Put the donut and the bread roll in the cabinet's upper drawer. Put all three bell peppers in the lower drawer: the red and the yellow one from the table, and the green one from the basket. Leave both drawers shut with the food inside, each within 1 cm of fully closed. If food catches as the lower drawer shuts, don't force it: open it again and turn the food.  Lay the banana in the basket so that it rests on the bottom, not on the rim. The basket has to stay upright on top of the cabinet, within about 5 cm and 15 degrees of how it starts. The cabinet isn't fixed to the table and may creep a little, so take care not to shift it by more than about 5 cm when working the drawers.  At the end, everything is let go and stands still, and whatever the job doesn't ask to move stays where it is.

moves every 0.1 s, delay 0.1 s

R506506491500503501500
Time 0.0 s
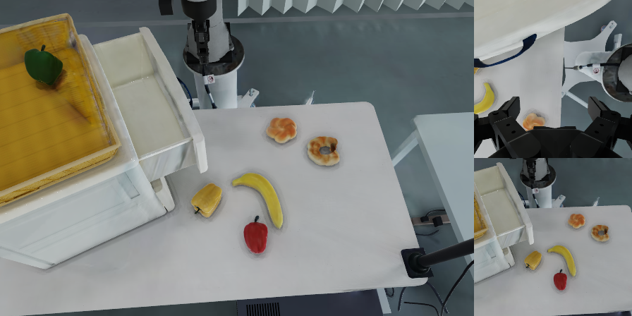C562 R480640402499600503490497599085e471556518

R511512482501507501500
R521524467502512502500
R529534454504516503500
R537543442506520503500
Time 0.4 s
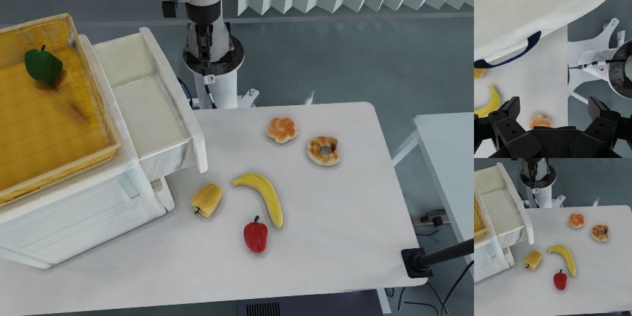C562 R482642398497600501498499600085e473554513

R542549435507523503500
R543552430508524502500
R542552428507524502500
R539552427507524503500
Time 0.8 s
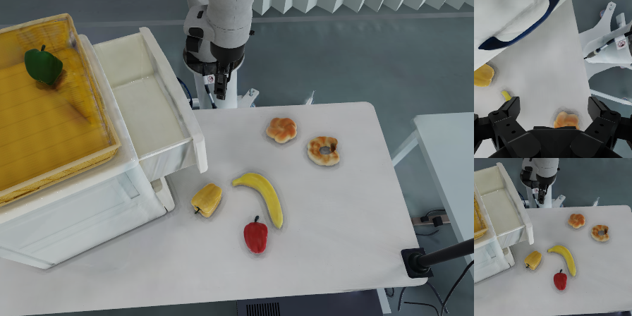C562 R495654382493600505521497598085e477548489

R537550427506524505500
R536550426505524506500
R537549426504524507500
R538550427503524507500
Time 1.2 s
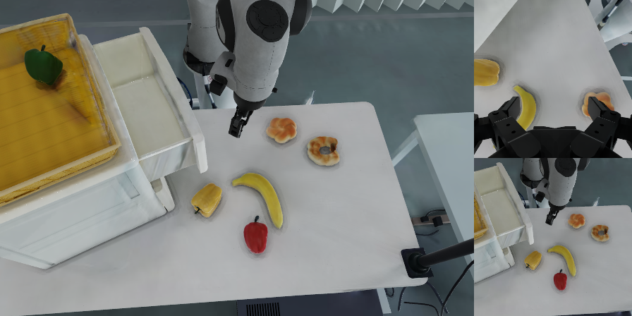C562 R507668363492599511545494589085e480552458

R539550429504523508500
R539549431504522508500
R538548431504522509500
R532544437503520509500
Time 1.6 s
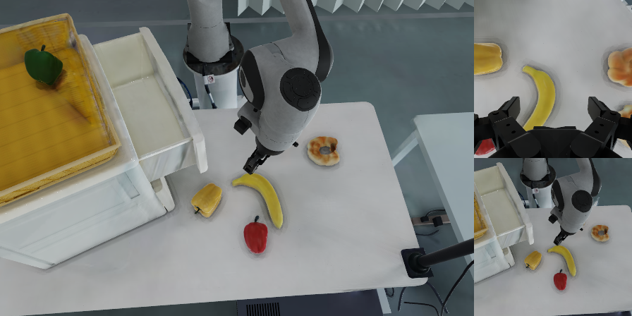C562 R519681344490598516566495575085e485565434

R527539442502517509500
R519531455501513507500
R513522465501509506500
R506513477500505505500
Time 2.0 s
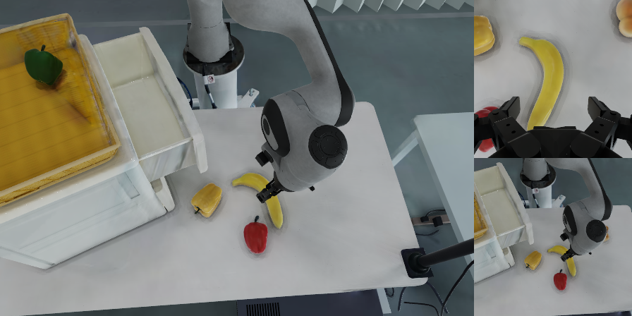C562 R528692330488597520579497562085e492581419

R501506486500502504500
R498502492500501504500
R497501496500500504500
R497502497500500504500
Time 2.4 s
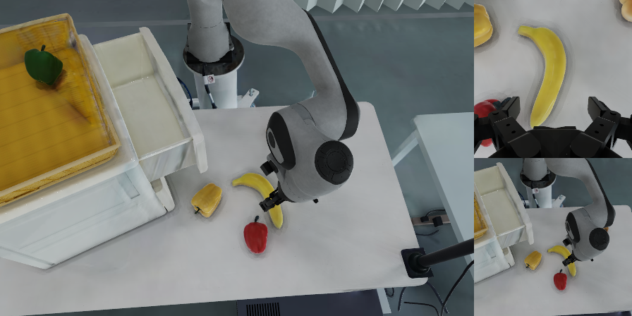C562 R530693326488597521581497559085e494587416

R497503497500500503500
R498504498
R499504498
R499503499
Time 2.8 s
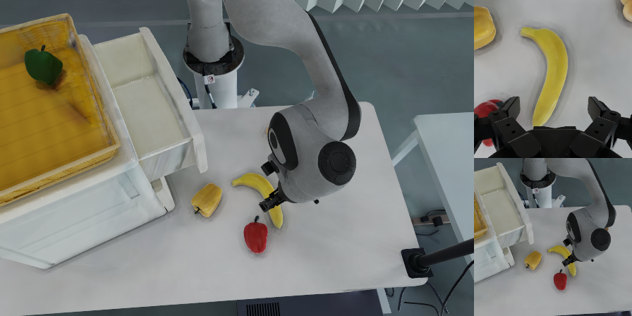C562 R529693326485597521581499559085e494587415

hold
hold
hold
hold
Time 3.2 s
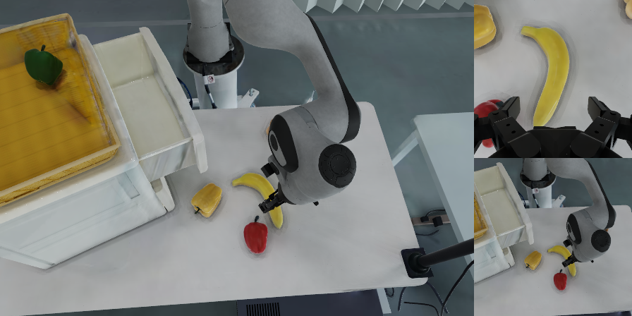C562 R529694326485597521581500559085e495588415

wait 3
R496505510500500500485
R492511519500500500485
R487518528500500500487
R483521535
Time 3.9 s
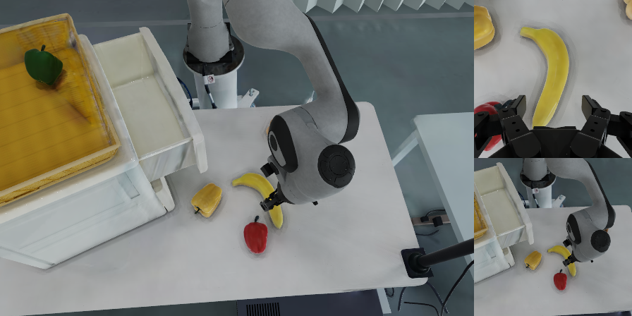C562 R529696327485596522581500559070e495588415

R482524535
R483524532
R485523525
R488522519
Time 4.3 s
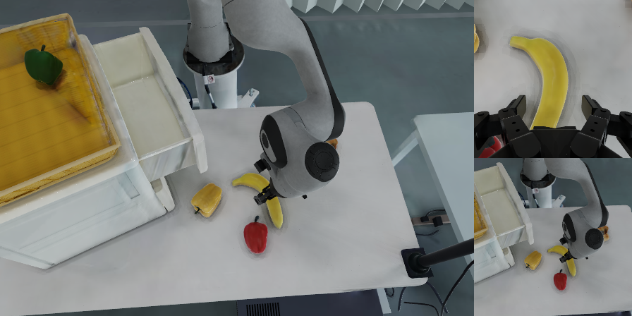C562 R525705334484596522580500559070e494586416

R491516514
R493512510
R495506506
R496503504
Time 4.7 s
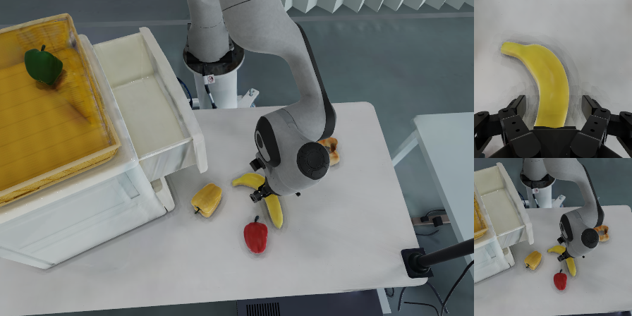C562 R523711338484596522580500559070e494585416

R497501503
R497500503
R497500503
R497500504
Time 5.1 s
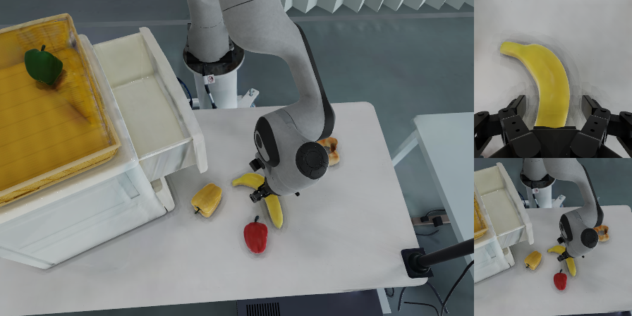C562 R523712338484596522580500559070e493585416

R497498504499500499460
R499496504500500500460
R501496503500500500460
R502497501500500500460
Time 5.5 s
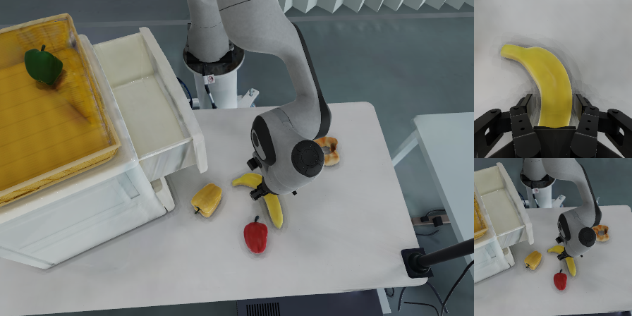C562 R522712339484597521581500559045e493584417

R501499501500500500462
R500500500500500500465
R499501499500500500466
R499501499500500500466
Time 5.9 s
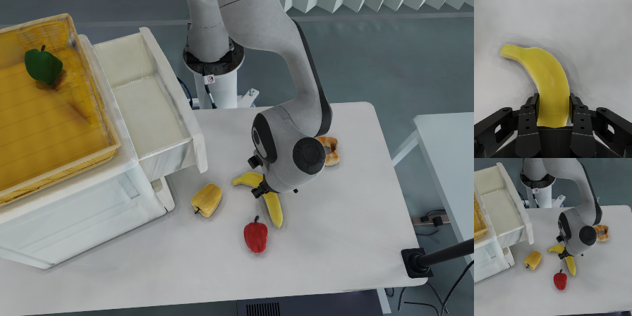C562 R522711339485597521581500559034e492583418

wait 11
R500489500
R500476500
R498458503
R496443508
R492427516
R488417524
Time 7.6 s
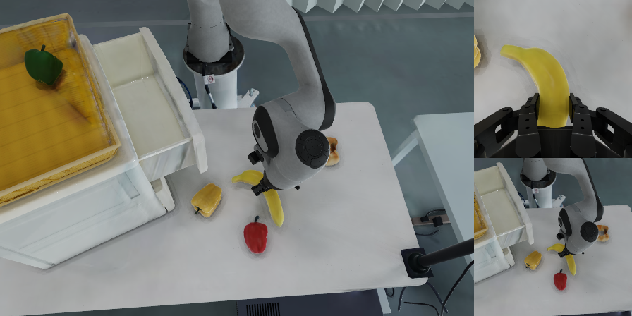C562 R522702338484597519581502559034e491579421

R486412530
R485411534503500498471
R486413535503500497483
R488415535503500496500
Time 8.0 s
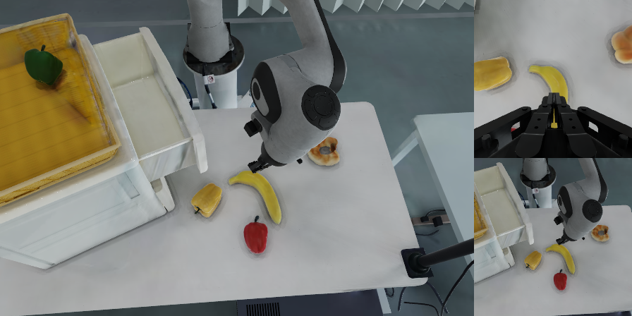C562 R517676342481596518581505559002e488567432

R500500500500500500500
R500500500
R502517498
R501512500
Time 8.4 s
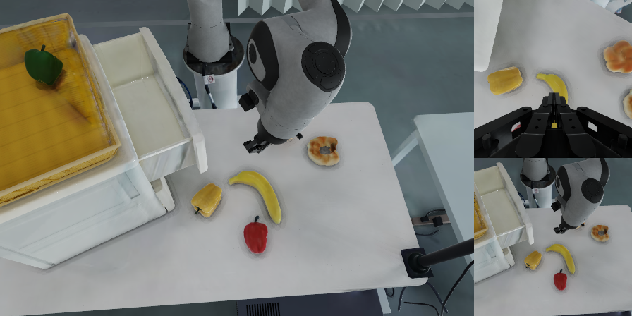C562 R515663345481597517581506559001e486561440

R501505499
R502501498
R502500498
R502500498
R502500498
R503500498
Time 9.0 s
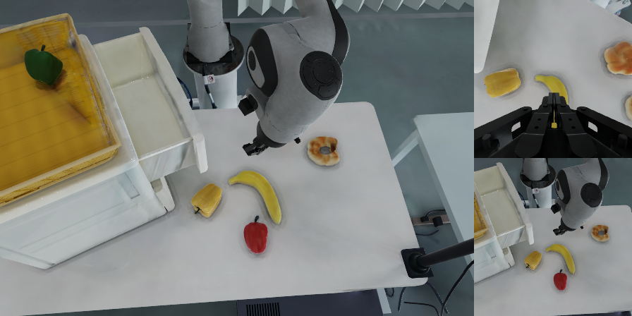C562 R514665345480596518581505559001e486562438

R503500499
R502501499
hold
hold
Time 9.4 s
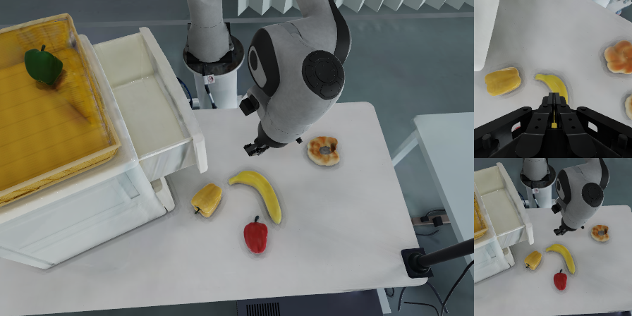C562 R515665344480596518580506559001e487562438

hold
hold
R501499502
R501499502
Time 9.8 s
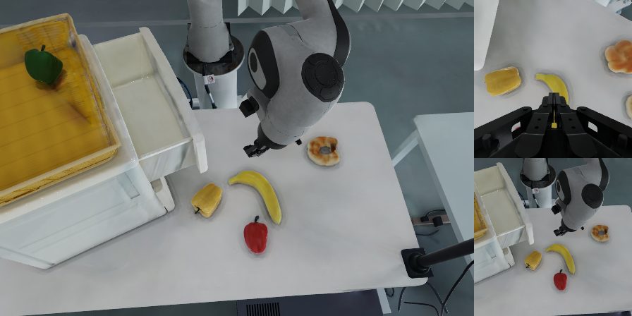C562 R515666344480596518581506559001e487562438

R506507496501500499540
R511516490501500499540
R520531480501500498540
R527544472502500498540
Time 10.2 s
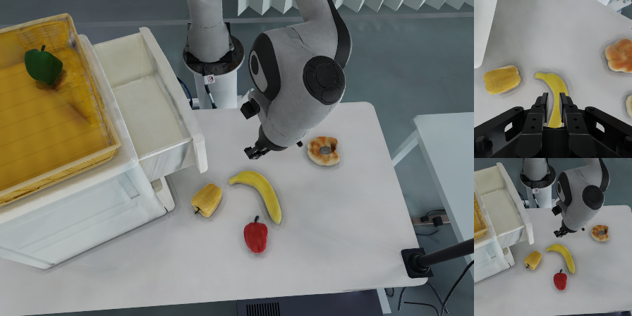C562 R516667343480596518580505559022e488564436

R533555464502501497540
R537561459502501497540
R535556459501502497534
R531549462501502497522
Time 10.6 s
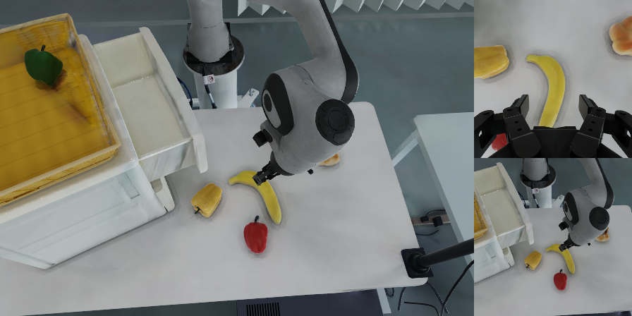C562 R524682335481596520579503561069e492575425

R524533470500502497510
R518521477500502497500
R511507486500503498500
R507499492500503498500
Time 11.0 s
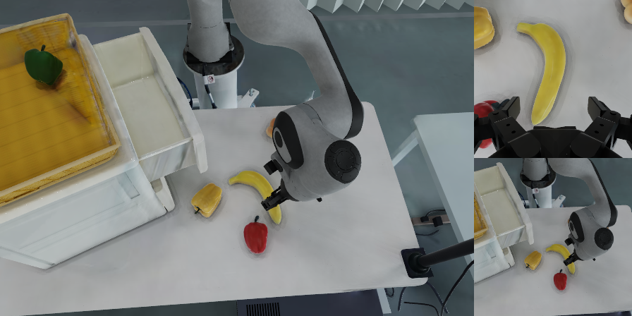C562 R531695327483596521579501561085e496587416

R504495496
R503494499
R502496500
R502497501
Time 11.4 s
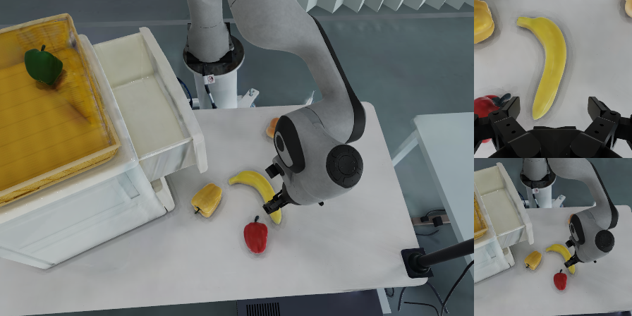C562 R532695325484596521580500561085e497589415

R501498501
R500498501
hold
hold
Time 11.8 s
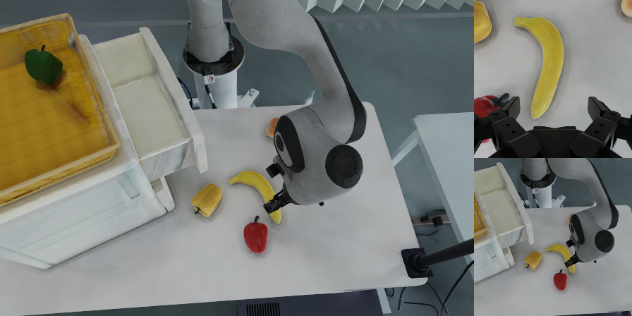C562 R532694326485597521581500559085e497589415

hold
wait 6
R493504510500501500485
R487510518500503500485
R480517528500504500487
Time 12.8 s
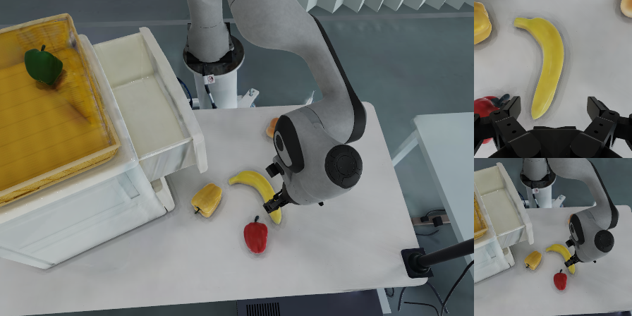C562 R532695326485596522581500558077e496589415

R476521535499505500500
R477526535499504500500
R479529533499503500500
R486529526
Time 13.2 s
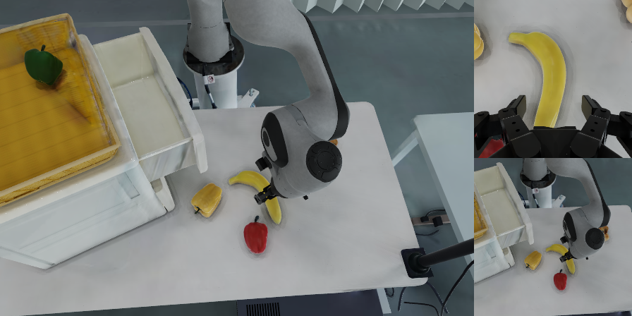C562 R525701333485596523584500555070e494585417

R491530519
R495524512
R498519508
R499512504
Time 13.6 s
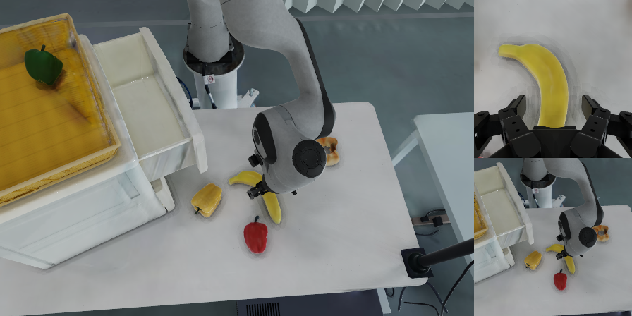C562 R522709339485596523585500553070e493583418

R501508501
R501506500
R501506500
R501506500
R501506500
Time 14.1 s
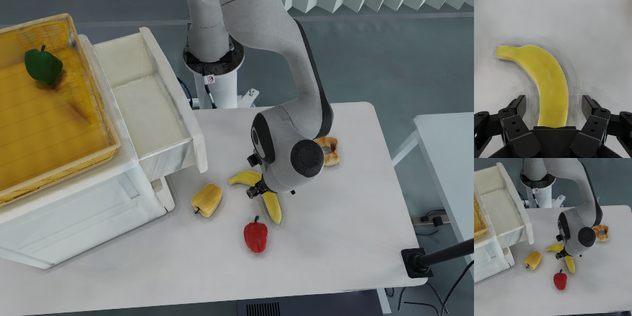C562 R522710339485596523585500553070e493583418

R501505500499500499460
R500504500500500499460
R500502500500500499460
R500501500500500499460
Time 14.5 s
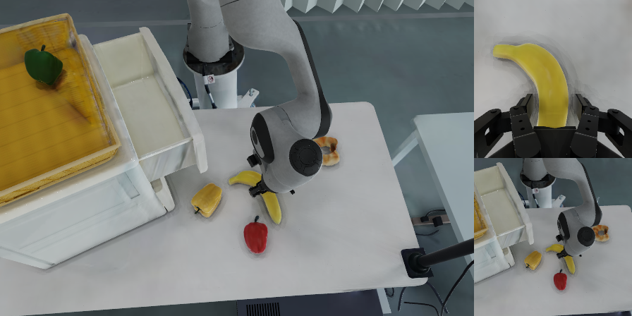C562 R522711340486596522585500553045e493583418

R501501500500500499463
R501501500500500500466
R501501500500499500466
R501501500500499500466
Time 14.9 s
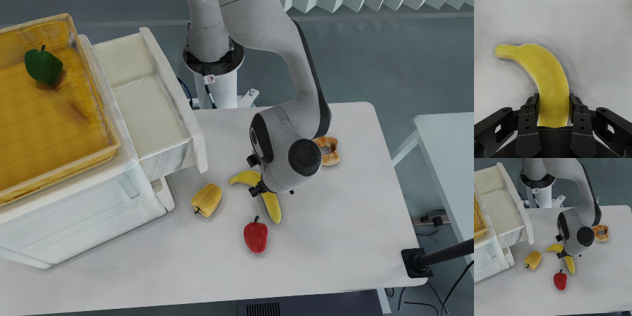C562 R522711339486596522585500553034e493583418

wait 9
R499489500
R499476500
R497458503
R494441506
R488421513
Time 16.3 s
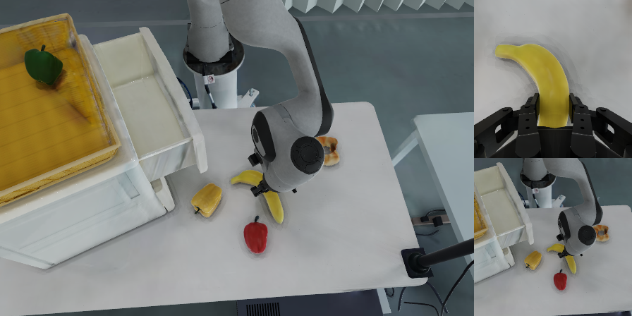C562 R523708339486597521584500554034e493581419

R484409520
R481403527
R481402531
R482404533
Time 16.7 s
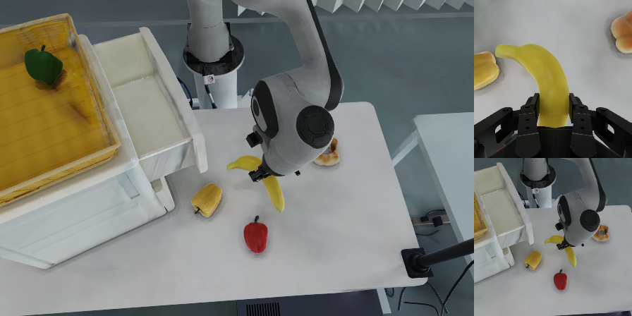C562 R520685341484597521583502555034e490571428

R483406534502502498490
R481409533502501498490
R479411531502500498490
R472414529501496497490
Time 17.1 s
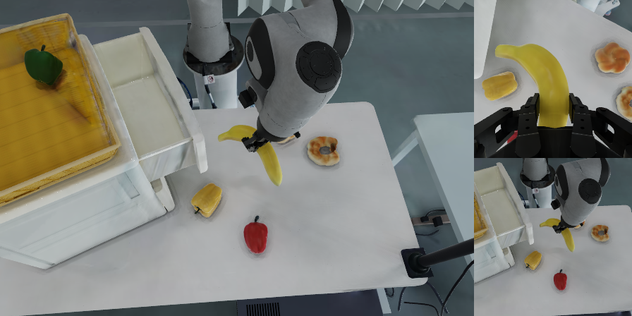C562 R514658347484597521583502555034e486560442

R467416526501492497490
R458420523501487496490
R450423520500483496490
R441429515500479496490
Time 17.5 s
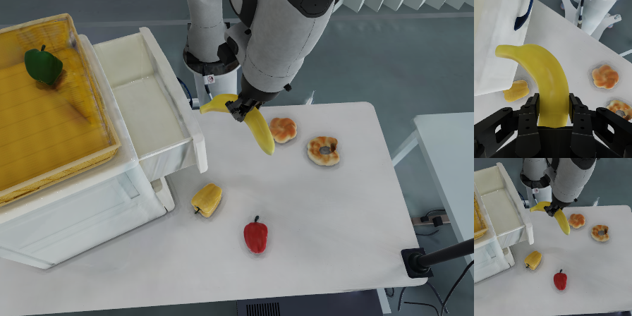C562 R505634352484597518576501564034e481553454

R434433512499475497490
R427441509499471499490
R422446507499468500490
R418455506500464502490
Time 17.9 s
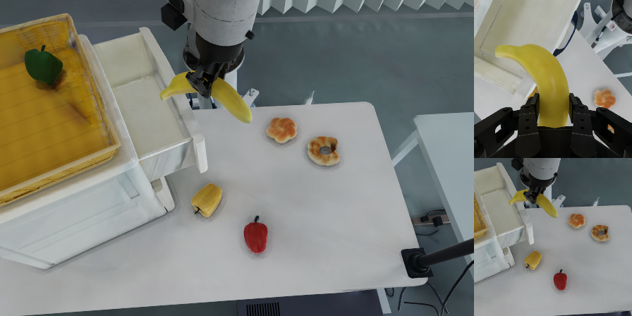C562 R486617353484598512555499583034e477550463

R416462505500462503490
R414470502500460504490
R414476501500459504490
R414481502500458504490
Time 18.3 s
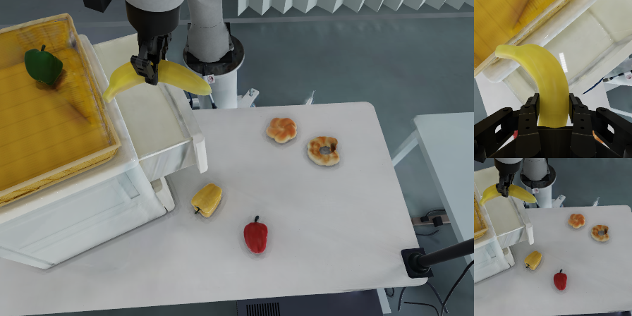C562 R460607351479598504516500599034e474549469

R415484503500458504490
R424486505499463504490
R434486506499468504490
R453488508500476503490
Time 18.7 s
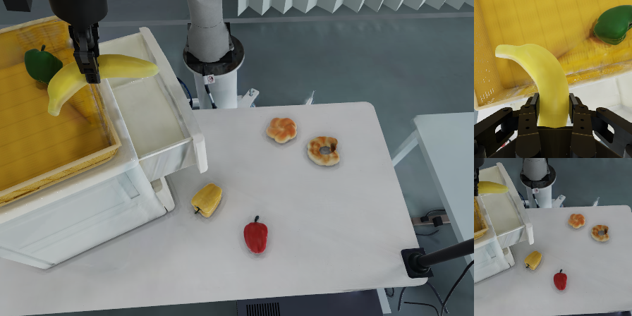C562 R435603348478597493473500596034e470548471

R468489508500482502490
R484491508500490501490
R493492508499495500490
R498493508
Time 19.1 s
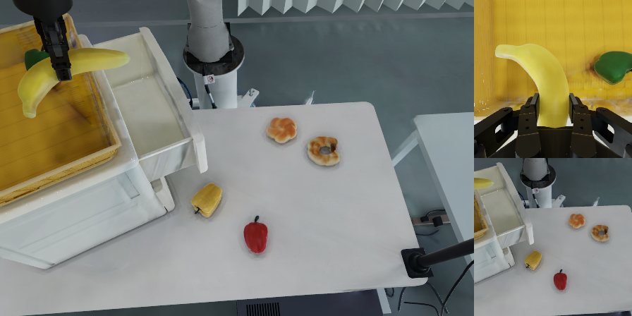C562 R424602348477597489455499590034e469548471

R499493509
R499494509
R499494510
R499494509
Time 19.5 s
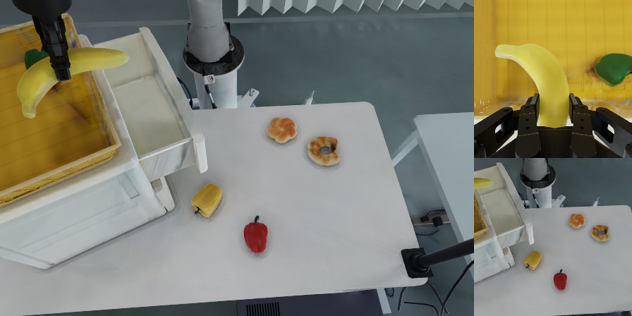C562 R424602348477597489454499589034e469548472

R500496508
R501498505
R502500502
R502501500
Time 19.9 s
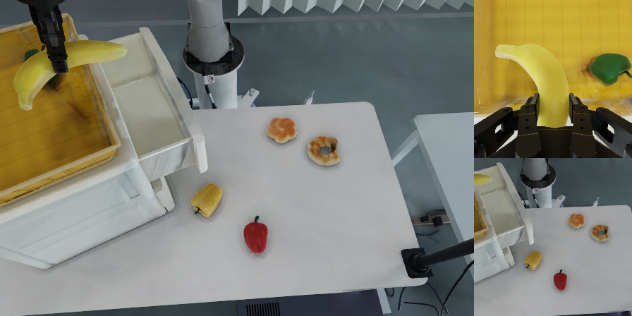C562 R423600350477597488455501589034e469548474

R502502498
R502501498
hold
hold
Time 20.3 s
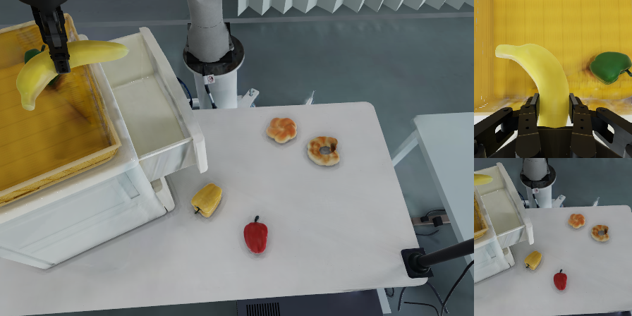C562 R424600350477597488454500589034e469548474

hold
R499500498
R499500498
R499500498
R499500498
R488502492
R477505487
R458511477
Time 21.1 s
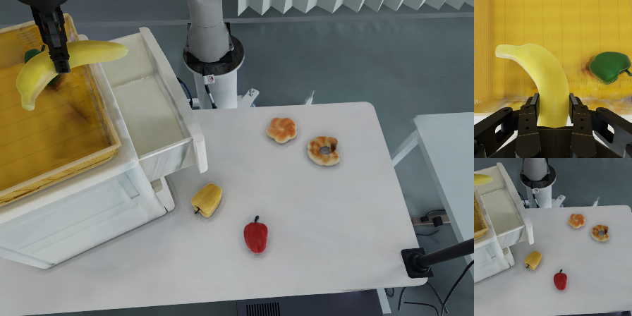C562 R423601351477597488455500589034e468548473

R443515467
R434524460
R430530458
R442534463
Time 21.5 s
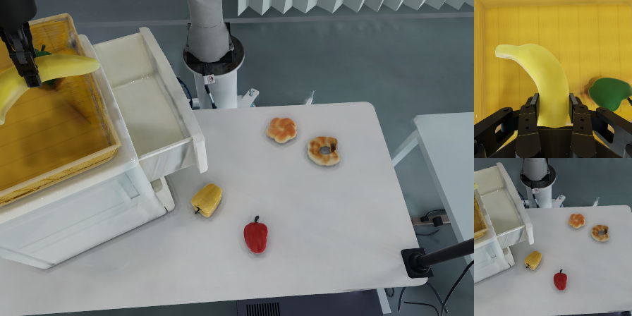C562 R409605345477597489455500589034e466550464

R456536470
R474534478
R487531486
R494525491
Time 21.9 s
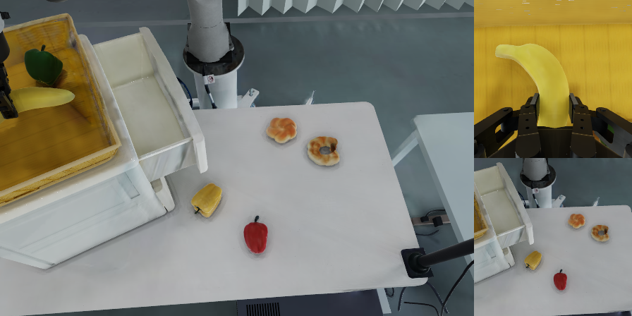C562 R396617337476597490456498590034e464554452

R497522496
R497519498
R498517500
R498512500498500499526
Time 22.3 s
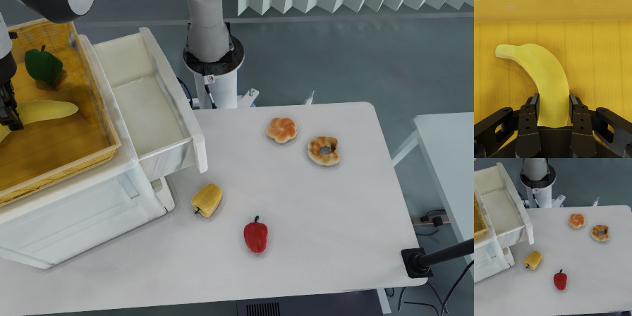C562 R395623336476597491455498589034e463555450

R498508499498500499526
R497505499498500499526
R497504498498500499518
R497504498498500499506
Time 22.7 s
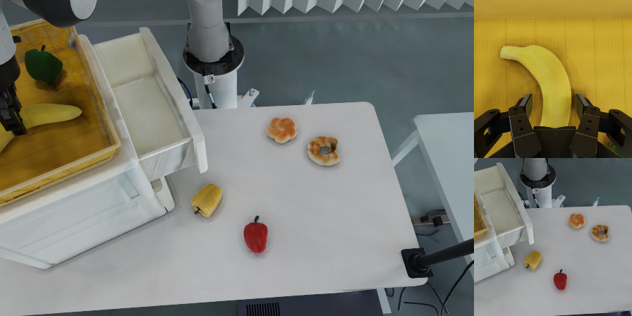C562 R395625336476597491455497589057e463555450

R497504498
R498504499
R499503499
R500502499
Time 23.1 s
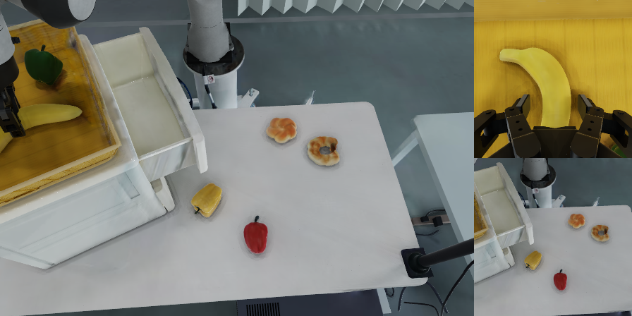C562 R395626336476597490456499590060e463555450

hold
hold
hold
hold
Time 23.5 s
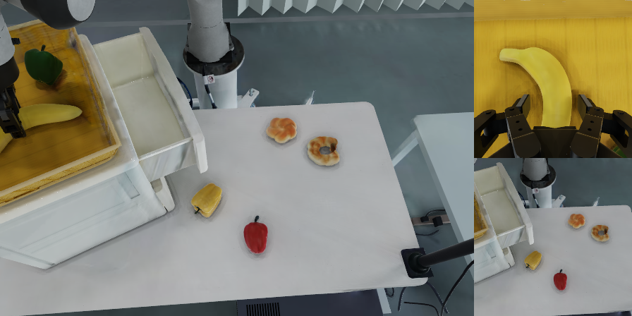C562 R395626336477597489455499589060e463555450

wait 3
R500487501
R500474501
R507458505
R515446511
R534448524
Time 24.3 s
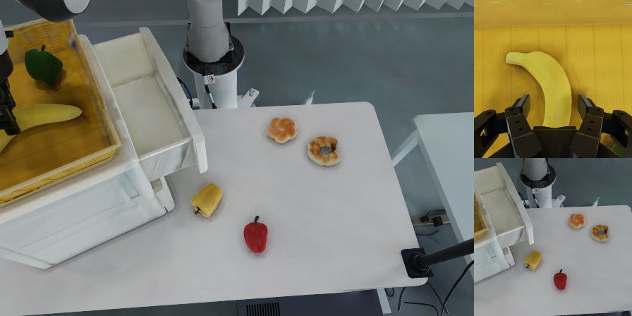C562 R395621335477597488455500589060e463555451

R550455535
R564466546
R572474554501502502500
R576487560502502503500
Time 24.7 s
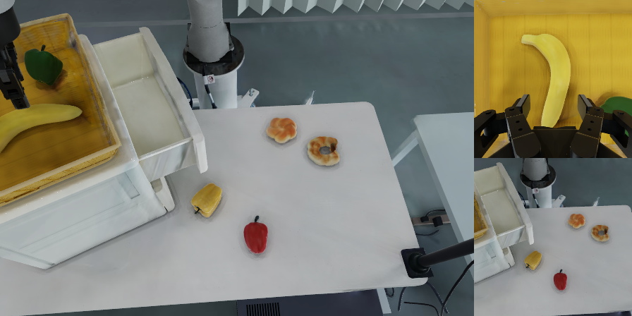C562 R408607340480597487453502588060e466551460

R576497564502502503500
R566516561501502504500
R556532557501502504500
R540553548500502504500
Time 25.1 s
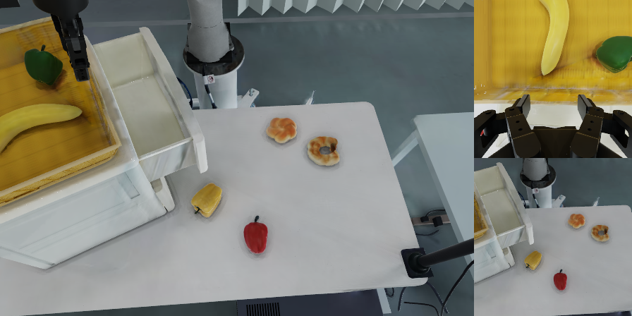C562 R432606354481597488453501588060e470548478

R528569539500502504500
R519573532500502504500
R516572528500502505500
R515563523499502505500
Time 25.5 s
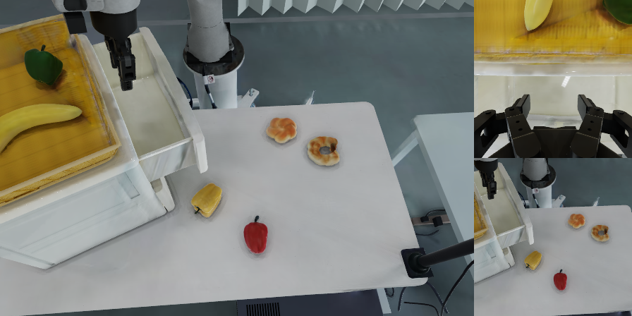C562 R442626363481598489454501589060e471548488

R516555521498501504500
R516541519498501504500
R517531518499501504500
R518518517499501504500
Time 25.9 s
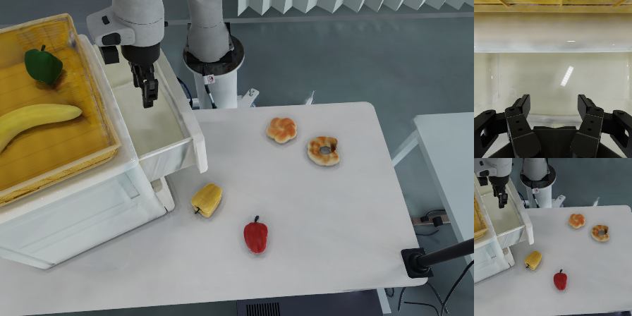C562 R447644368480598490455500589060e471548488

R520508516498501504500
R521501516498500504500
R522497518498500504500
R526495521498500504500
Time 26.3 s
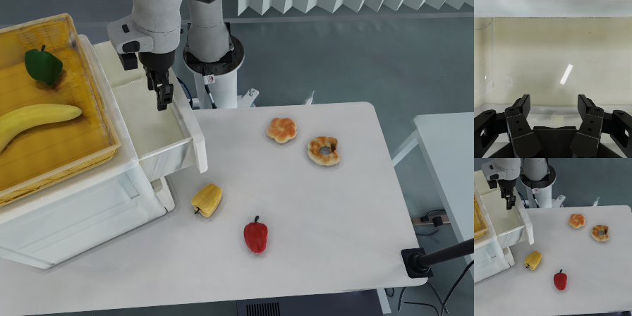C562 R454649371480598490455500589060e472548489

R530495524498501504500
R535495527498501504500
R540495530499501504500
R536495528499500503500
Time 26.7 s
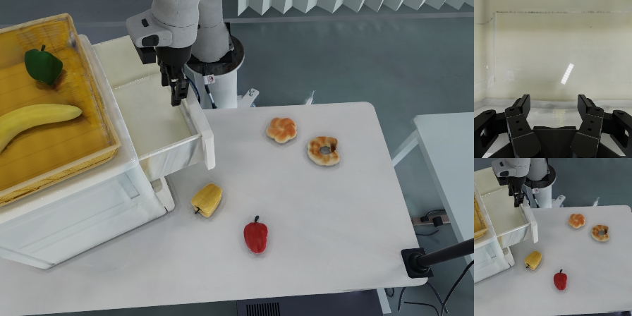C562 R462649374479597489455500589060e473548494

R531495525
R519495519
R511496515
R506497512
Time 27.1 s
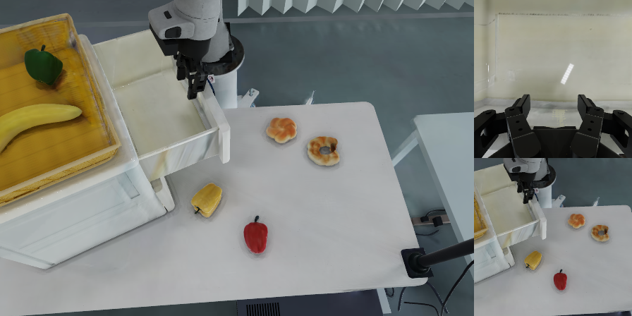C562 R470648378478597488454500589060e473549499

R504498511
R503498510
R501499508
R499499505
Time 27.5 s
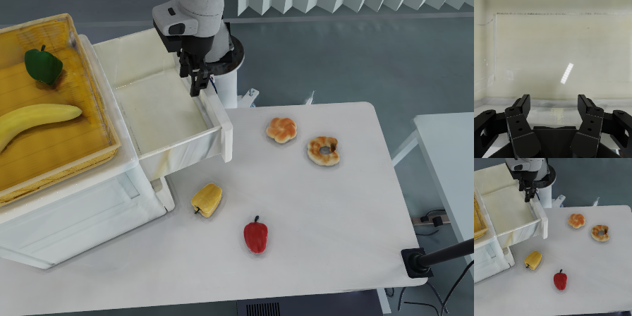C562 R471648381478597489455500589060e473550500

R497499502
R497499500
R497500498
R497500497
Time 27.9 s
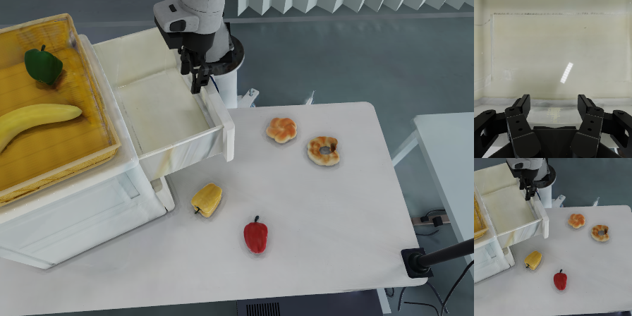C562 R472648382478597489455500589060e472550502

R497500497
R498500497
R498500497
R499500497
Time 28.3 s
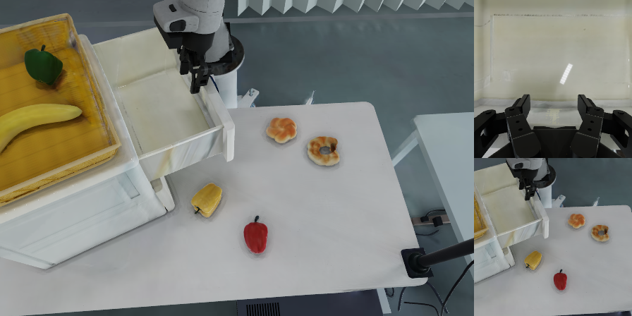C562 R471648382477597489455500589060e472550502

R500500497
R500500497
R499488496
R498477496
R501463496500500500525
R504453497501500500525
R522456498501499498523
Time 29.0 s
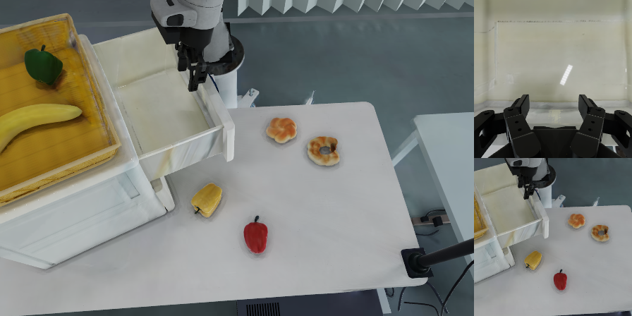C562 R470643381476596488456500590069e472550503

R539464499502498497510
R560484500503498495500
R574502501504499493500
R580522500504500492500
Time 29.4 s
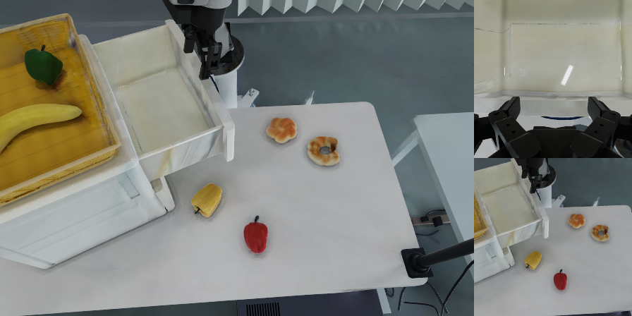C562 R479632380476596487455501589085e472550504

R580536498506500492500
R579544494506500492500
R579549492506500492500
R579550491506500492500
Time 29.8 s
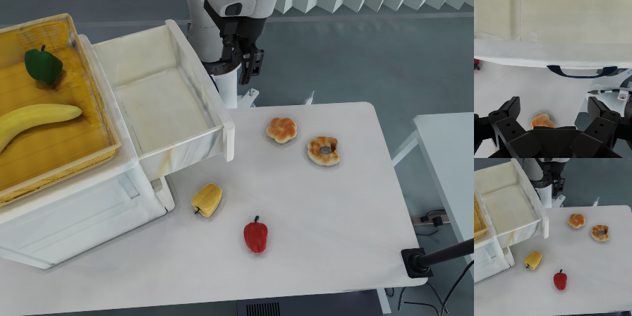C562 R501640382481597489454501589085e473549498

R580550491506500491500
R579550492506500491500
R579551492506501491500
R577553493506501492500
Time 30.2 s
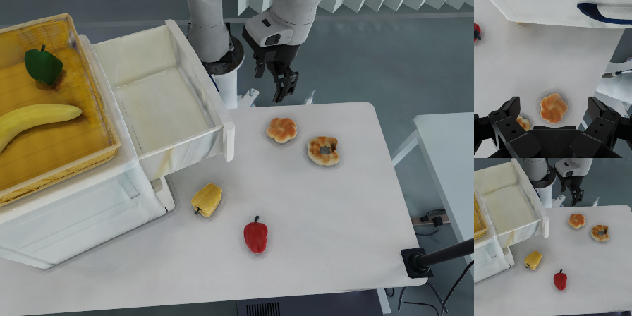C562 R522655381485598491453501588085e478548484

R577555493507501491500
R576557493507501491500
R575558492507501492500
R573558492506501492500
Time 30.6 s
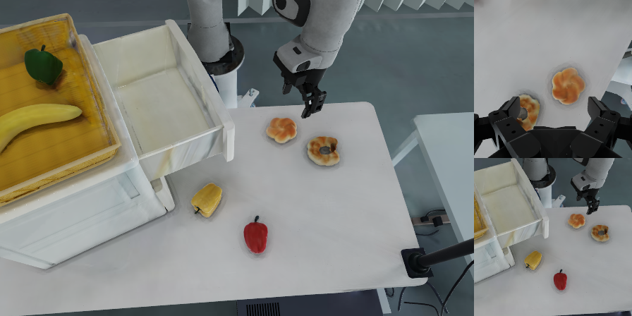C562 R542670381491599494452501588085e485550468

R571558491506501493500
R563552491505500494500
R555546490504500495500
R542534490503500496500
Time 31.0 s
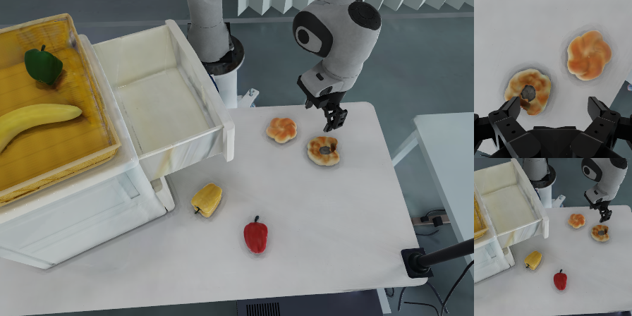C562 R561685381497600498452500588085e494556452

R532525491502500497500
R521514492
R514507493
R509503494
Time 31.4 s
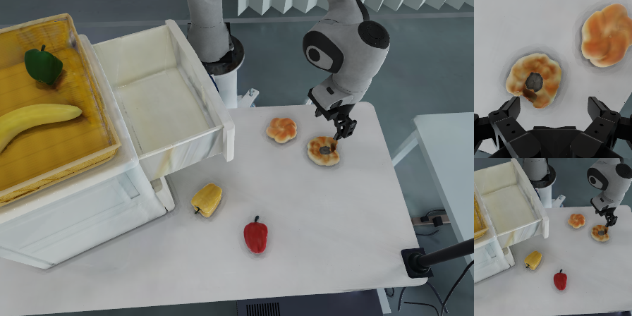C562 R568692380499600500452499588085e498561444

R507502495
R506503496
R505504498
R503504499
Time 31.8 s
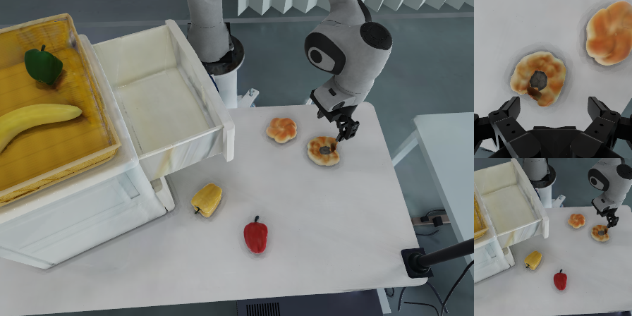C562 R570692378499600500452500588085e499562443

R502502500
hold
hold
R499498500
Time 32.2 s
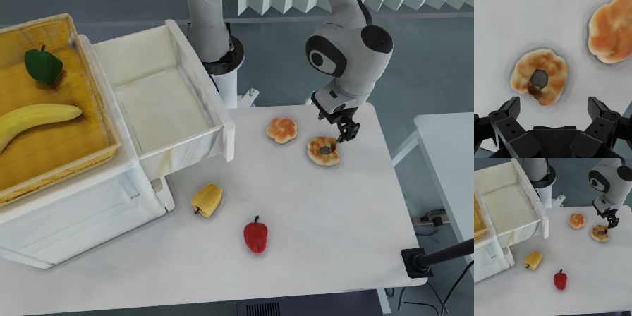C562 R571693378500600501452499588085e499563442

R498499500
R498499500
R498499500
R498499500
R498499500
R498499501
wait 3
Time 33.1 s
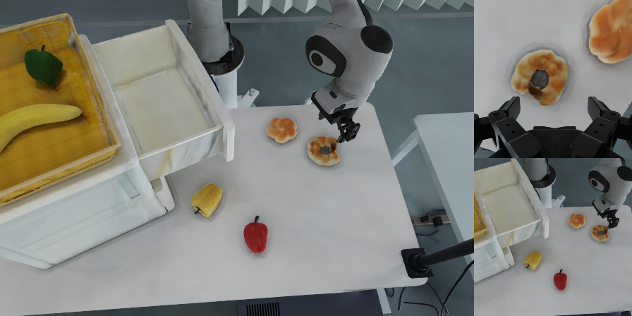C562 R571693378500600501453499588085e499563442

R495507501500500500467
R491515500500500500467
R488523500500500500470
R487529500500500500485
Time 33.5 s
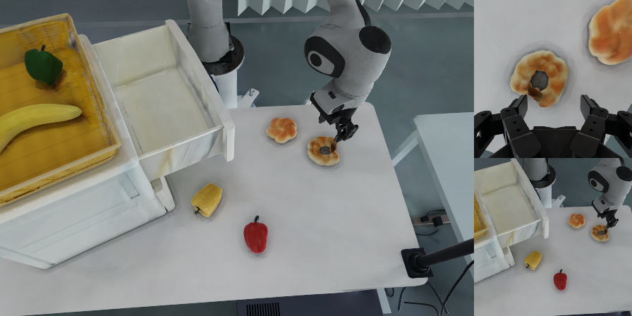C562 R570694378500600500452500588060e499563442

R490535500
R493539499
R496537499
R499534499
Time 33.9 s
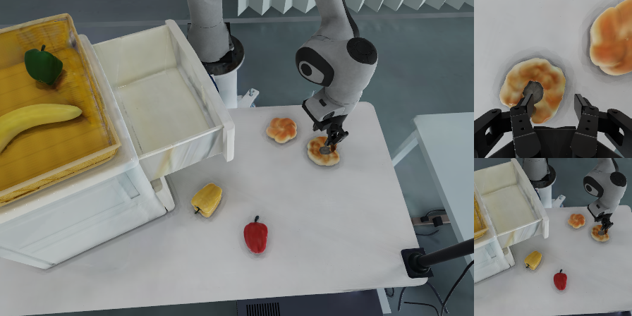C562 R567703378500600500452500588052e500565438

R500527499
R502521498
R502513497
R502508497
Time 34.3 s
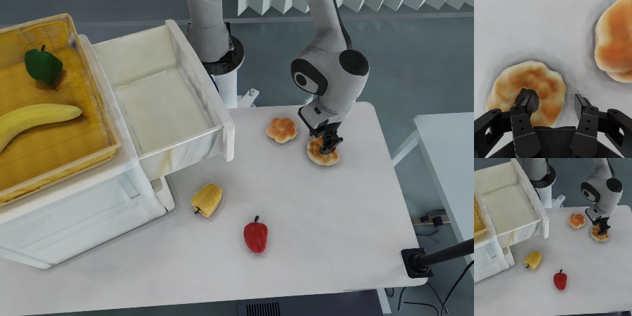C562 R566710379501600501452500588052e501569435

R502506497
R503505497
R503505497
R502505497
R502505497499501501460
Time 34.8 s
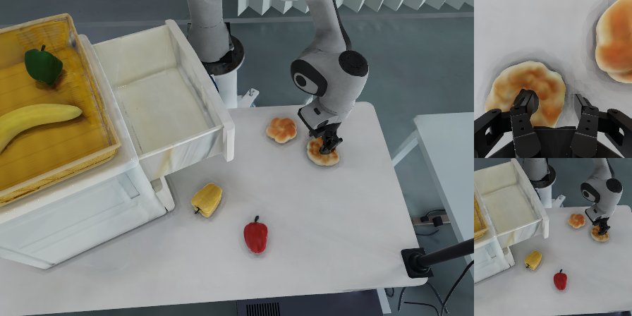C562 R566711379501600501452500588052e501569435

R502505497500501501460
R502503498500500500460
R501502498500500500466
R500501499500500500475
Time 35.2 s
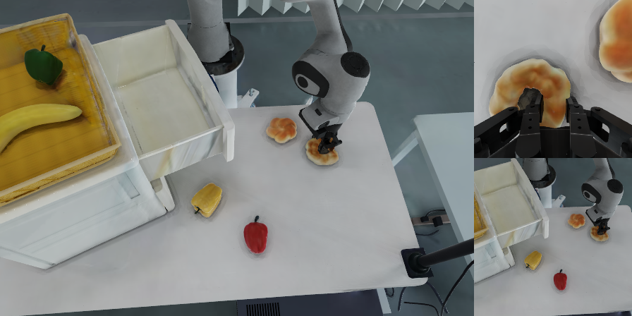C562 R566711378500600500453500588025e503570434

R500501500500500500475
R500501500500500500475
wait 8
R499488500
R498475500
R489459500
R481443501
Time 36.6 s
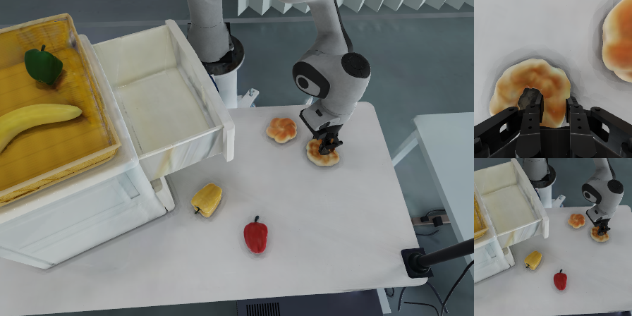C562 R567711377500600499453501588025e502569435

R465428502
R451419504
R440416508
R436416511
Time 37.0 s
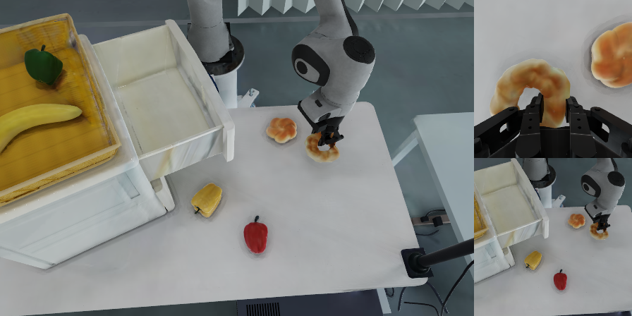C562 R560694372499600498453501588025e496562442

R436418514
R439421516
R441423516
R442425515
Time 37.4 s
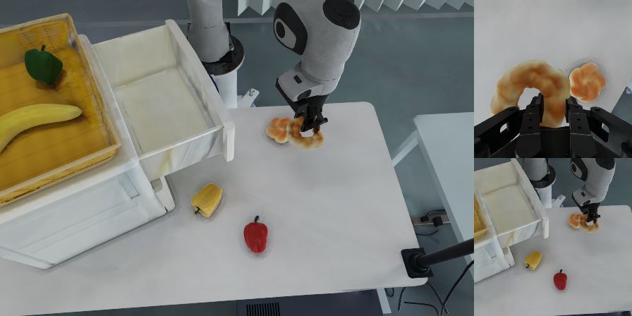C562 R543671370498600498454501589025e487552459

R443426514502499498490
R444427514502499497490
R443430514502499497490
R443432512502498496490
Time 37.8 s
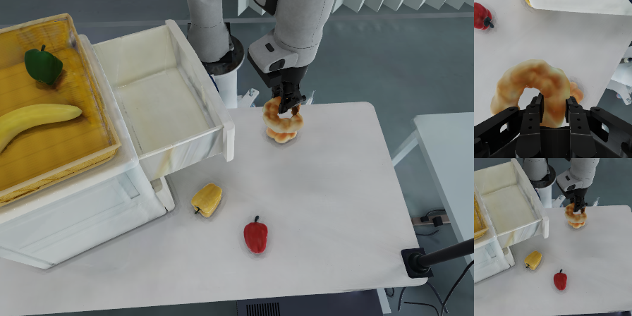C562 R524650369496600498454500589024e481548473

R439441510502498496490
R435449509502498495490
R430463508502499495490
R426473508502499496490
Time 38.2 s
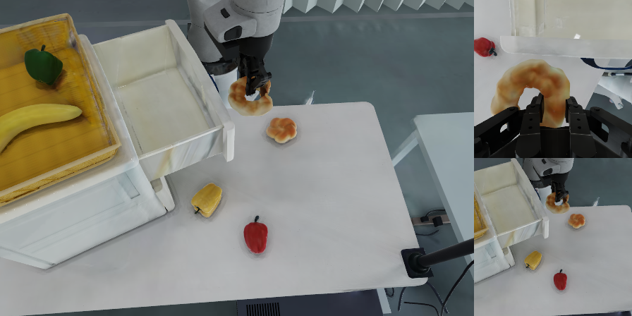C562 R503633367496600498455500589024e476548483

R424485508502499496490
R422492507502498497490
R427499508502498498490
R433503509
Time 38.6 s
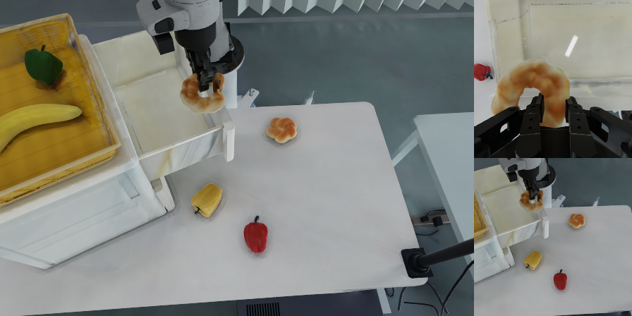C562 R478629365499600499457501590024e474548485

R451520513502498499490
R466536516501497499490
R482555518501497499490
R491567520501496499490
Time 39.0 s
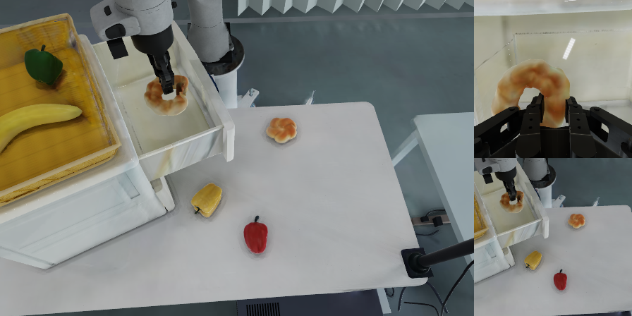C562 R461634366499600499458500591024e472548484

R497570518501496499490
R499568515500496499490
R500558512500497499490
R500549510500497499490
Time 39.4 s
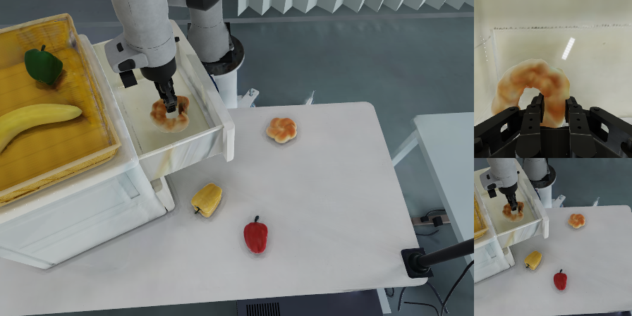C562 R459655369499600500457500590024e471548479

R500538508
R499531507
R499522507
R499516507
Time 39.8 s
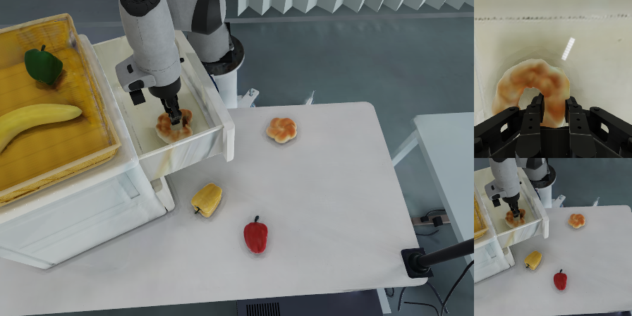C562 R459668369499600500457499590023e471548473

R500509507500498499525
R500504507500498499525
R500501507500498499525
R500500507500498499516
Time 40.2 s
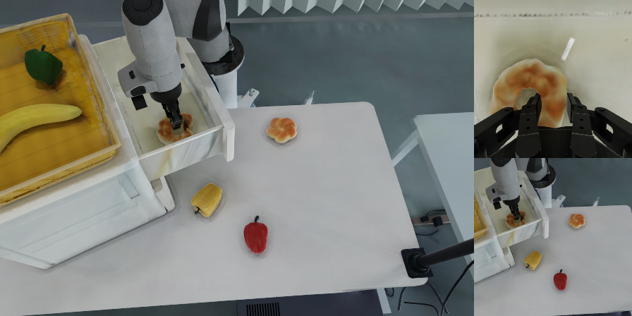C562 R459671369499600501457499590038e471548471

R500500507
R500500507
R501499506
R502498505
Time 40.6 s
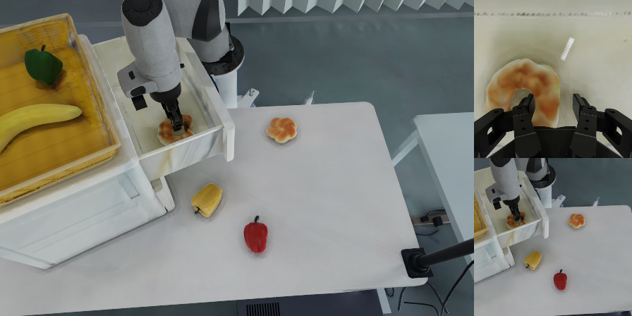C562 R459671370499600501456498590048e471548471

R503497503
R503496502
R503496502
R502497501
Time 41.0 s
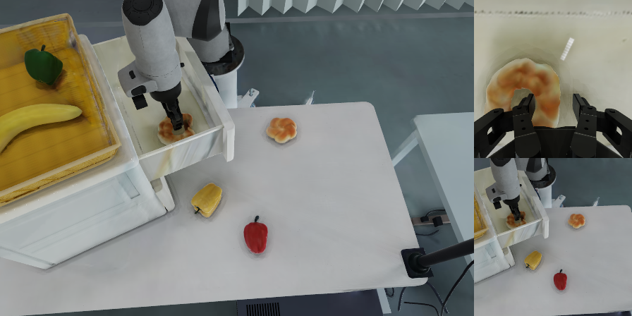C562 R459671371499600501455499589048e471548472

R501498501
hold
hold
hold
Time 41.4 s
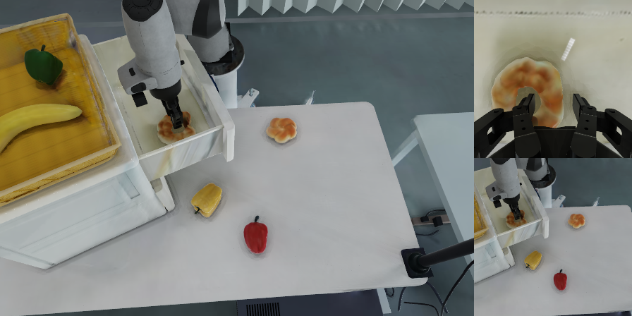C562 R459670371499600500455499589048e472548473

hold
hold
hold
R500489500
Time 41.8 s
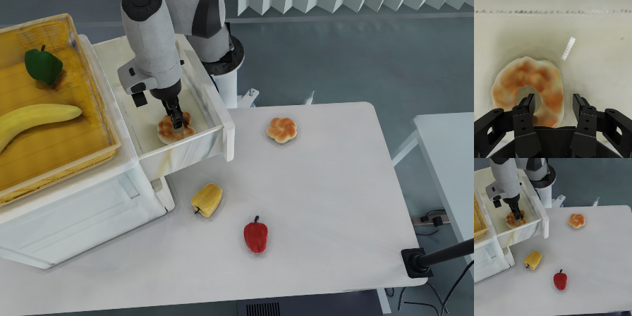C562 R459670371499600500455500589048e472548474

R500477500
R501456500
R501438499
R511425500499500500537
R521419502499500500537
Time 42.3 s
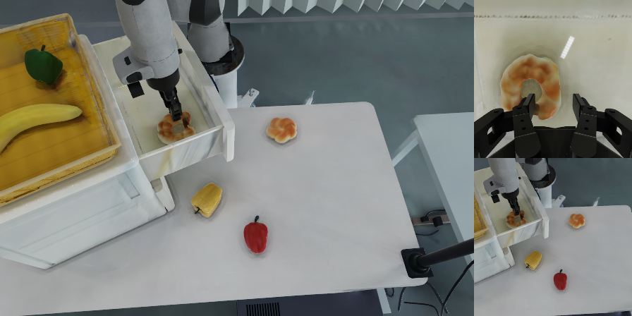C562 R460660372500600501455499589049e472548479

R539426507499500500535
R553435510500501500522
R566456513500502501510
R573473514501503501500
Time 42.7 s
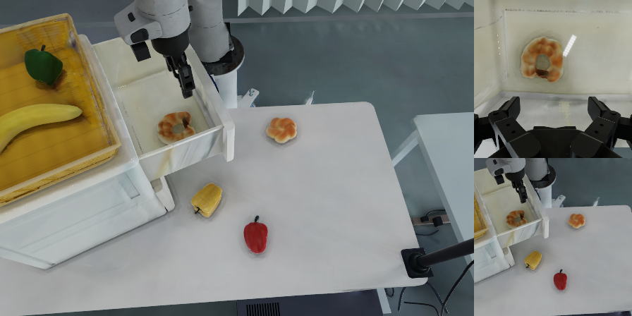C562 R471638374501600499453501588085e473548491

R575498515501505501500
R574516516501506501500
R567537516501509501500
R560551514500510501500
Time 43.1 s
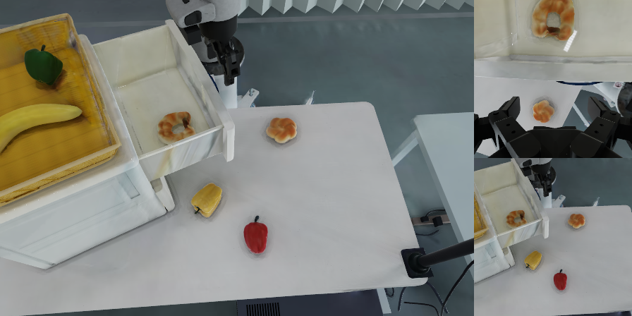C562 R494636379500600500455500589085e475549495

R555560512500512500500
R553565509501512500500
R553567507501512500500
R555568506501512500500
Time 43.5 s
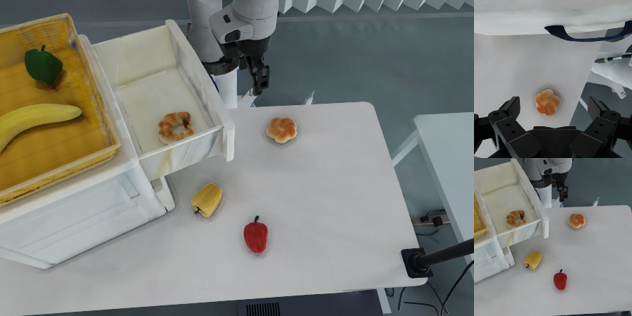C562 R511652385500600499464501593085e477548493

R557568506501512499500
R559568506501512499500
R559567506501512499500
R558566506501511499500
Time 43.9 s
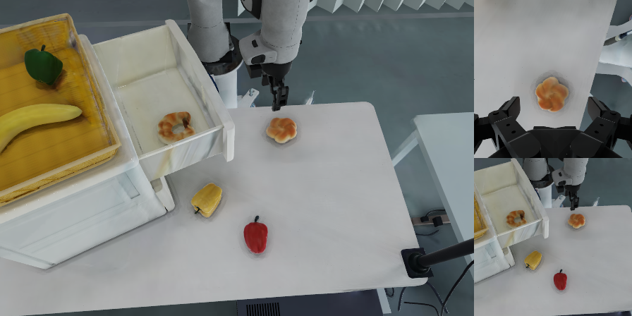C562 R526671388500600499475501597085e481548481

R551560504501510500500
R545554502501508501500
R536540499501506501500
R529529495500504501500
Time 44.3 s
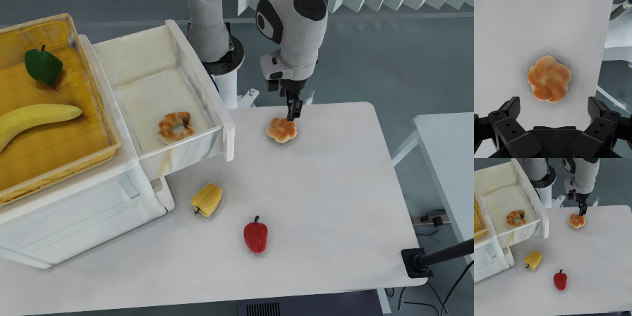C562 R539687393501600500485500599085e486550466

R521518493
R515510492
R511506492
R509504493
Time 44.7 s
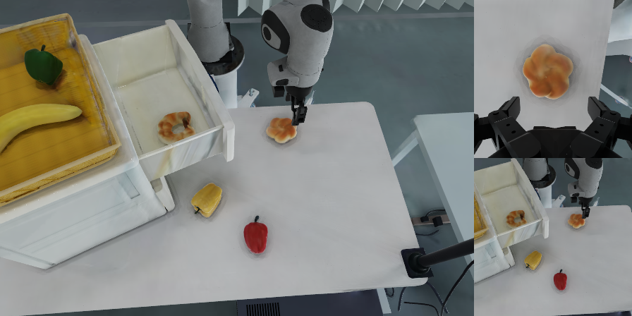C562 R543692393501600501487499599085e488552460

R509504493
R508505494
R508505495
R506505496
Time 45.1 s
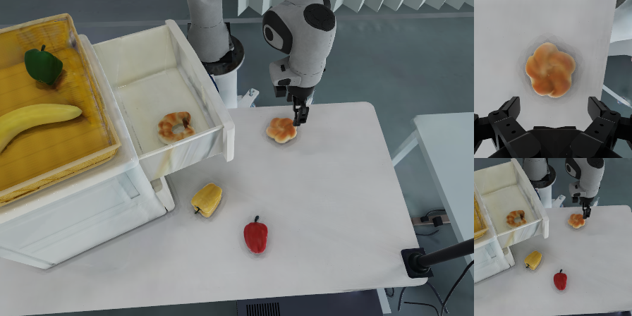C562 R544692392500600500487500599085e488552459

R503504497
R500502498
hold
R499498500
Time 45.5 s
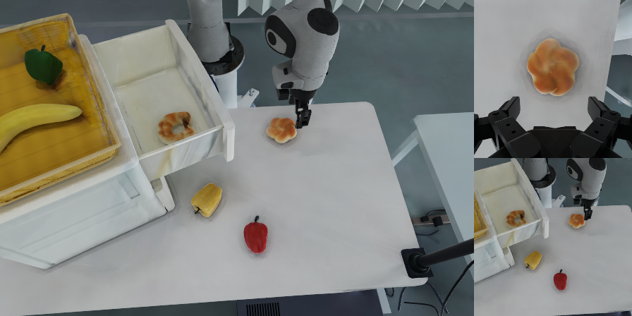C562 R546694391500600500487500599085e489553456

R499498500
R499498501
R499498501
R499498501
R499498501
R499498501
R499498501
R499498501
R496508500500498500500
R493517500500496500500
R492528500500496500500
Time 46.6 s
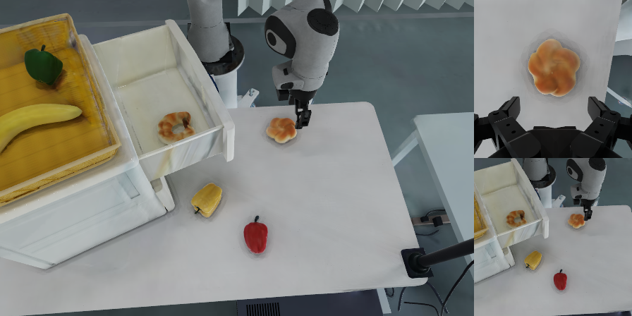C562 R545694391500600499486501599085e489554456

R492538501501496500500
R495544501502497500500
R498545502
R501541502
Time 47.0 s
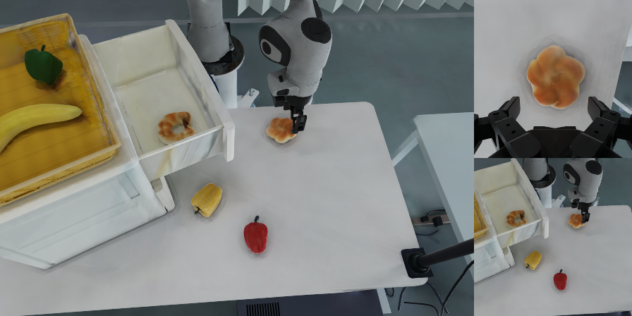C562 R543702390499600498482502598085e490556451

R502535500
R503527498
R504521496
R504514496
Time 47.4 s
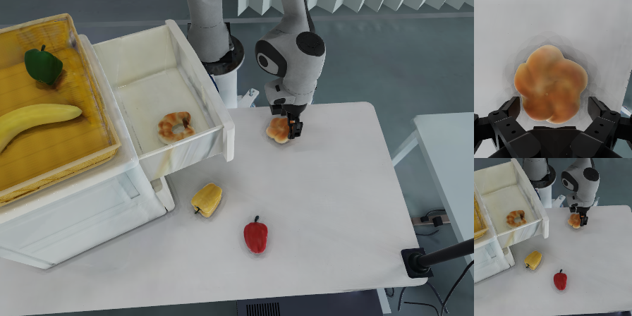C562 R542710392499600499481501598085e492559444

R503510496
R502508497
R502507497
R502507497
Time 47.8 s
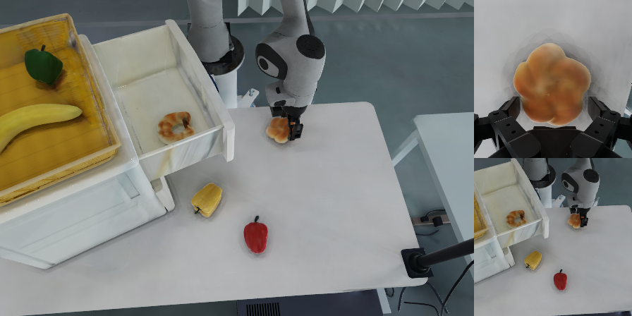C562 R543711391500600499481500598085e493560443

R502507497
R502507497501501499460
R501506498501501499460
R501504499500500500460
R500502499500500500460
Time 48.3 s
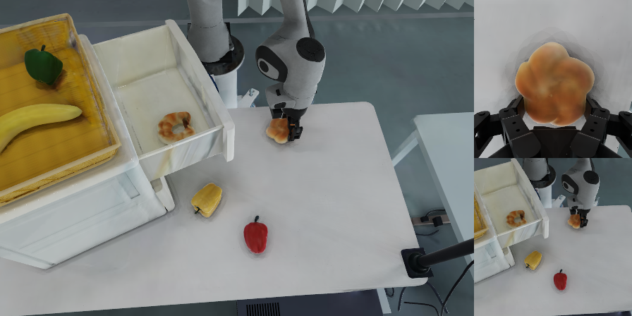C562 R543713391500600500482500598069e493561441

R500501499500500500460
R500501500500500500460
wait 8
R499489500
R499477500
R493460501
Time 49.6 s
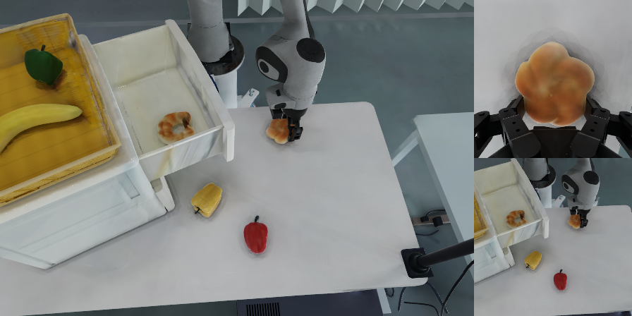C562 R543713391500600500482500598069e493561442

R487444502
R473426505501499500490
R461413507500498500490
R451407513499497501490
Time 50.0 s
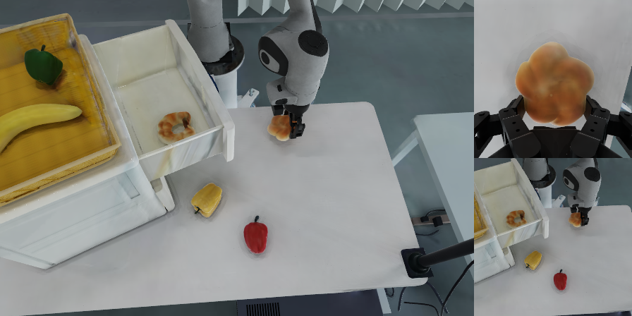C562 R542702388501600501482499598069e490557449

R446406518498497501490
R446409522499497501490
R448412524499497501490
R450415523
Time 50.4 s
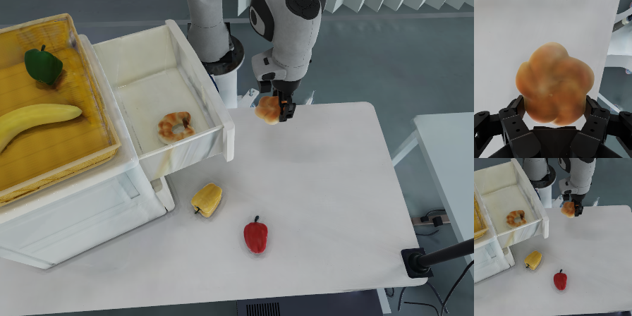C562 R530677387499600501480499598069e483549472

R452417523500498499490
R454420523500497498490
R456420521500497497490
R453425519500496496490
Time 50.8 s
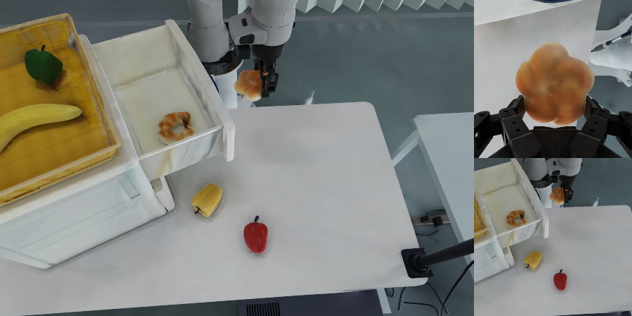C562 R515654389497600500479500598069e477548493

R448430517500495496490
R438442515501494497490
R431453513501494498490
R424467511501493500490
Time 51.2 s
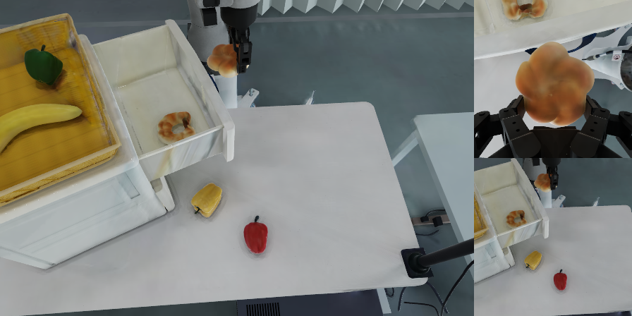C562 R498634389500600499477500597069e474551505

R422477510501492500490
R424496512501490500490
R427511514501488499490
R436531517501486499490
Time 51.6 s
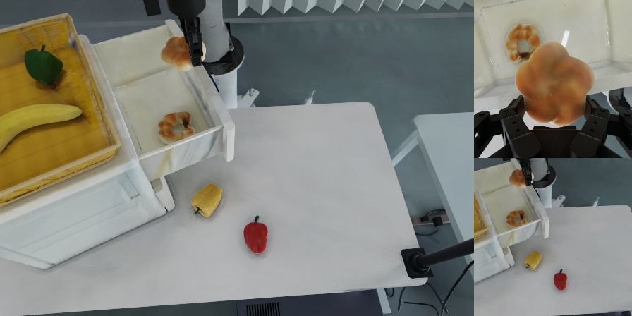C562 R472629387499600500471500596069e472551507

R445548517500485499490
R460560516500486499490
R471565516501488499490
R486565514501491500490
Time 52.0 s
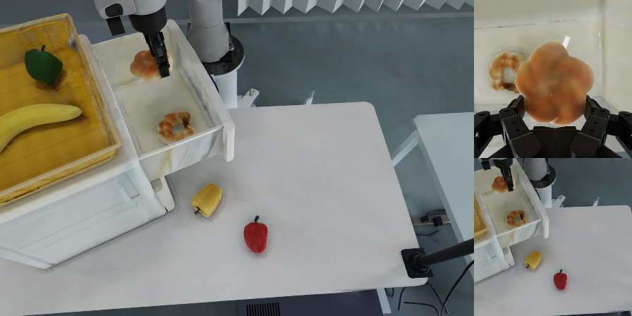C562 R453642389500600500461500592069e470551504

R495562512500493500490
R501553510500495500490
R503545510500496499490
R502535509500497499490
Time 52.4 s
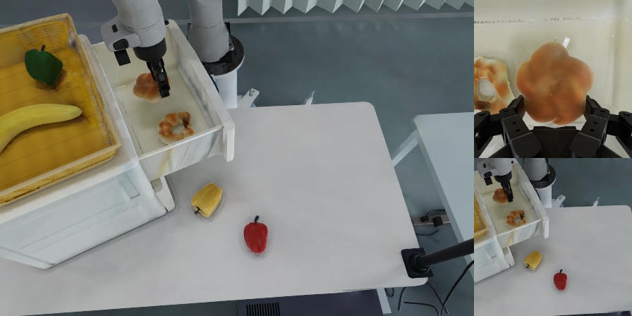C562 R450661390499600500458500591069e469549497

R501528509500497499490
R502520508500497499490
R502515508500497499490
R502508508500497499516
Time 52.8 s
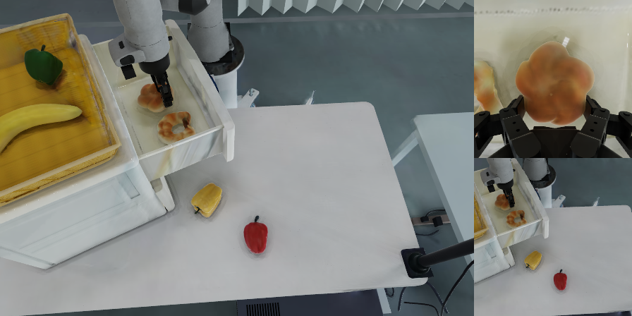C562 R450671390499600501457499590069e469548491

R502503508499497499516
R503500508499497498516
R503498509499497498510
R503498509499497498500
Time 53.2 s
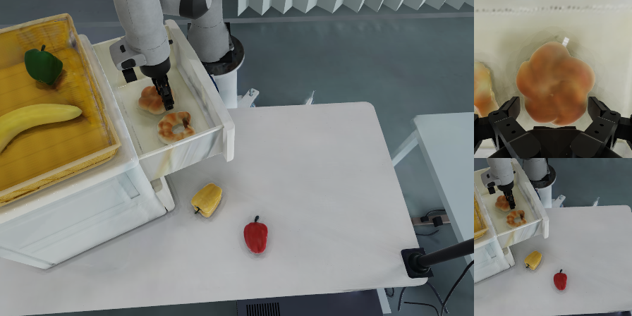C562 R450672390499600501457499590085e469548489

R503498509499497498500
R504498509
R504497507
R504496505
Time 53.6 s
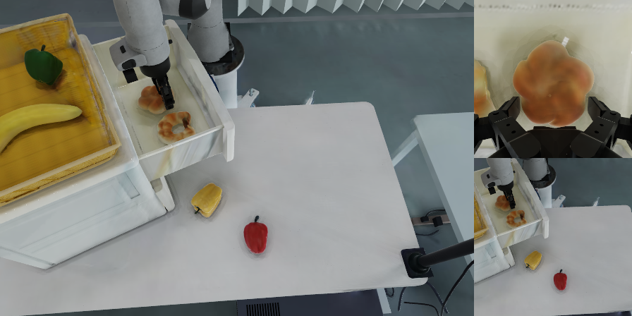C562 R450673391499600501455498589085e469548489

R504495503
R504496501
R504497500
R503499500
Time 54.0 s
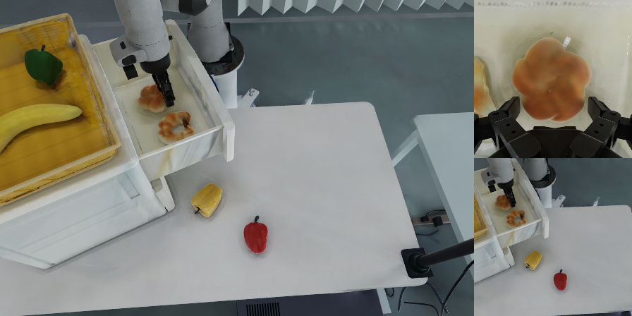C562 R450672392500600499454500589085e469548492

hold
hold
hold
hold
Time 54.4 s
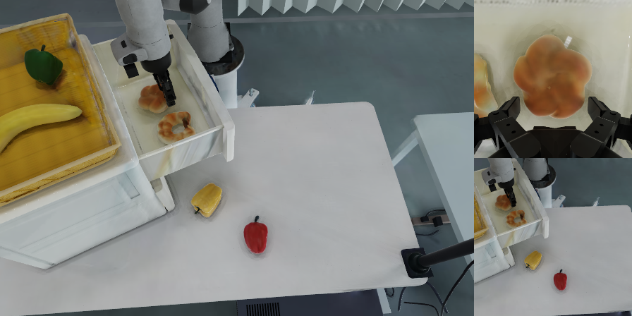C562 R451672392500600499455501589085e469548493

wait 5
R499501499
R499501498
R499489498
R499476498
R499454498
R500435498
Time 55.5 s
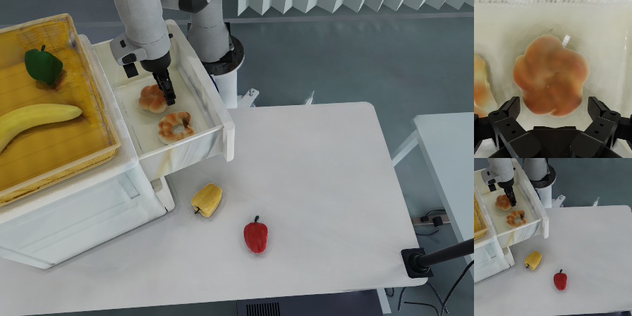C562 R451670392501600501455499589085e469549494

R511420500496500504460
R521414502494501508460
R538420506491501514460
R549428509489502518460
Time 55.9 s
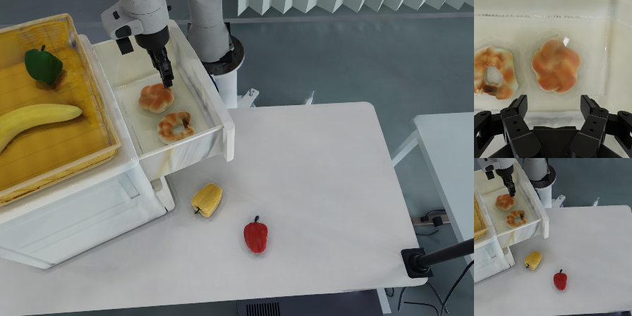C562 R455649391497600500453499588060e471551504

R558451511488502522460
R563469511488502523460
R559494507488502524474
R553512504488502523489
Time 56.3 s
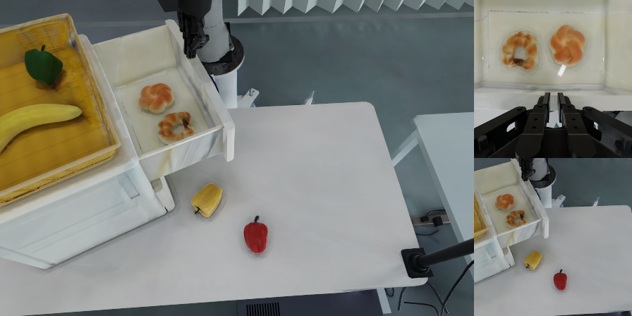C562 R475633393480597490453499588006e477555517

R536527497489502521500
R522535490488501519500
R503532483491501514500
R489526480493501509499
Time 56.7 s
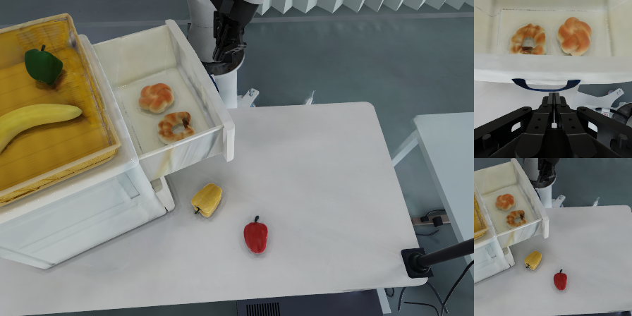C562 R489640394461590482454498589001e481556518

R477516477495501505499
R471508477496501504499
R466504476496501503499
R462502475496500502499
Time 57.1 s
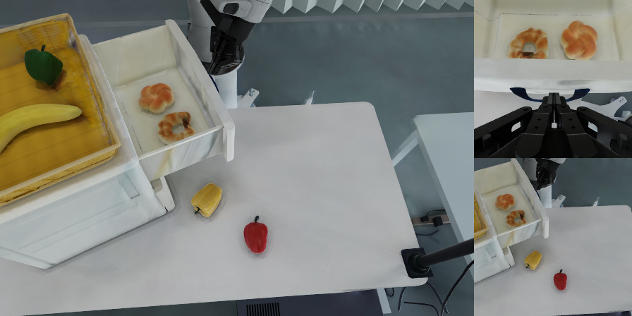C562 R484647390457588480455498589001e483554513

R456501473497499502499
R449500470497499502499
R444500468497499502499
R441501467498499503499
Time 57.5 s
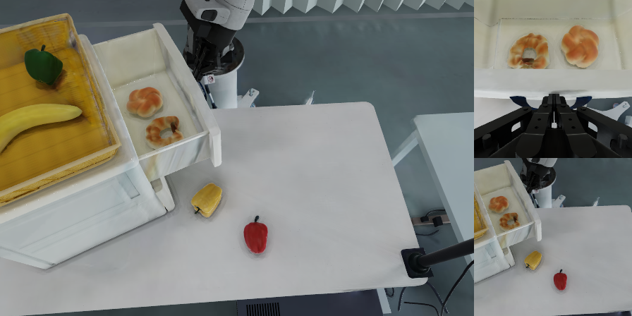C562 R473647384457588479456500590001e484552509

R441501467499499503499
R441501467
R445501468
R449501470
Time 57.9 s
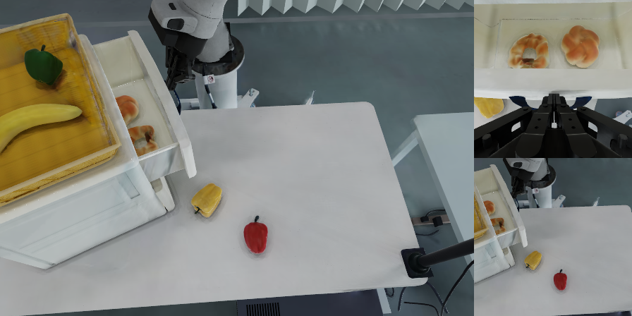C562 R458647376457588478455500589001e483550501

R459501475
R467501479
R473500481499499503499
R475500482499499503499
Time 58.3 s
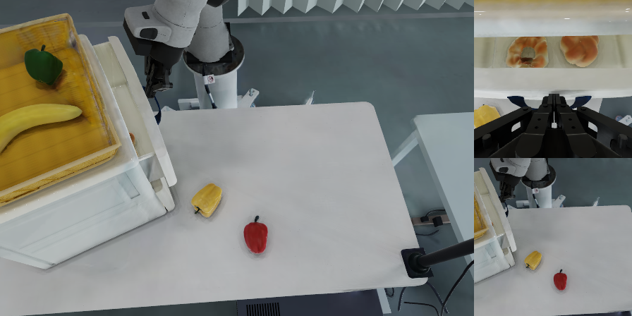C562 R448647371457588479456500590001e481549494

R476499483498499503499
R476499483498498503499
R481499485498498503499
R485499488499498503499
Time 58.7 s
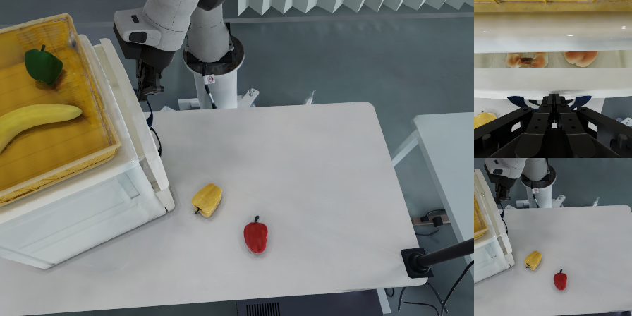C562 R443647369457588479456500590001e480548491

R489499489499499503499
R490499490499499503499
R491499491498499503499
R491498491498499503499
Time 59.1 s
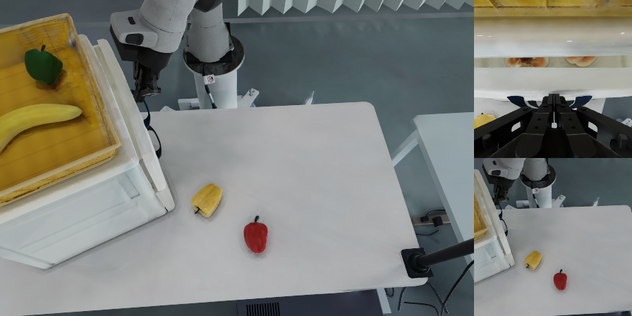C562 R442647368457588479456499590001e480548490

R492498492
R495498493
R496498494
R497498494
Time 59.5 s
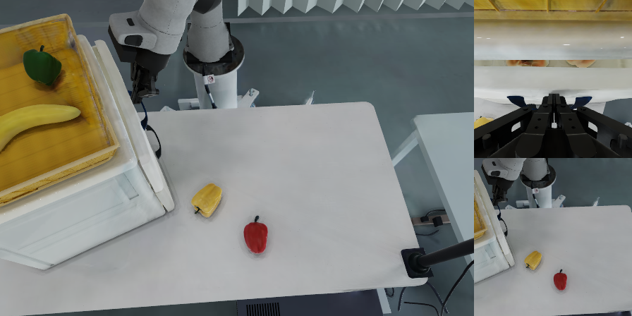C562 R441647367455587479455499589001e479548489

R498498495
R498498496
R498498496
R498498496
R498498496
R498498496
R498498496
R498498496
R498498496
R498498496
R498498496
R509497501
R520496505
R538501505500497499540
R555507504502495498540
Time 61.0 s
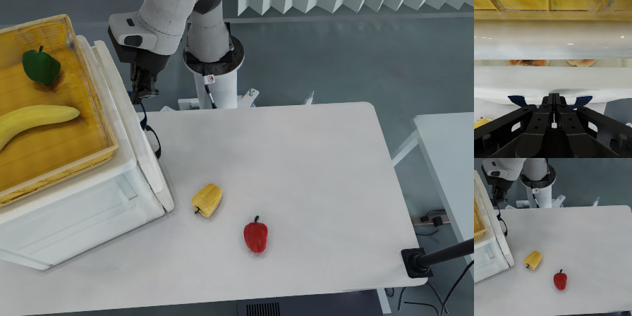C562 R441647367455587478455499589002e479548489

R566521495504492495540
R570535487506490493540
R565548475508489490540
R560555463508489489540
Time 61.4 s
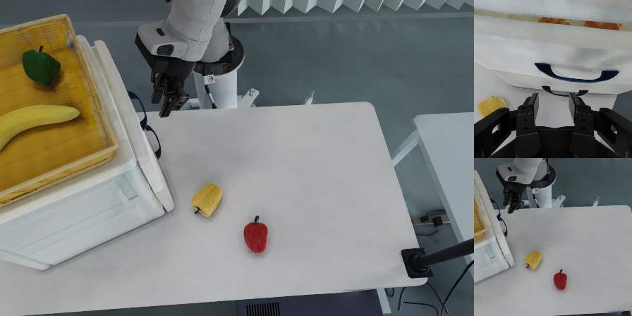C562 R457652363459588475446498584045e479548485

R554559454508488489534
R552560449509487489522
R549559447508486490510
R547556446507486491500
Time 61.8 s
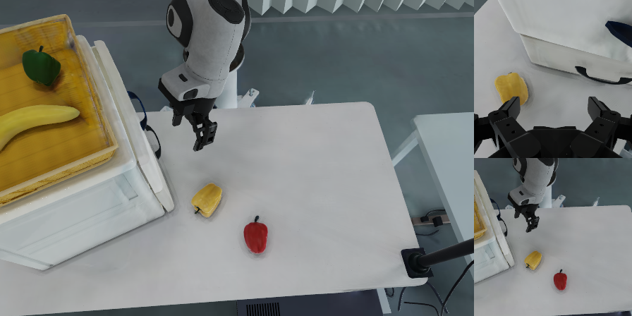C562 R471669351470593477435498576085e475550464

R542547452506487492500
R537539458505488493500
R531526469504491495500
R526516478502493496500
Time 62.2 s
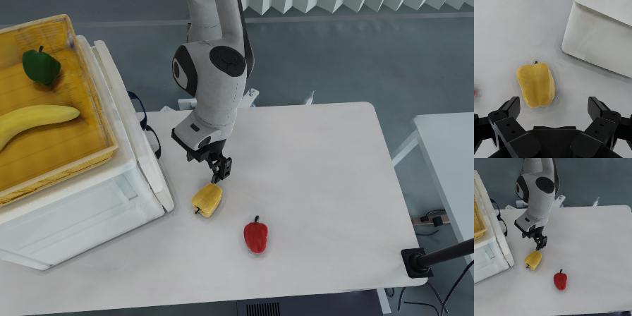C562 R479685337480596479427499568085e472558443

R521504488501495497500
R518496496501496498500
R516492501
R515491503
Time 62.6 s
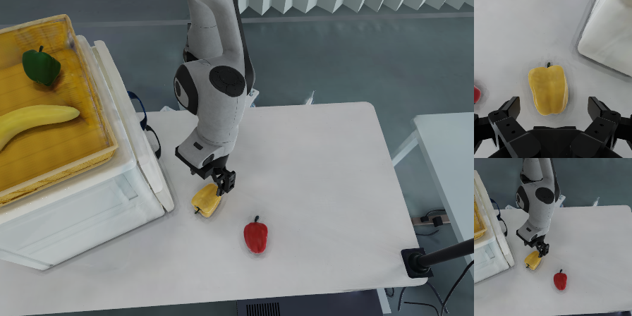C562 R482690332482596480424500565085e471562436

R515491505
R514492505
R512492506
R508493505
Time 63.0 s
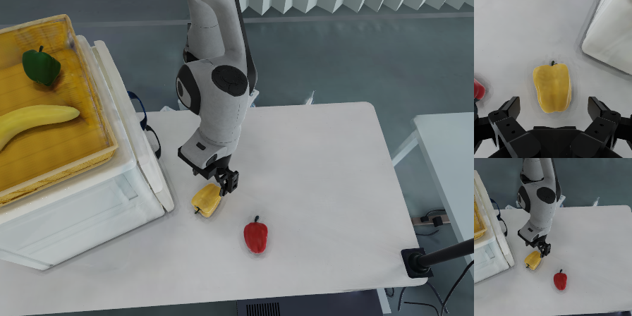C562 R484690331484596479423500564085e471562436

R503493505
R499494505
R498496504
R498499504
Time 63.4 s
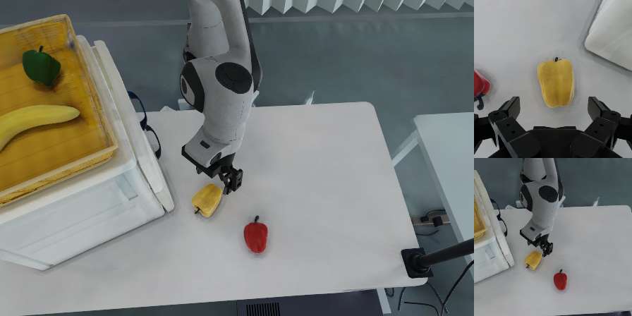C562 R486688332484597480423500563085e472561437

R499502504
R499503504
R499502503
hold
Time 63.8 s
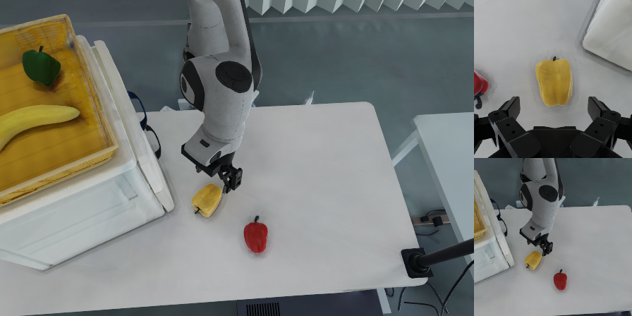C562 R486688333484597481423500563085e472561437

hold
R499499499
hold
hold
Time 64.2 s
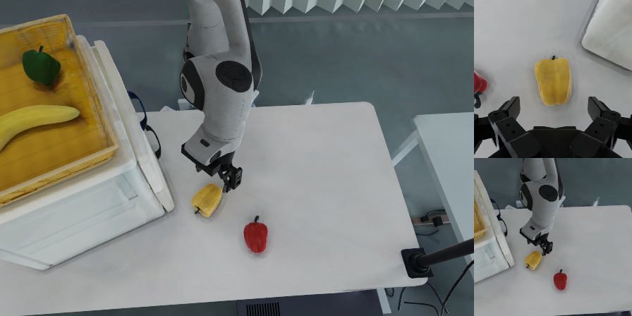C562 R485688333483597481423499563085e472561438

hold
hold
hold
hold
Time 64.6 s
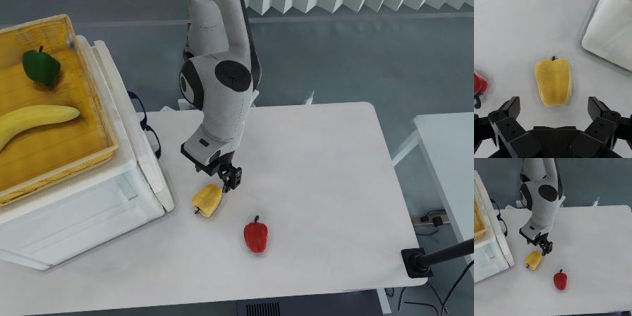C562 R485688333484597480423500564085e472561438

hold
R498511498500495500500
R496521497500490500500
R493532496500489500500
R492541493500489501500
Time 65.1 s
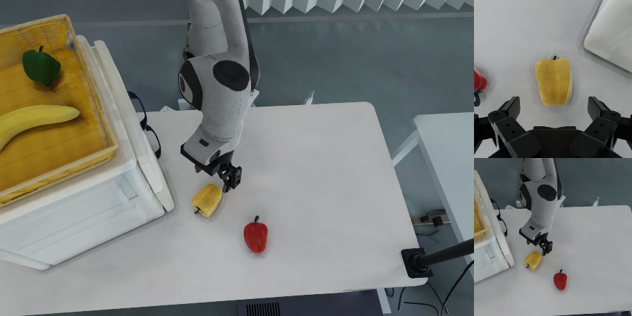C562 R485689333485597479420501560085e472561437

R492546489500491501500
R494547486500493501500
R496543485500495501500
R497537482500497502500
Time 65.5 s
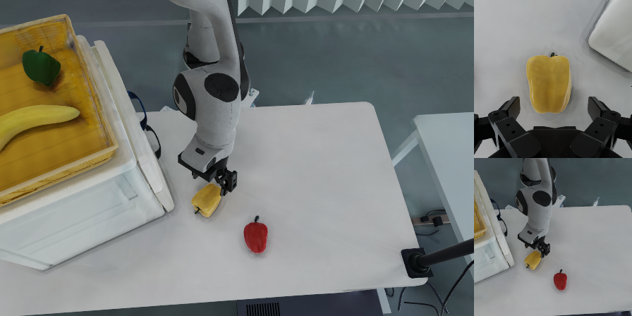C562 R482700334488597479416501555085e470565432

R498529481499497502500
R500523482499498503500
R501517484499498503500
R502512486499499503500
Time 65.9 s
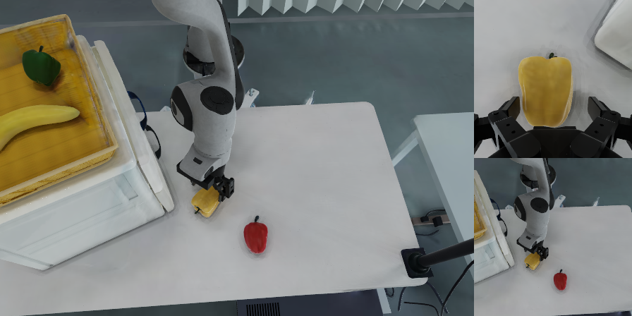C562 R481707332488597479415501553085e469569427

R503509487
R502508488
R502508489
R501509490
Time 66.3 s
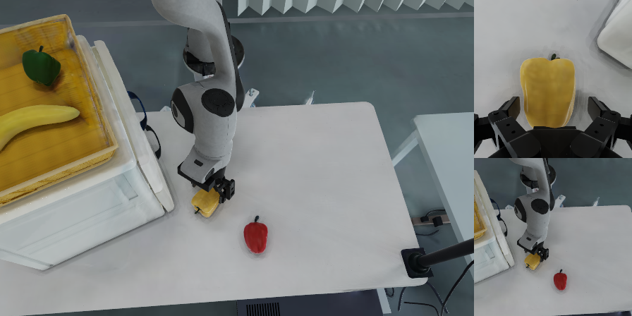C562 R481707331488597479415501553085e470570426

R501509491499499502460
R501507493500499501460
R500504496500500500460
R499501498500500500460
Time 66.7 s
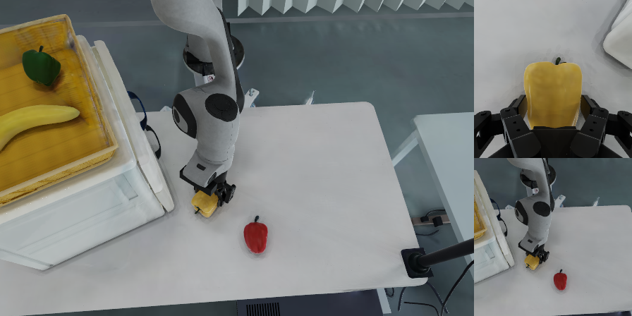C562 R482709329487597478415500553063e470572424

R499501502500500500460
R499501503501500500460
R499501503501500500460
R499501503
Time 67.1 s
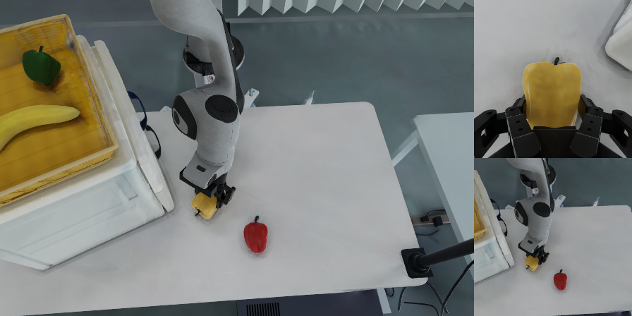C562 R482709328486596477415500552059e470572424

R499501503
R500501503
R500501503
R500501503
R500501503
R500501503
R500501503
R500501503
R500501503
R500501503
R500501503
R500501503
R500501503
R500501503
R500501503
R500501503
R501488503
R502476503
R514462502500505499490
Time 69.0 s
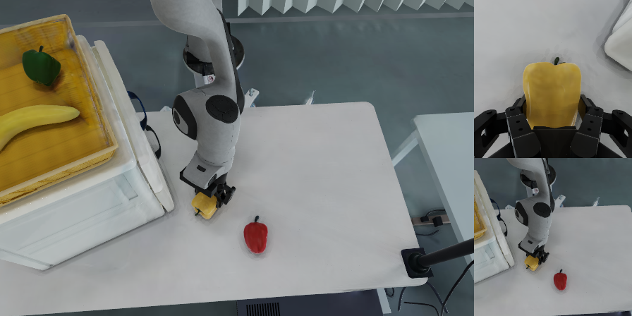C562 R482709329486597478415499553059e470572424

R526449499499510499490
R548446497498516499490
R567449495498522499490
R583461494497525500490
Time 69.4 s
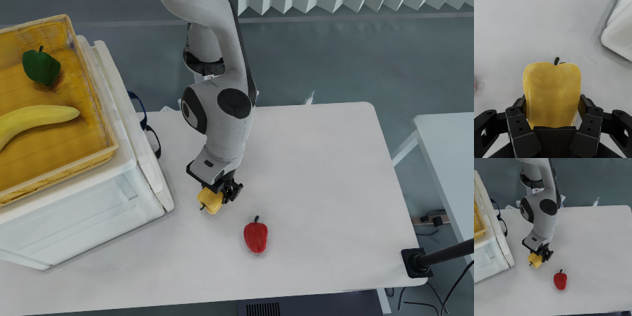C562 R489701330484597482421498561059e473569427

R591472492497526499490
R589485490497526499490
R584495487498526498490
R566509484498521498490
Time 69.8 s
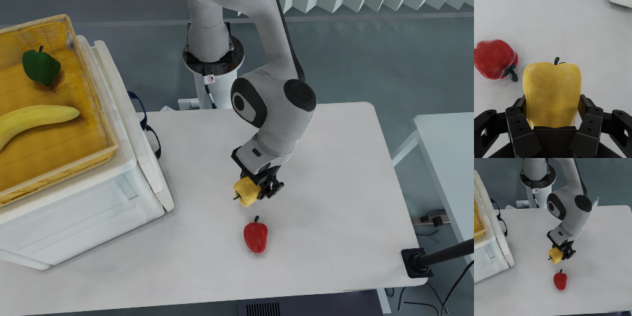C562 R515693332478596486439498579059e484569429

R551519482498517498490
R531526482498512498490
R519528484498508498490
R511524485498505498490
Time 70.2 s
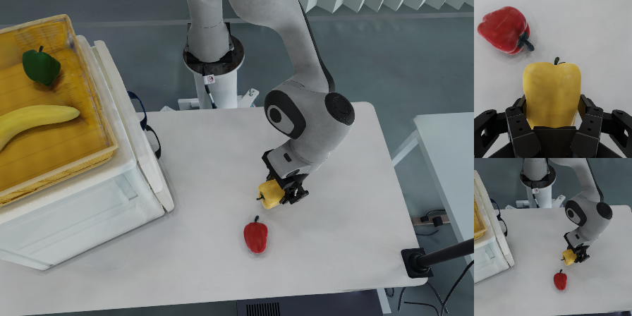C562 R529700331475596490452497588059e492576423

R509518486497503498490
R509510485496502498490
R510505486496501498490
R510499486495501498490
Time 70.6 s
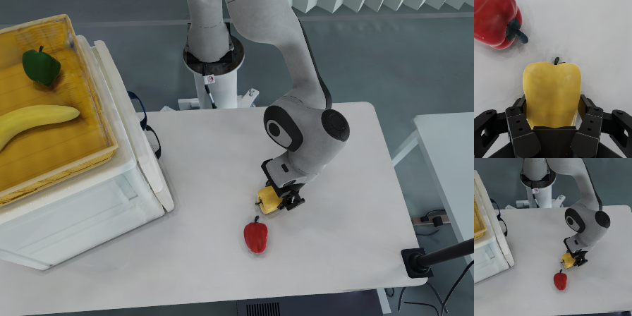C562 R529709331475597492455496589059e493581419

R510497487495501498490
R510497488496501498514
R510497488496500498514
R510497488496500498514
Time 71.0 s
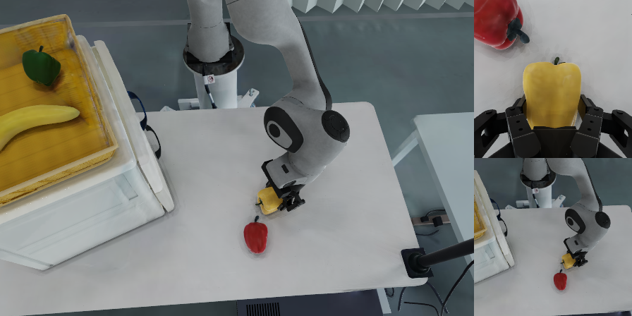C562 R529709330475597492455496589062e494581419

R510497488496500498508
R508495490496501499500
R506495493
R503496496
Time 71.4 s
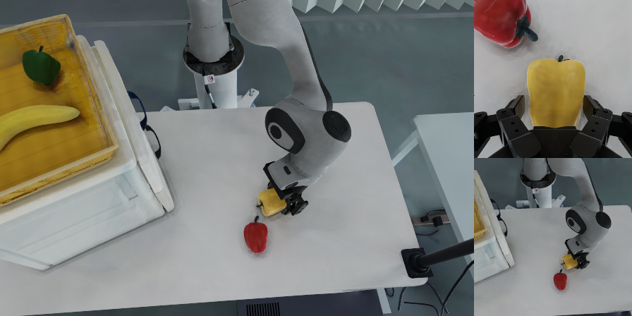C562 R531709328476596489455499589073e495582419

R501497499
hold
R498500501
R499500502
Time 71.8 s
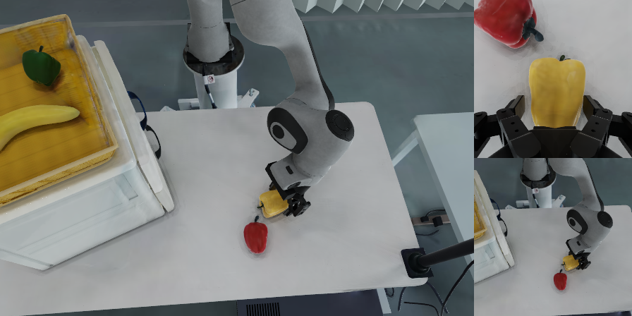C562 R532708327476596488455500589073e495582419

R499500502
R500500502
R500500502
R500500502
R500500502
R500500502
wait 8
R502487502
R505476503
R506458507501498500500
R506443511501497502500
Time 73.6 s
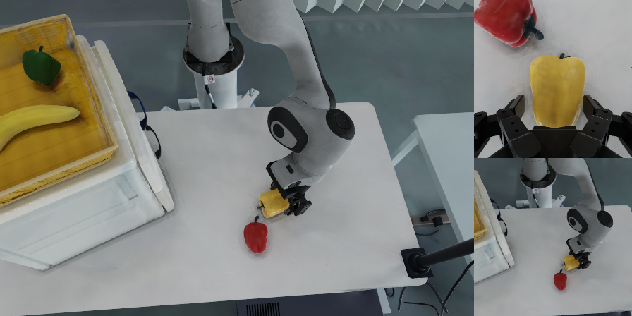C562 R533706327477597488456501590073e495581420

R492439521502490506460
R479441529503483510460
R457452540505475516460
R441462547506469521473
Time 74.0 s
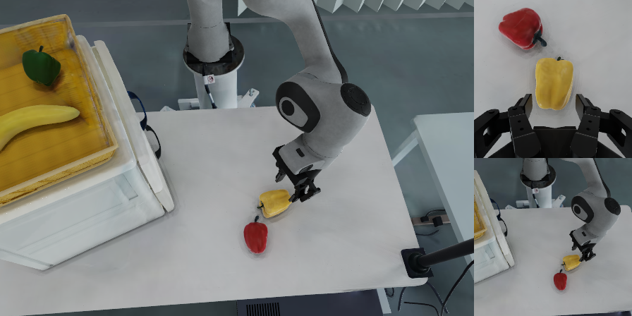C562 R533691331475596487447498585048e494572427

R427474549507465524488
R421481550508464526500
R418485549509464526500
R419485548509464526500
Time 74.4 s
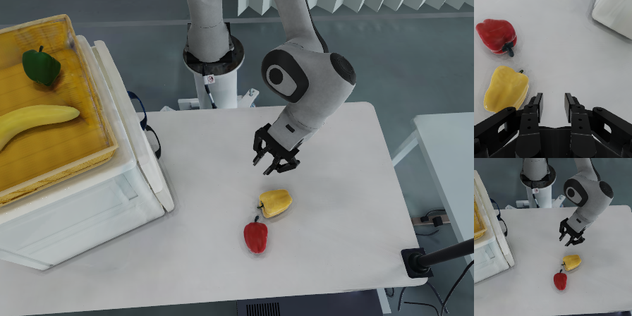C562 R515684344460590483425478562029e489562439

R421485546511464526500
R423485545511465526500
R424486544513466526500
R425487543514467527500
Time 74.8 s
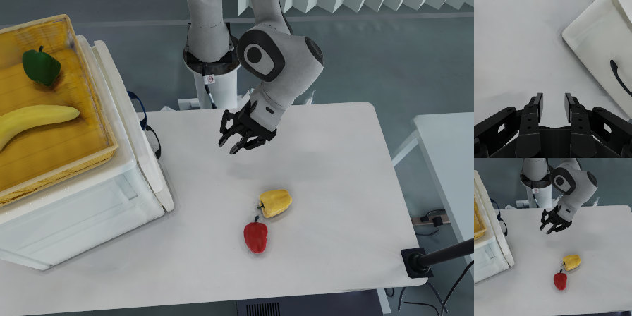C562 R492683358444580478418451529029e484555451

R426488541515468527500
R427488539516469527500
R435488533514473525500
R443487527512476523500
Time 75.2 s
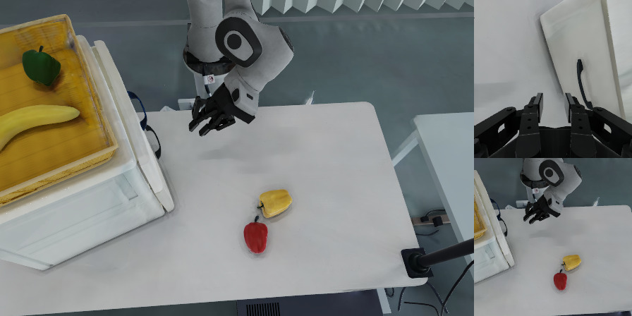C562 R470683372433568471430429495029e480551460

R458486517508482518500
R469485509505486514500
R481484500502490509500
R488484494500493507500
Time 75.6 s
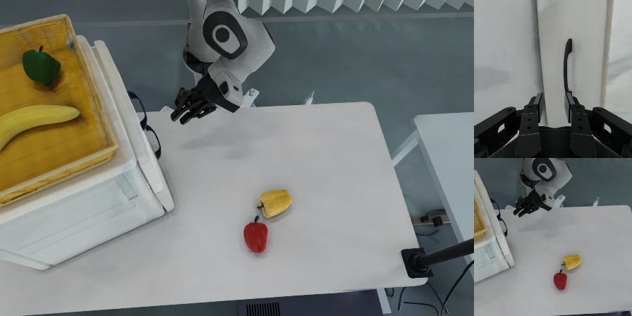C562 R458683380428561468443421476029e478550465

R491485491499495505500
R492486490498495504500
R493486490498496504500
R493487490498496504500
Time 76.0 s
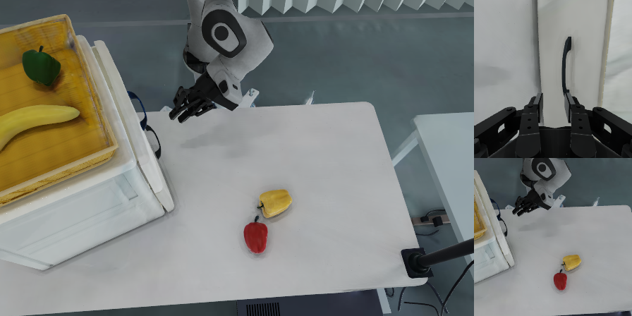C562 R458683380428560466445420474029e478549466

R494488492498497503500
R496492495498498502500
R498495498
R499499500
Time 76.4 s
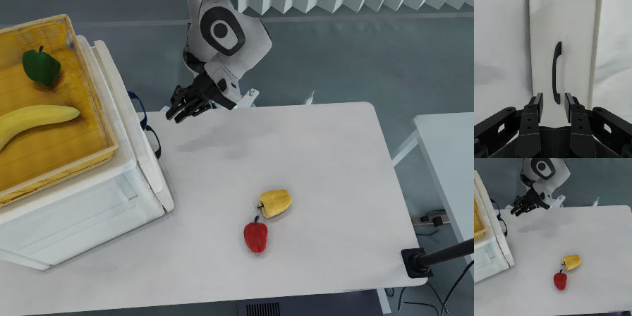C562 R456680378427558463448418474029e477549467

hold
hold
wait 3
R495507493
R490513486
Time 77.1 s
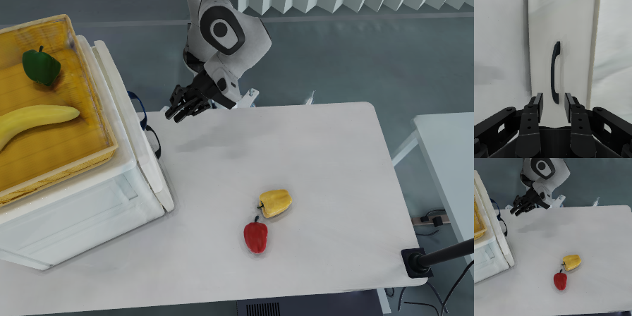C562 R456679378427557463449418474029e477549468

R484520478
R483528473
R488529475
R489530476501502498500
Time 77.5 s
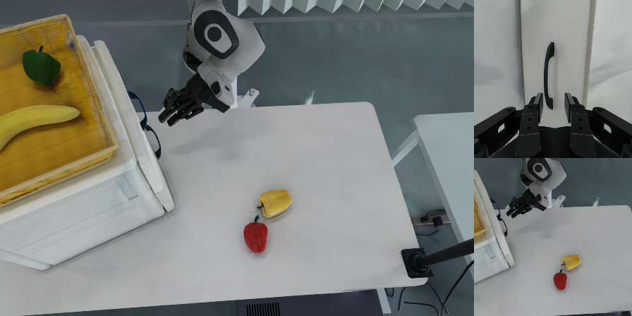C562 R451680375426556461451417474029e477550464

R491529478
R494524482
R493523484500501497500
R494521486500501497500
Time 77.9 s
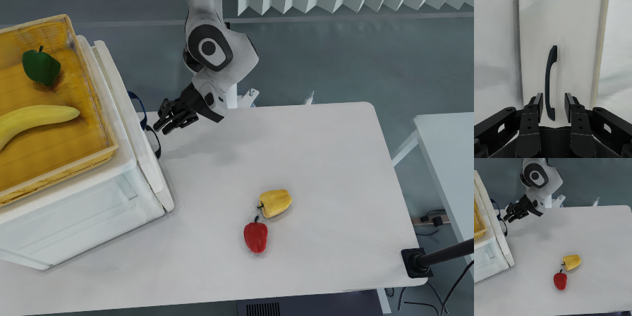C562 R447685371426556462451417474029e476552457

R494519487
R495518488
R496518488
R498517489
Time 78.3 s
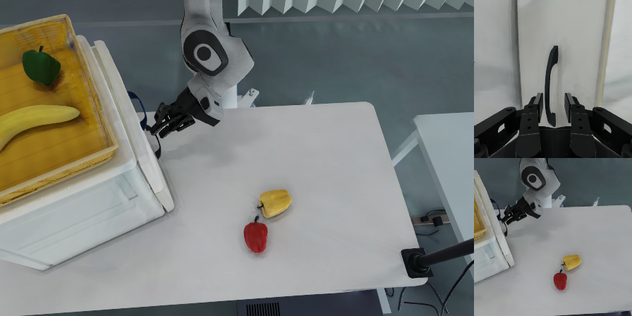C562 R444687369426556462451417473029e476553454

R500516490
R501514491
R502513491
R502513491
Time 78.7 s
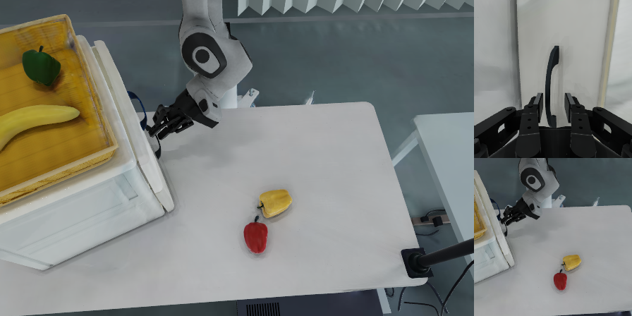C562 R444688369426556463450417473029e476553452

R501511492
R500509495
R500505497500501500472
R500501499500500500472
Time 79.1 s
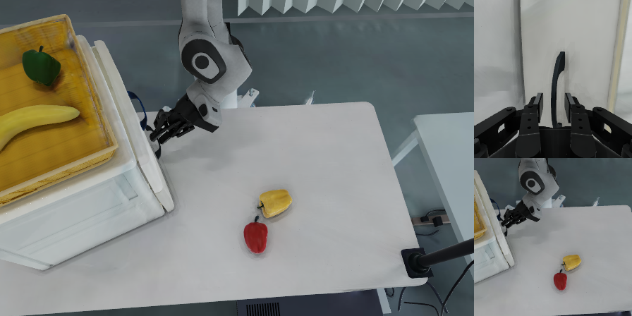C562 R444691367427558463449418474027e476555449

R501498500500500500474
R502498502500500500489
R503499503500500499492
R503499503500500499492
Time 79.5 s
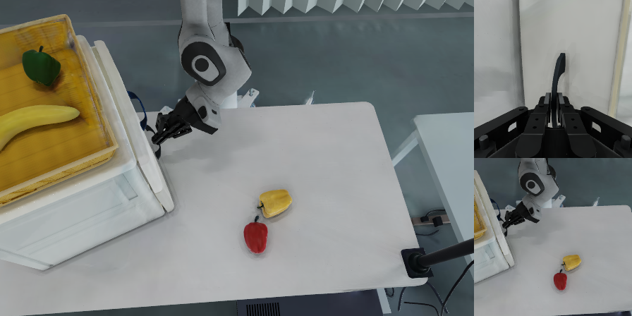C562 R443692366427557463449418474008e476555448

R503499503500500499492
R503499503
R503499503
R503499503
R503499503
R503495503
R503491503
R503491503
R503491503
R503491503
R503491503
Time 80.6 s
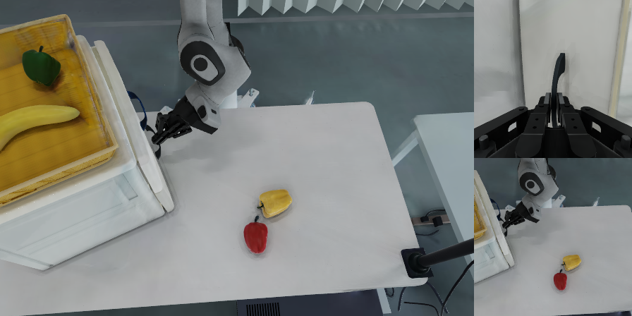C562 R443691366427558463448418474008e475555448

R502491503
R501491502
R499491501
R498491499
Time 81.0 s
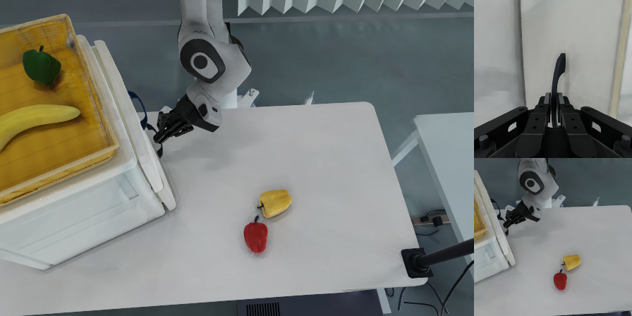C562 R445691367428559463447420473008e475555449

R496491498499501503492
R496491497499500503492
R495491496499500503492
R495491496498500503492
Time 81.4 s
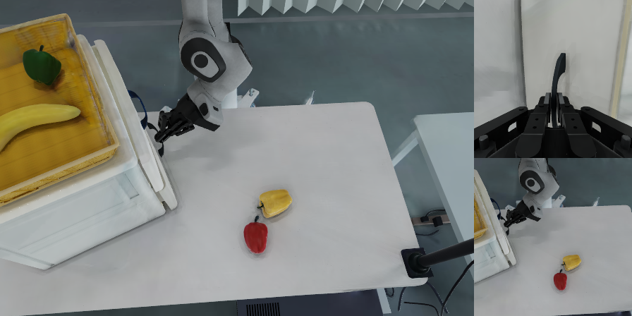C562 R445691368429560464447420473008e475554450

R495491496498500503492
R495493496
R496495497
R496498497
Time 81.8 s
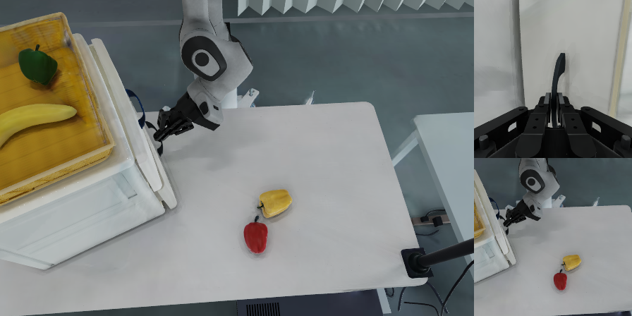C562 R445690368428558463448419474008e476554451

R497499497
R497501498
R497501498
R497501498
R497501498
R497501498
R497501498
R498501498
R498501498
R498502498
R498502498
R499502499
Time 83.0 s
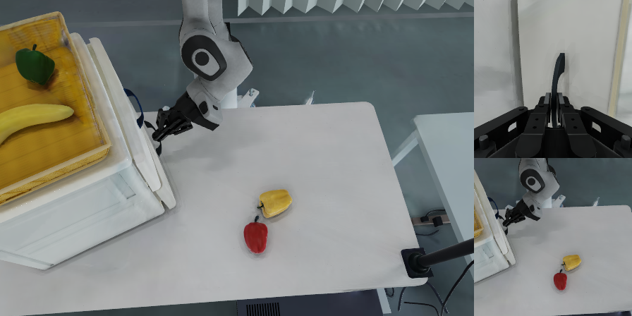C562 R444689367427557463449418474008e476554451

R500503499
R501503499
R505503501
R509503503
R517503508
R526503512
R535503517
R543503521
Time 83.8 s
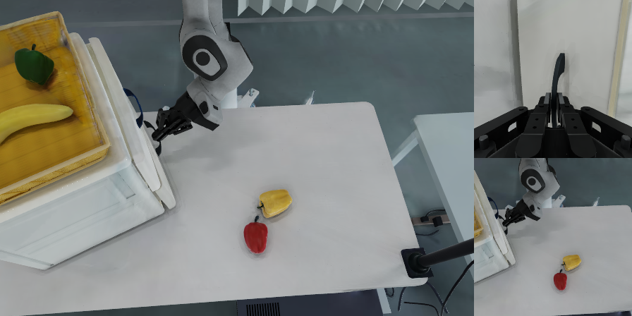C562 R445688367426556462450417474008e476554451

R548502523
R549501524
R548500524
R547499525
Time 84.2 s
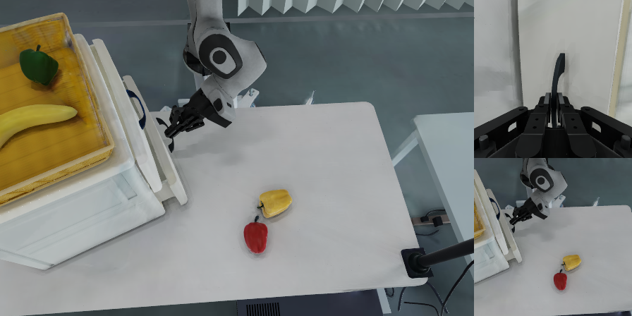C562 R454690371426555462451417475008e479554452

R546498526
R546497527
R546496528
R546496528
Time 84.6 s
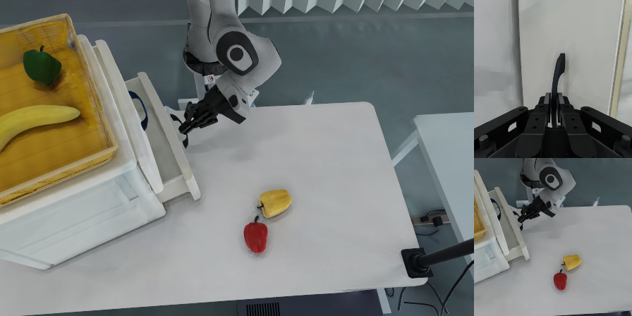C562 R463690375426555463451417475008e482554453

R545496528
R545496529
R544497529
R544497529
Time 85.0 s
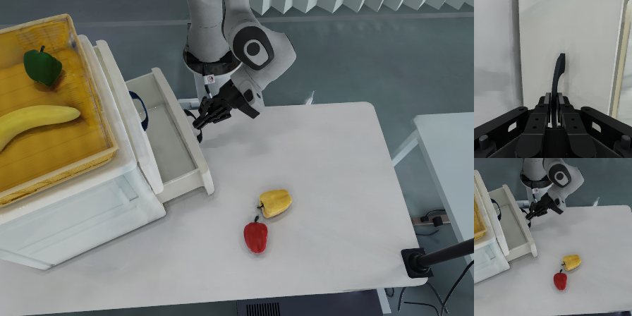C562 R473690380426555463450417475008e485553454

R543497529
R543497529
R543497529
R543498529
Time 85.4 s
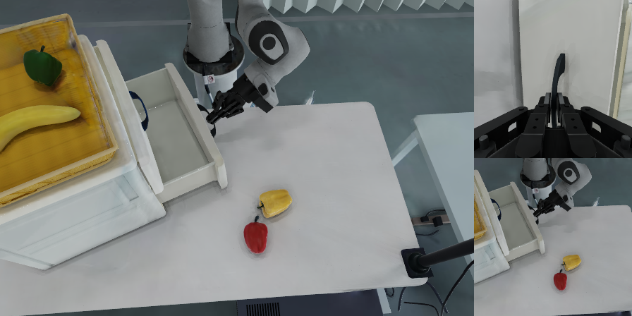C562 R483690384426555462450417475008e488553456

R543498528
R541499528
R533500524502501498492
R530501522502501498492
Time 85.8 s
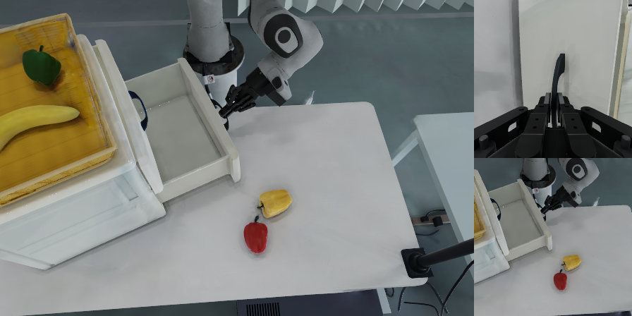C562 R492689389426555461450417475008e490553457

R528502521502501498492
R528503521502502498492
R525504520502502498492
R524504519502502498492
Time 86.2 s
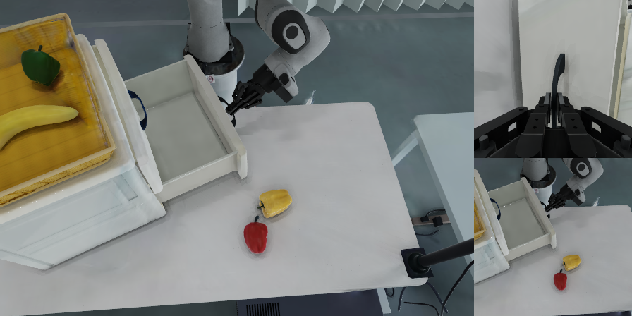C562 R496688391427556461450417475008e492553458

R523505519502501498492
R522506518503501498492
R520507517503502499492
R518508516503502499492
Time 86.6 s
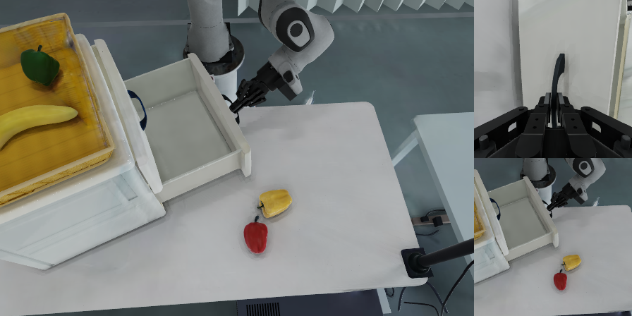C562 R499688393427556461450417475008e492553459

R516511516503502499492
R515515515503502498492
R515515515503502498492
R514514515503501499492
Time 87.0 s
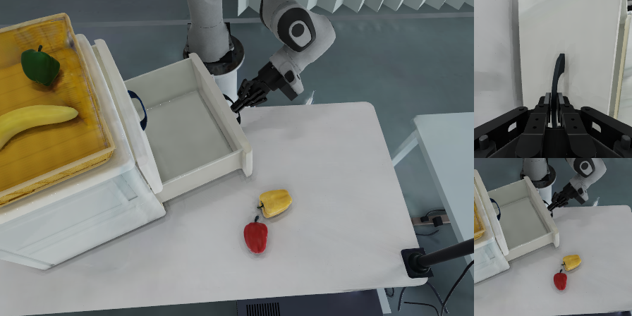C562 R500688393427556461450417475008e493553458

R514512515502501499492
R514511514
R513510514
R513509514
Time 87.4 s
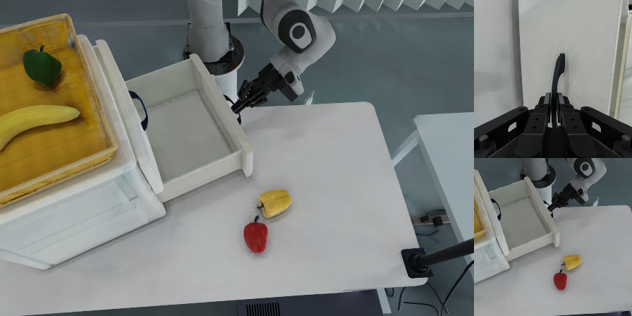C562 R500689393426556461450417475008e493554457

R512508513
R509506510
R505503506
R502501502
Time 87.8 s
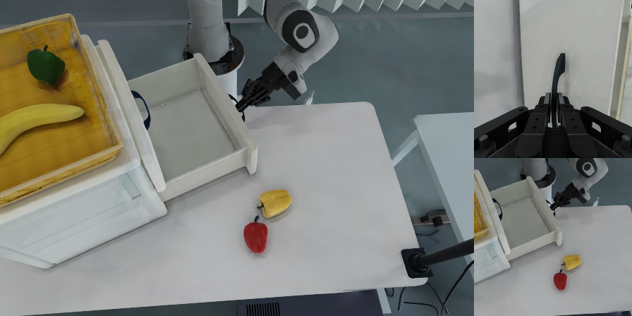C562 R503691396427556462450417474008e495555456

hold
hold
hold
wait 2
R500499500501500499520
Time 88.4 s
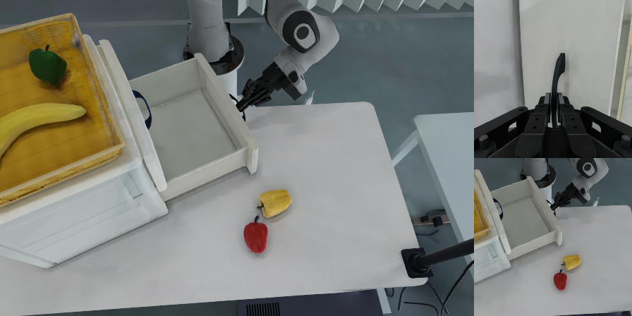C562 R503691397427557463449418475008e495555456

R500499500501500499520
R500499500501500499520
R497501501501500500509
R493505504
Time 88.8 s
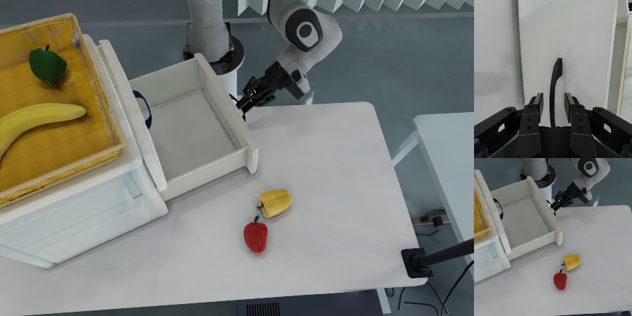C562 R505690396427557462448418476028e495555457

R492507505
R492507505
R493507504
R496505502
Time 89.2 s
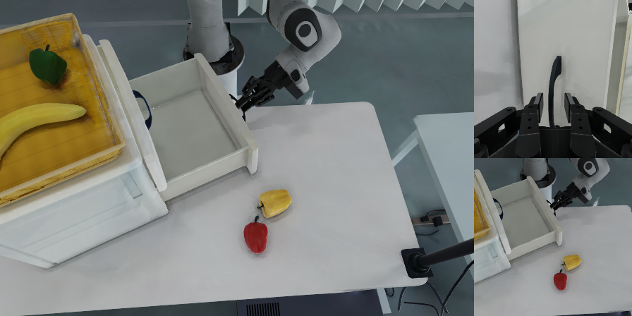C562 R504690396426556463449417475028e495554457

R499504500
R501503499
R511496502
R520488506
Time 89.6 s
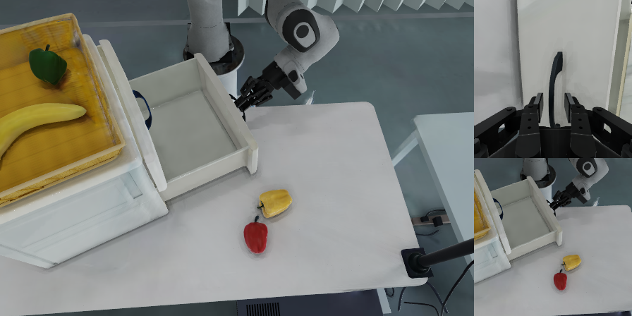C562 R503691397426557463449418475028e495554457

R534482501495504496540
R546475493489508494540
R552476474480515490540
R553481460473520487540
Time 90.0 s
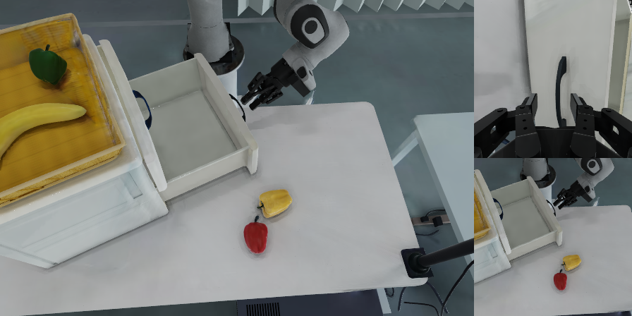C562 R511688397428559464444420480049e496555457

R549493446469526485531
R544506437468529484519
R541518430468531483507
R539523425468532484500
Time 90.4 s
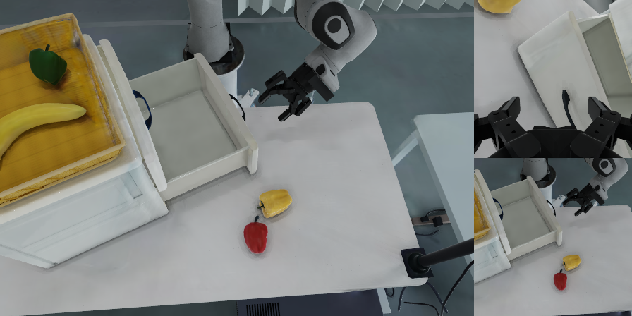C562 R525682383430562463429432518085e499558453

R538525421467531485500
R538523418465531486500
R537522418465530486500
R536521419465530486500
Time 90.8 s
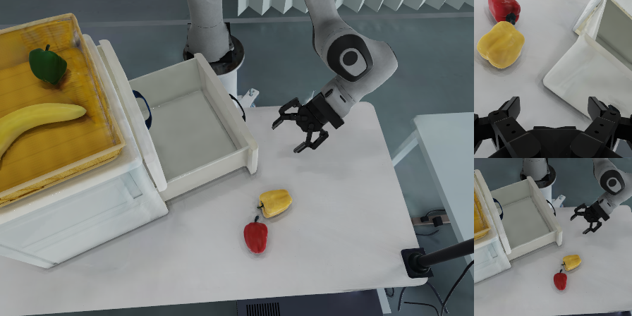C562 R535688362432565468432458560085e506568439

R532518427468527489500
R528516434472524491500
R522512450478518494500
R518510463483513496500
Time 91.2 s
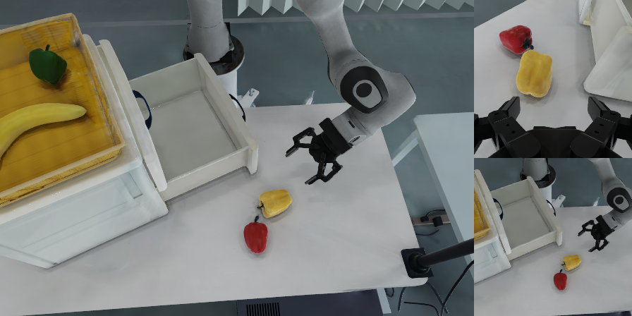C562 R542693342433567468448488584085e512581429

R512505477488508499500
R508502487492505500500
R506499493494503502500
R504498495495502502500
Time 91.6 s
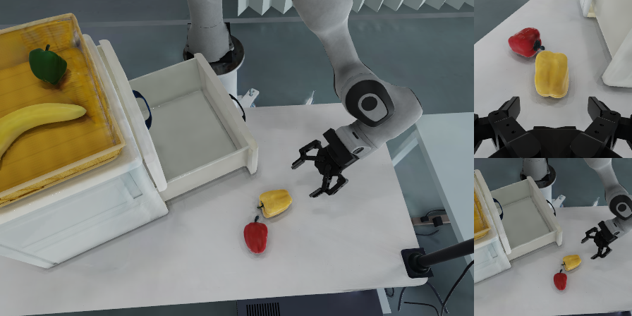C562 R545696336433567467454497589085e515587426

R503498496496502502500
R503499496496502502500
R502500496497501502500
R502501496497500502500
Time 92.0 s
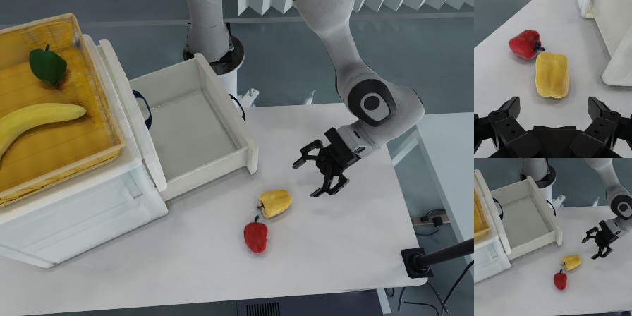C562 R546695336432566467456499590085e516588426

R501501496
R500500497
R499499498
R499498499
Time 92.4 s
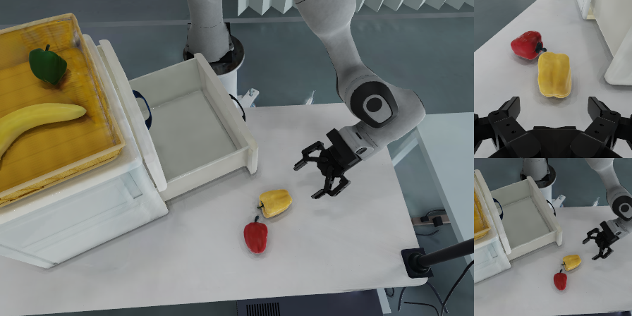C562 R546696335431564466456500590085e517589426

R499498500
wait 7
R490502497
R481506493
R472511489
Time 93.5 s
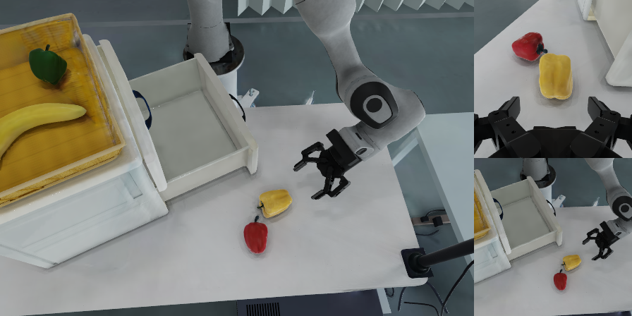C562 R546695334431563466456500590085e517589425

R466515486
R465519486
R467522487
R471524488
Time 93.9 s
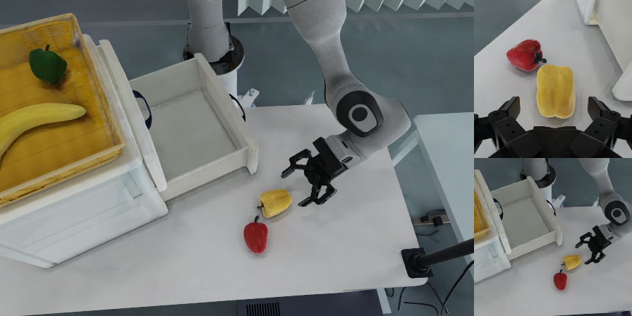C562 R536698330430563466456500590085e514590423

R475526489
R480526491
R483525492
R488521494
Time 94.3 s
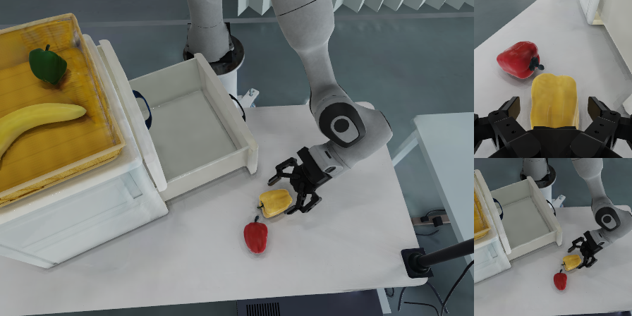C562 R528704326430563466456499590085e512591421

R491517495
R495512497
R498509498
R499507498
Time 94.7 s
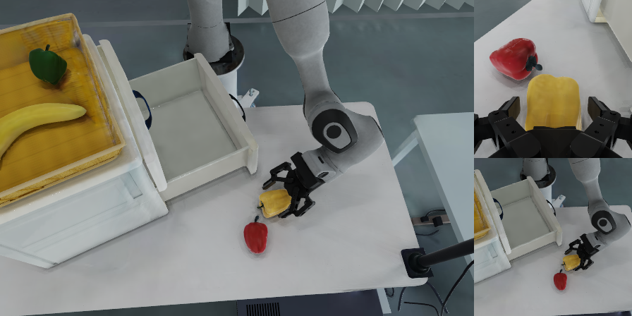C562 R525707325430563466456499590085e511592420

R500507498
R500507498
R499506499
R498505500501501498460
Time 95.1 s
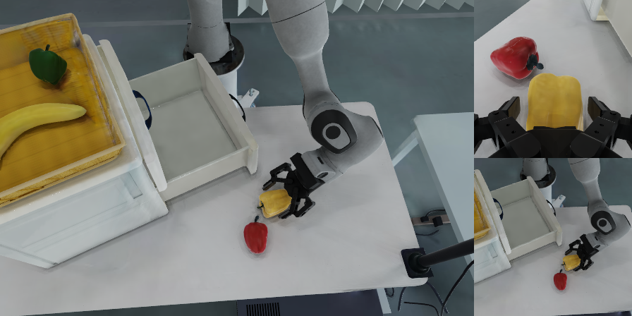C562 R525708325431563466455500589085e511592420

R499503500501501499460
R500501501501500499460
R502500501500500500460
R502501502500500500460
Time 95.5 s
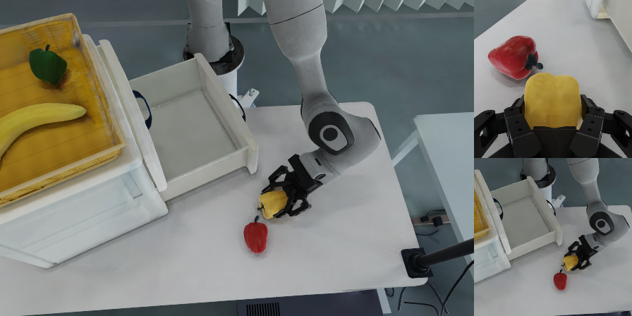C562 R525708324431564466456500590061e510593419

R502501502500500500460
R502501501500500500460
R502501501
R502501501
R502501501
R501501501
R501501501
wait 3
R500488501
R499475501
R495457502
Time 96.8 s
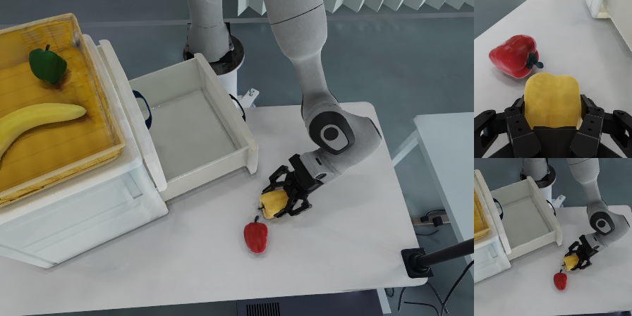C562 R525708324431564466455500589061e510592420

R488439503
R477420507
R469409512
R457409523503501500490
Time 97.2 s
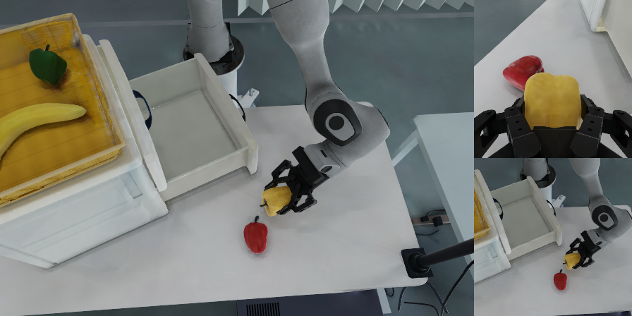C562 R525695323431563464455503589061e508585423

R448413534504501500490
R439428549505501500490
R433441560505501500490
R429459569504501500490
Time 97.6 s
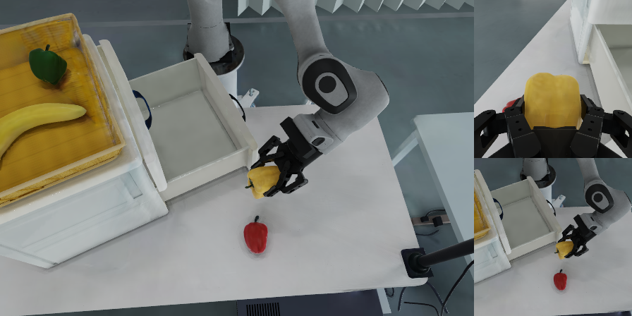C562 R513671328430562463455503589061e499569434

R427472573504500499490
R426488574503500500490
R426499572
R427508570499499501490
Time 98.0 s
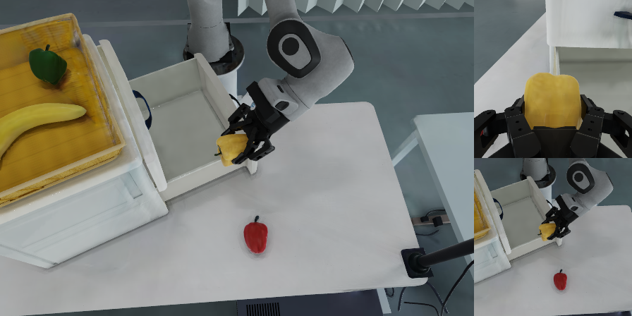C562 R493665346429562466457499590061e489556450

R429513568
R430515568498499501490
R431515567
R432514566498499501490
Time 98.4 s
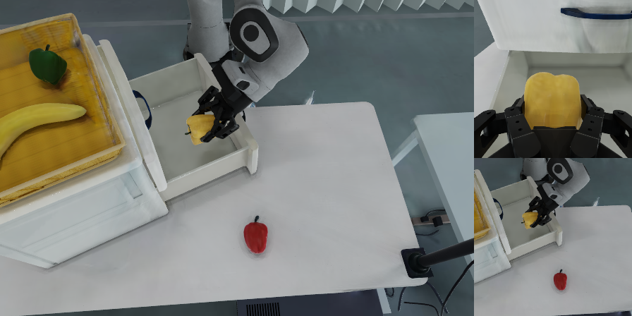C562 R473672364428560465456499590061e481551462

R433513565
R437514557498500501490
R441515549
R447519531
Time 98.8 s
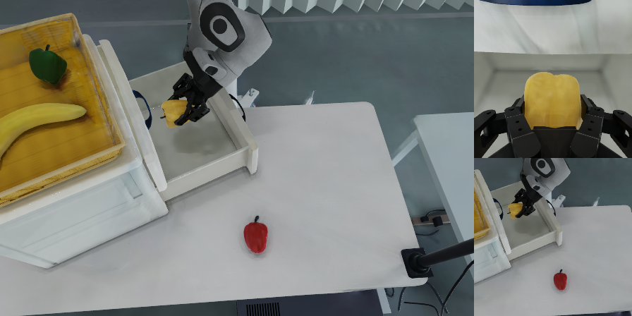C562 R454679382426557464455499589061e476548470

R451522517
R453526504
R454532495
R456536491
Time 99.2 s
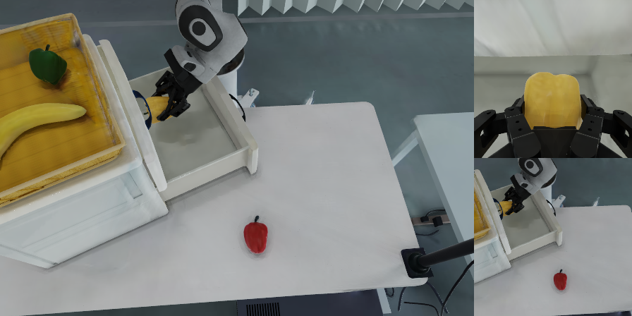C562 R440686388427557462454501589061e473549469

R458538487
R462534483
R465530482
R469525482
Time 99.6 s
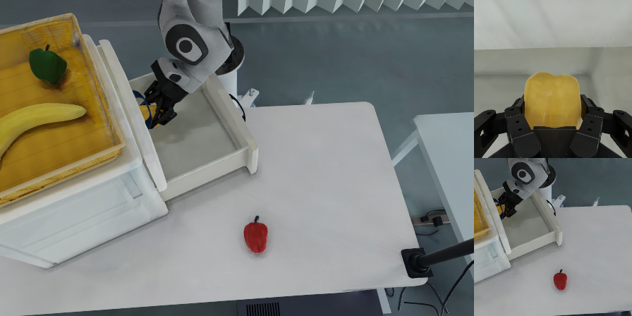C562 R430695386427558463455501589061e472552456

R472520483
R476516486
R479512488
R484507491
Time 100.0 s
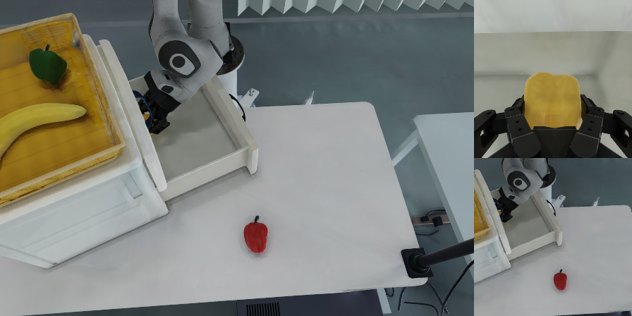C562 R424701383427558463455500589061e471556446

R487503493
R489500494500500501514
R490498494500500501513
R490498495499500501513
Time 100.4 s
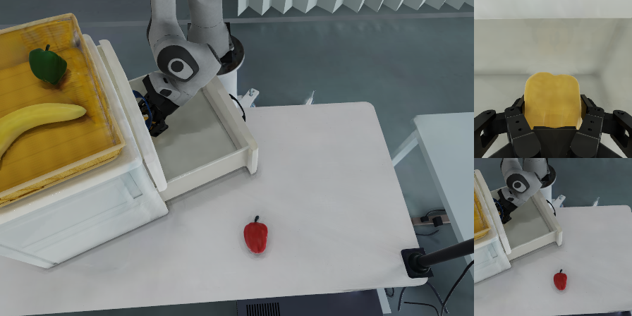C562 R423703382427558463455500589063e471558443

R491499496500501500507
R493500497
R496501499
hold
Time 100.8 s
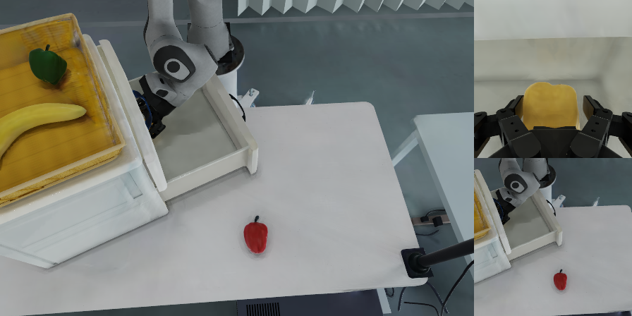C562 R421702381427558464456500590073e470558443

hold
hold
hold
hold
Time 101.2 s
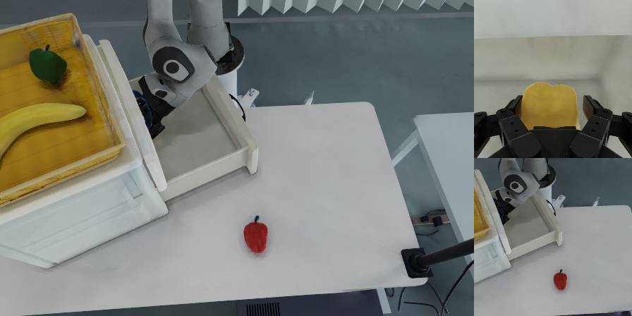C562 R420703381427558464456500590073e470558443

hold
hold
hold
hold
hold
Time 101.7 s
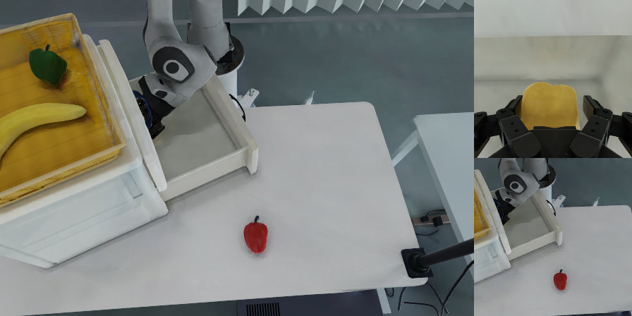C562 R420703381427558464455500590073e470558443

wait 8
R509492503
R516485507
R524477511
R529471516
R537463520
R542457522
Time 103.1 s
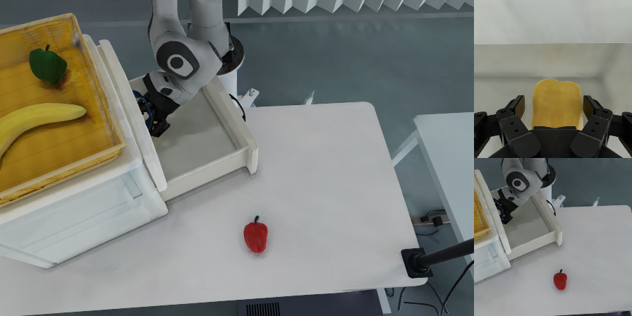C562 R426699381428559463454499589073e471555448

R546452523
R547449523
R549450515501499501512
R550453506503496499512
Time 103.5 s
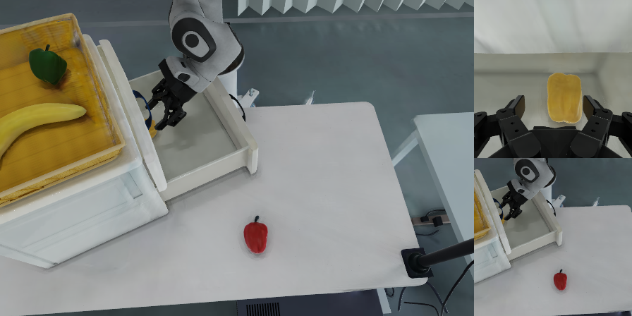C562 R440688383428559463454499589074e473550464

R552459487507492496510
R554465472511489494500
R556472459514487491500
R557476449515485490500
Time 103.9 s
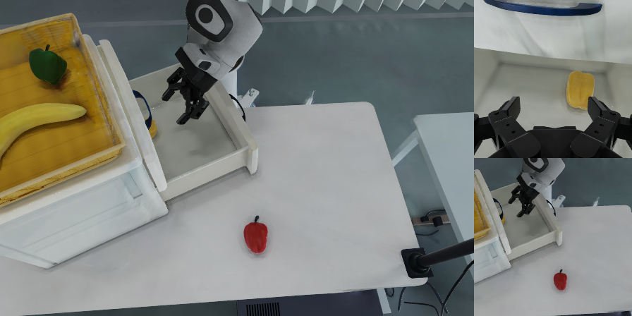C562 R457675378435565461445495583085e473548477

R558482444515485490500
R558488442515485491500
R558499439515484491500
R558507435515484491500
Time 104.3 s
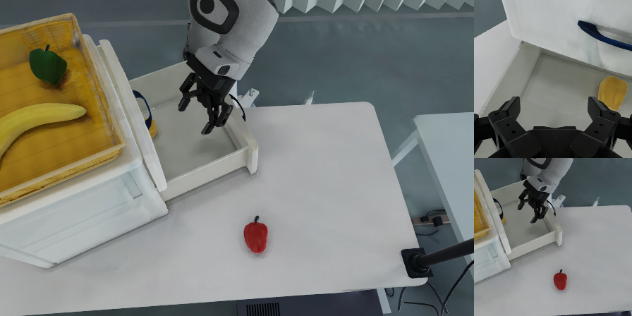C562 R474664361450576459429491570085e474548475

R557518432515484491500
R556524430514484491500
R555535430512483491500
R555544431511482491500
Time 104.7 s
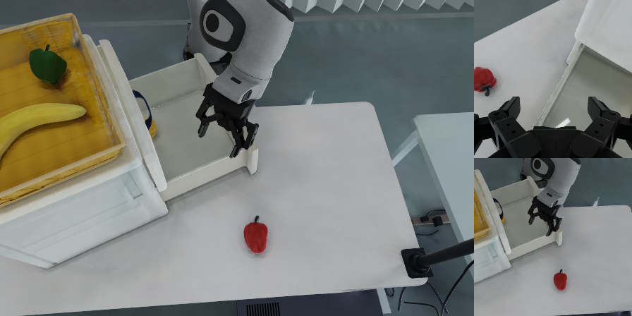C562 R490664342466585461416491553085e479551460

R553554435510481491500
R550560438510481491500
R542558446509484491500
R536553452508486491500
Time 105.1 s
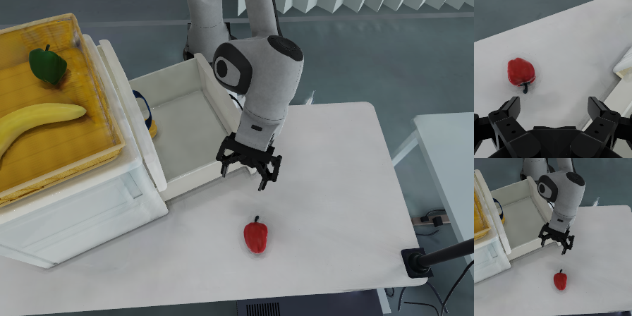C562 R506675323481591462406494532085e484560441

R528542464506490493500
R522532474504493494500
R515521486503497496500
R511514495503499496500
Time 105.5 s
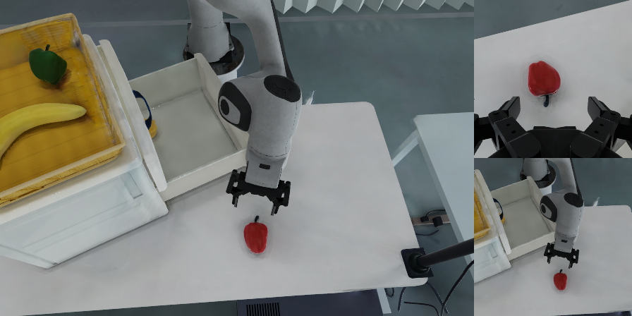C562 R513685312490593464402498520085e485569428

R508510500503501497500
R507509503503501497500
R506510504503501497500
R506510505504501497500
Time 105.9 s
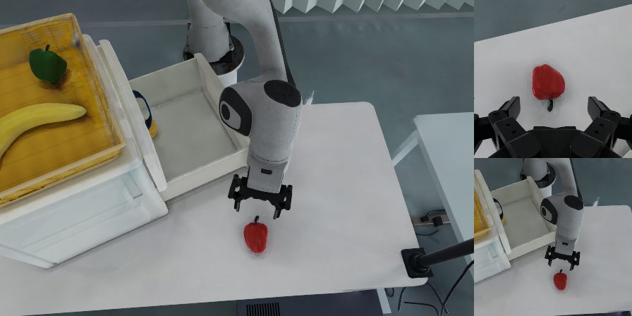C562 R514686310492593464402499519085e485571427

R505510504503501498500
R502508503
R501505501
hold
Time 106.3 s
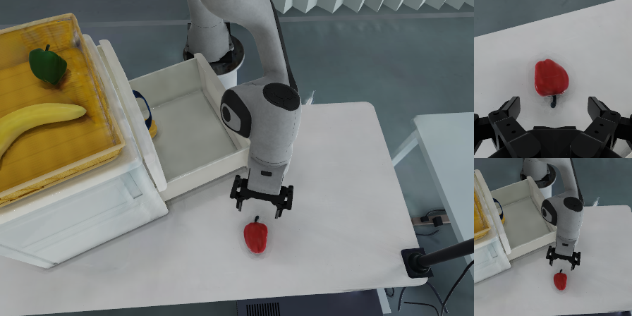C562 R515688312494594466402500520085e485571426

hold
R500498499
hold
hold
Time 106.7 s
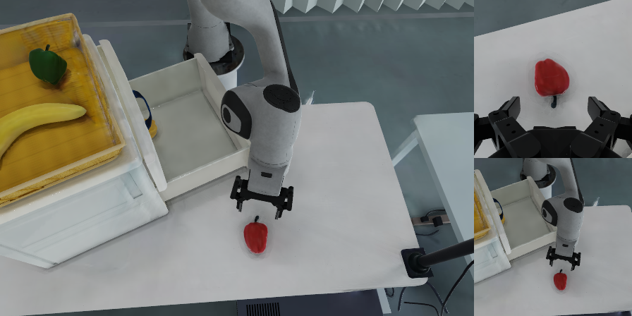C562 R515688311493594466402500520085e485572425

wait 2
R499509493
R499517486
R499527479
R498535475
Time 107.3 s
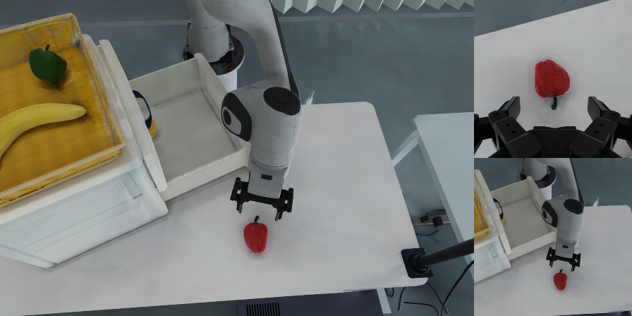C562 R515690310493594467402500520085e485574424

R497539475
R497539476
R497535478
R498530480
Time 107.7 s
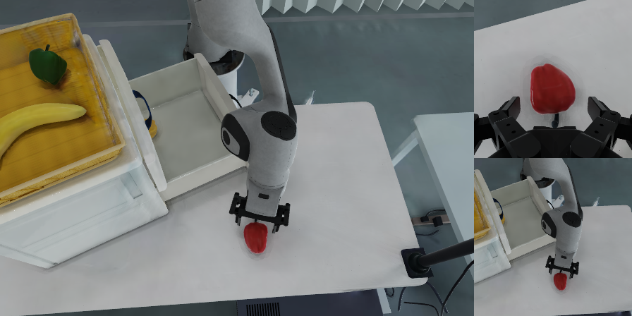C562 R515701305493595469402500521085e486582417

R499522484
R499515486
R500507489497499501500
R500501492497499501500
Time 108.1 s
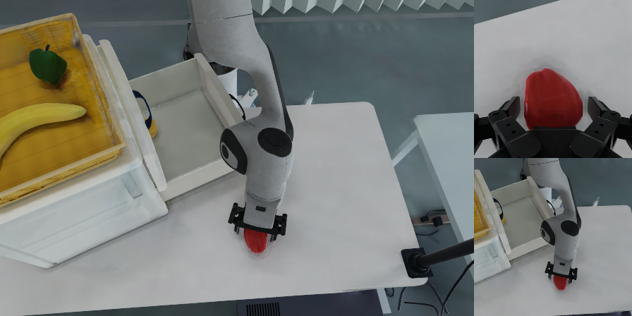C562 R514709302494595469402500521085e486588413

R500498494497499501500
R500498495497499501500
R500498496498499501500
R500499496
R500499497498499501460
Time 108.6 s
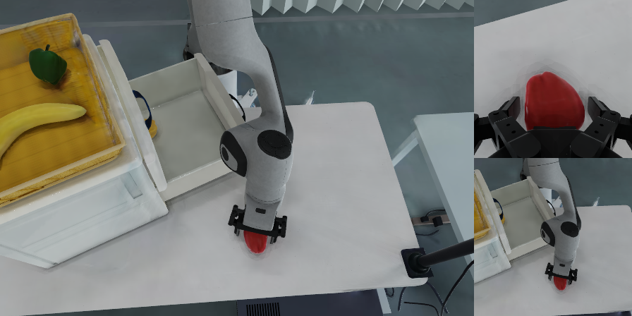C562 R514709301494595468402501521085e486589413

R500500497498499502460
R500500499499499502460
R500501500499499501460
R500501501500500501460
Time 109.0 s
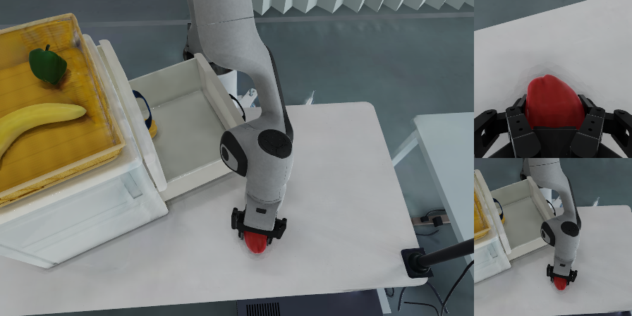C562 R514709300493594467402500521058e487589413

R498501500500500501460
R498501500500500500460
R498501501500501500460
R498501501
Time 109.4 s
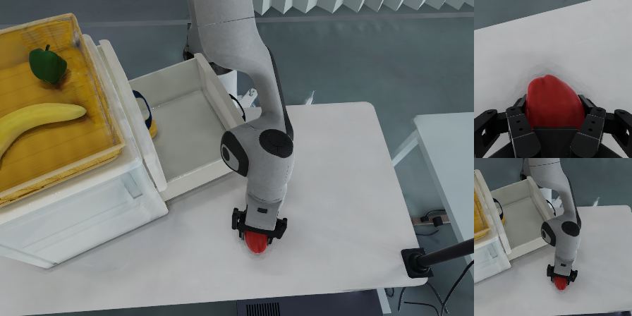C562 R514709300493594467402500519057e487589413

hold
hold
hold
hold
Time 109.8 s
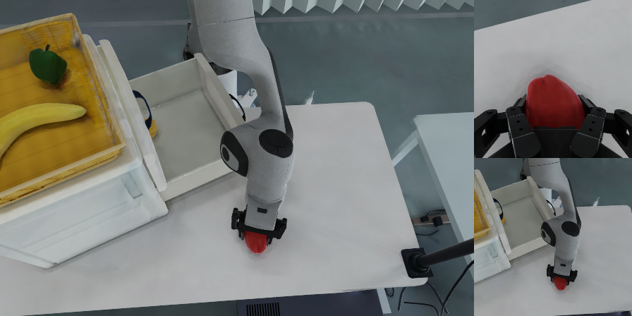C562 R514709300493594467402500520057e487589413

hold
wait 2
R499489502
R499476503
R493460512498504502490
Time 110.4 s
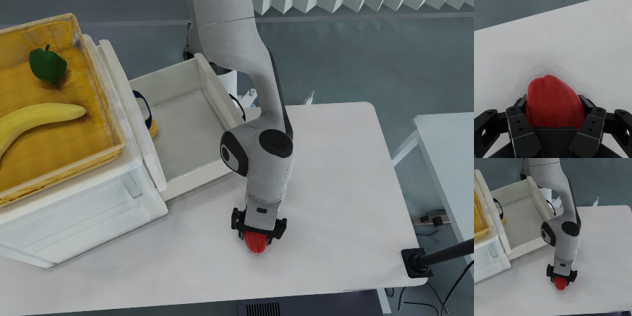C562 R514709300493594466402500521057e487588413

R487445521497507504490
R478432539494512507490
R471425555493515509490
R467422568492518510490
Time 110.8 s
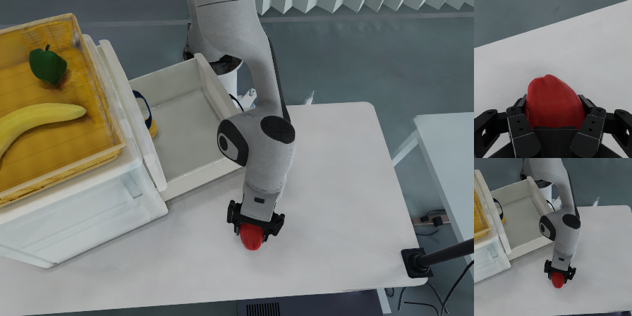C562 R510698302487591462404498528057e488581419

R466423575492519510490
R465425578491520510490
R464428578491520509490
R460440580490519508490
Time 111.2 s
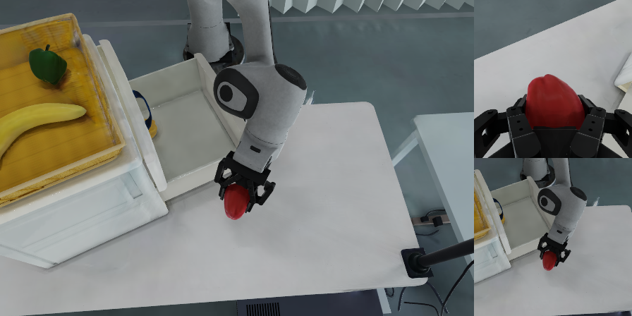C562 R499677317468584456412490547057e489564437

R455451581489518507490
R449473582487518507490
R445491582486517507490
R443514576485516507490
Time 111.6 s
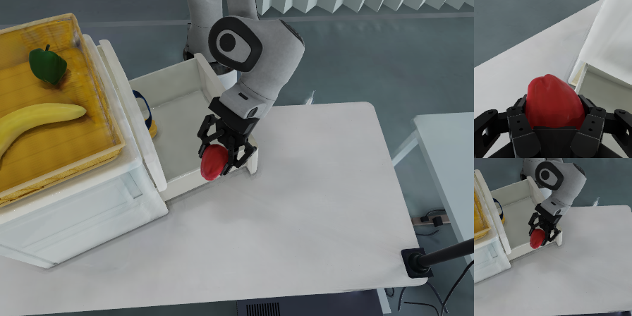C562 R484665336451573453424490564057e483553455

R444528569485515506490
R447536555486514505490
R449537541488512505490
R454534518491509504490
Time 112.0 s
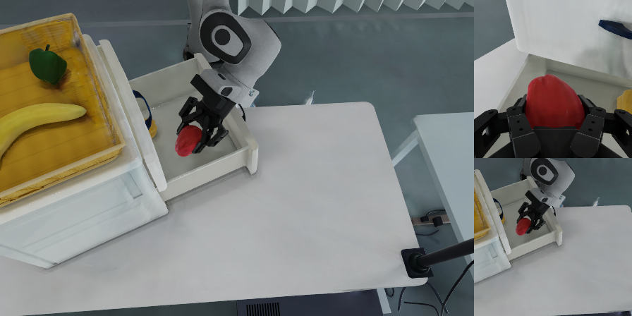C562 R467674355439561450435497576057e479551460

R459535500494506503490
R463535484497504502490
R466537474499503501490
R470536468
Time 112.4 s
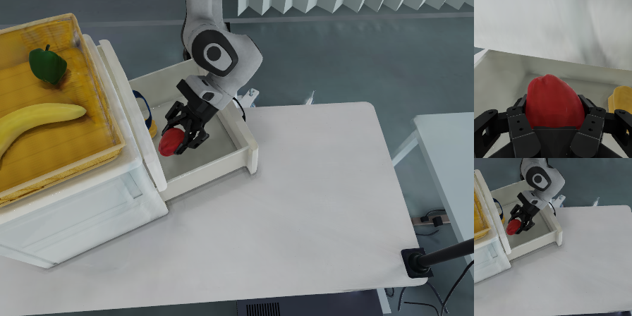C562 R454685357434556450440500580057e480554452

R472535465
R475531468
R477527472
R481521477
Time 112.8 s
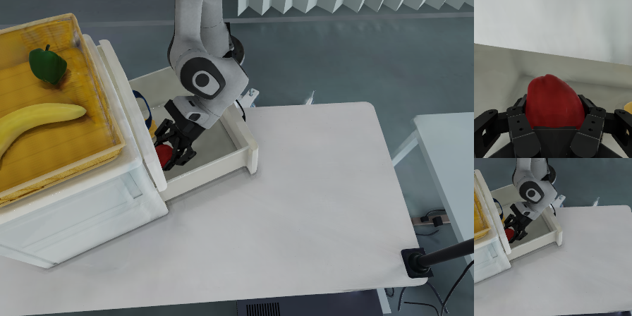C562 R446695350433556451440499580057e483560440

R484517480
R488512483
R491509485
R494504488
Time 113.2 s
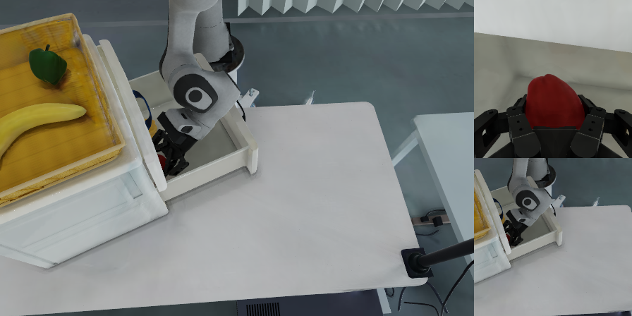C562 R441701346433556451441499580057e484565432

R497501490
R499498492499500500516
R500497493499500500516
R500497494499500500516
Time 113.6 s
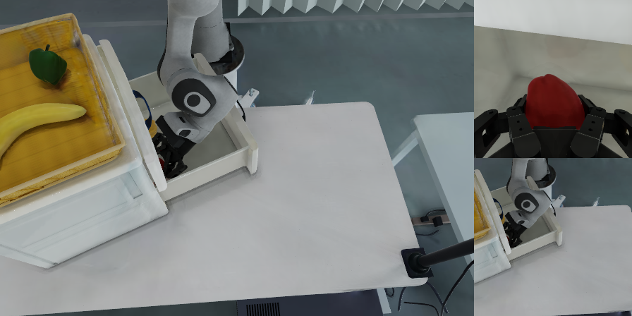C562 R440702345433556451441499580060e484567431

R500497494499500500510
R500497495
R499499497
R499500499
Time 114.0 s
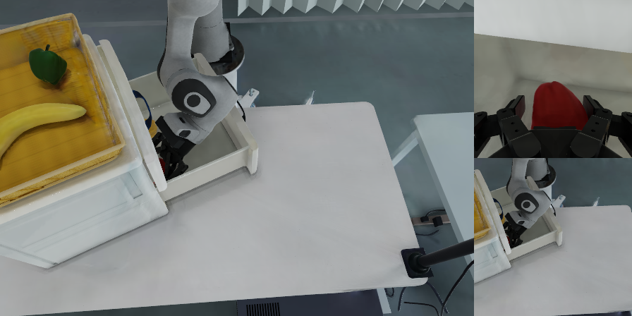C562 R440701344433556451440500580073e484567431

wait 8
R507493504
R514487509
R520480514
R525472520
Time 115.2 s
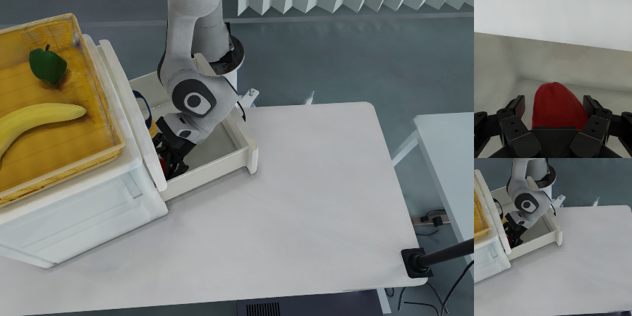C562 R441701343434556450440500580073e484566431

R529462529
R532455537
R534449544
R535446548
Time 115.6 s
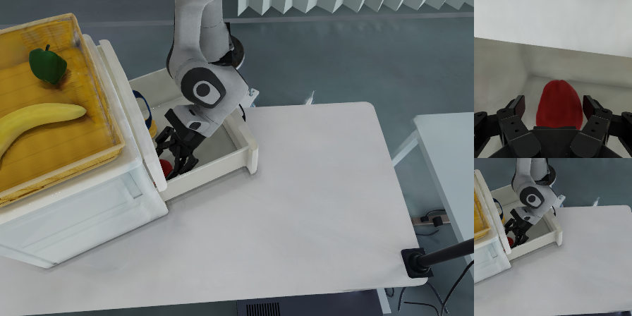C562 R449695346435556449439501579073e484562438

R530442550502503499512
R525439550502505498512
R513429547502508495511
R503422544503511492500
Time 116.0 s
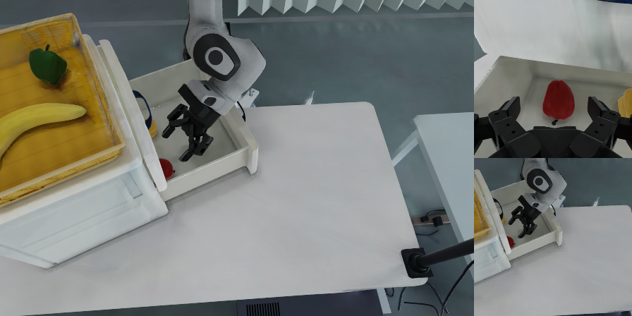C562 R458680354434557450441502581085e480553455

R495416541503513489500
R492415540503514487500
R489417540503514486500
R488421540504514485500
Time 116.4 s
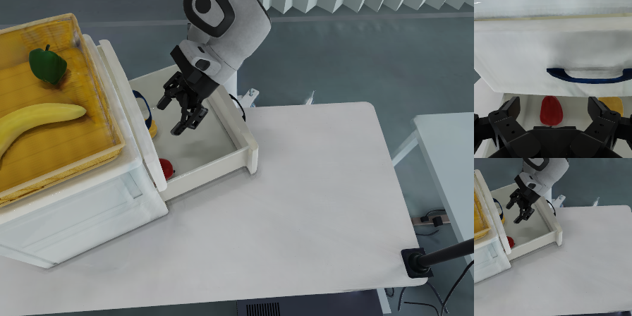C562 R456654360433563459453507588085e470548477

R484425537505514486500
R480428531505513486500
R472433525505513487500
R465438520505513488500
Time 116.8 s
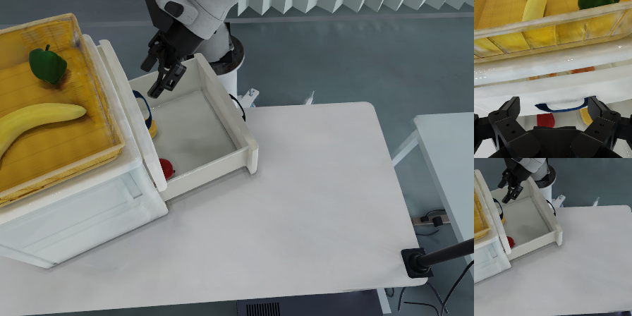C562 R450628366436570469468512594085e461550495

R454449515507517487500
R447458510508521486500
R440473504509527484500
R437485497510531484500
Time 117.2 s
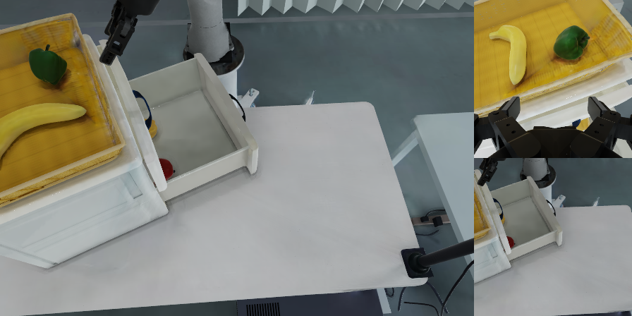C562 R433609369439577482488513598085e460550498

R444496491511530485500
R452502487512528487500
R469505488510521490500
R482505490509515491500
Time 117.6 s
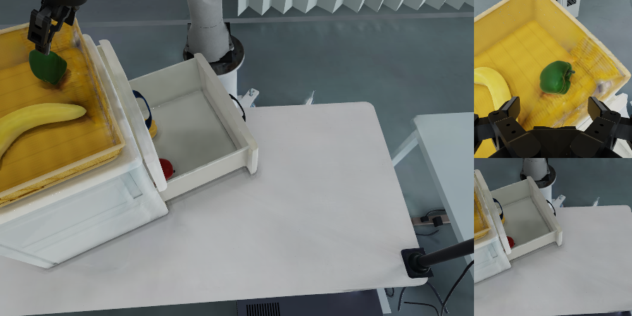C562 R413604368447585504521508597085e463548485

R496505495507508492500
R505505500505503493500
R510505503504500493500
R512506506504499493500
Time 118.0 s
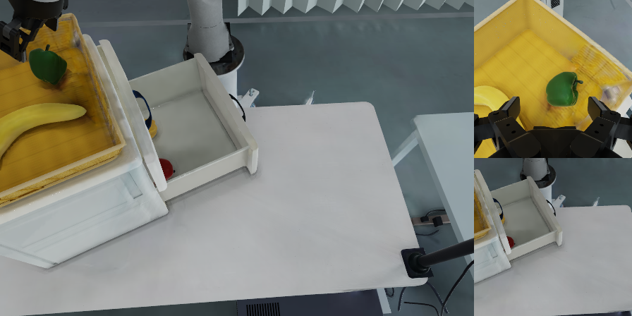C562 R407604364448585513531505595085e466548473

R513506507504499492500
R513507507504499492500
R510505505503499494500
R506504503501499497500
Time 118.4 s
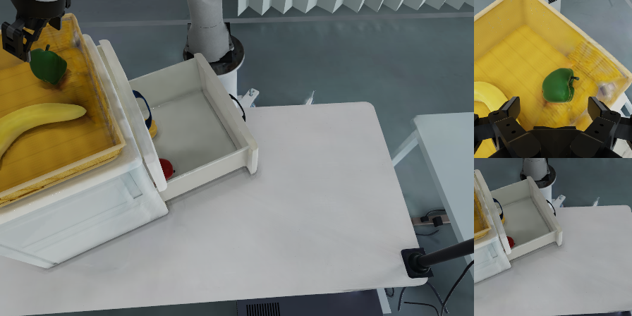C562 R409604365452587514531501595085e466548473

R503502501
R502502501
R501501501
hold
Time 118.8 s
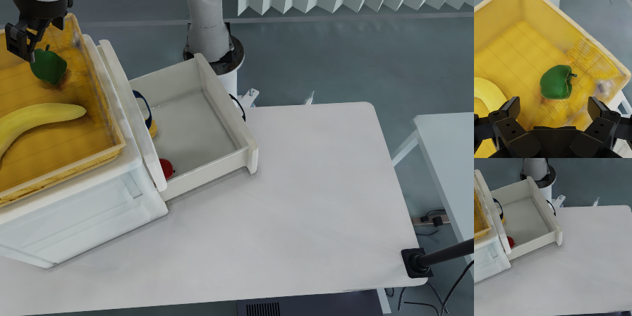C562 R410605366454587515530500595085e466548473

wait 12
R495509503500502500500
R489518505500505500500
R484527506500506500500
R482532506499507500500
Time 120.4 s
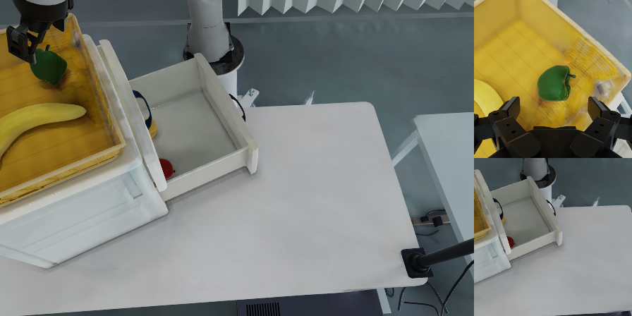C562 R408607367454587516532499595085e466548473

R481534505499505500500
R481535504499504501500
R482531502499503501500
R482528502
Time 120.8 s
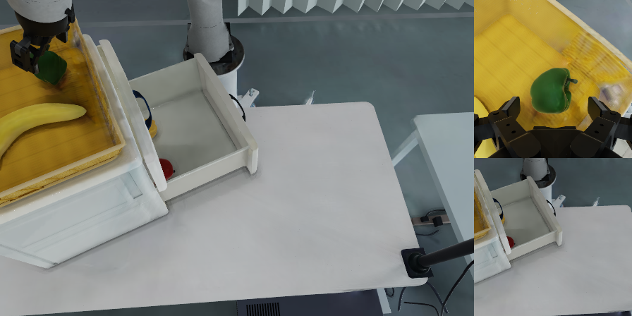C562 R404617370456588518535499594085e465549473

R484521500
R486516499500502503500
R488510497500502503500
R490505496500502503500
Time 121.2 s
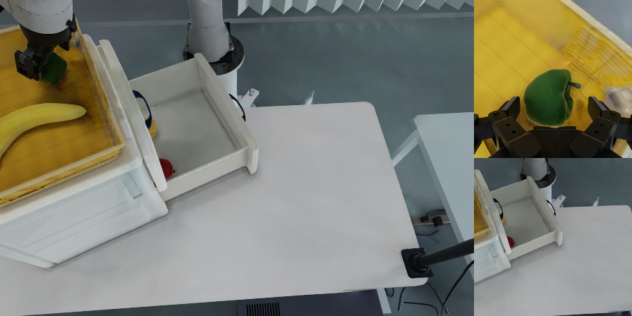C562 R402623371457589517536499593085e464549474

R490503495500502503500
R490502495500502503500
R490502495500501503500
R490502495500502503500
R491501496501501503460
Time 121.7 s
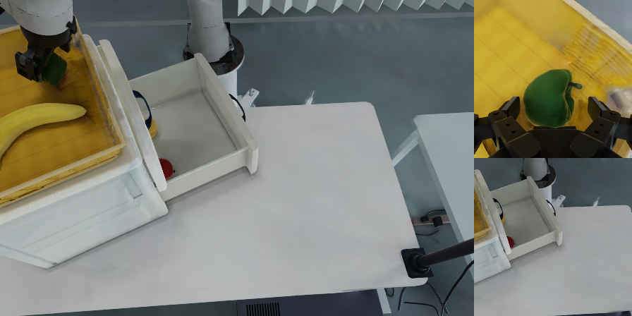C562 R401624371457589517536499593085e464549473

R494500496501501503460
R496498496501500503460
R498496497500500502460
R498497499500500501460
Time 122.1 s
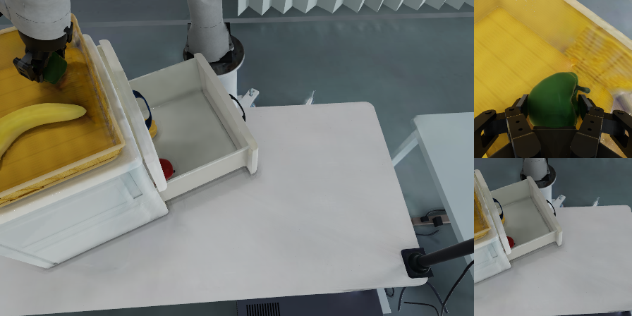C562 R400625370456588518537500593060e465549472

R498497500500500501460
R498497501500500501460
R500498501
hold
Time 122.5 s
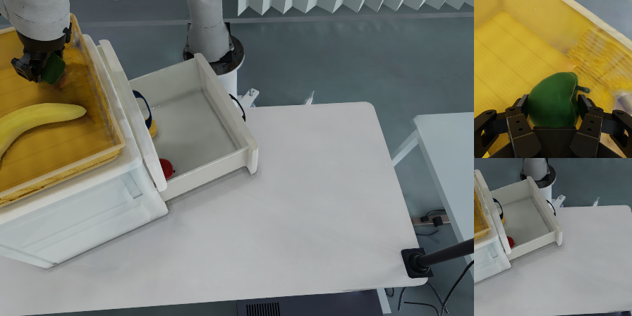C562 R399624370455587518537500593059e465549471

hold
hold
R501500502
R501500502
R501500502
R501500502
R501500502
R501500502
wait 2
R502487501
R503475501500499500490
R513460502499494501490
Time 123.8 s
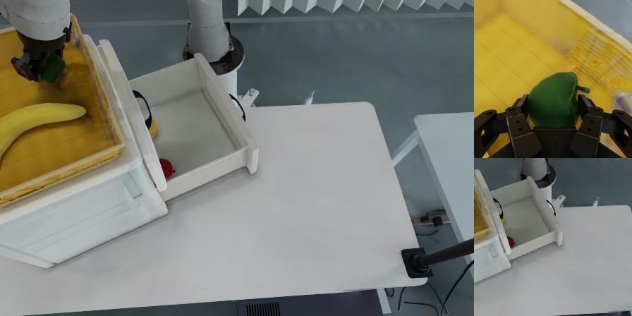C562 R399624370455587519537500593059e465549472

R522449502498490503490
R539441505497482504490
R553438508497477506490
R564449512497474506490
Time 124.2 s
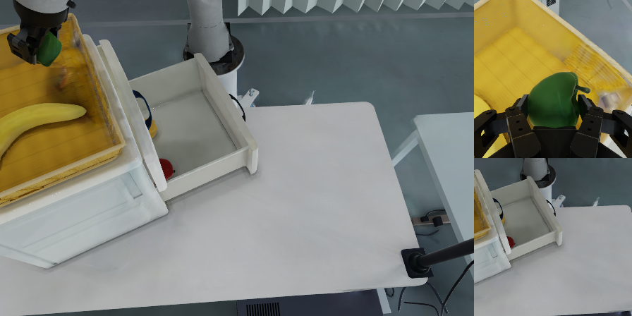C562 R405609370448585513529503596059e465548478

R570464516497474506490
R570496520498477505490
R568522522499481504490
R563547523500486503490
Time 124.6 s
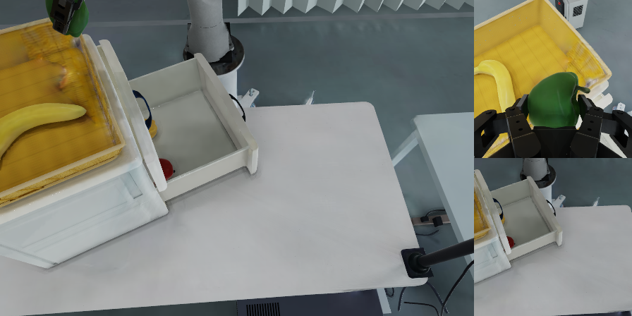C562 R426596373441580497507508599059e464549494

R560563521499490502490
R557570519499492501490
R556572518499493501490
R551573516499492502490
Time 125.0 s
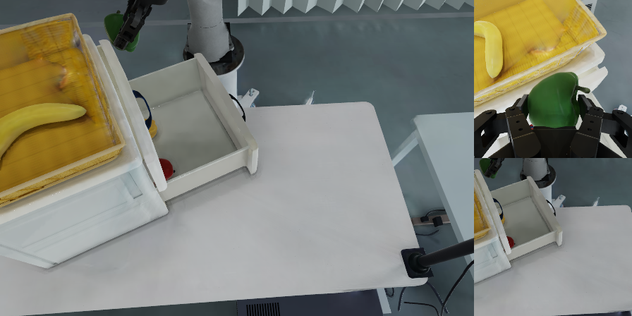C562 R445612379438578493498507600059e463550501

R548574513499490503490
R536579507499488505490
R527583502500486507490
R512588493501484510490
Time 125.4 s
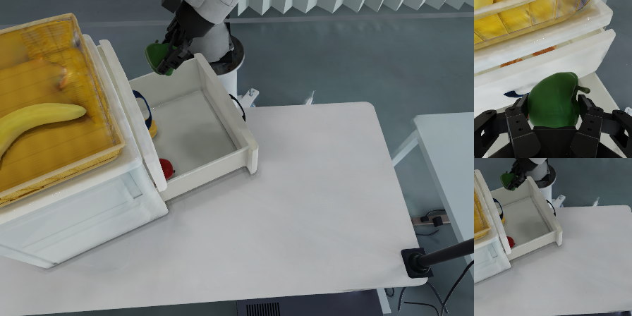C562 R458634382435574485488509599059e464550500

R501591487502483512490
R492592482503482513490
R486592479504482513490
R480584478504486510490
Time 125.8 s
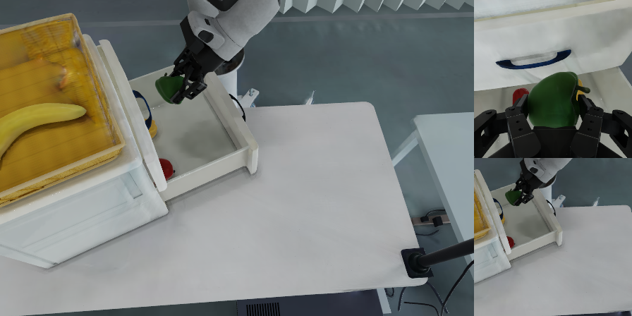C562 R458658379428563470467507594059e469548488

R477576478504490508490
R472565478504494504490
R469556476503497502490
R465549474
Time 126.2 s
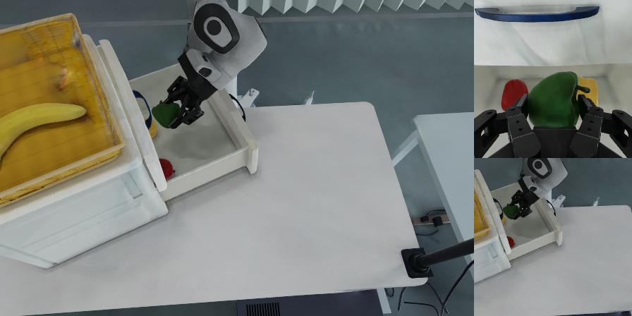C562 R451678375426556462455501589059e475549467

R463546473
R465543475
R467541477
R471537480
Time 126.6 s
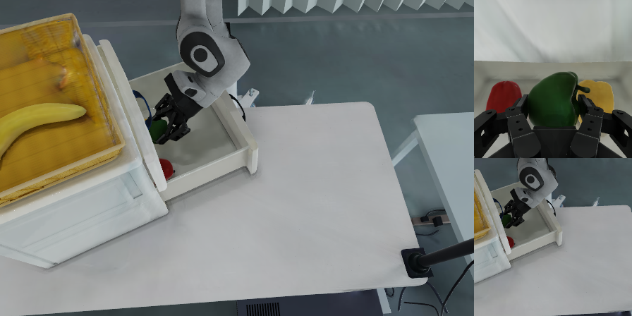C562 R441689369426556462454500589059e477554452

R473534482
R477529484
R481525487
R485522489
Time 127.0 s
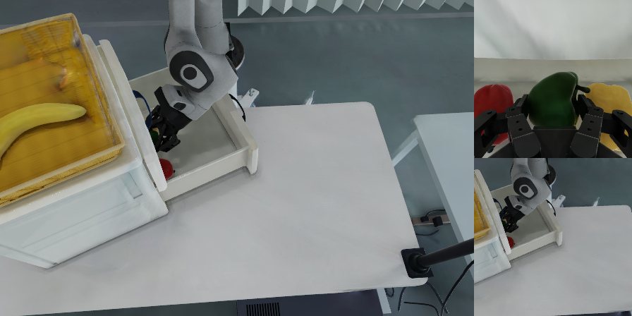C562 R434697365426556462455500589059e476558442

R488519491
R491515493
R493512494
R494510495501501498514
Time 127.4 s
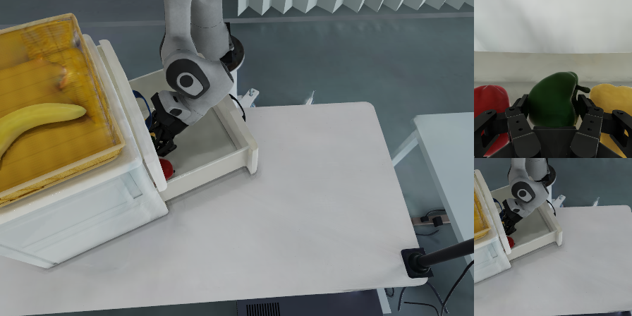C562 R432700364426556463455500589059e476560438

R495509496501501498514
R495508497501501498514
R495508497501501498508
R495508497
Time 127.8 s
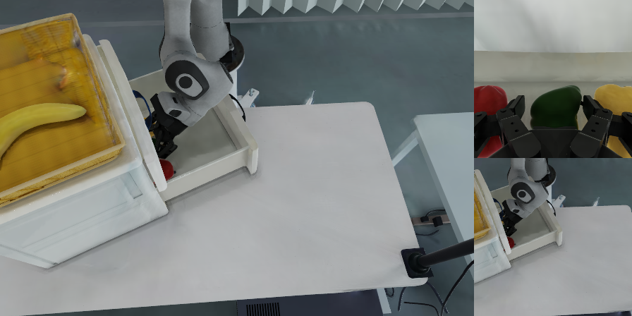C562 R431700363426557463455500589073e476561438

R496506498
R498504499
hold
hold
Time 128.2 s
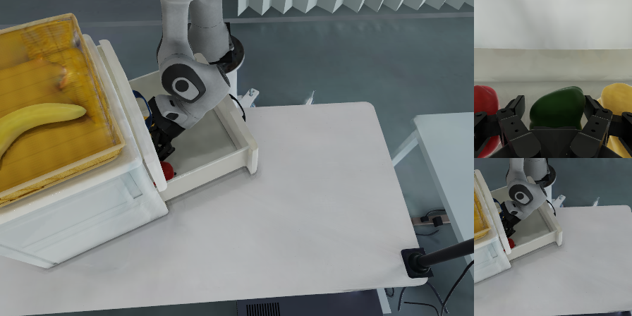C562 R430702363427558464456500590073e476562436

R502498500
R501498500
R501498500
R501498500
R501498500
R501498500
R501498500
R501498500
R501498500
R501498500
R501498500
R501498500
R501498500
R501498500
R501498500
R501498501
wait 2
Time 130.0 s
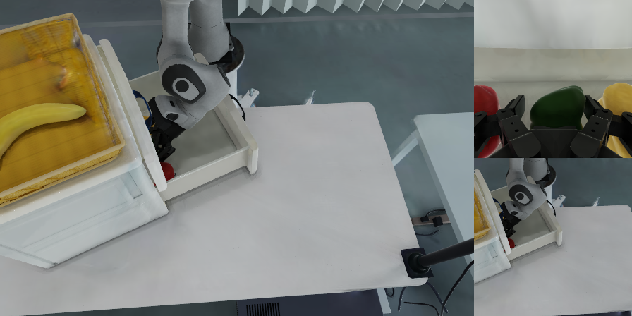C562 R430702362427558464456500590073e476562436

hold
R500500502
R508493506
R515486509
R522479513
R526473517
R531466522
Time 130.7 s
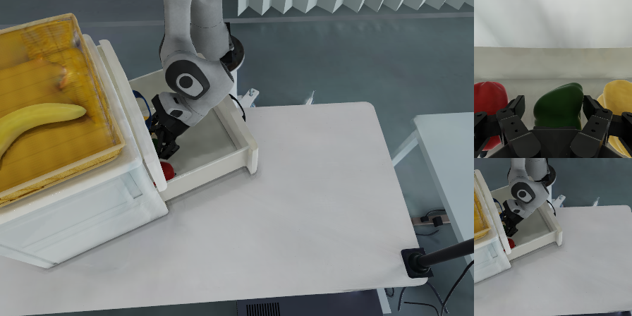C562 R435699363428558462454502589073e476560440

R534461526502502502500
R538456529502502502500
R540454531502502501500
R539458531502502501460
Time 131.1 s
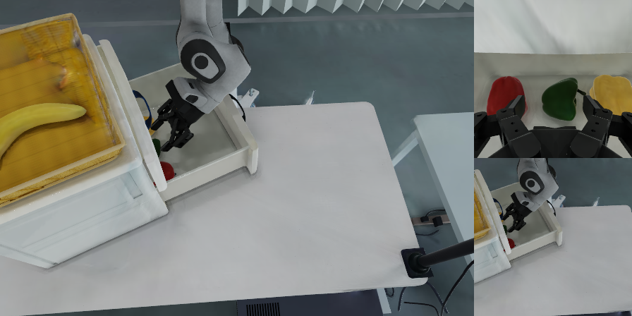C562 R446689367428557461454502589073e477554451

R537463530502502501460
R531471528502502502460
R532478528503502502460
R534483529503502502460
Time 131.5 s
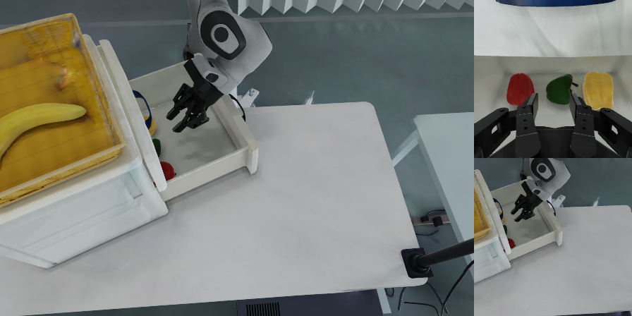C562 R458678373428556460453503588035e477549465

R536485529503503502472
R538485528503502502486
R539485528503502502500
R538485528502502501500
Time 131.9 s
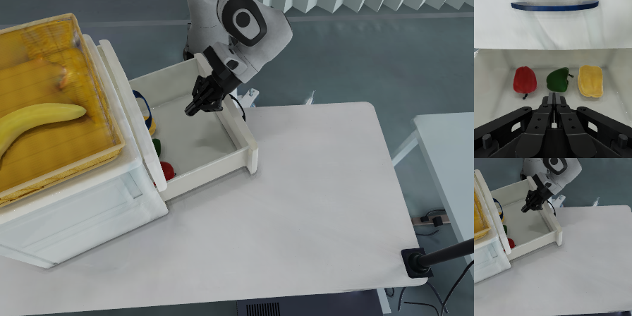C562 R470674380426555460454502589001e478548472

R538486528502502501500
R538486529503502501499
R538486528503502502499
R540490527503502502499
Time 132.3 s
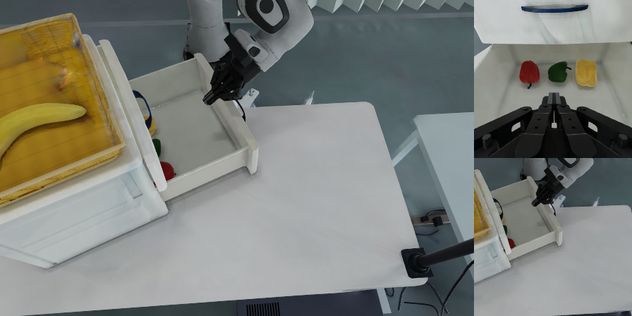C562 R482669386426553459453503588001e479548477

R542494526503502502499
R543498524503503501499
R542509523503504501499
R542520521503504501499
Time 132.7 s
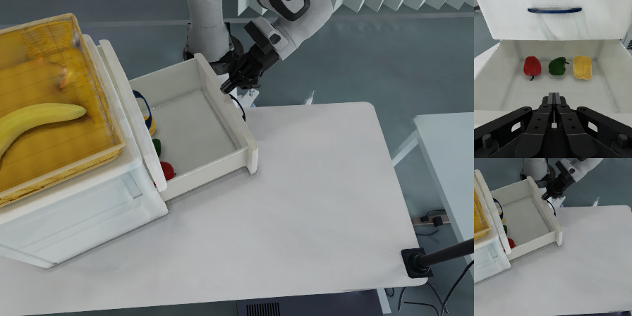C562 R494666393426551457452503588001e481548479

R540530520503505501499
R537541518504505502499
R534548516504505502499
R531552515504506503499
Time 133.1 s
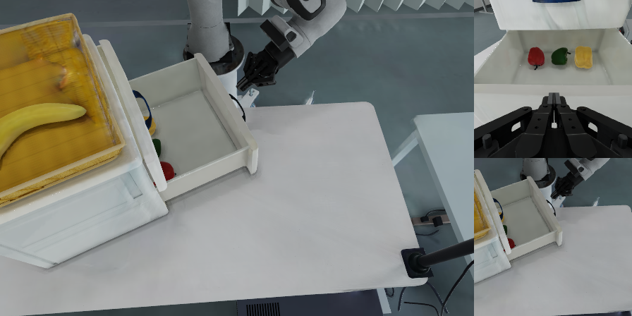C562 R504671398426551456451504587001e487549474

R522556510504506503499
R515558506504506503499
R508556502503505503499
R501553496502503503499
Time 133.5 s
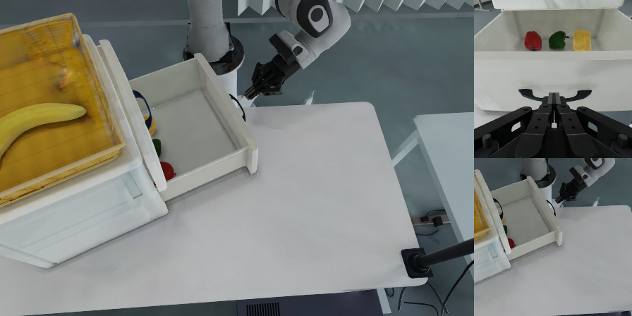C562 R509684401425551458453502588001e497554462

R495550491502502502499
R487540487502502501499
R481531485502502501499
R479520486
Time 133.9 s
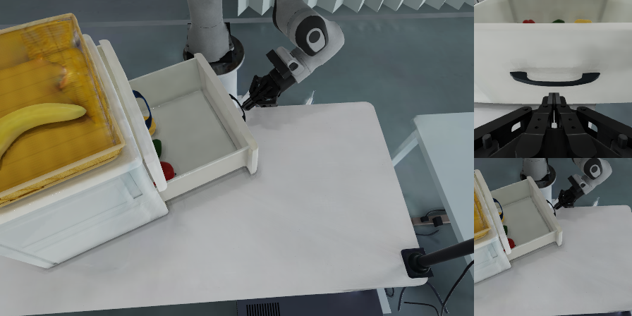C562 R507695399423549459453501588001e503559453

R480512487
R483506490
R486502494
R489500497
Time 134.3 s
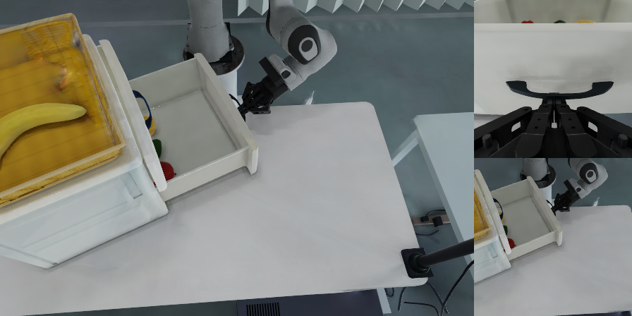C562 R502697395423549460454501589001e503560450

R491497499
R490494499
R490492498
R487491497
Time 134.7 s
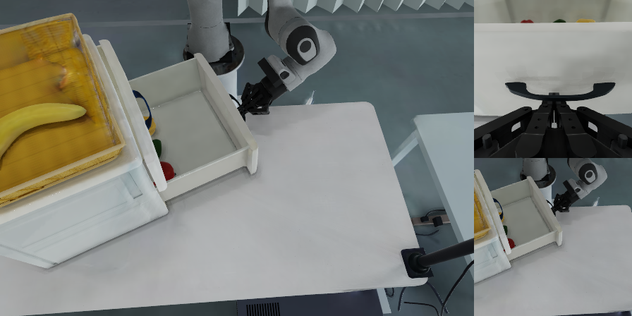C562 R501697395423550460455502589001e502560450

R483489495
R479490493
R475491491
R472491490
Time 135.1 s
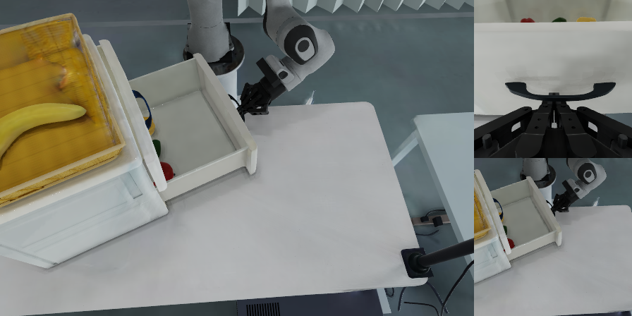C562 R500697394424551460454502589001e501559450

R471492490
R467492487
R462492485
R458491483
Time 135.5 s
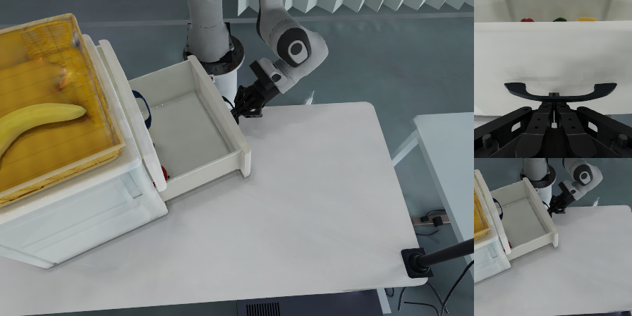C562 R495697391424551460454502589001e500559450

R456491483
R455490483
R456490483
R456490483
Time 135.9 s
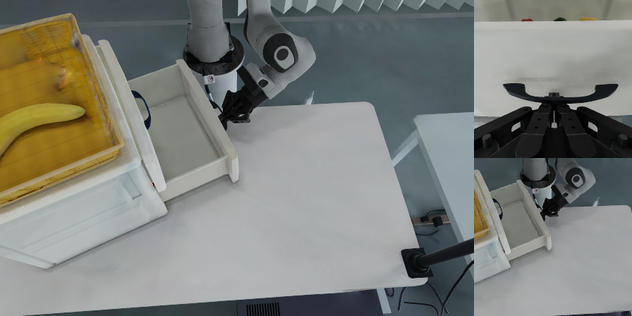C562 R486698386424551460454502589001e496558448

R456490483
R456491483
R458491484
R466491489
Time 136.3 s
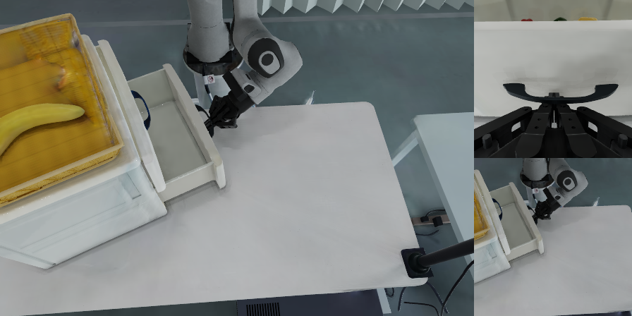C562 R476698382424551460454502589001e493558447

R469491490
R472491491
R473491491
R473491492
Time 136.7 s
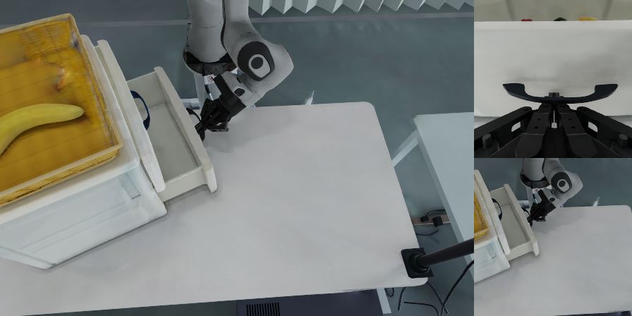C562 R470698379424551460454502589001e490558446

R476491493
R477491493
R478491493
R478491493
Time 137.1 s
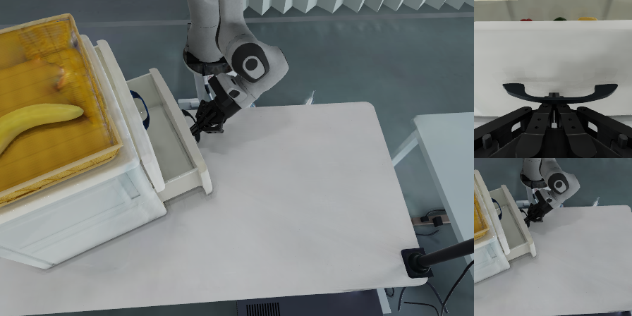C562 R467698377424551460454502589001e489558446

R477491493
R479491493501501502499
R481491494501502502499
R483491495501502502499
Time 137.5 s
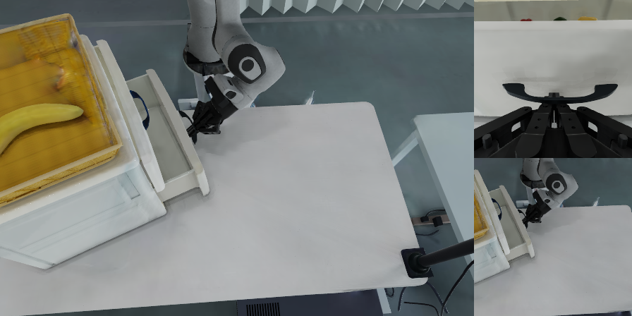C562 R465698377424551460454502589001e488558445

R485491495501501503499
R485491495501501503499
R485491495501501503499
R487491496
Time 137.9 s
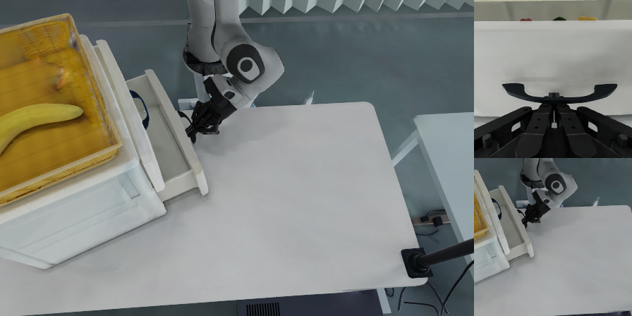C562 R464698377424551460454501589001e488558445

R491491496
R497492496
R501492496
R503492496
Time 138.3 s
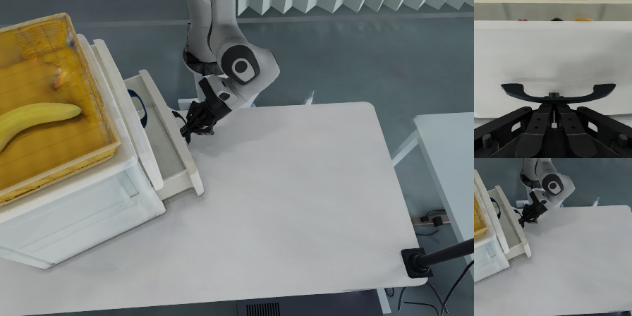C562 R460697376423551462456499590001e487558445

R503494496
R503495497
R504498498
R504500499
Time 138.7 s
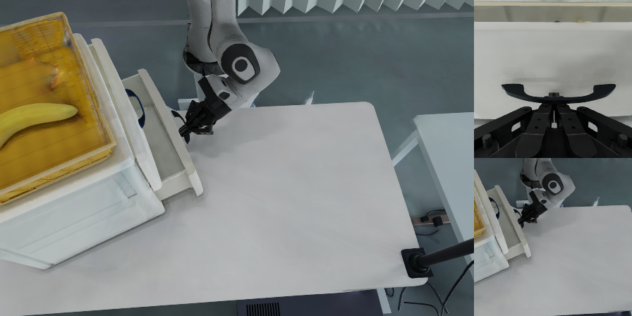C562 R460696375422550461455500590001e487557446

R504501500
R504501500
R504501500
R504501500
R504501500
R504501500
R503501500
R502501500
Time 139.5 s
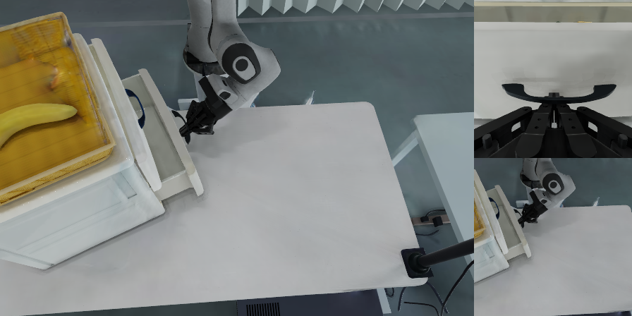C562 R461695375422550461455500589001e487557446

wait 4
R496501499
R492501498
R484501494
R476501491
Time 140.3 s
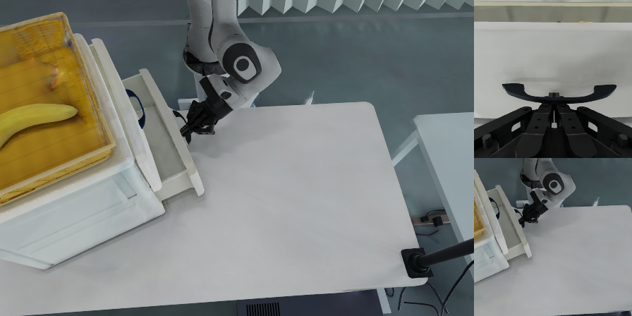C562 R461695375423550460454500589001e487557446

R468501488
R462502487
R460504487
R459505487501502498499
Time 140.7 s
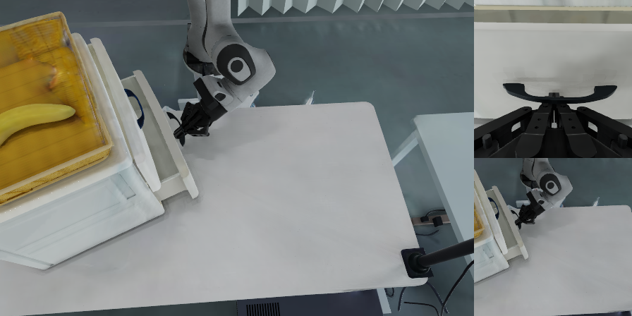C562 R456694372423548459453500588001e485557446

R460505488501502498499
R461506490502502499499
R465507492502502499499
R468508493502502499499
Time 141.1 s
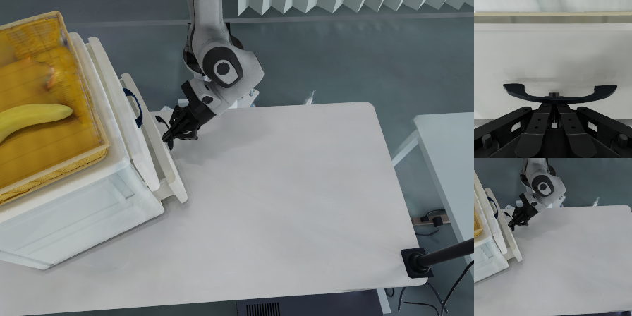C562 R449694368423549459453501588001e483557445

R470509494502502499499
R471510494502502499499
R474510496502502499499
R476512497502502500499
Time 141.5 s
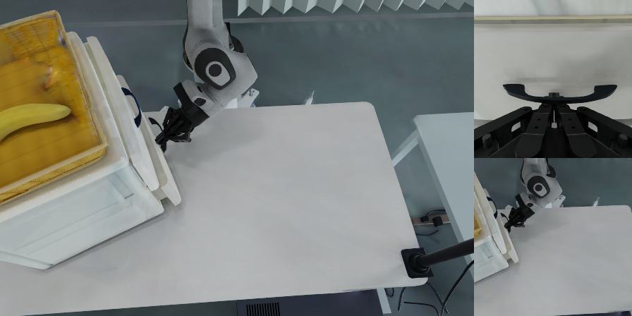C562 R445693367423549459453502588001e481557444

R478515497502502500499
R479516498502502500499
R480517499502502499499
R481518499502502499499
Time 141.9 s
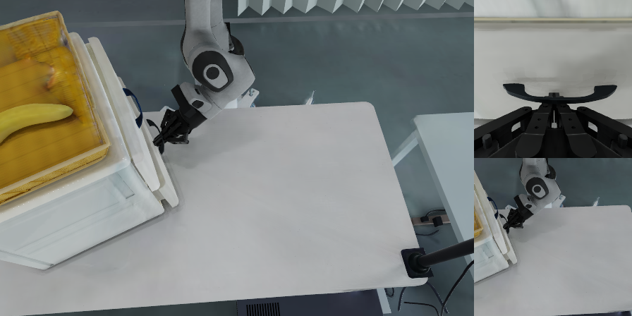C562 R443695366423549459453501588001e481558443

R482517499501503499499
R482515499501503499499
R483512499500503499499
R483510499500503499499
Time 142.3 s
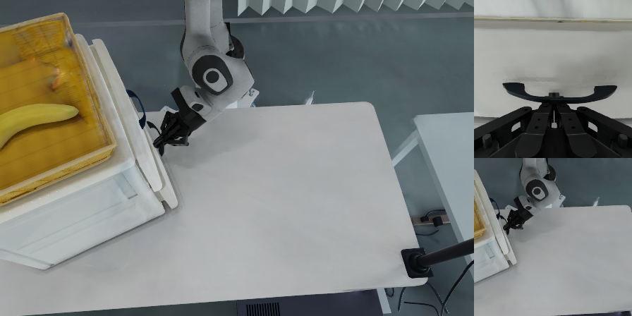C562 R443697366423549459453499588001e481559441

R483509500500503498499
R483508500
R483507500
R485507500
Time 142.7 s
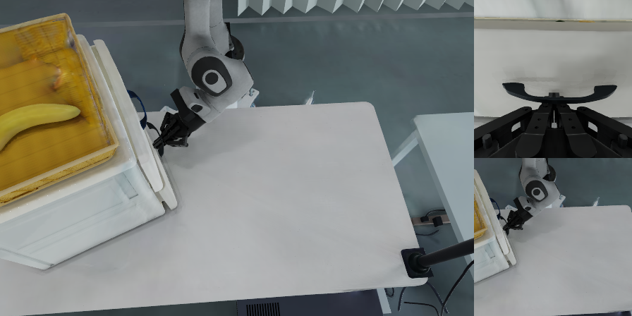C562 R442698365423550460454500589001e481560440

R489506501
R495506502
R499505502
R501505502
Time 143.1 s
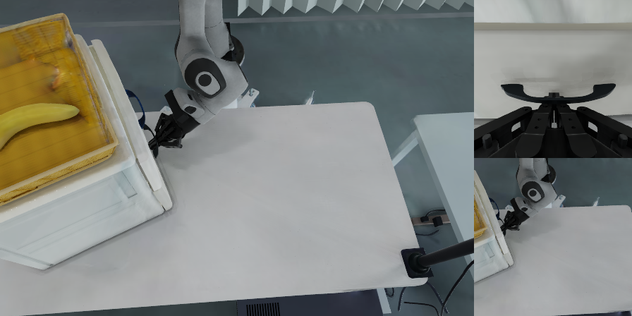C562 R438698365422550461455500590001e480560439

R501505502
R501505502
R501505502
R501505502
R501505502
R501505502
R501505502
R501505502
R511505509
R522505515
R532493521502499497540
R542481526503499495540
R548458531506500490540
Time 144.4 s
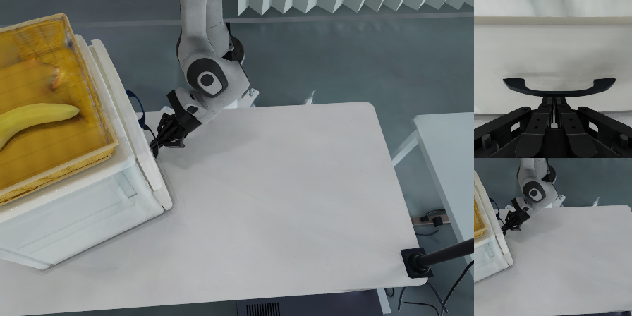C562 R441699366423551461455500589009e480559441

R550436533508500486540
R551420534509499482540
R550412537509498480540
R546420538508497481534
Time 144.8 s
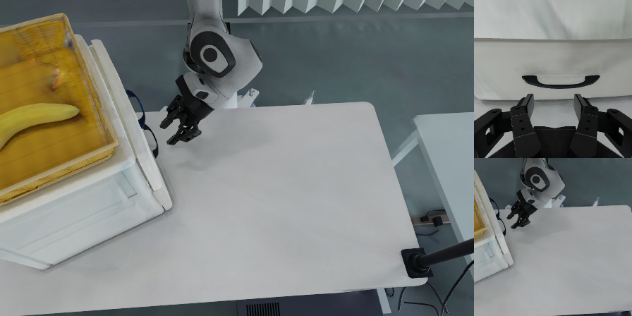C562 R452684369429562467457499590057e478552457

R542433538507496483522
R536456535505496487510
R529473531505497490500
R522490527505498493500
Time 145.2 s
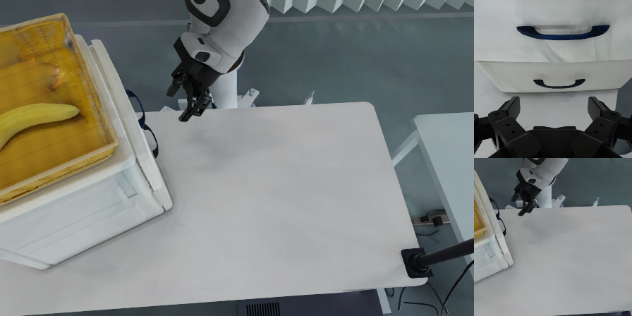C562 R460663374439572468455502589085e471548484

R517500523505498495500
R515505520505498496500
R514505518504499497500
R514504517504499497500
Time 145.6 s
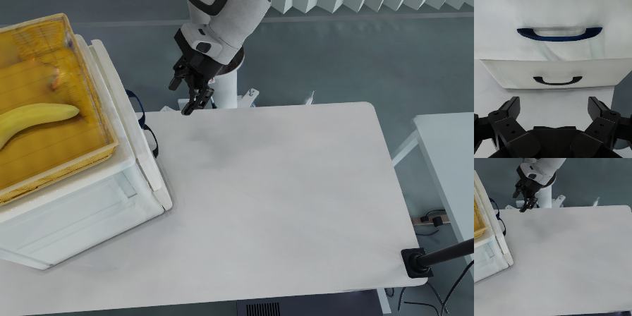C562 R462660376441574468455502589085e469548489

R514504517504499497500
R512502515503499497500
R508500511
R504498507
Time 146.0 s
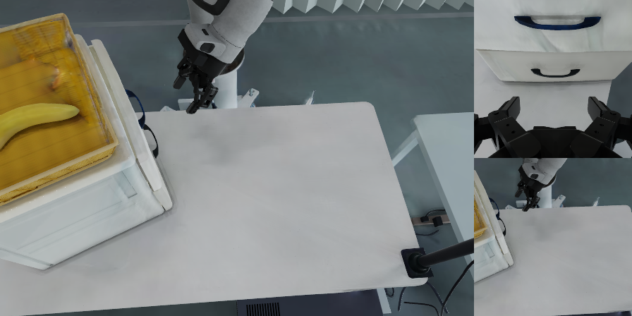C562 R465662379442576470454500589085e469548490

R501498504
R499499501
hold
R499501498
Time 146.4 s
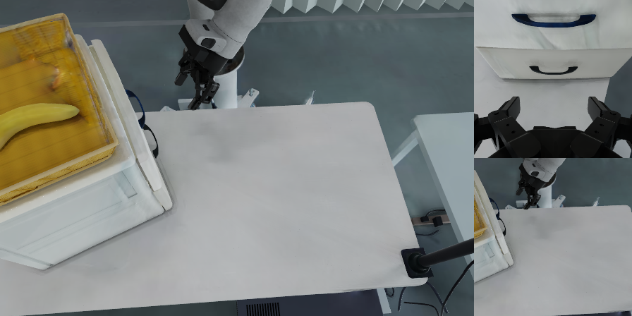C562 R465661381443577470453500589085e468548493

R499501498
R499501498
R499501498
R499501498
R499501498
R499501498
R499501498
R499501498
R499501498
R499501498
R500501498
R500501498
R501501498
R501501498
R501501498
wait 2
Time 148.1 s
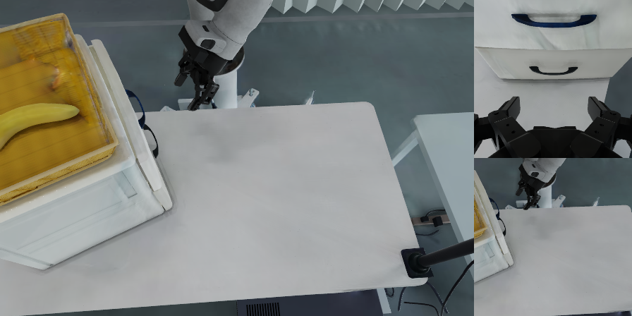C562 R465662380443577470454500589085e468548492

done
